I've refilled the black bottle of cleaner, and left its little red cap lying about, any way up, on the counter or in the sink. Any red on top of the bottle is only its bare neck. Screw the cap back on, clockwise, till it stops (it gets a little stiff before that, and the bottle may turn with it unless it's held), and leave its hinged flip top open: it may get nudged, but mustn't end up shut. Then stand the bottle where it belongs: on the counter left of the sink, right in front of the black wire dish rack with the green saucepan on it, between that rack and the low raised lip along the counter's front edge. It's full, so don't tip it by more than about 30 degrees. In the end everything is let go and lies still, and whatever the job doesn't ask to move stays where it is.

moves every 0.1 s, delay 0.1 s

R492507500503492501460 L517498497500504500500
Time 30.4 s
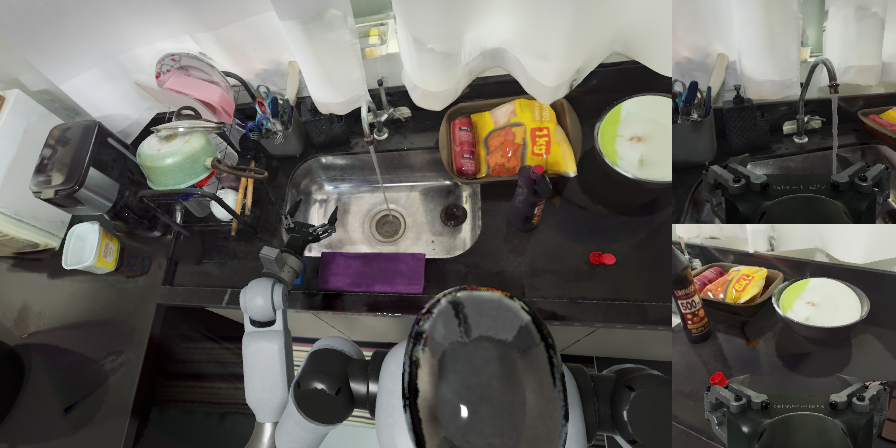C561 R629724320478559578596500527102e611687180 L430721374532524592594501467102e405731219

R484514501505483502460 L534497494499507501500
R478525500506475504460 L556494491499512501500e474481506
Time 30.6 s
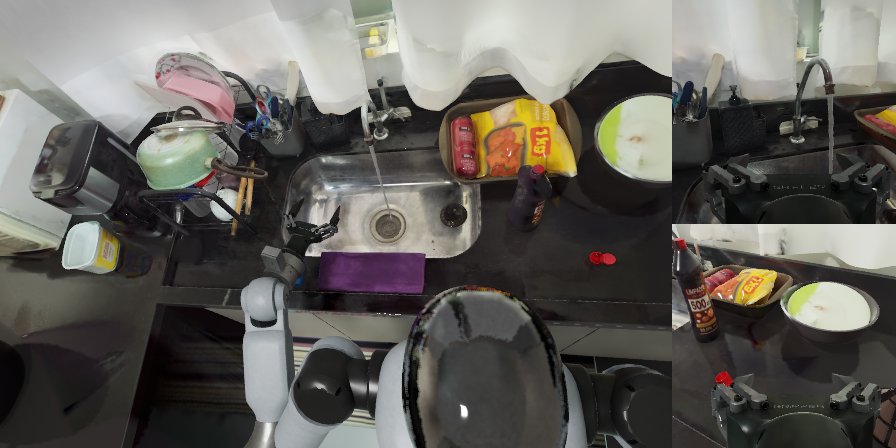C561 R626725320470556577593500536084e613687181 L434721374535525590593501464102e403730219

R474530500508470505478 L567492489499514501500e466476513
R474534500509469505490 L571495487498515501500
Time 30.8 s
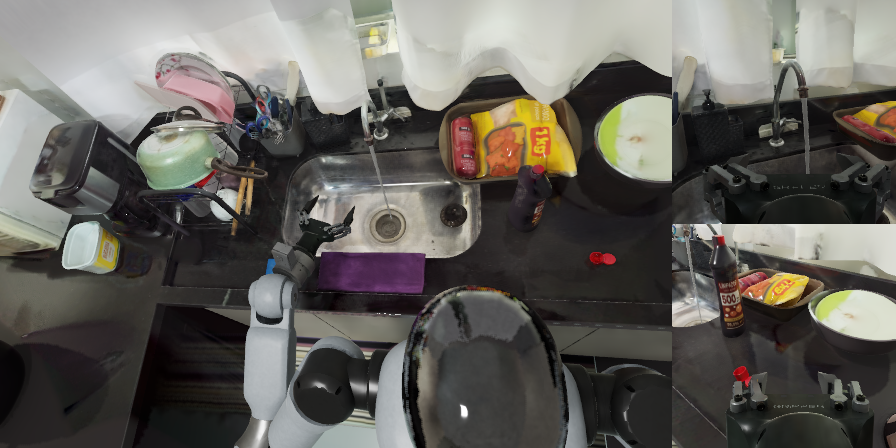C561 R620729320453550572584499555058e618687185 L446719372542526587590501456102e399727221

R474533501509469505500 L571494487499515501500
R474530502507471504500e544489553 L570491489499515501500e466484542
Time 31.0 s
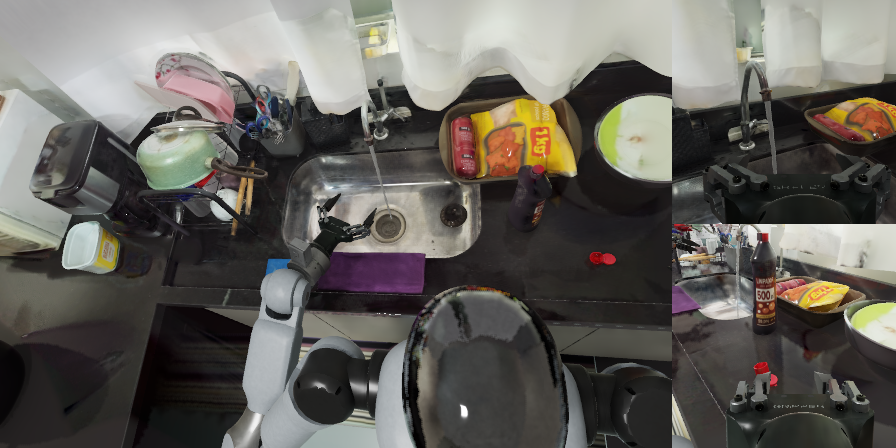C561 R614736320435543562568497573053e626687194 L460718370551527582585501447102e392724226

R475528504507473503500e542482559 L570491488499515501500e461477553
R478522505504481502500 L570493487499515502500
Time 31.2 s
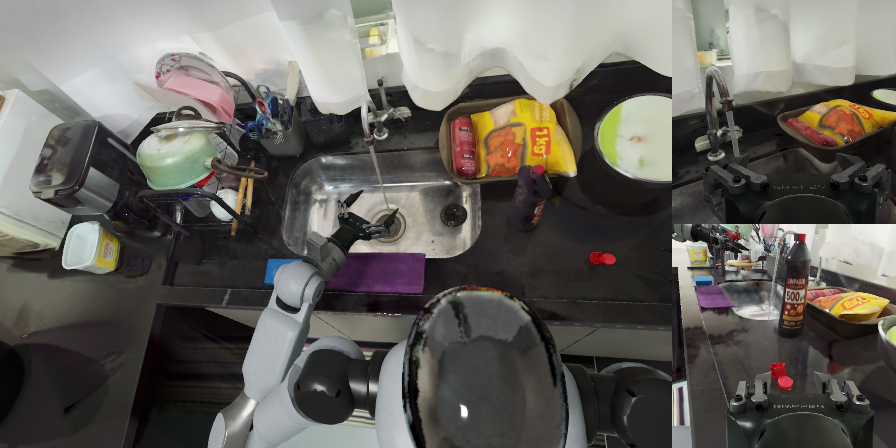C561 R608741320422537550551493586052e635685204 L474717368559528576579501439102e386721236

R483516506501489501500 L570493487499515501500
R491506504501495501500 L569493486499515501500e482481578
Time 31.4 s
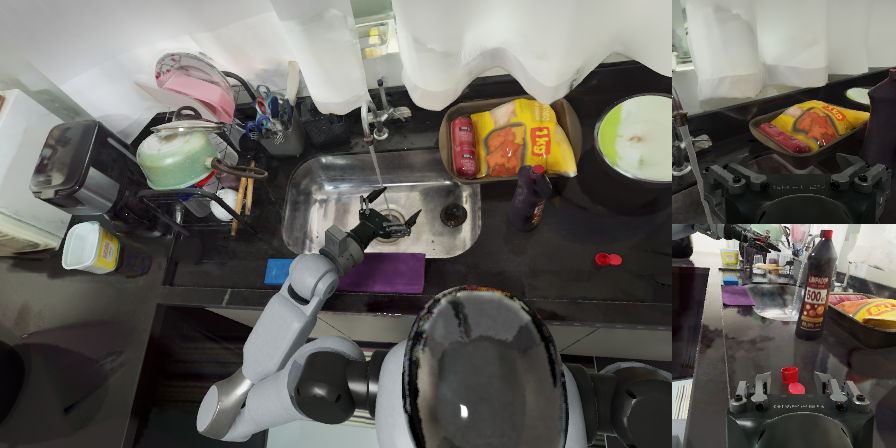C561 R604745321416535541541491591052e640682214 L489715366566529569572501431102e380718249

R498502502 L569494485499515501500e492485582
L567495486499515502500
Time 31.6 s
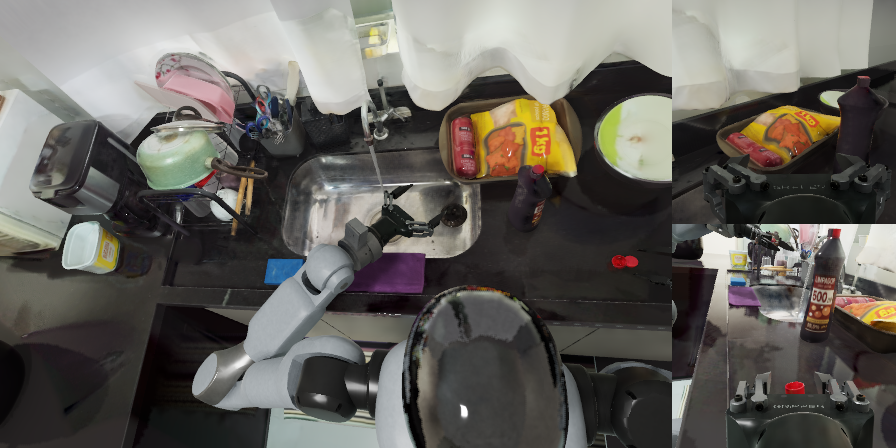C561 R602746322414535538538491592052e642681217 L504713363573530561564501423102e378716265

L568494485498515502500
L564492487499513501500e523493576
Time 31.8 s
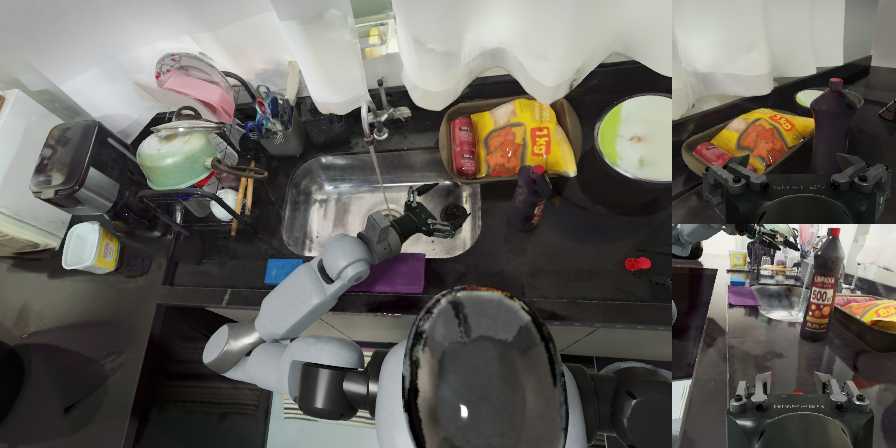C561 R602746322414535539538491592052e642681217 L518712360579532552555500417102e381718281

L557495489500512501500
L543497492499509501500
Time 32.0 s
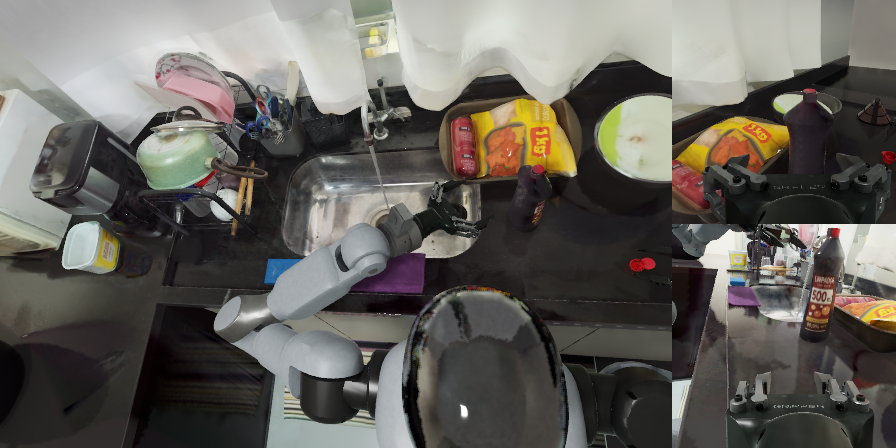C561 R602746322414534539538491592052e642681217 L531710357583532545547500412102e386717296

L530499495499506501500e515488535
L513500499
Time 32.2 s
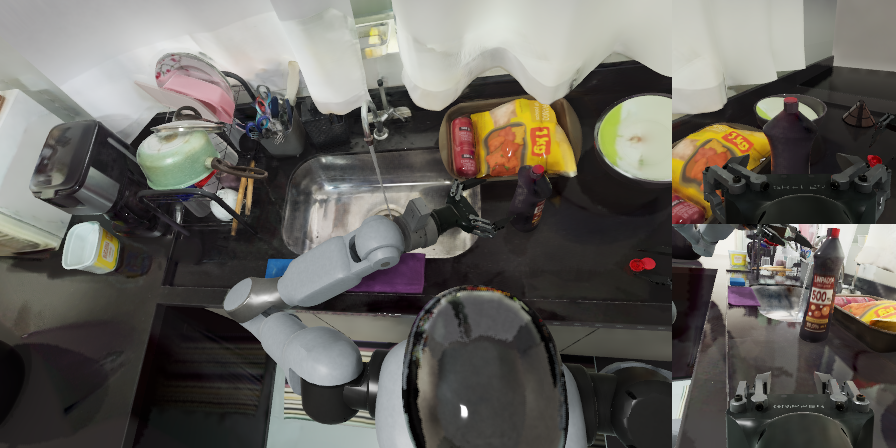C561 R602746322414534539538491592052e642681217 L539710355586533539542500409102e391716305

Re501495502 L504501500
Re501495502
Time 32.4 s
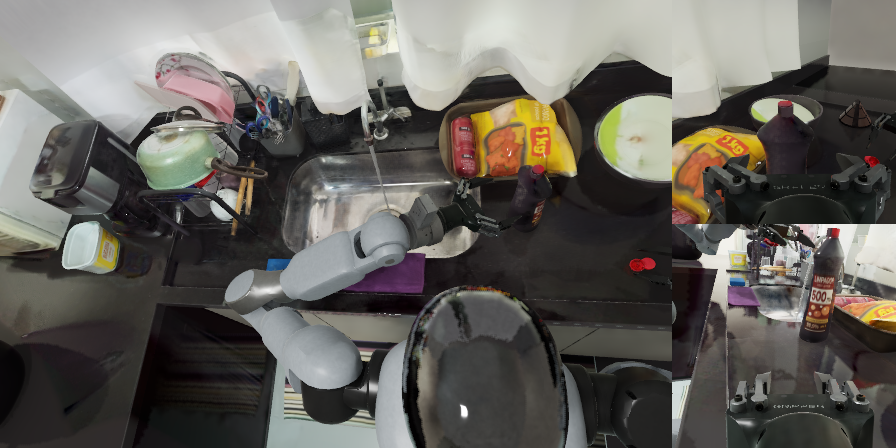C561 R602746322414534539538491592052e642681217 L541710355586533538540500409102e392714308

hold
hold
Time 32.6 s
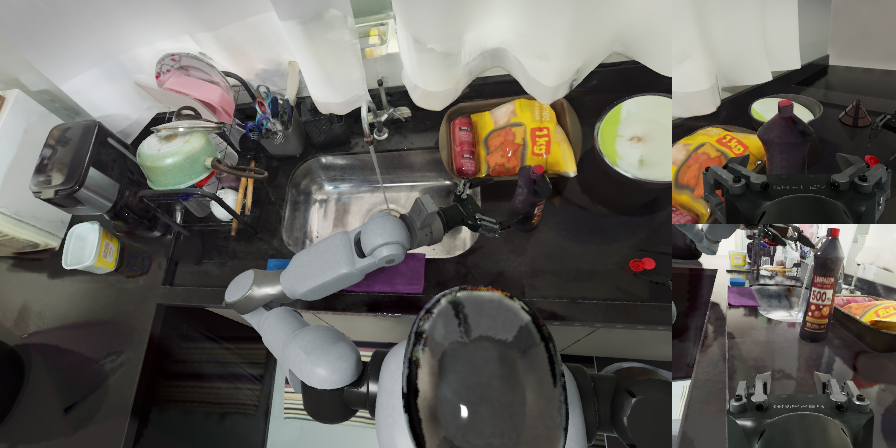C561 R602746322414534539538491592052e642680217 L541710355586533538540500409102e392714308

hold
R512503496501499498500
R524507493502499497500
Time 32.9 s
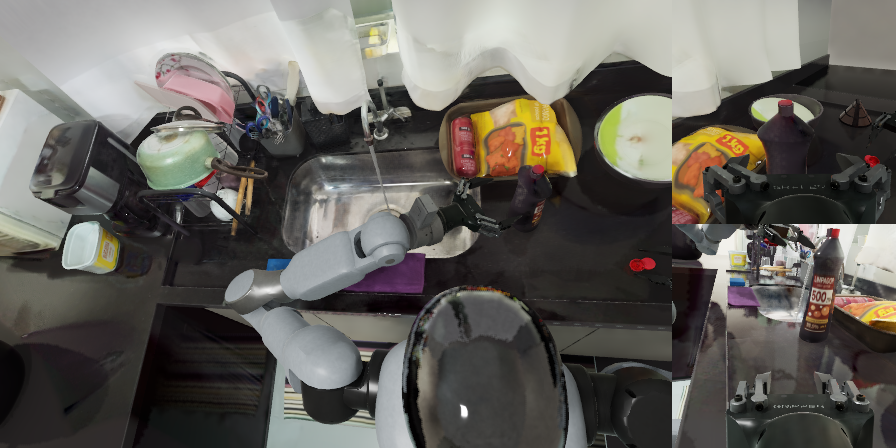C561 R603746322414535538538491592052e642680217 L541710355586534538540500409102e392714308

R534510491503499496500
R539511489503499495500
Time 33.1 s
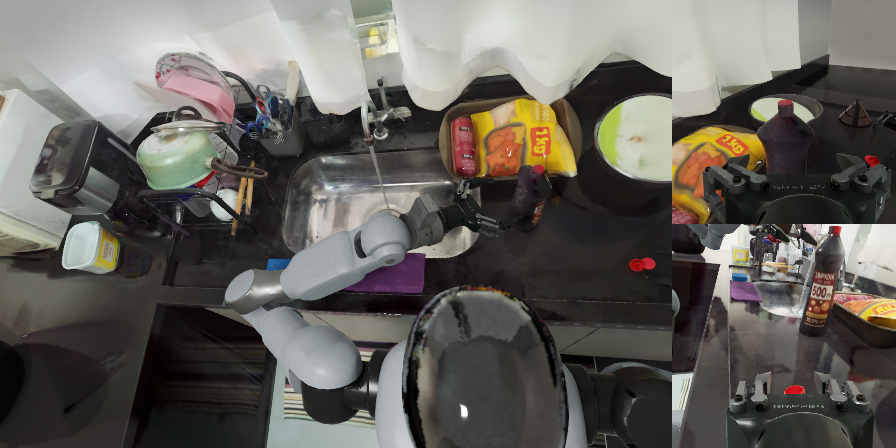C561 R608747320415536538536488592052e643680218 L541710355586534538540500409102e392714308

R532509492502500496500
R523506495502500497500
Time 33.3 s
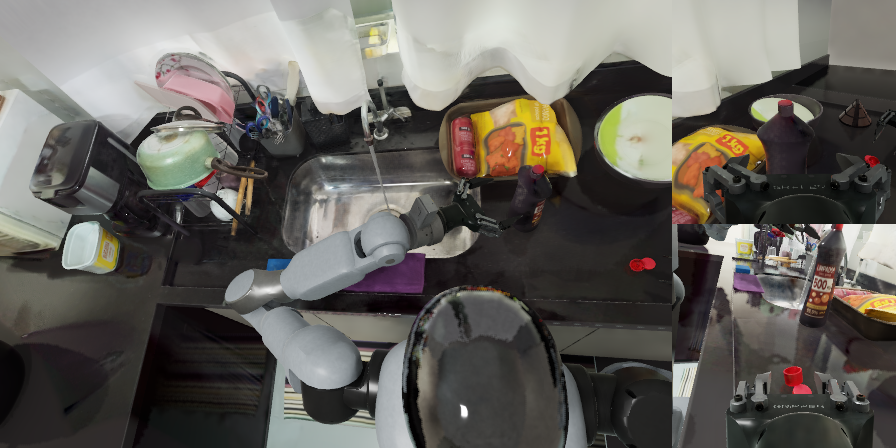C561 R616749318416538538535484592052e643680219 L541710355586534538540500409102e392714308

R511503497
R504501500
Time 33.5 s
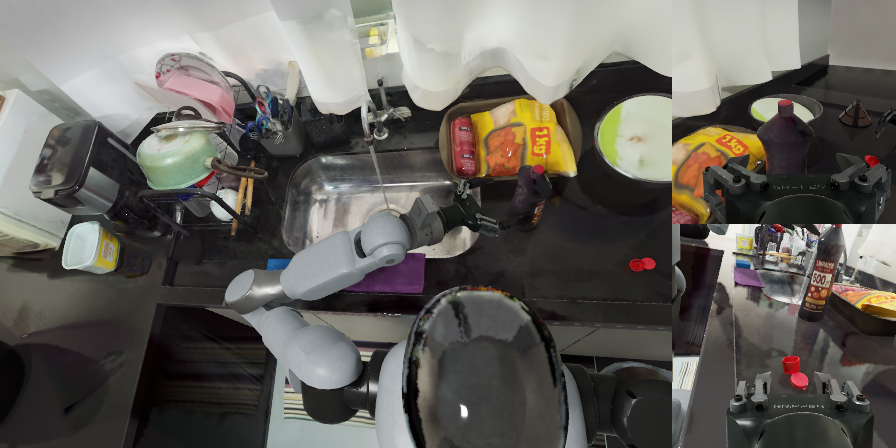C561 R619750317416539539535483592052e643680220 L541710355586534538540500409102e392714308

hold
hold
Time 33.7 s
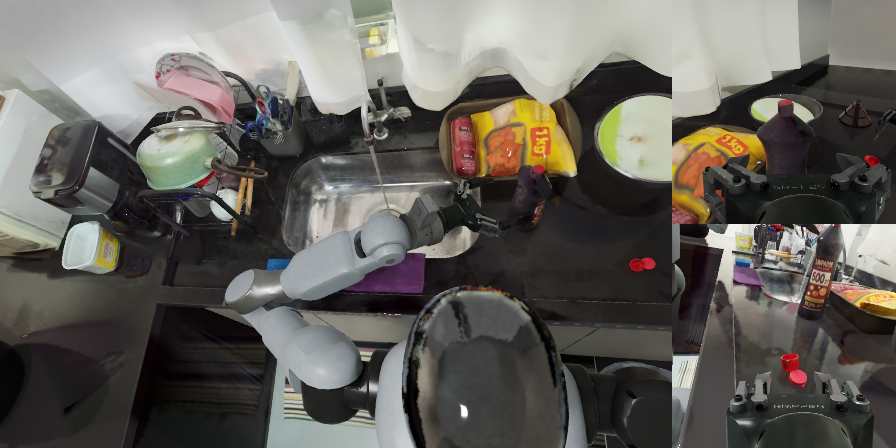C561 R620750317417539539535482592052e643680220 L541710355586534538540500409102e392714308

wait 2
R493504502499498500488 L507505505500502500500
R487508505499496499488 L514510509500504500500
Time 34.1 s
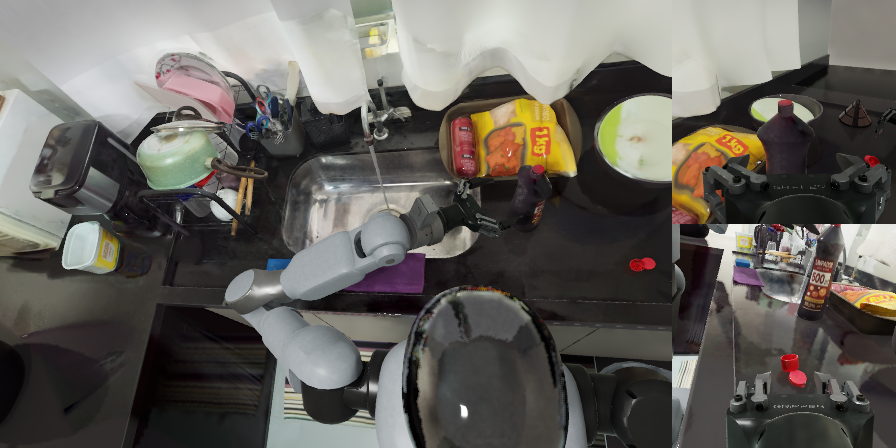C561 R620751317416539538534483592051e644679221 L542710355586533538540500408102e392714309

R480511510499494499491 L521518516499506500500e510491520
R476513511499493499500 L527522520499508500500e514487525
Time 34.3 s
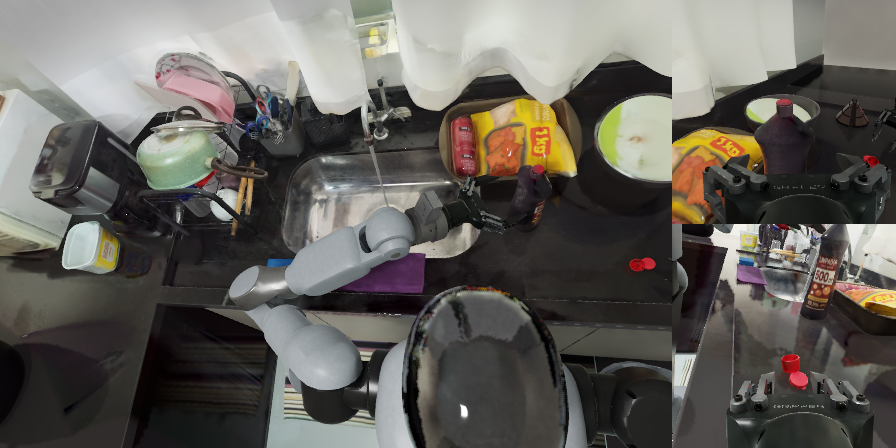C561 R617752319416540536531483593042e645678224 L546712357588533534536500407102e395714311

R475513509499494499500 L526521521500505501500
R477513507499496499500 L526517517500503501500
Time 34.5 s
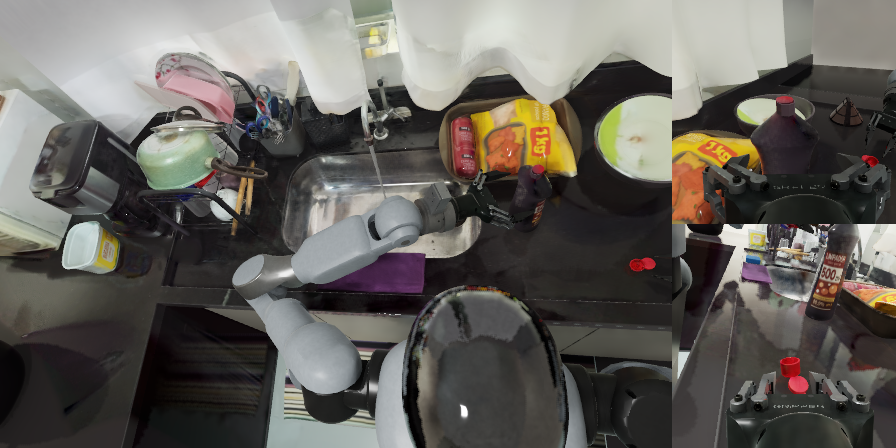C561 R612755322414541532527483595040e646676229 L552716361590533529531500405102e398712316

R482510504 L522510510e516493519
R487506502 L515507508e510488516
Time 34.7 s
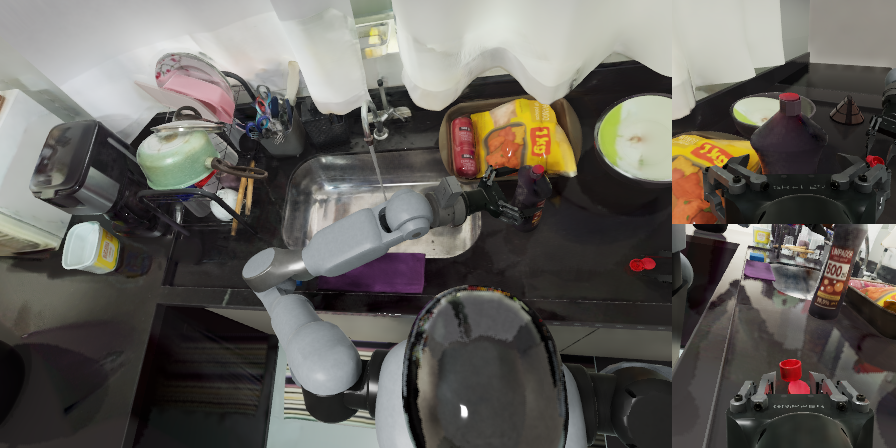C561 R608757323414541530525483595040e647674233 L557719363591533527529500404102e402712320

R493503501 L506504505
R497501500 L502502501
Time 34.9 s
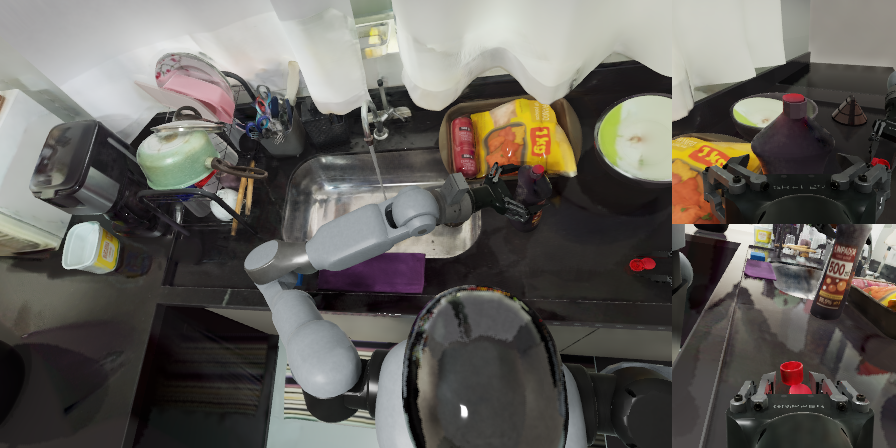C561 R606758324414541529524483595040e647674234 L560720364590533527529500404102e404710323

hold
hold
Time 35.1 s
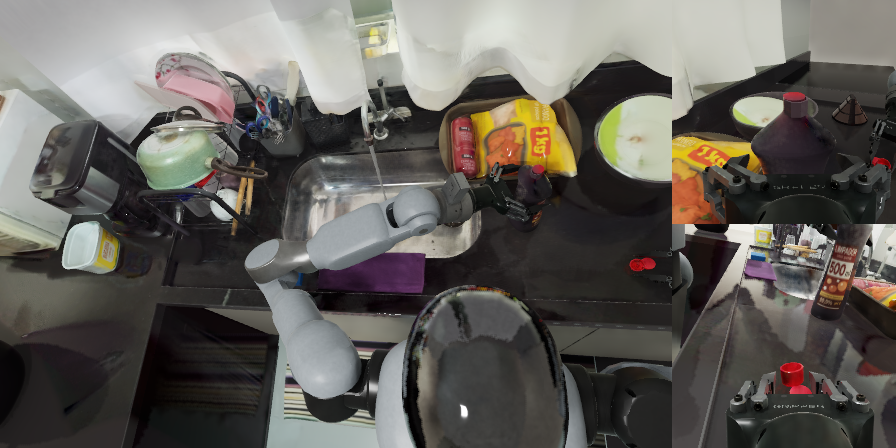C561 R606758324414541529524483596040e648674234 L560720365590533527529500404102e404710323

hold
R499501500500500500460 L500500500500500500460
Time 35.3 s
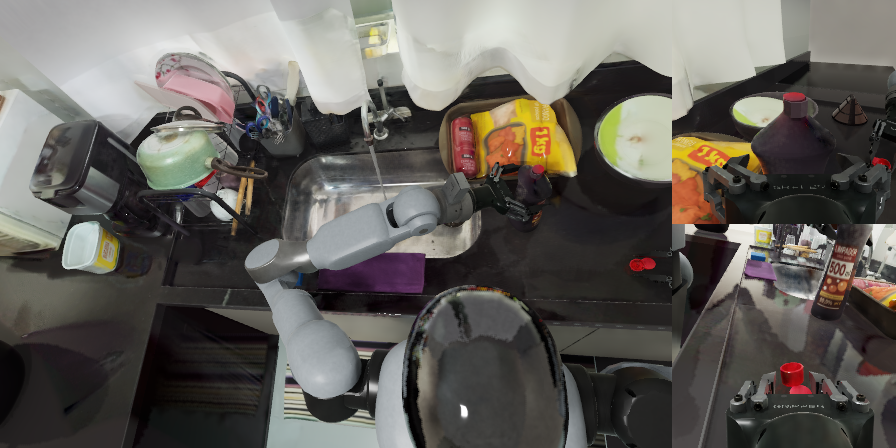C561 R606758324414541529524483596040e648674234 L560720365590533527529500404102e404710323

R500501500500500500460 L500500500500500500460
R500501499500500500471 L500500500500500500460
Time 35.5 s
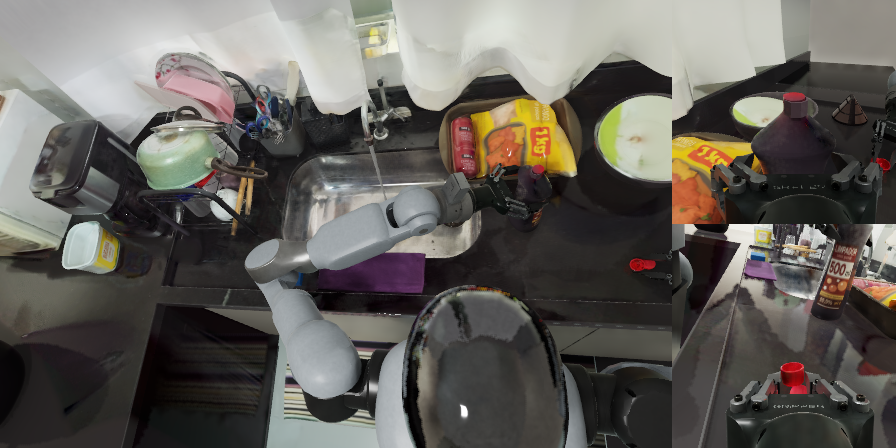C561 R605758324414541529524483596028e648674234 L560720365590533527529500404087e404710323

R500500499499500500473 L500500500500500500460
R500500500499500500473 L500500500500500500460
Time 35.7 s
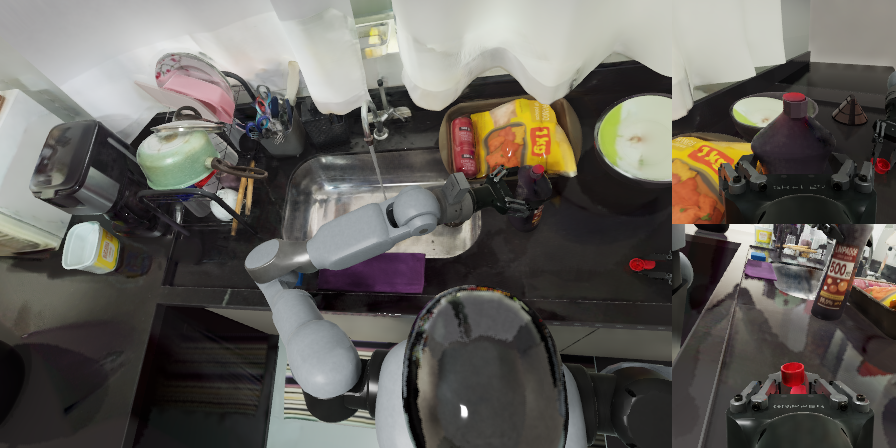C561 R605758324414541529524483596027e648674234 L560720365590533527529500404082e404710323

R500500500500500500473 L500500500500500500460
hold
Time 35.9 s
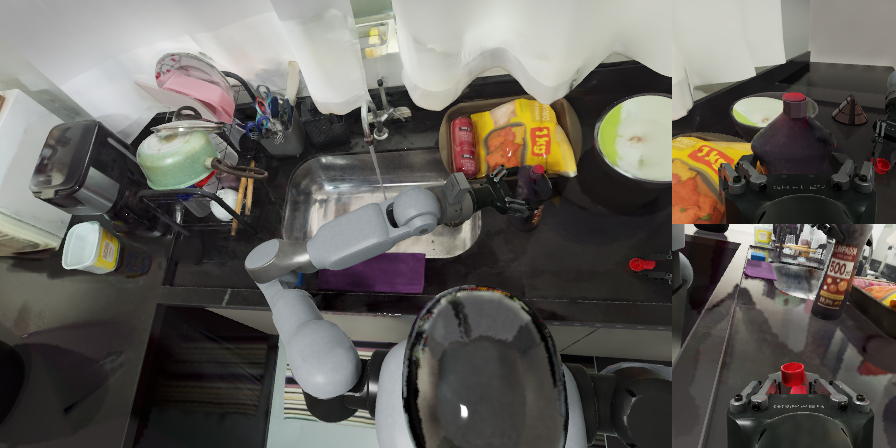C561 R605758324414541529524483596027e647674233 L560720365590533527529500404082e404710323

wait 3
R500483500501500499490 L491490502
R500466500503500498490 L482480504500499500490
R487447510514498493490 L467471509501497500490
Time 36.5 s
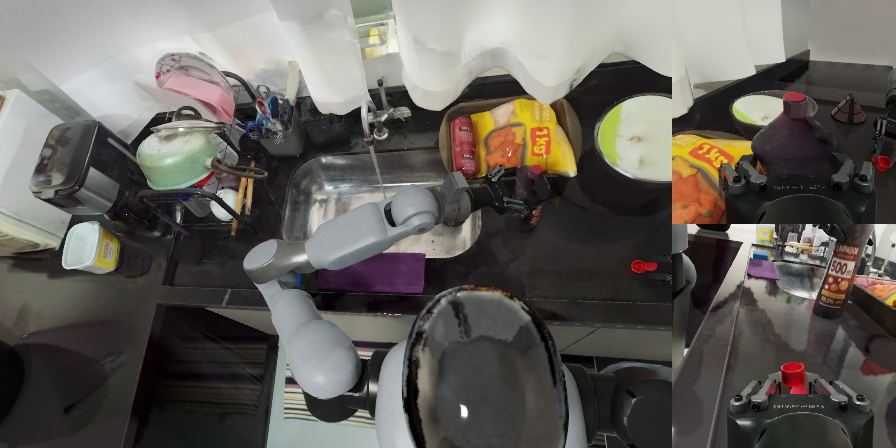C561 R606755322414543528524484596027e646676229 L557719365590535527529499404082e402709323

R473439515522496488490 L458466510502496499490e463466484
R457438521531495484490 L452468512502495499490e459462477
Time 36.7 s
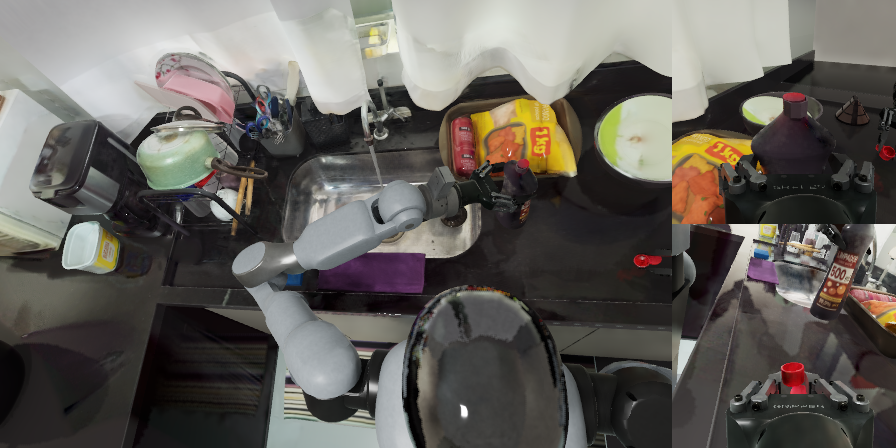C561 R603746324417546531520473594027e643681220 L550714367589535529531499405082e396704320

R449446522535494480490 L452471510502495499490
R444448521535493480490 L452473509501496499490
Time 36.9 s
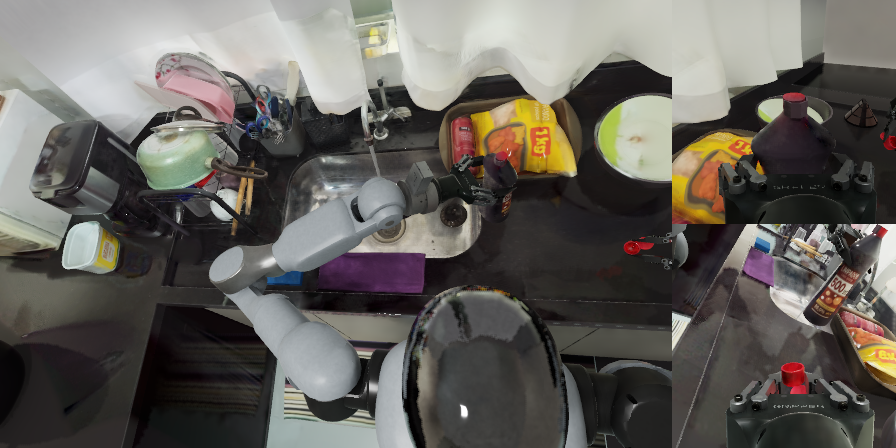C561 R595735329423549540512450586027e639686212 L539709370588535533535499406082e388697315

R444448521534493480490 L452470511502496499490
R445449523534493479490 L456472512502495499490
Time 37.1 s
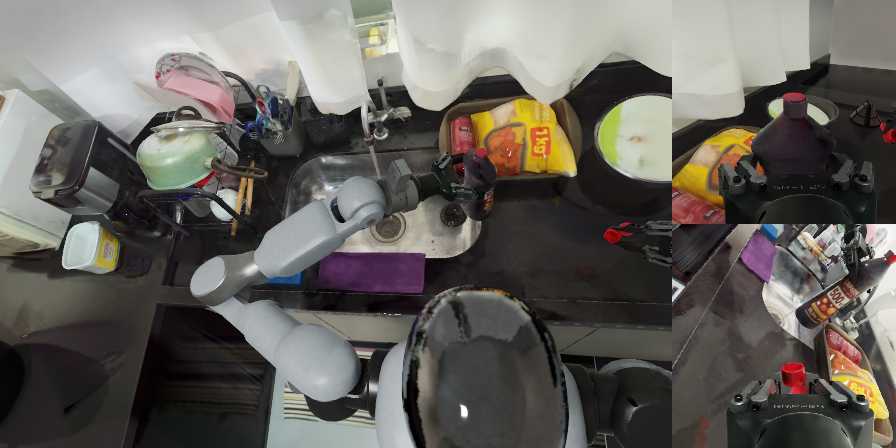C561 R585726334429550549499429571027e636691208 L529705372587535535538499407082e381692308

R446449525534492479490 L460474510502495499490
R447450528534492479490 L471480506502497499490
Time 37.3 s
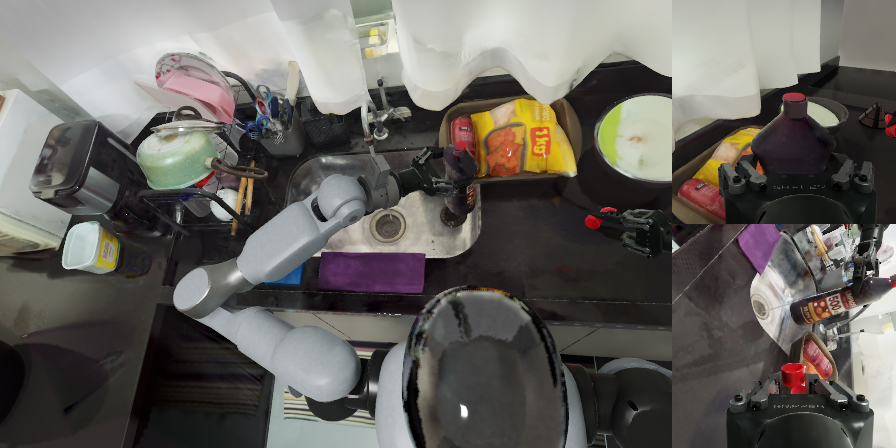C561 R575716340435548558484416551027e635694209 L520700374585535539541499409082e376687302

R449452531533492479490 L479484506
R449452531532492479490 L491490502
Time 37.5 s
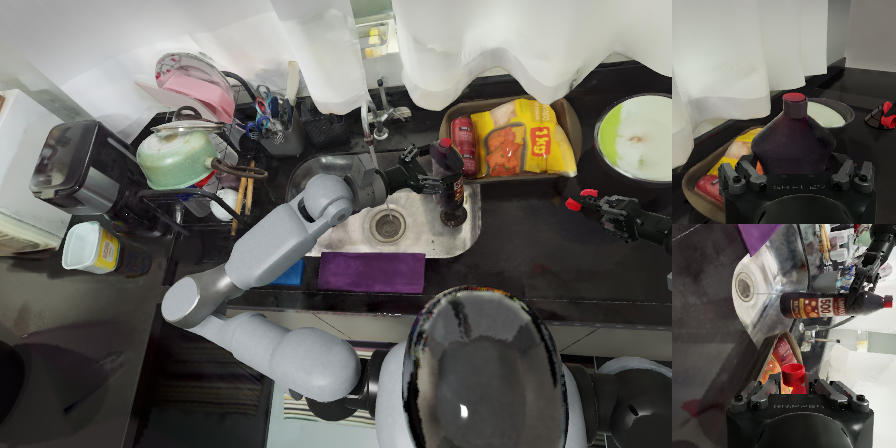C561 R566706347439542567468410528027e638694214 L514698375585534540543500410082e374684297

R450453531532493479490 L496492503
R449455530532492478490 L500494501e498492499
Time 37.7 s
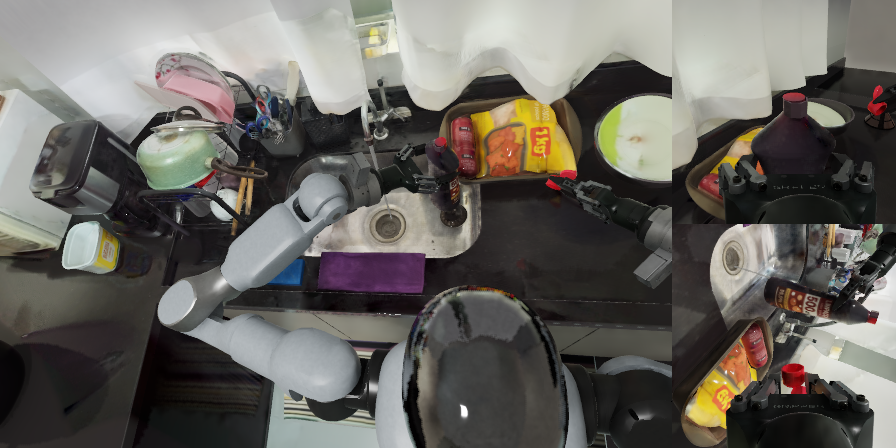C561 R557696355443535574453412505027e643688223 L513697375585534540543500410082e373683296

R449457530532492478490 L500494501e498491499
R447458524532492478490 L499495501
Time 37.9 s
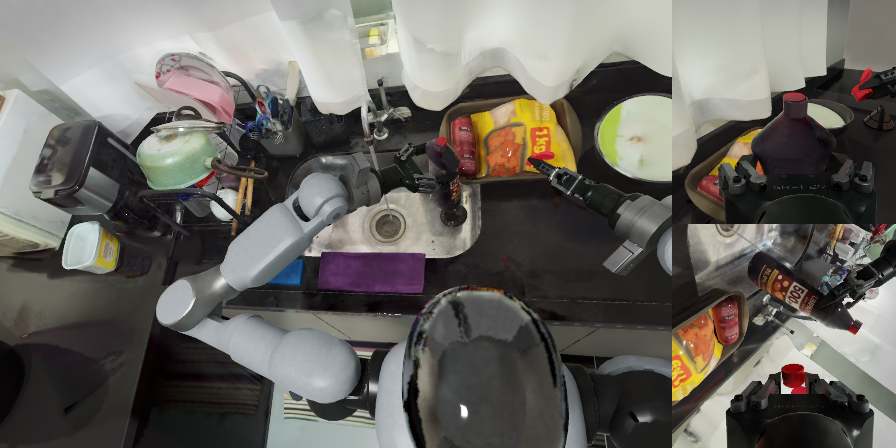C561 R547686362444524579440423482027e647676235 L513696375585534540543500410082e373682296

R445460517531493478490 L499496501
R441463510531493478490 L500497501
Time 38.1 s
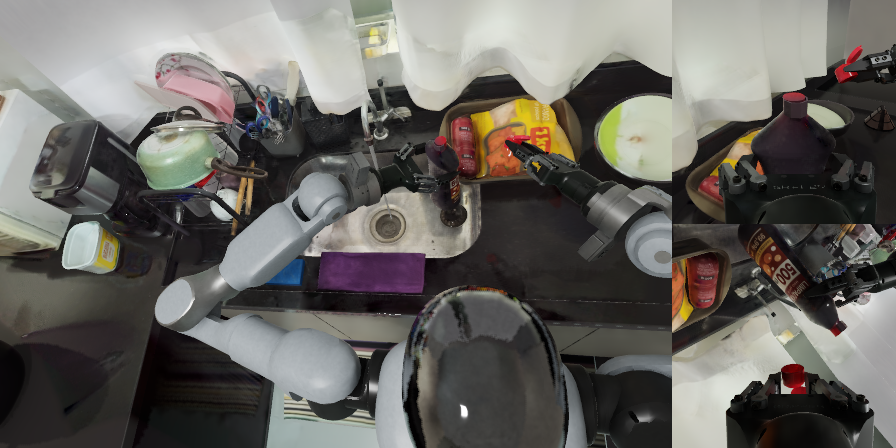C561 R537676367444513582429440462027e648661249 L513696375585534540543500410082e373682296

R438465507531493478490
R442484512526494481490
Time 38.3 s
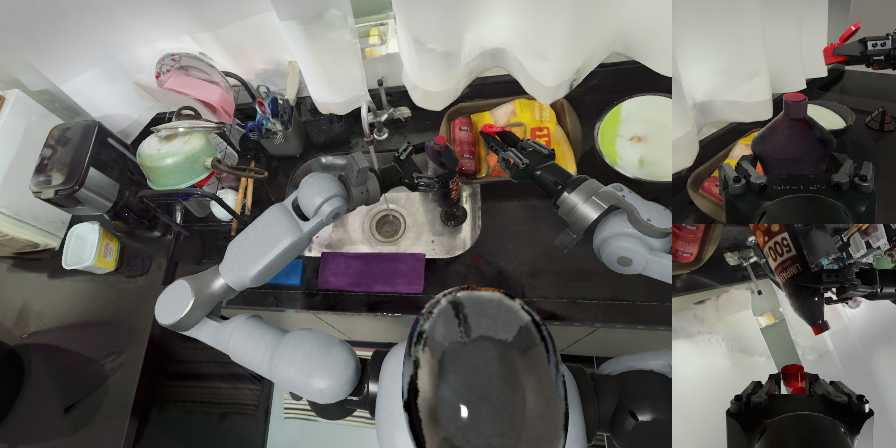C561 R525668369442503582423464447027e644648263 L512695376585534541543500410082e372682296

R448501518522495484490
R461510511514496489490e472491556
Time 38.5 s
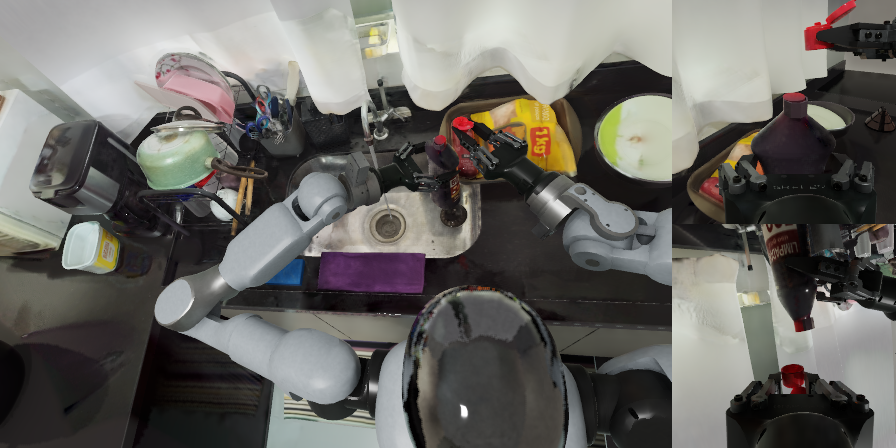C561 R514664372439495579422485439027e637639278 L513695376585533541543500410082e372681296

R470511502508498493490e483506538 Le499493499
R484504499504499497490 Le499493499
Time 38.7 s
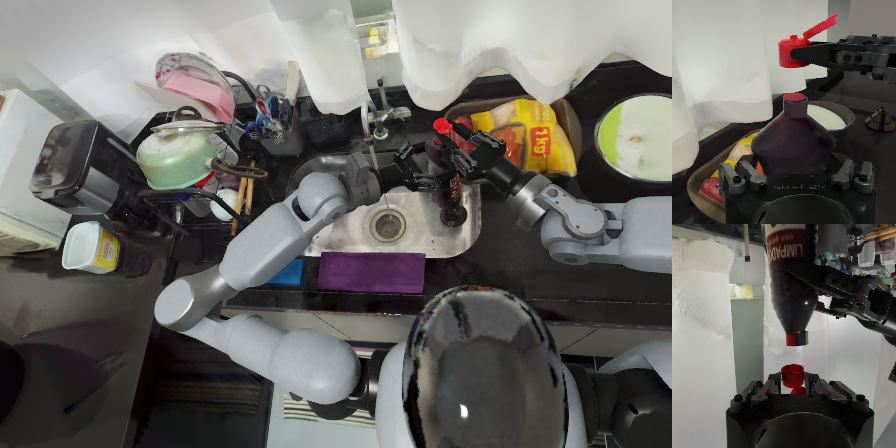C561 R507666374437492577423497437027e632637288 L513695376585533541543500410082e372681296

R493502498
hold
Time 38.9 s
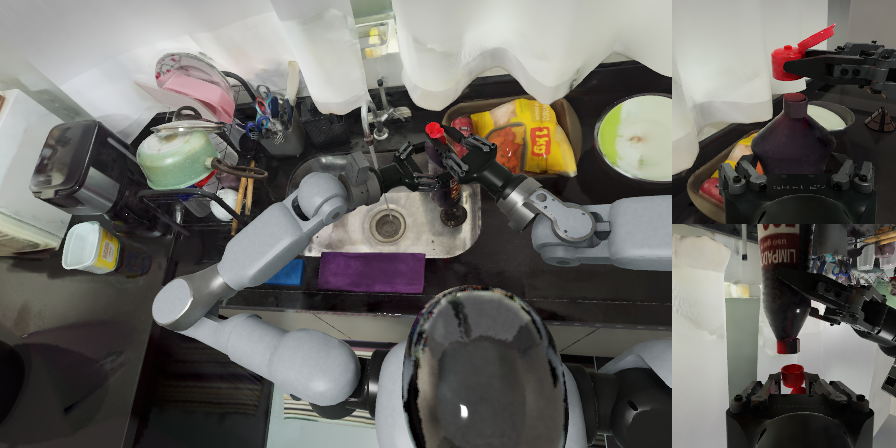C561 R504667373436492577423499436027e630638292 L513695376585533541543500410082e372680296

hold
hold
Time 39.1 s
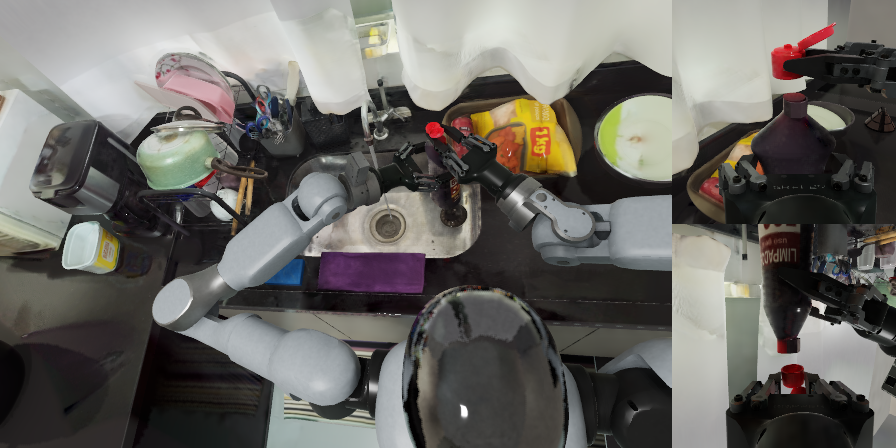C561 R504667374436492577423499436027e630638292 L513695376585533541543500410082e372680296

hold
hold
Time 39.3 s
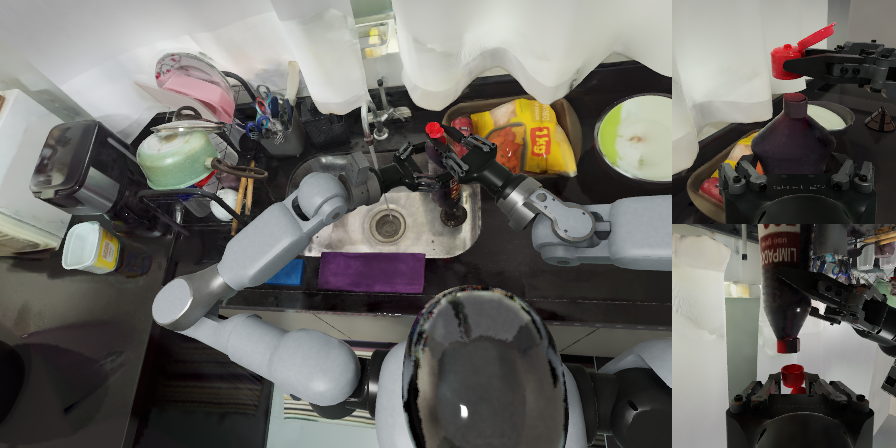C561 R504667373436492576423499436027e630638292 L513695376585533541543500410082e372680296

hold
hold
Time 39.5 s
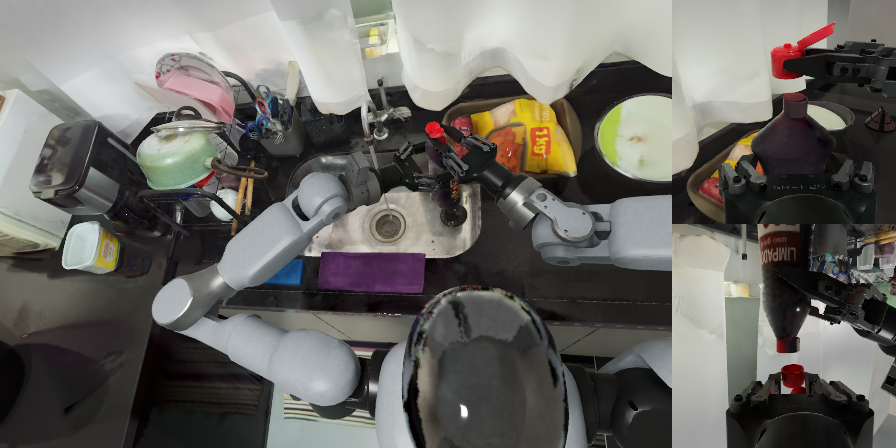C561 R504667373436492576423500436027e630638292 L513695376585533541543500410082e372680296

hold
R505506498
R510512496501500501490
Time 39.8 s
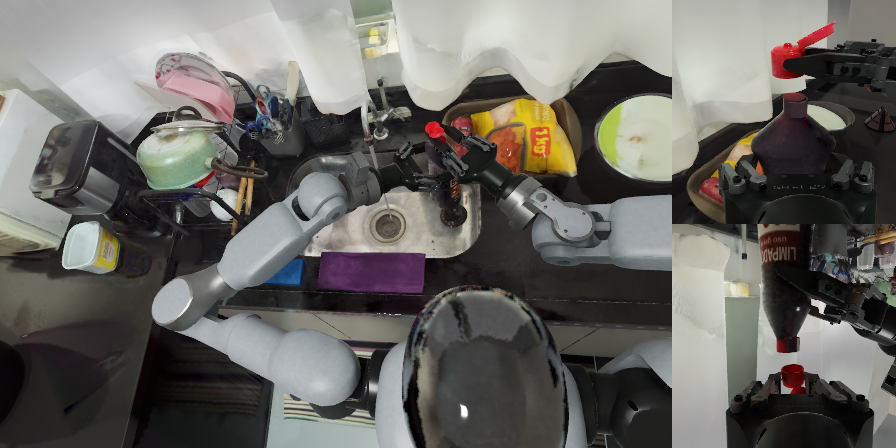C561 R504667373436491576423500436027e631638292 L513695376585533541543500410082e372680296

R508514497e511523497
R503512499499499500490e511524498
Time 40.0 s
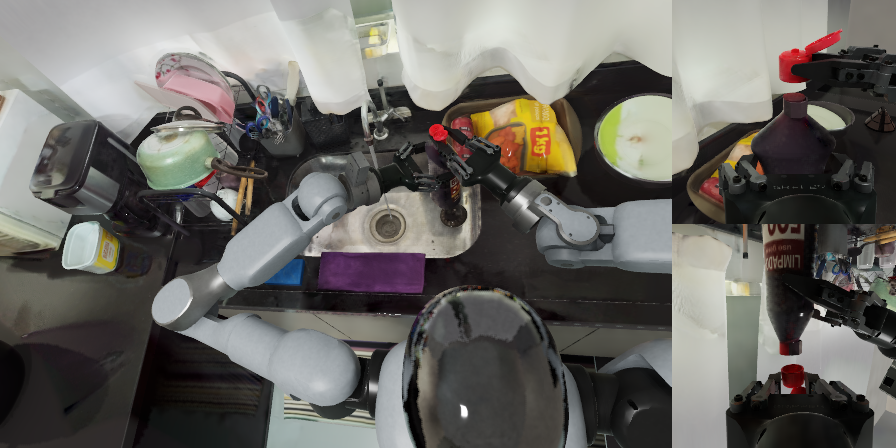C561 R506669373436490576424500435027e632641291 L513695376585533541543500410082e372680296

R500509500499495501490
R500510501500492500490
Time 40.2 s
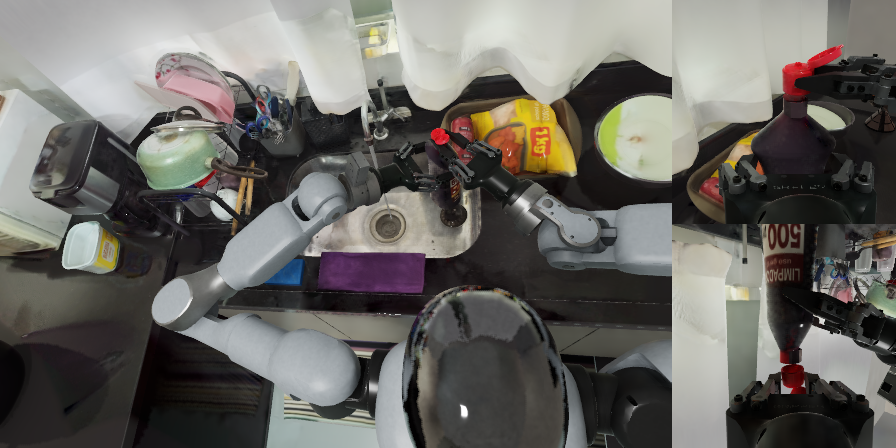C561 R506671372434490574425500433027e635645290 L513695376585533541543500410082e372680296

R503511502500491500490
R503511502499490500490e512520487
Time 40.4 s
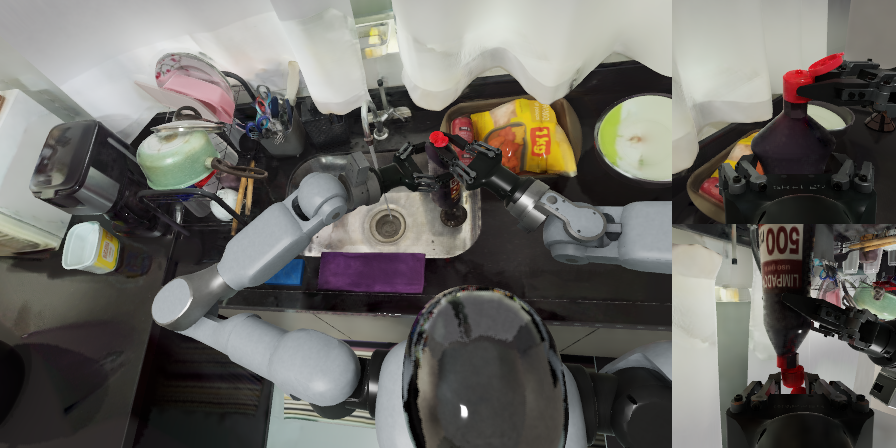C561 R505672372429490569430500428027e636648288 L513695376585533541543500410082e372680296

R503510502499489500490e511521489
R502506501499488501490
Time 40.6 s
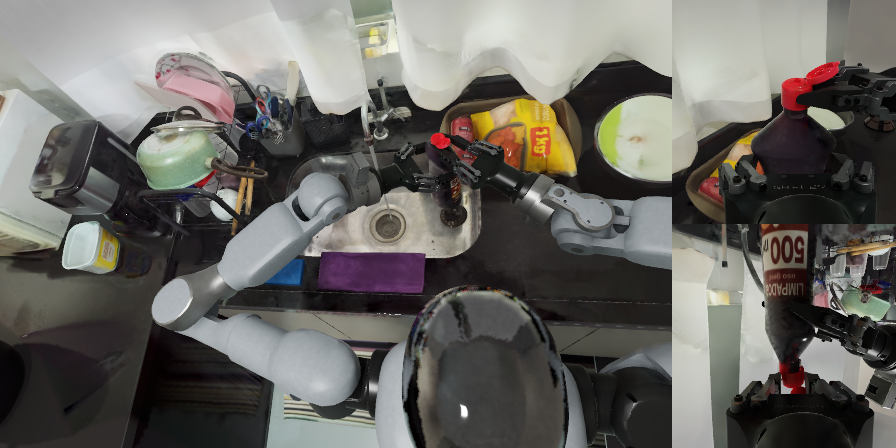C561 R506675372423491563436500423027e639651286 L513695375585533540543500410082e372680296

R501503502500489500490
R501503502500490500490
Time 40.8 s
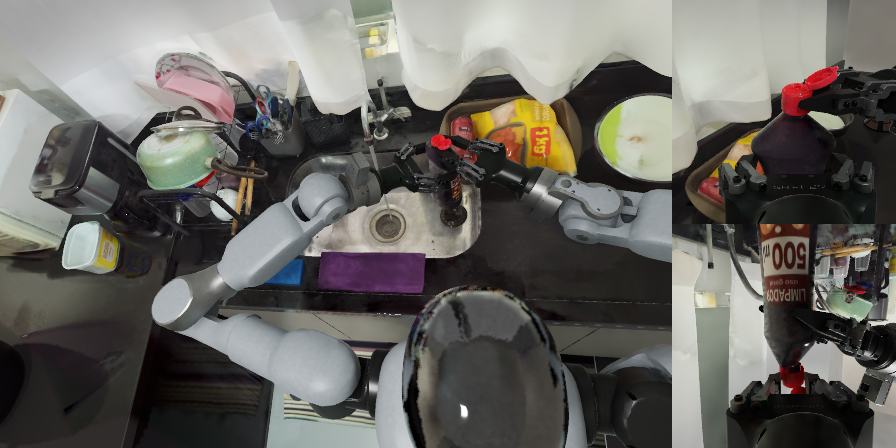C561 R506676372418490556444500417027e640653285 L513695375585533540543500410082e372680296

R501503502500494500490e502508499
R502502502e502507499
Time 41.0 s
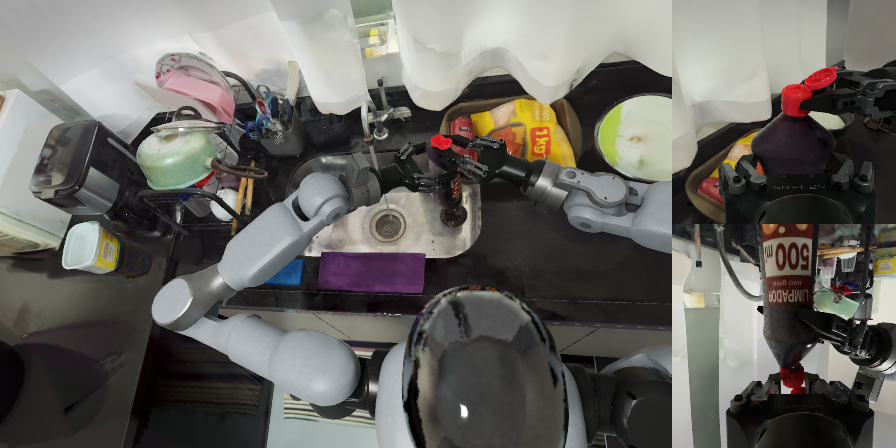C561 R505676372414490550450500414027e640654285 L513695375585533540543500410082e372680296

R502502501
R501502501
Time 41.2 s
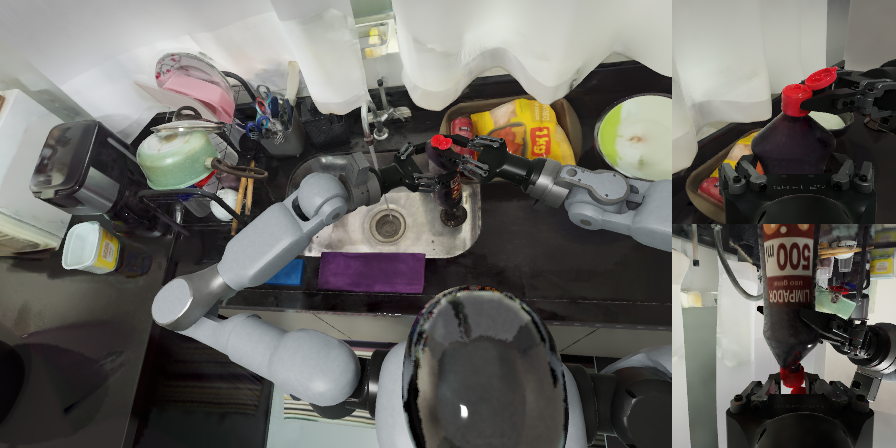C561 R506676372414490549451500413027e640655285 L513695375585533540543500410082e372680296

R501502501
R501502501
R501502501
R501502501
hold
R500502501499501500515
R498503501499501500515
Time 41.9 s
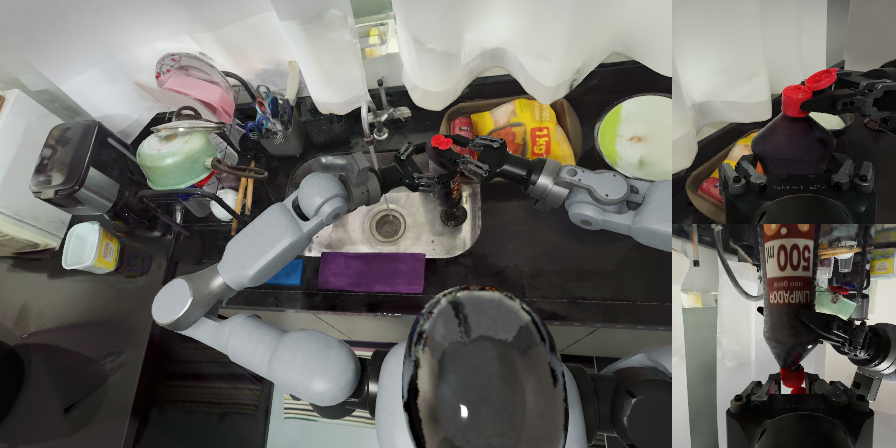C561 R506676372414490550450500413027e640655284 L513695375585533541543500410082e372680296

R496503500500487500513
R494500497501473500505 L501501497
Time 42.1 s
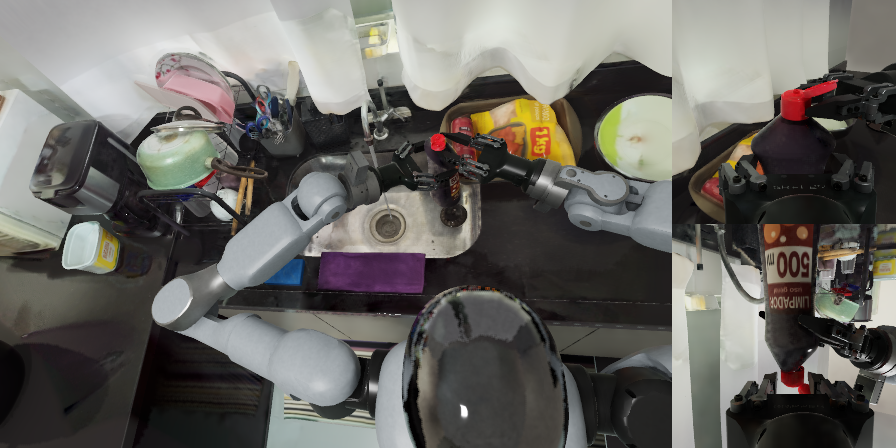C561 R505677372412491547453499412039e640656285 L512695376585533541544500410082e372680296

R498499503501471500500e486509531 L501501497
R497499504501471500500e479511540 L501501497
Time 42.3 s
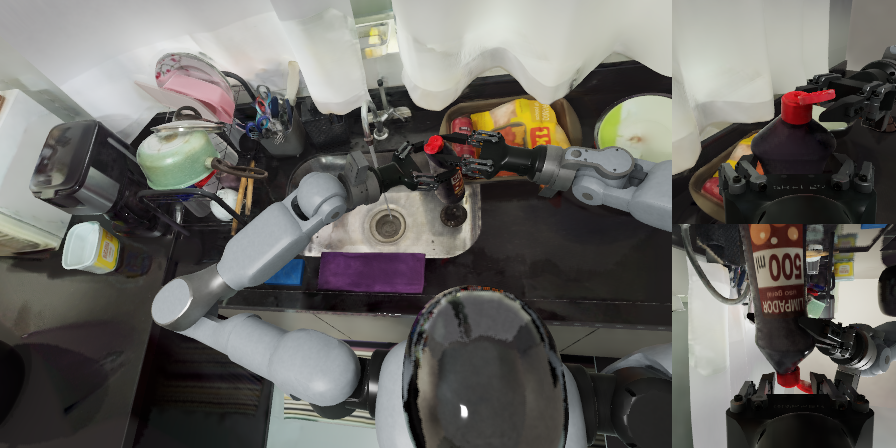C561 R504677370404490527473499404042e638656290 L512695376585533541544500410082e372680295

R497498505501484500500 L502501497
R498498507501497500500 L501501498
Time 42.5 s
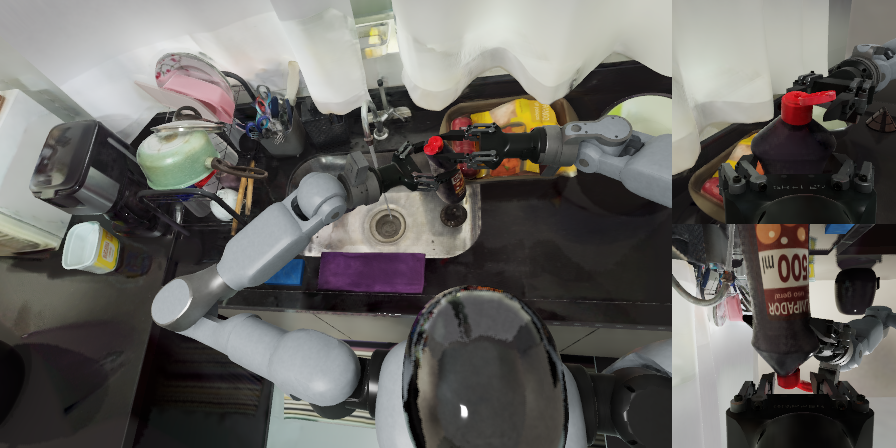C561 R504678370401491509491499400042e635658296 L512695376585533541543500410082e372680295

R499497500
R498497498
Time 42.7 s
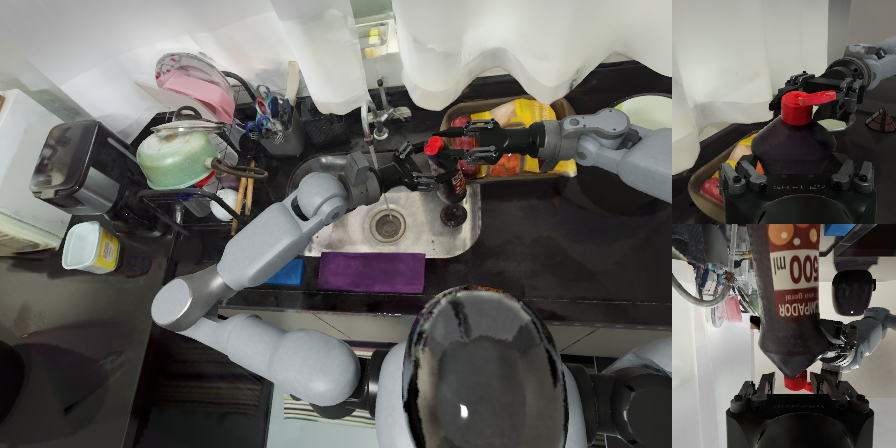C561 R504678372401491508492499400042e634658298 L512695376585533541543500410082e372680295

R498496498
R498496498
R498497498
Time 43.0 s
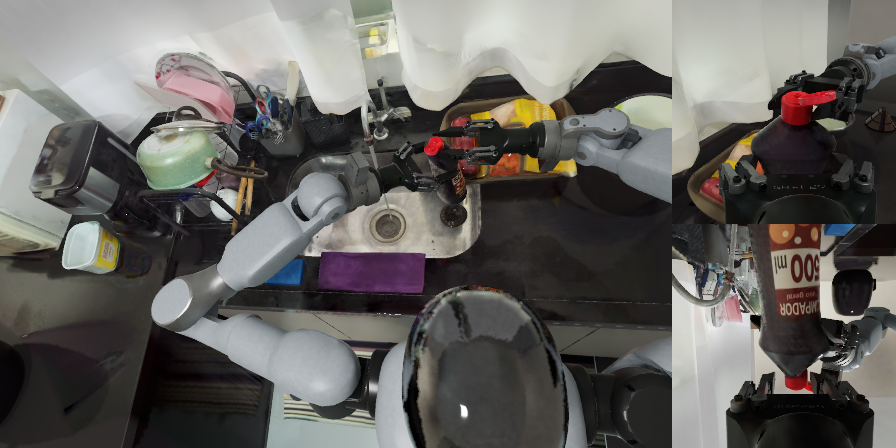C561 R504678372401491508492499400042e633659298 L512695376585533541543500410082e372680295

R499498499
hold
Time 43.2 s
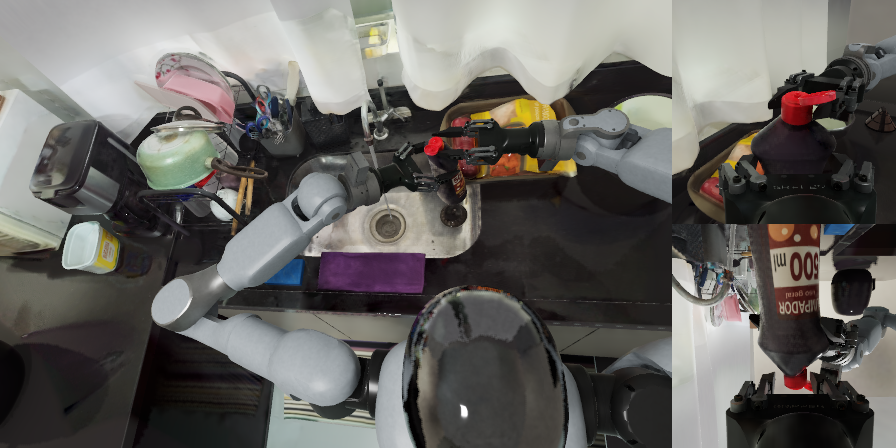C561 R504677371401490508492499400042e633659298 L512695376585533541543500410082e372680295

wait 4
L498501499497500504490
L495502498495500508490
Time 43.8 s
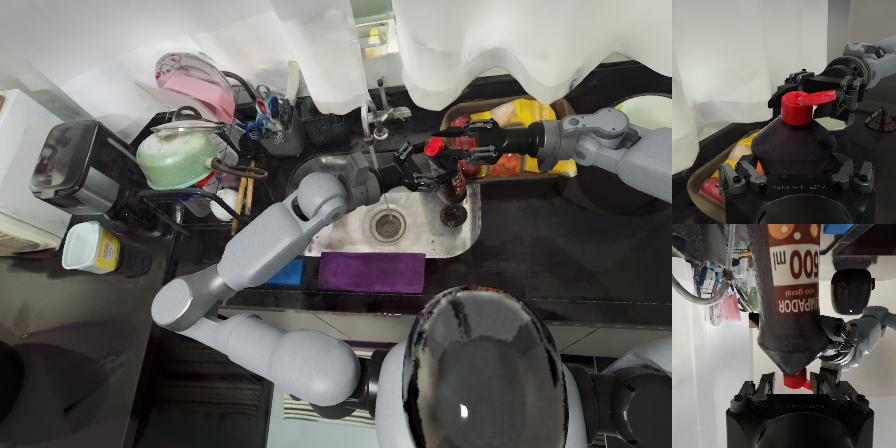C561 R504677371401490507493500400042e633658298 L512696375585535540543500410082e372679296

L496497500497499507490
L496496502499499505490
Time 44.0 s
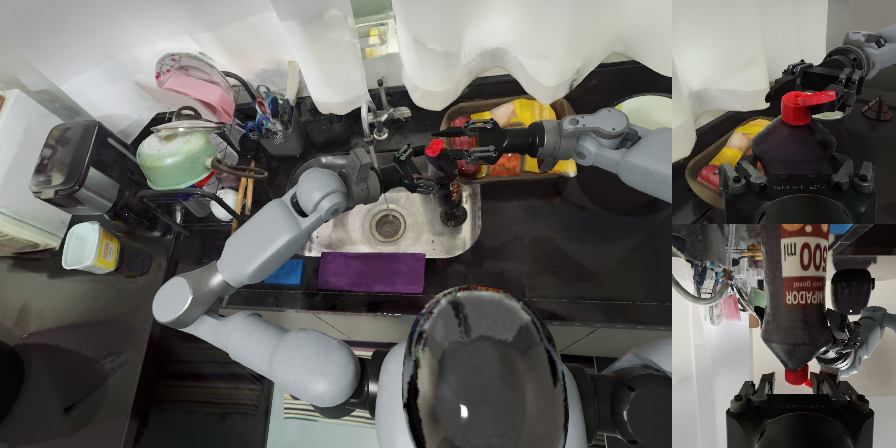C561 R504677371401490507493500400042e633658298 L511697374582542539543499410082e373679297

L498497501
L499497501e500494501
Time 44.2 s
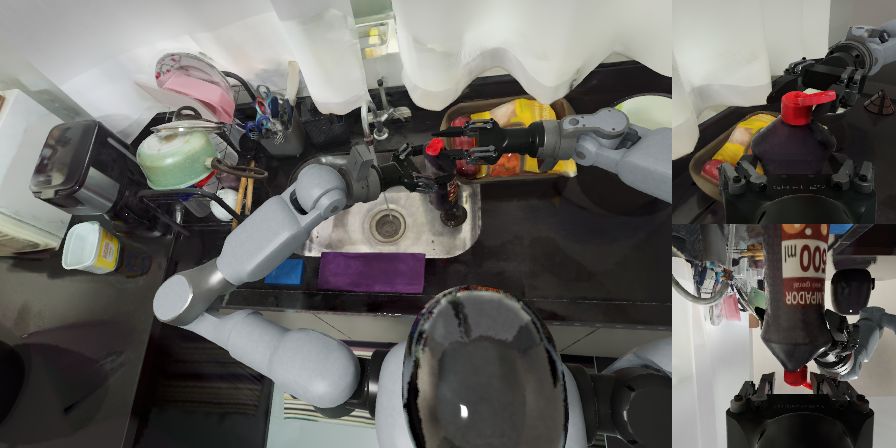C561 R504677371401490507493500400042e633658298 L511697374581544539543500410082e373679298

L500498501e500495501
L499499502
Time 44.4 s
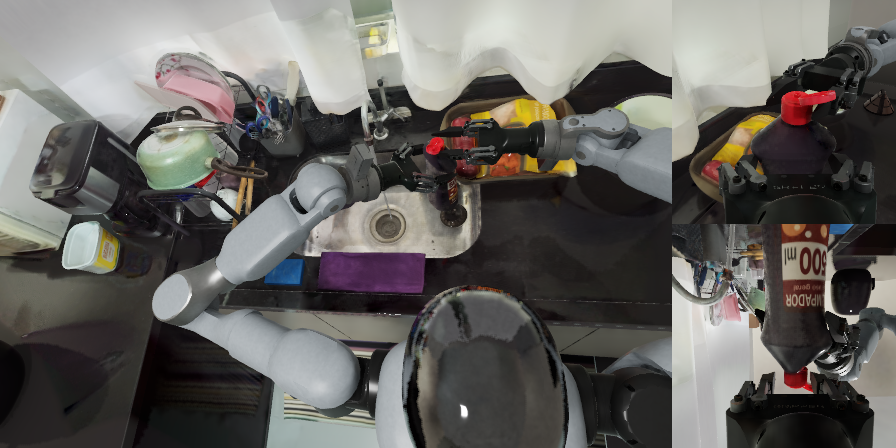C561 R504677371401490507493500400042e633658298 L511696374581544539543500410082e373678298

hold
hold
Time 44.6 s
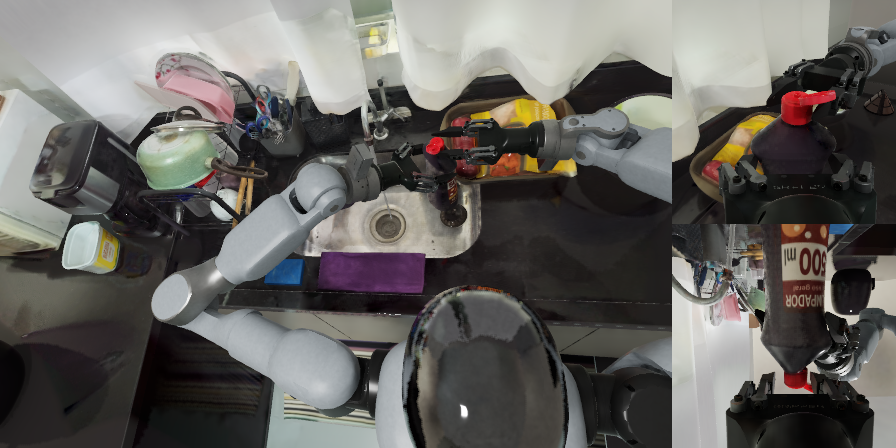C561 R504677371401490507493500400042e633658298 L511696374581544539543500410082e373678298

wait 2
R500502499500500500460
R500503498500500500460
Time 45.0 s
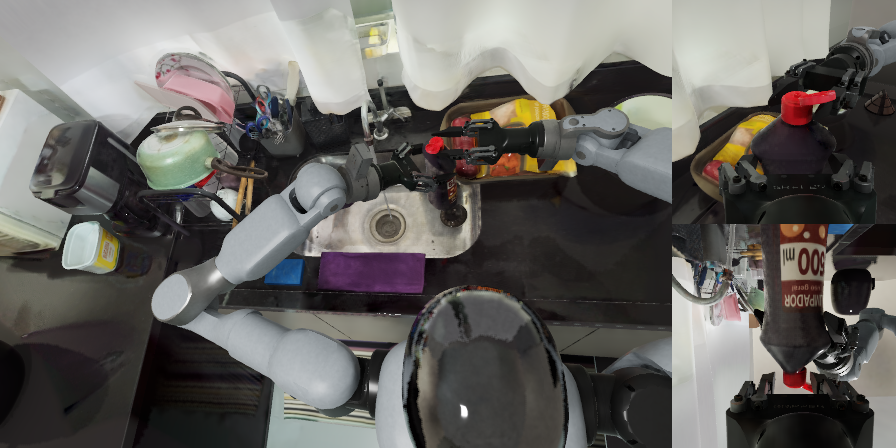C561 R504677371401490507493500400036e633658298 L511696375581544539543500410081e373678298

R500503499500506500469 L499499500500497500490
R500503501500513499473 L499500500500495500490
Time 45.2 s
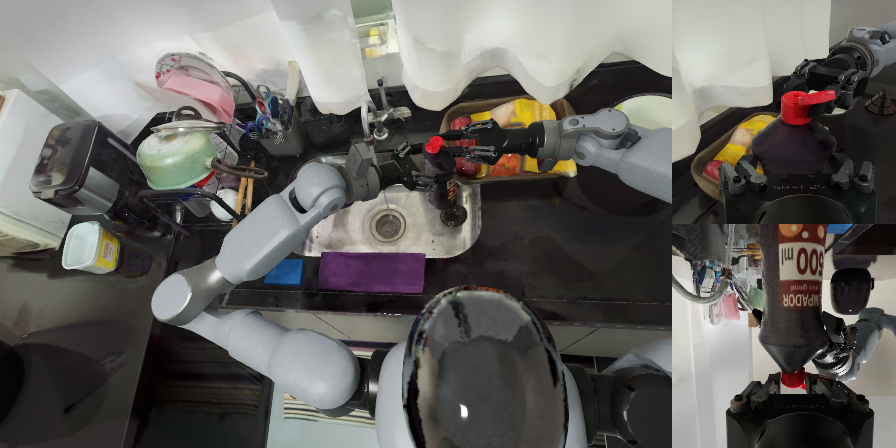C561 R503677371401490509491500400028e634658297 L510696375580544540544500410081e373678298

R501503500499519499473 L500499499500492500490e499492498
R502503500499523500472 L500499500500490500490e499491499
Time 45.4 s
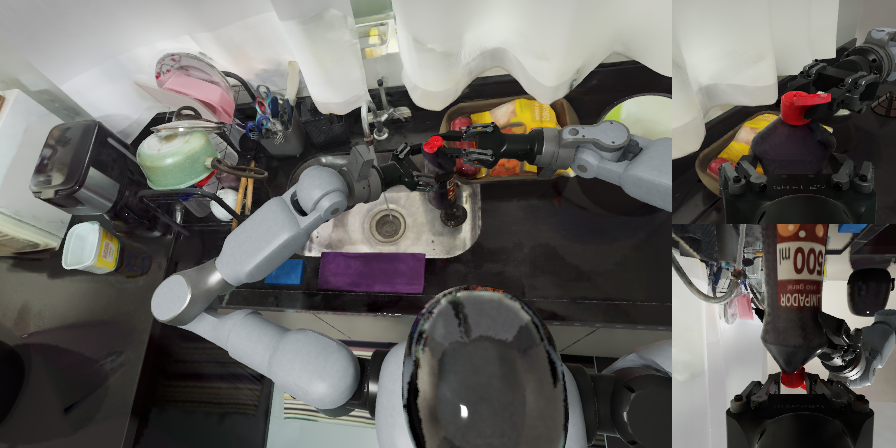C561 R503677372403490520480501402028e636658294 L510696375578545543549499413081e373677298

R502503499499524501490e513507477 L499499499501490501490
R502504498499524500490e508508485 L500500498500490500490
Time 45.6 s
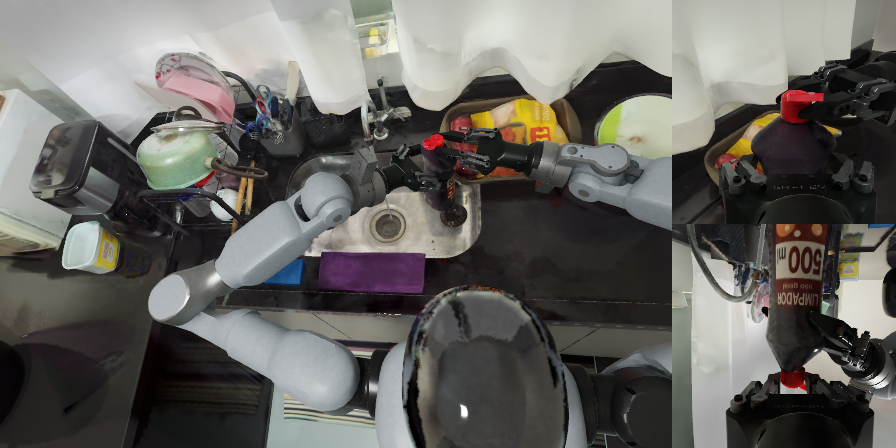C561 R504677373408490537462501407028e639658289 L509696376574545550556499417081e373675298

R501503497498522500490 L501499498500491500490
R501503498498521500490 L502498498501492500490
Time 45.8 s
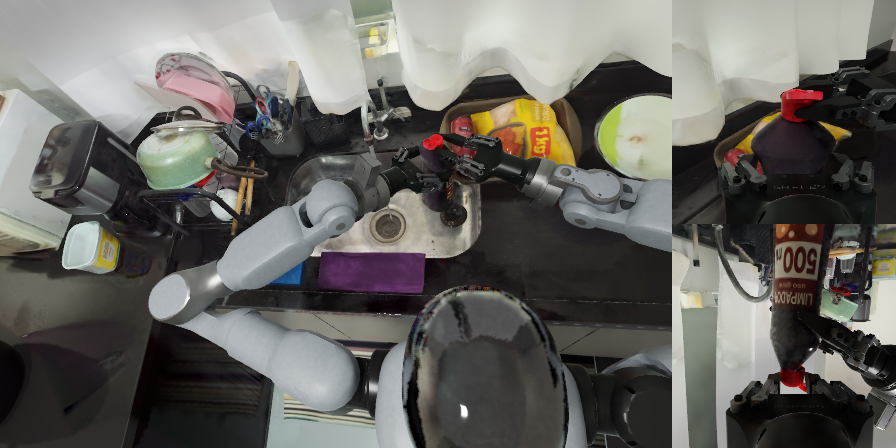C561 R504677373416490553447501415029e640659287 L509697376570545555562499422081e373675299

R500503498499515500490 L502497498501495500490
R499503497499510500490 L503499496500497500490
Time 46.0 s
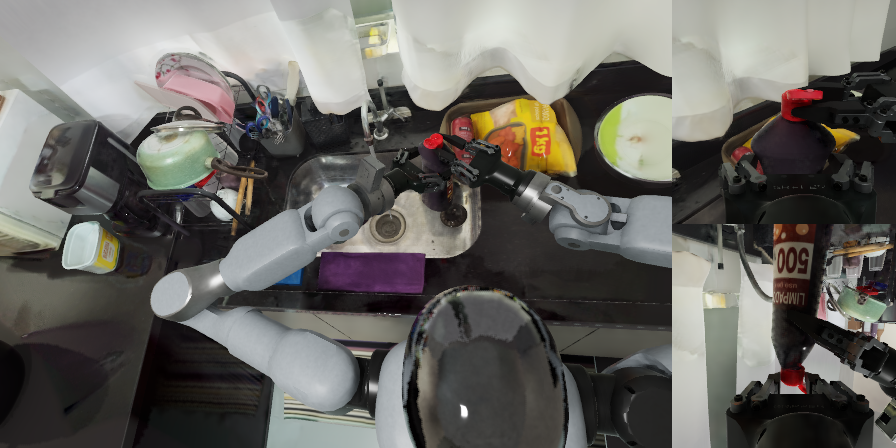C561 R505677373424490565435500424028e639659288 L508696377566545559567500426081e374675300

R499503498500505500490 L503499497e500493502
R499503498e500506501 L503498497e499493499
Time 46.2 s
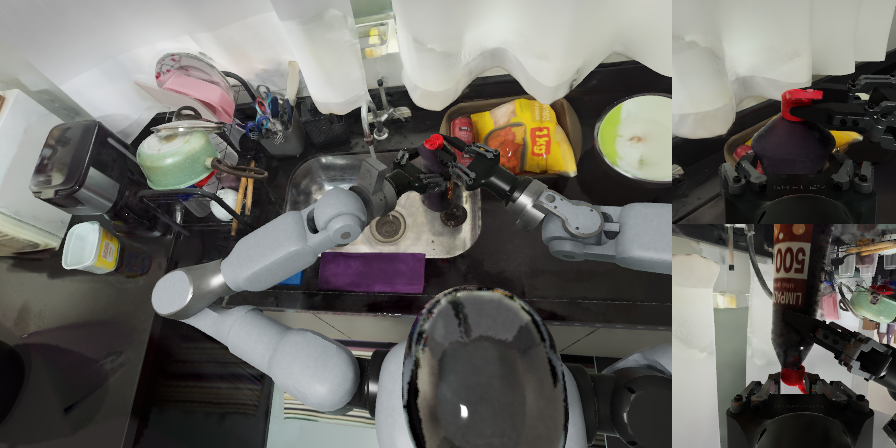C561 R505677373429490569430500428028e638659290 L508697377565546561569499427081e374675301

R499503499e501505499 L503498497
R499504499 L503499497
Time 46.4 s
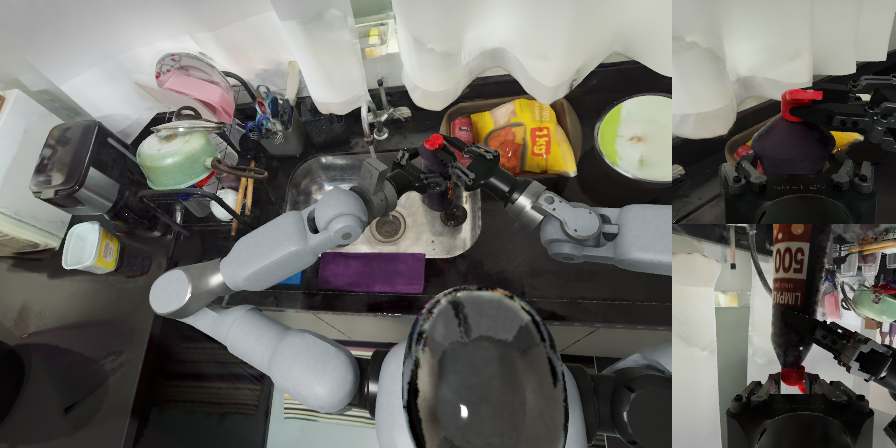C561 R505676373429489570430500429028e638659290 L508696377564546561569500428081e374674301

R499504499 L503499497
R499504499 L503498497
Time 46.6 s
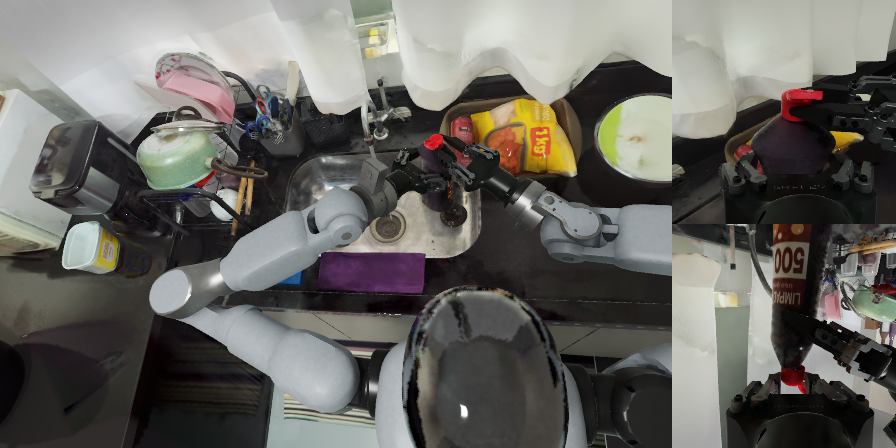C561 R505677373429489570430500429028e638660290 L508697377564546561569500428081e374674301

R499503499 L503498497
R499503499 L503498497
R499503499499499499535 L503498497
R499503499499499499535 L502498497
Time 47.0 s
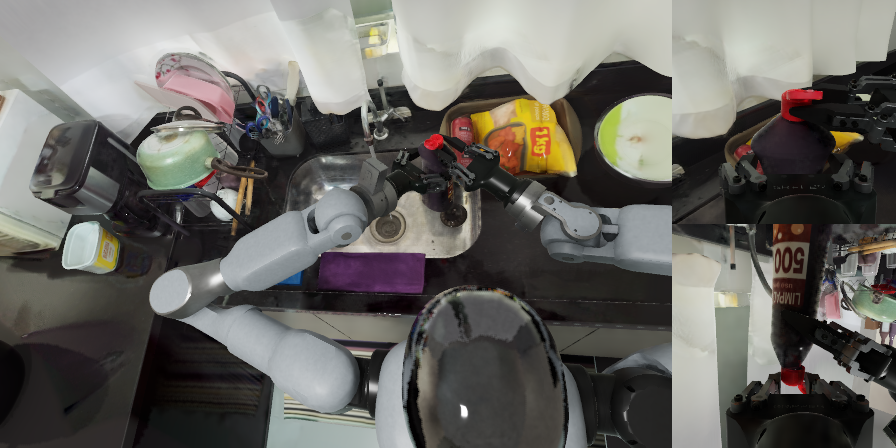C561 R505677373429489570430500429029e638660290 L508696377565546561569500428081e374674301

R500503499499500500530 L502499498
R500501500500501500512 L498501503
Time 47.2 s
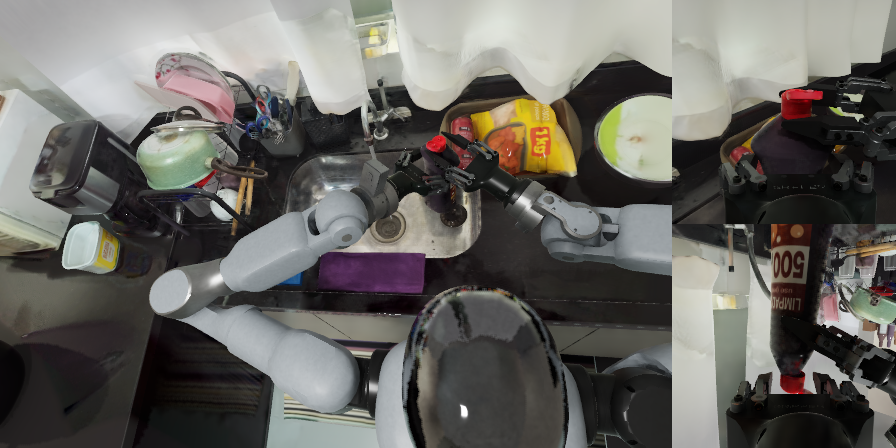C561 R504677373428490569430500428054e638660290 L510696375566545560568499427081e374674301

L498501503
L498501502
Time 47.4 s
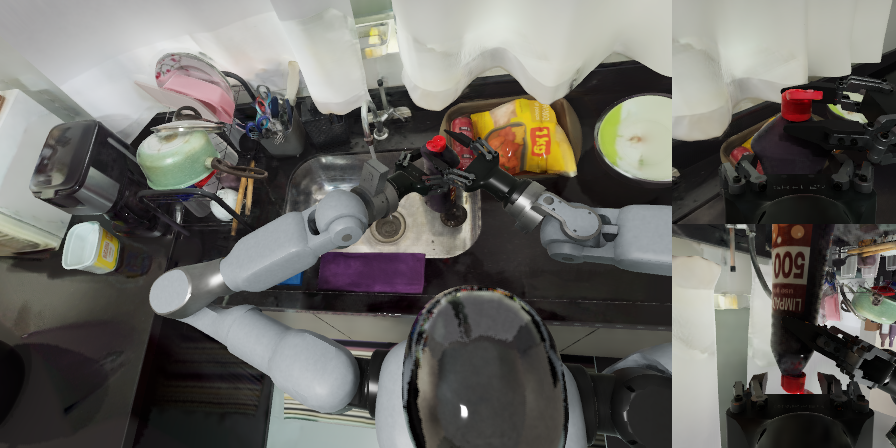C561 R505677373429490570430500429061e638660290 L510696375566545560568499427081e374674301

hold
hold
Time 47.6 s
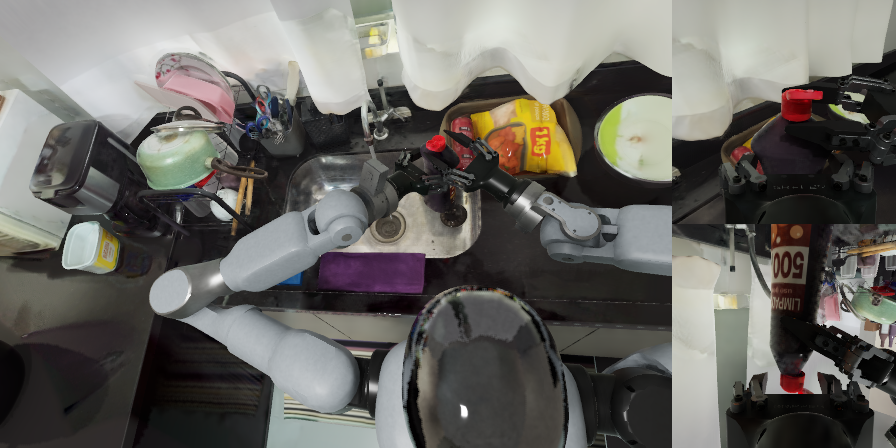C561 R504677373429490570430500429061e639660290 L509696376566545561568499427081e374674301

R506501493500494500500
R512501487500489500500
R529499488500490500500
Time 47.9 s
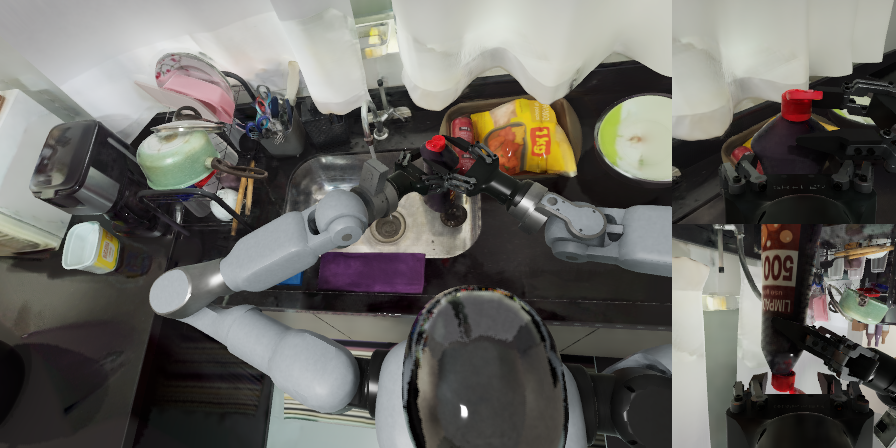C561 R504678369424491564436500423061e640660286 L509696376565545561568499427081e374674301

R536496485500489500500
R542494486500491500500 L483501500501499499490
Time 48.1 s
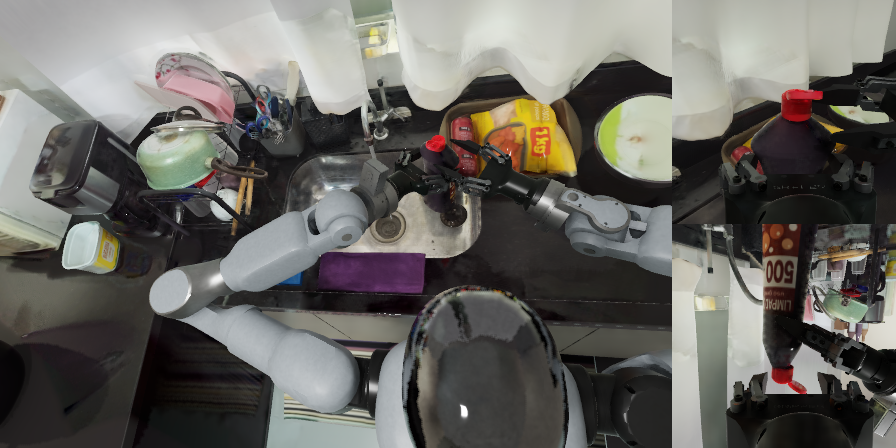C561 R510678365418491556444500417061e644662276 L509696376565545561568499427081e374674300

R543493488501492500500 L465502499e481495455
R539493489501493500500 L446506496500498500490
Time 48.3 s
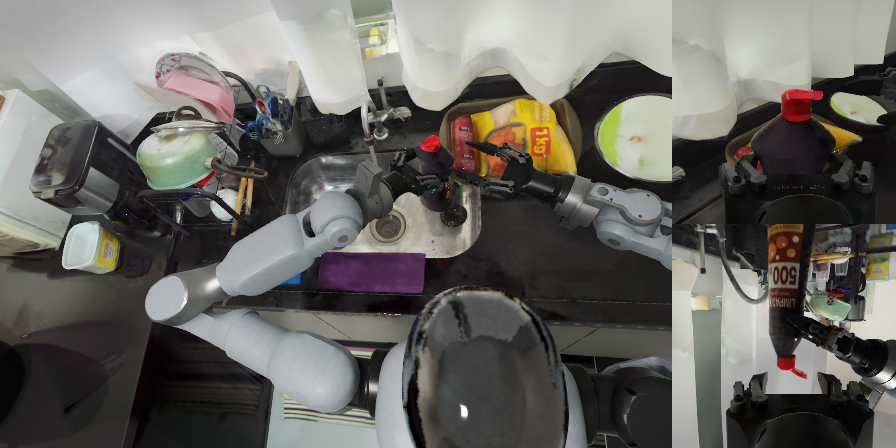C561 R517677361413491549451500413061e647664265 L504696376565544562569500427081e372673294

R536494491500495500500 L437505495501498499490
R527495493500496501500 L432506494501497499490
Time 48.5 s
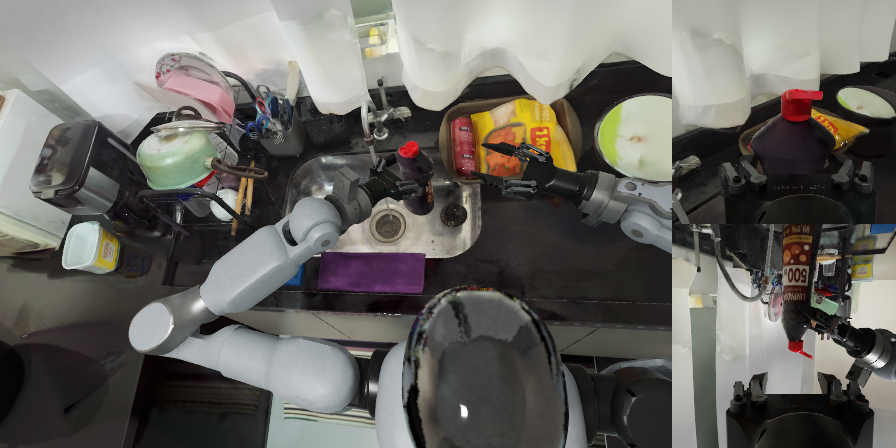C561 R524676358410491544456500410061e648666257 L493697375565543563569500428081e367672279

R520496497501498501500 L433507491500497499490
R510498500 L433506488499497499490
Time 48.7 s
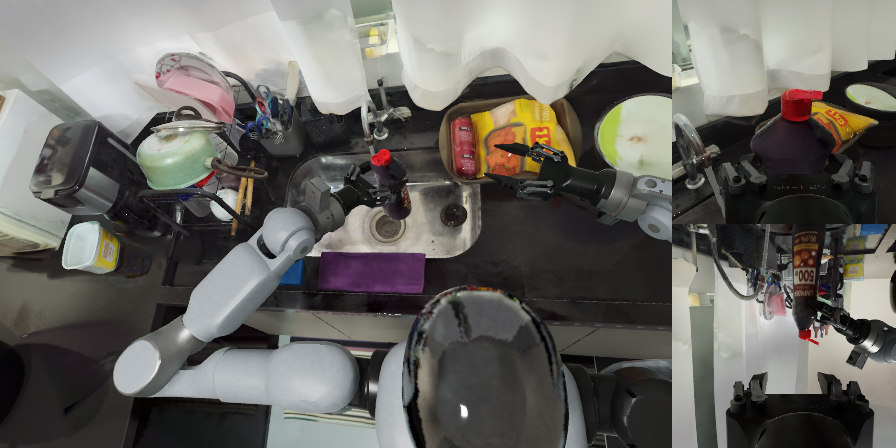C561 R529675356409490541459499409061e649667253 L478698373564542564570501429081e365671262

R504498502 L432506487499497499490e512473428
R501499501 L433505484e518466434
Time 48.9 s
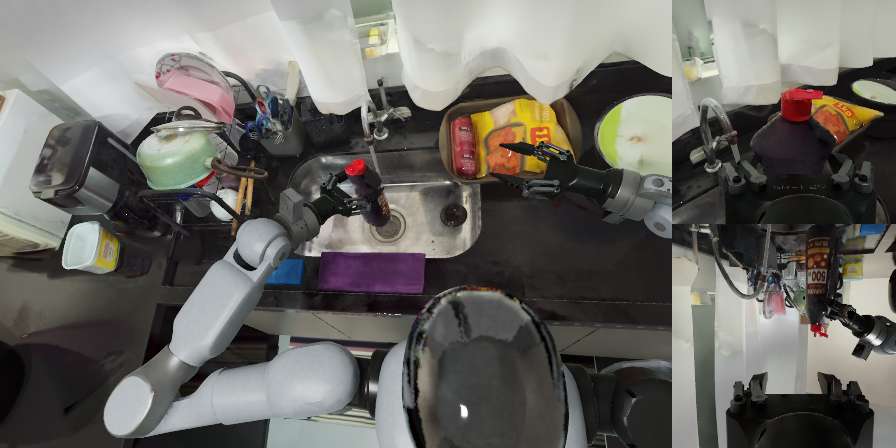C561 R531675356409490541459500409061e649667251 L465699371564542565571500430081e367668246

L432506481500498501490
L433504479500497500490
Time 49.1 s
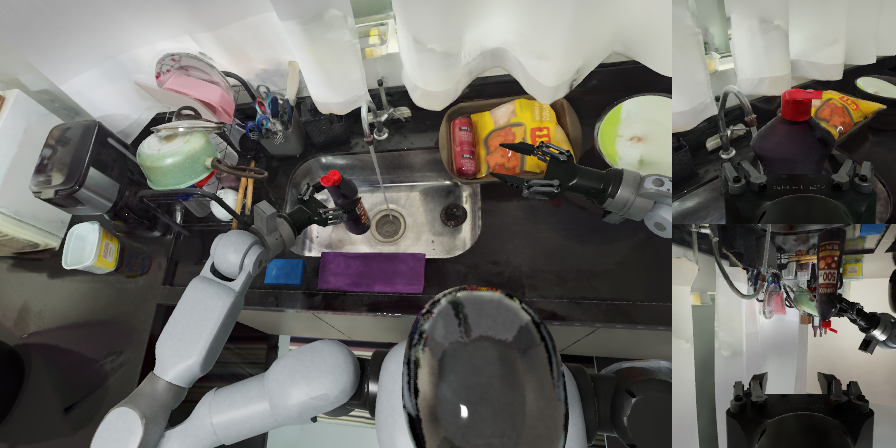C561 R531675356409490541459500409061e649667251 L451700367563542565572501430081e371662233

L433505478499497499490
L433505478499497499490
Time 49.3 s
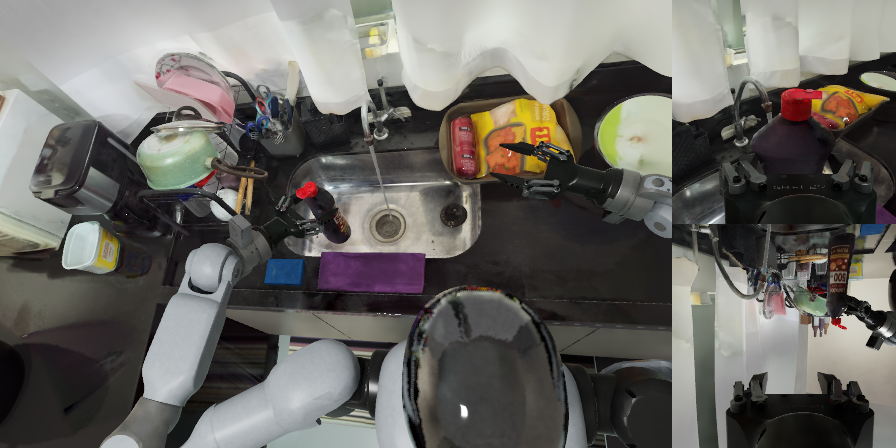C561 R531675356409490541459500409061e649667251 L438700362562542566573501431081e375659223

L431505479499496499490e518481476
L430505482499494500490e516481482
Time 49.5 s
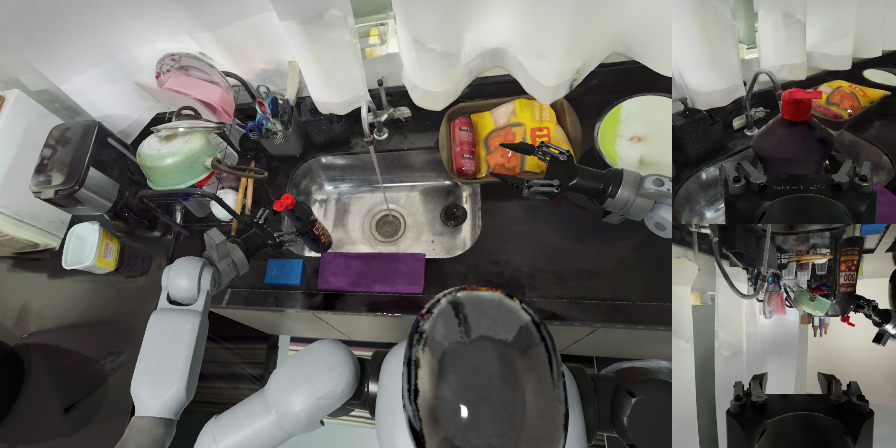C561 R531675356409490541459500409061e649667251 L424701357562542567573501432081e379657217

L429506484499492500490
L429505488500489499490
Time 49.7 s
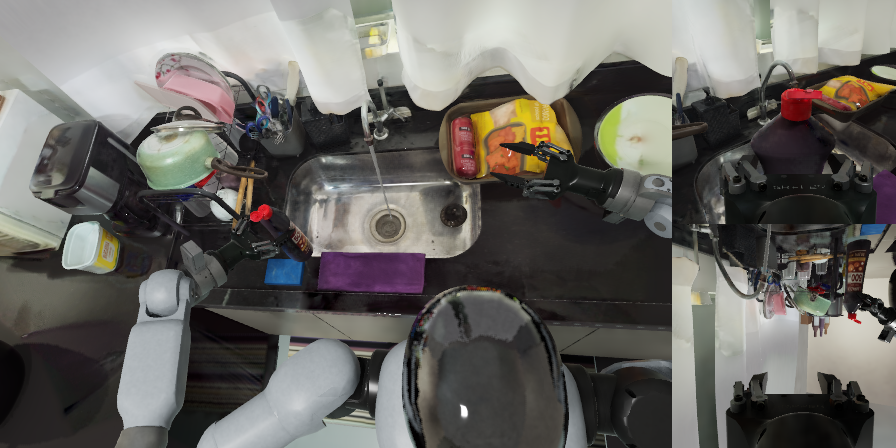C561 R531675356409490541459500409061e649667251 L410702353559542569576500435081e382653213

L428505491500487499490
L428504494500485500490e506492495
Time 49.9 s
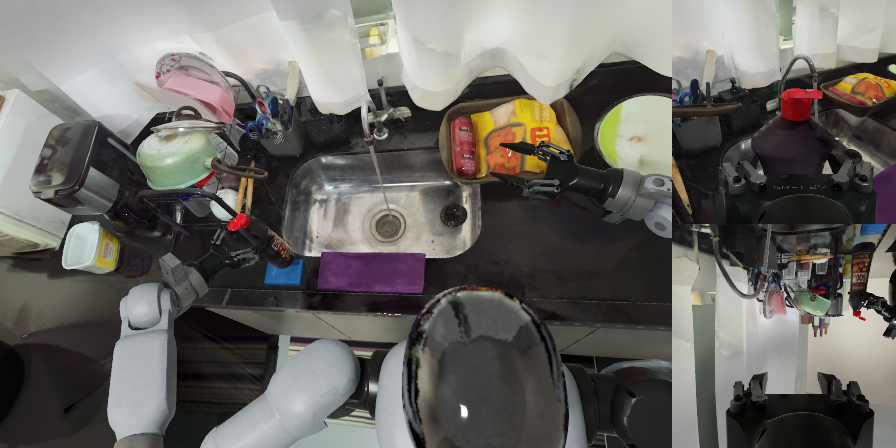C561 R531675356409490541459500409061e649667251 L396704351553542574581500441081e384653211

L428504496500483500490e504491498
L428506497500482499490
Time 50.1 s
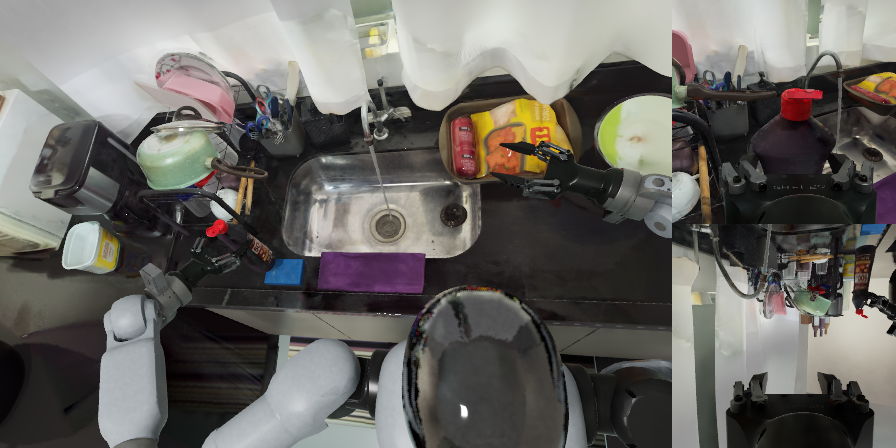C561 R531675356409490541459500409061e649667251 L381705350545542579587501451081e385652210

L428506499500481499490
L429509504500481499490
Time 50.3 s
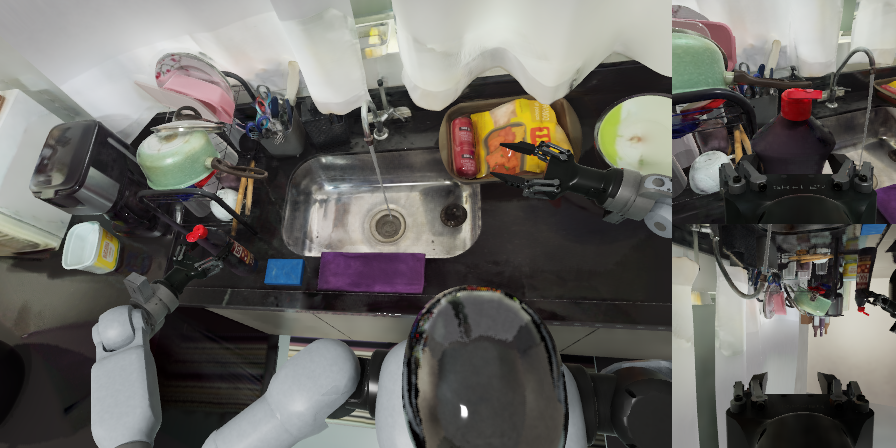C561 R531675356409490541459500409061e649667251 L367706349534542584593500462081e385651210

L432513508500481499490
L442519515500482499490
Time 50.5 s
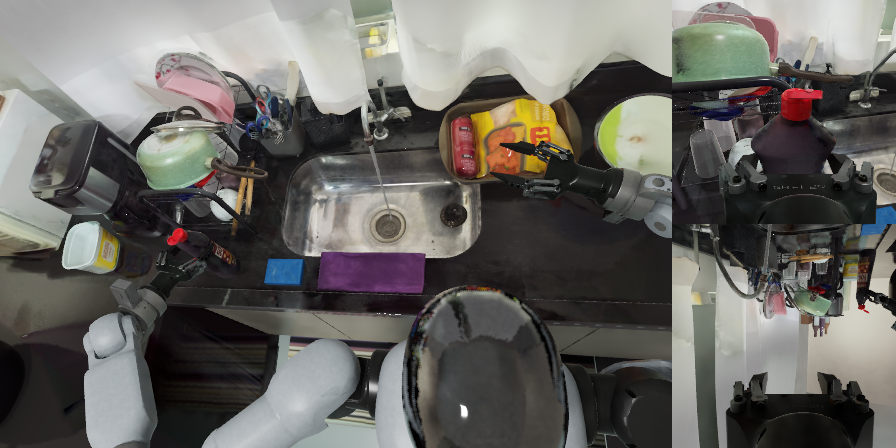C561 R531675356409490541459500409061e649667251 L352708350522542588597501476081e384652211

L449521518500484499490e487503519
L466518516500489499490e488501517
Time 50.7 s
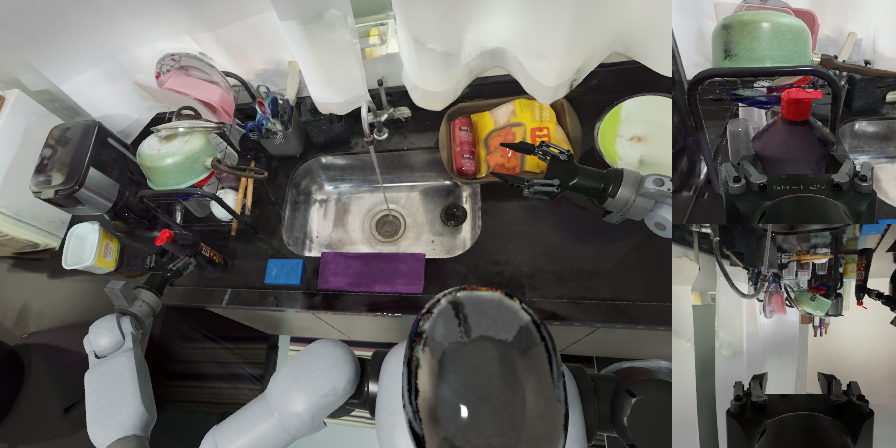C561 R531675356409490541459500409061e649667251 L339712353510542590599500489081e382654213

L475513510500492500490
L488506505500496499490
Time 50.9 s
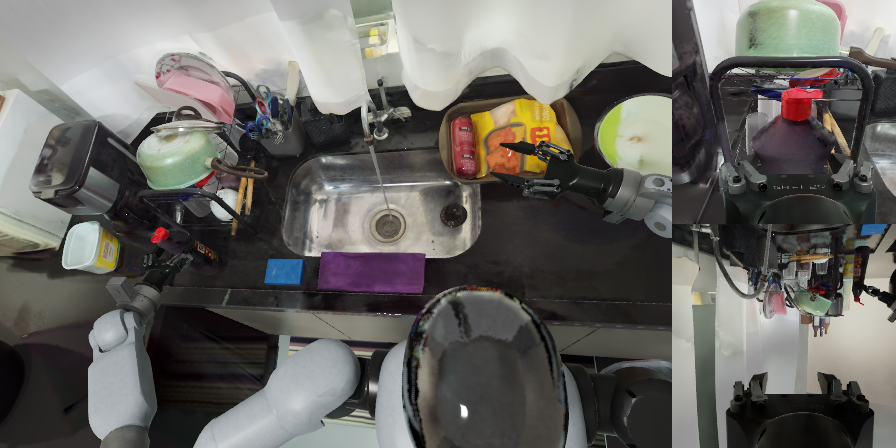C561 R531675356409490541459500409061e649667251 L333716356503542591600500496081e379654217

L498500502
hold
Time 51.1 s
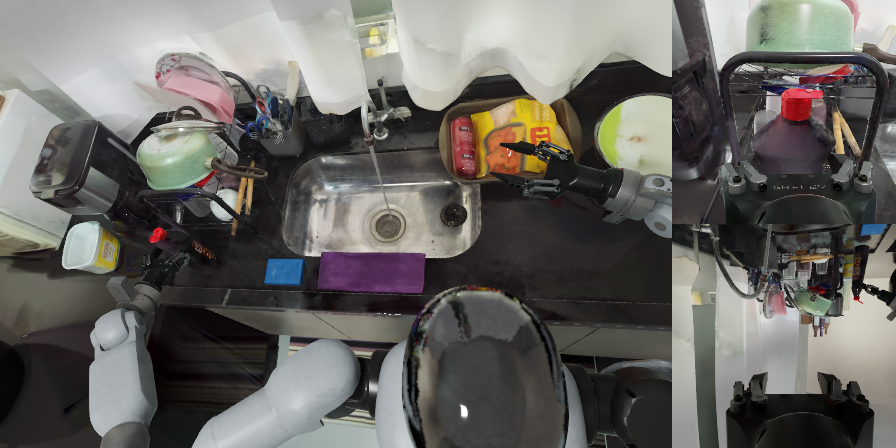C561 R531675356409490541459500409061e649667251 L331717357501542591600500498081e379655218

L501499501
L501498501
L501498501
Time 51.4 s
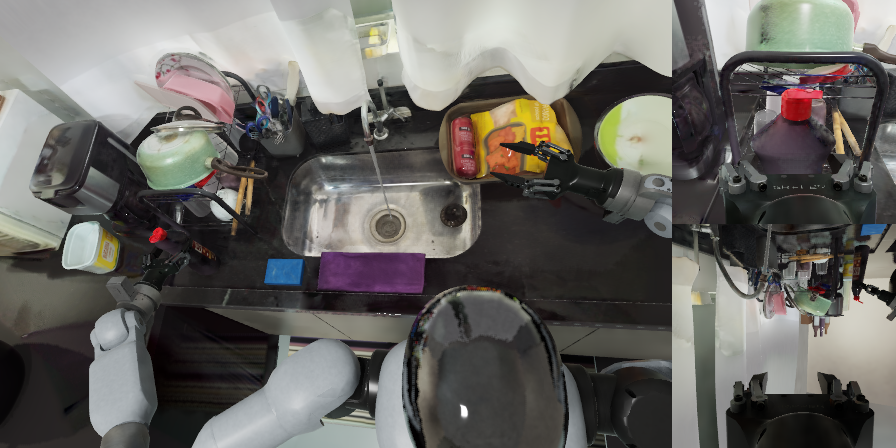C561 R531675356409490541459500409061e649667251 L331717357501542591600500498081e379655218

hold
hold
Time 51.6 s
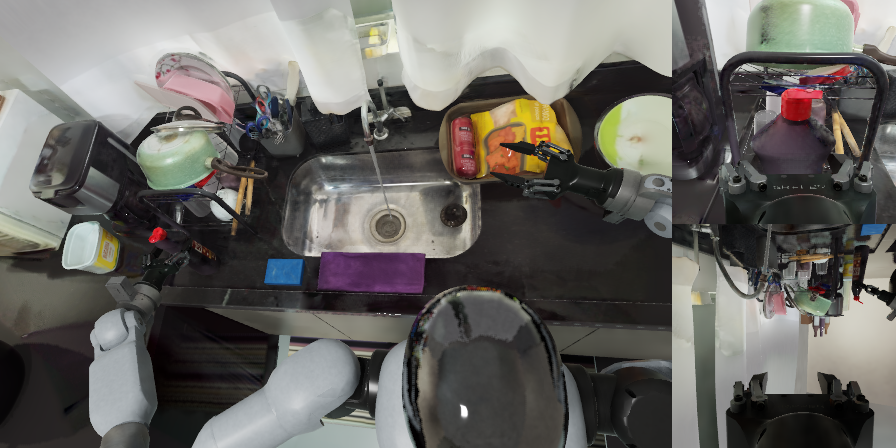C561 R531675356409490541459500409061e649667251 L331717357502542591600500498081e379655218

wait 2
L501502503503500500490
L502503505507500500490
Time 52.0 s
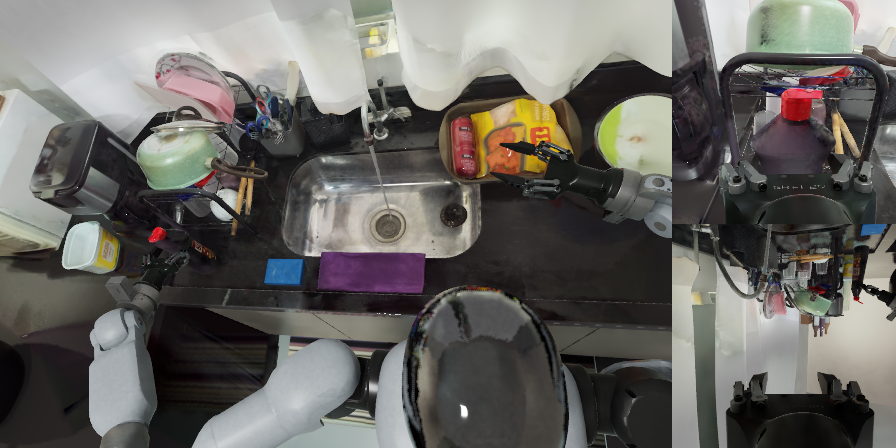C561 R531675356409490541459500409061e649667251 L331717357502541591600500498081e379655218

L502505505507500500490
L501507502504500500490
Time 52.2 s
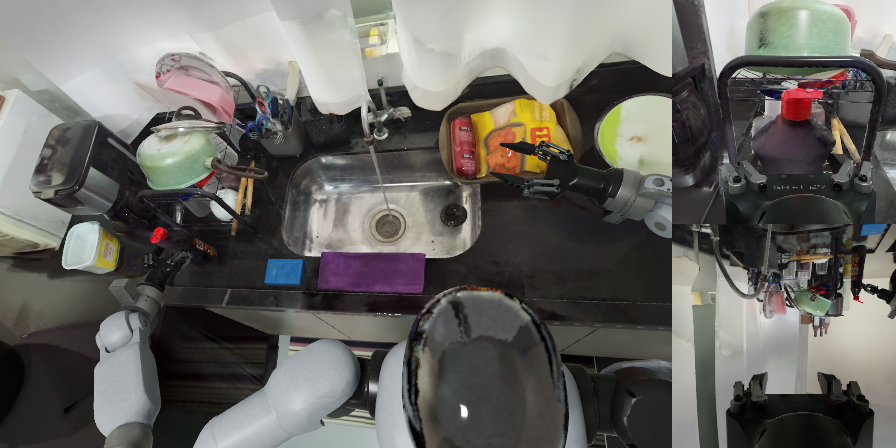C561 R531675356409490541459500409061e649667251 L331717358502537593600500498081e378657218

L500508500
L498508499
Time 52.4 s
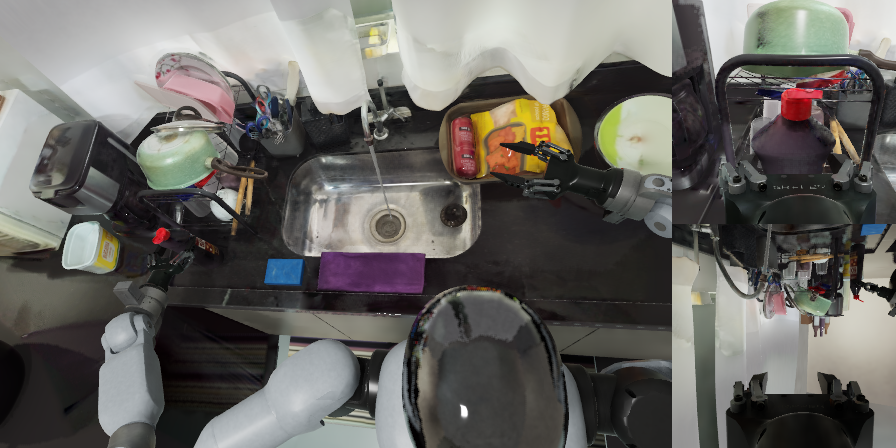C561 R531675356409490541459500409061e649667251 L332719359502534594600500498081e378658218

L498507500
L499507500
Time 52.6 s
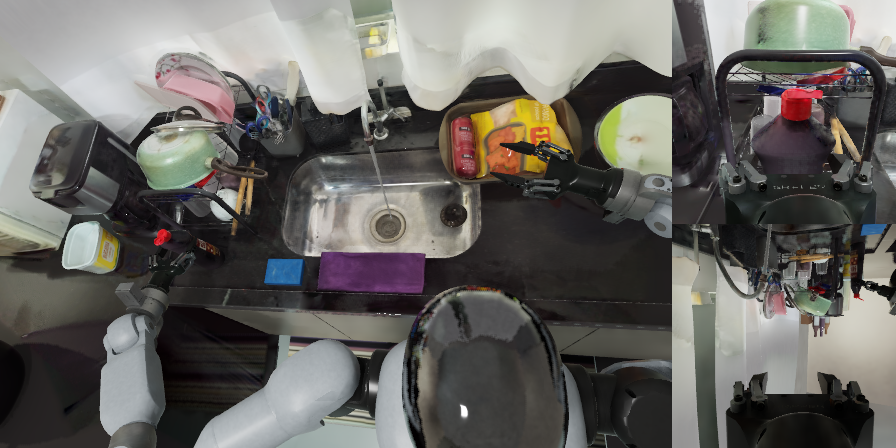C561 R531675356409490541459500409061e649667251 L332720359502534594600500498081e378659218

L499508500
L499511499
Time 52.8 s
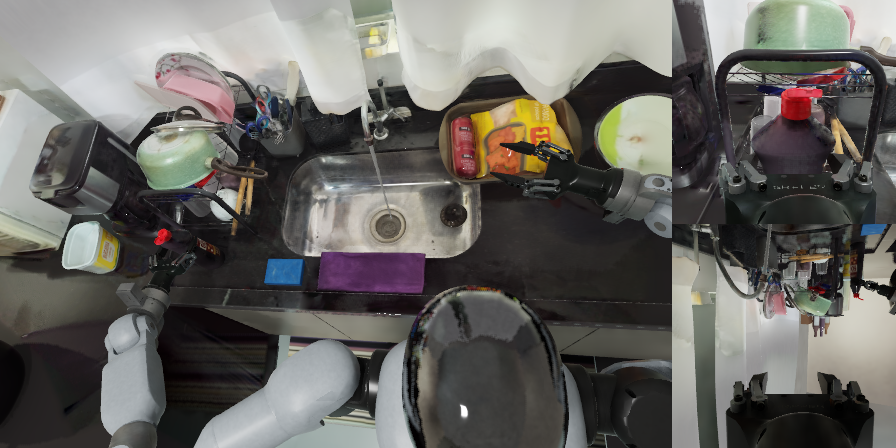C561 R531675356409490541459500409061e649667251 L332720359502533594600500498081e377659218

L499513498
L500500500500500500490
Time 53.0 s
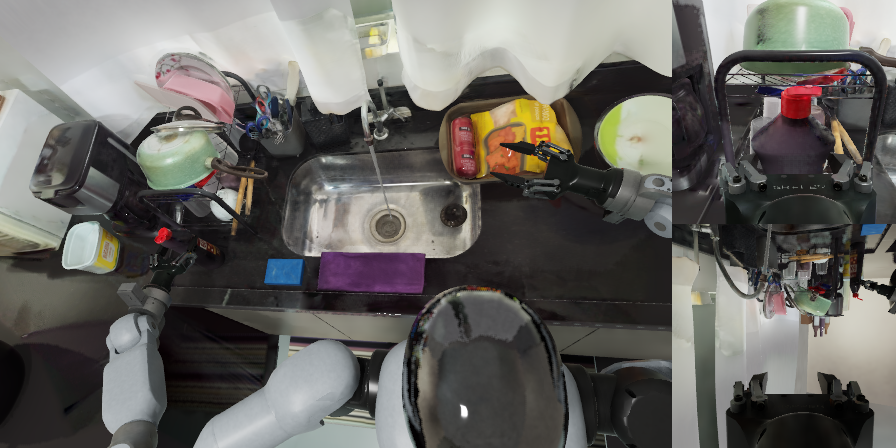C561 R531675356409490541459500409061e649667251 L332720360502532595600500497081e377660218

L500500500
hold
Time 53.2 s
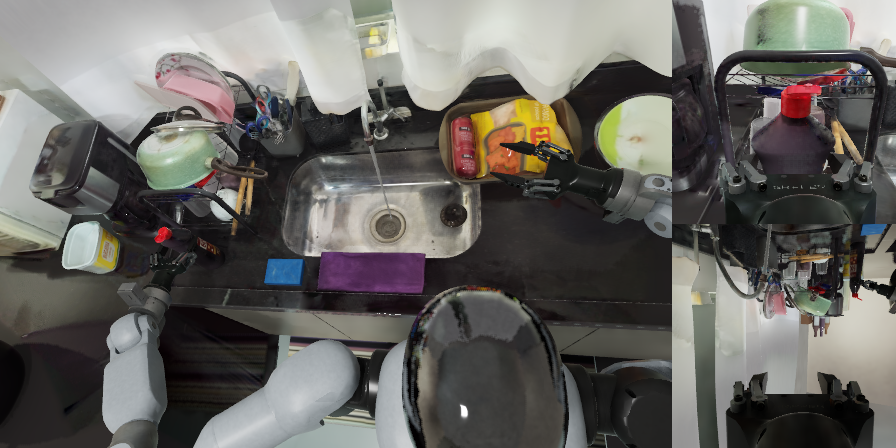C561 R531675356409490541459500409061e649667251 L332720360502532595600500498081e377660219

hold
hold
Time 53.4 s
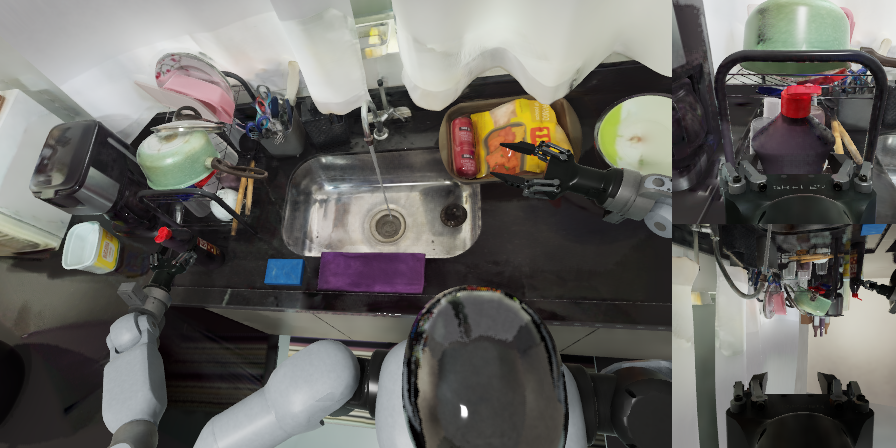C561 R531675356409490541459500409061e649667251 L332720360502532595600500498081e377660219

L500502499500500500522
L500502499500500500522
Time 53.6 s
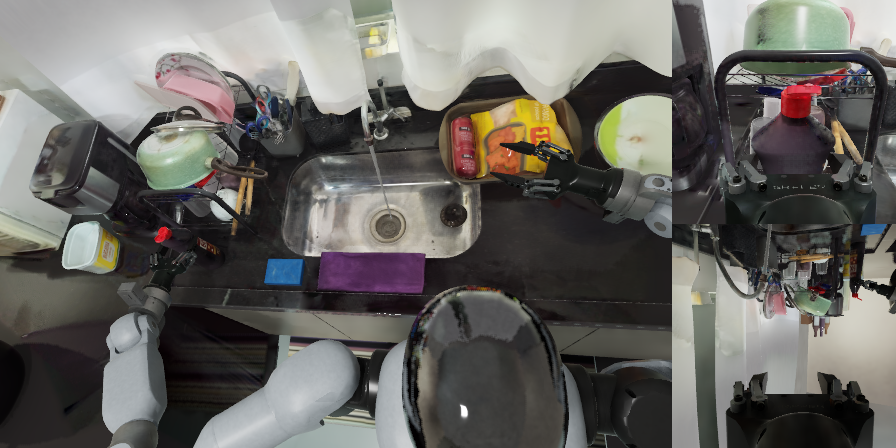C561 R531675356409490541459500409061e649667251 L332720360502532595600500498081e377660219

L500502499500500500519
L500503499500500500507
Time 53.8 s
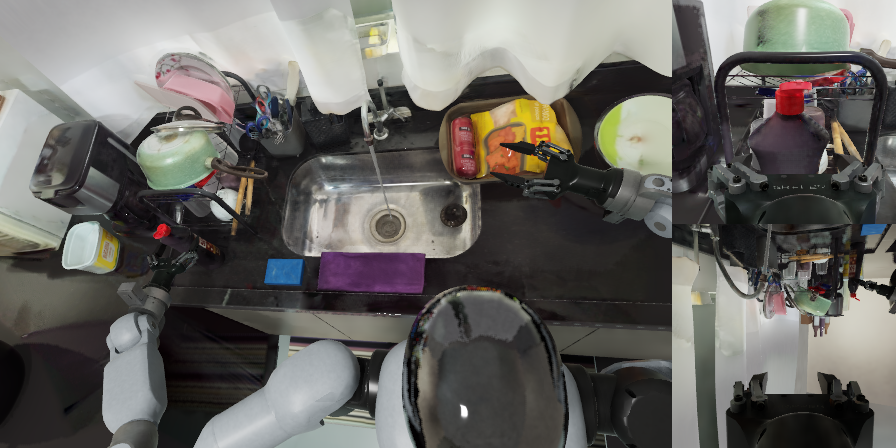C561 R531675356409490541459500409061e649667251 L332720360502532595600500498098e377660219

hold
hold
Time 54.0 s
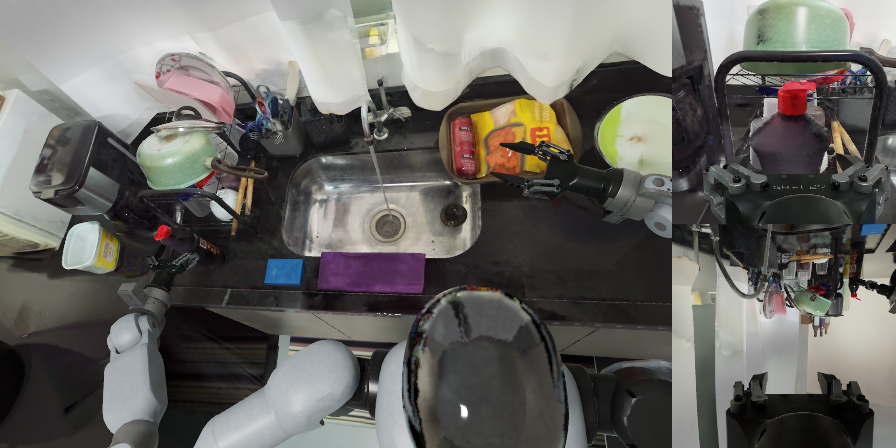C561 R531675356409490541459500409061e649667251 L332720360502532595600500498101e377660219

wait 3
L500498487
L499497474
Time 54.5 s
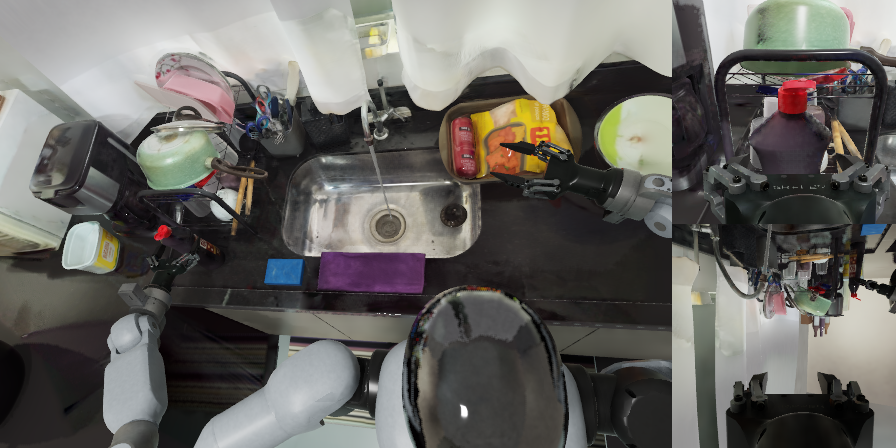C561 R531675356409490541459500409061e649667251 L332720359503532595600500497101e378660218

L497494459
L500492452
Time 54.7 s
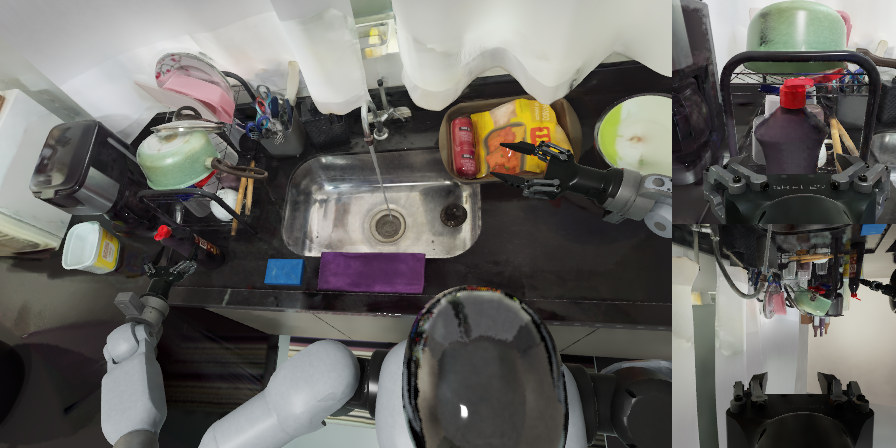C561 R531675356409490541459500409061e649667251 L331719352502531595600500497101e380659214

L499487453
L500484460
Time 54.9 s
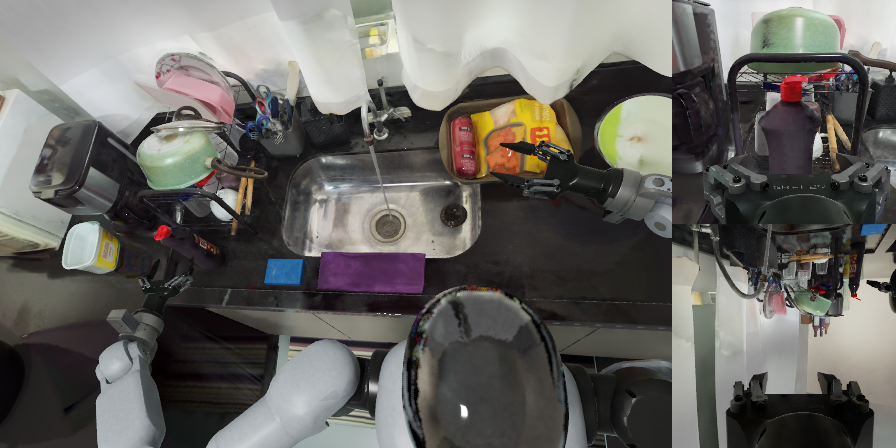C561 R531675356409490541459500409061e649667251 L331717342502532595600500498101e385657208

L500484473e515486487
L499488481e511488492
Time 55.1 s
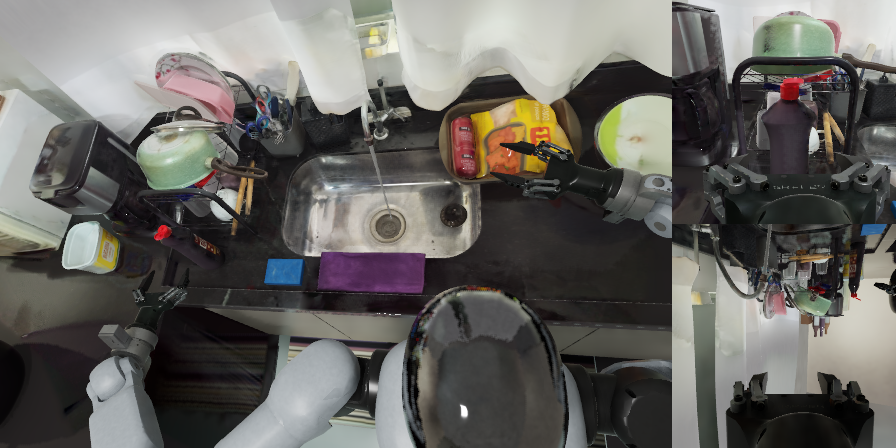C561 R531675356409490541459500409061e649667251 L331714334502532595600500498101e389655204

L501494491
L500497497
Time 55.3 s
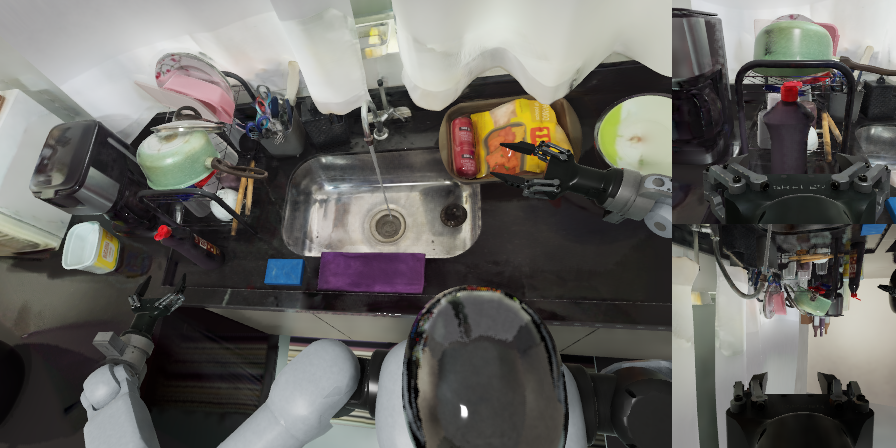C561 R531675356409490541459500409061e649667251 L331712331502532595600500498101e391653203

L501498501
L501498501
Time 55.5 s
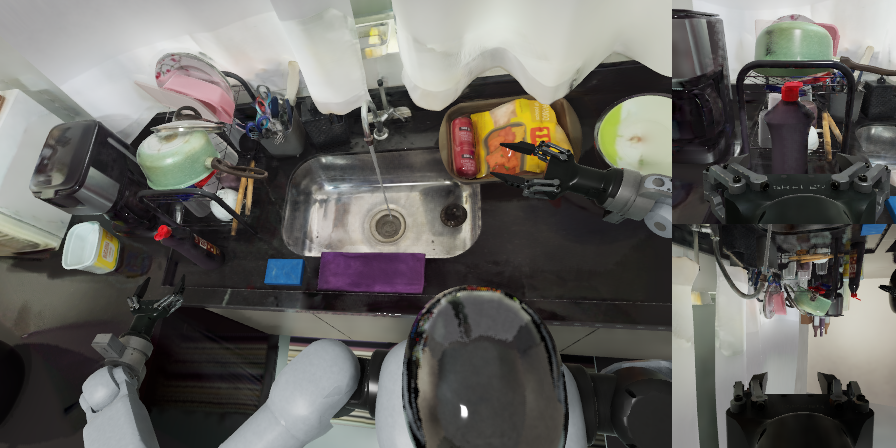C561 R531675356409490541459500409061e649667251 L331712331502532595600500498101e391653202

L501498501
hold
hold
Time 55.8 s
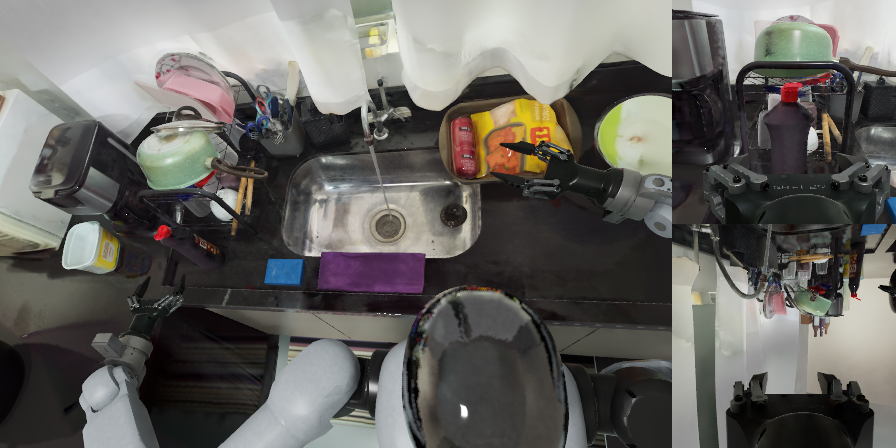C561 R531675356409490541459500409061e649667251 L331712331502532595600500497101e391653202

hold
hold
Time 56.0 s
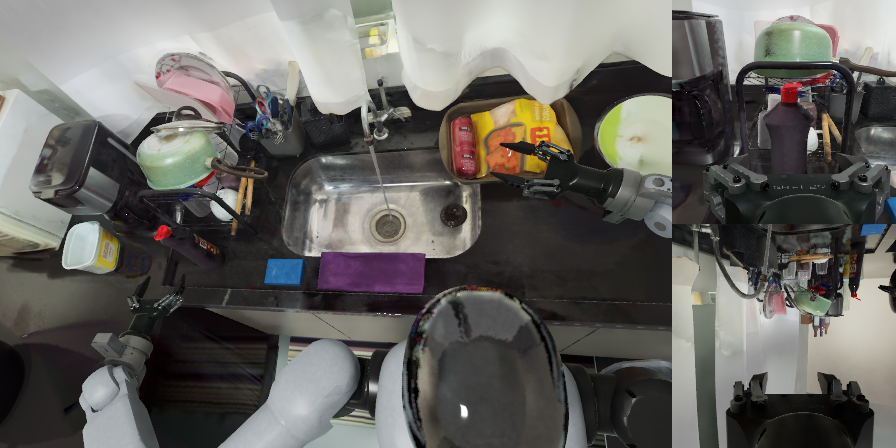C561 R531675356409490541459500409061e649667251 L331712331502532595600500497101e391653202

hold
hold
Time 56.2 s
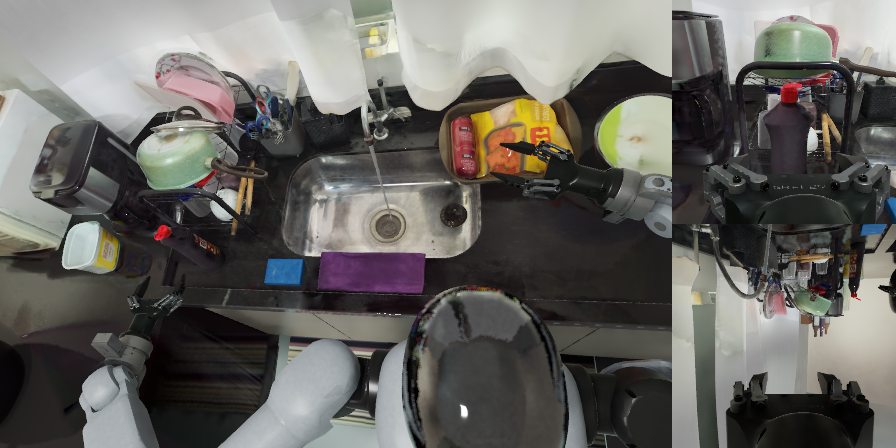C561 R531675356409490541459500409061e649667251 L331712331502532595600500497101e391653202

hold
hold
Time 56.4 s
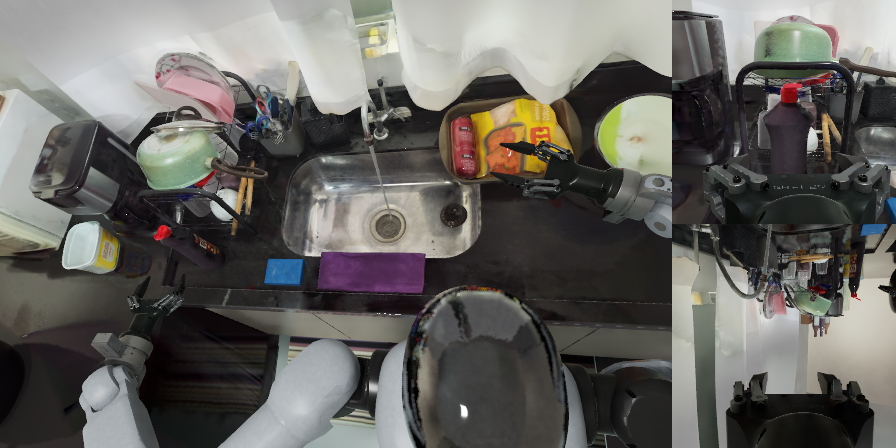C561 R531675356409490541459500409061e649667251 L331712331502532595600500497101e391653202

hold
hold
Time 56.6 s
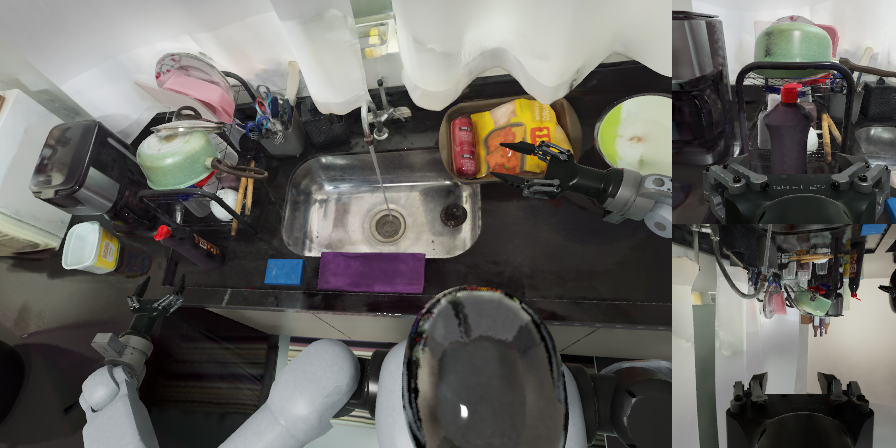C561 R531675356409490541459500409061e649667251 L331712331502532595600500497101e391652202

hold
hold
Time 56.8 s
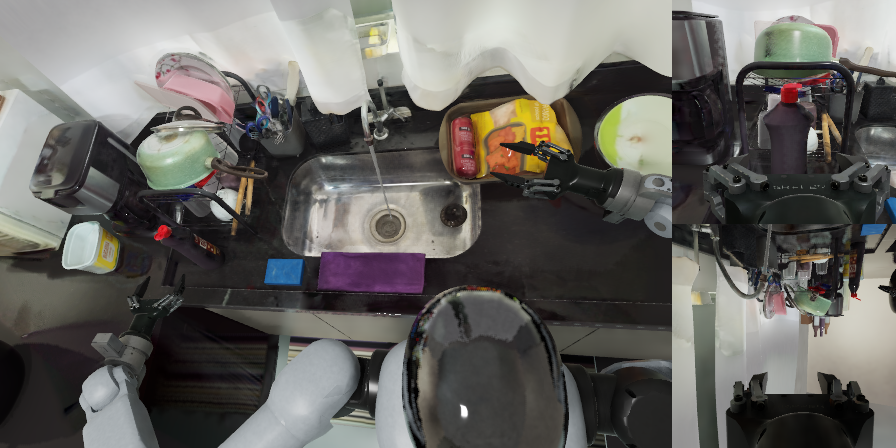C561 R531675356409490541459500409061e649667251 L331712331502532595600500497101e391652202

done
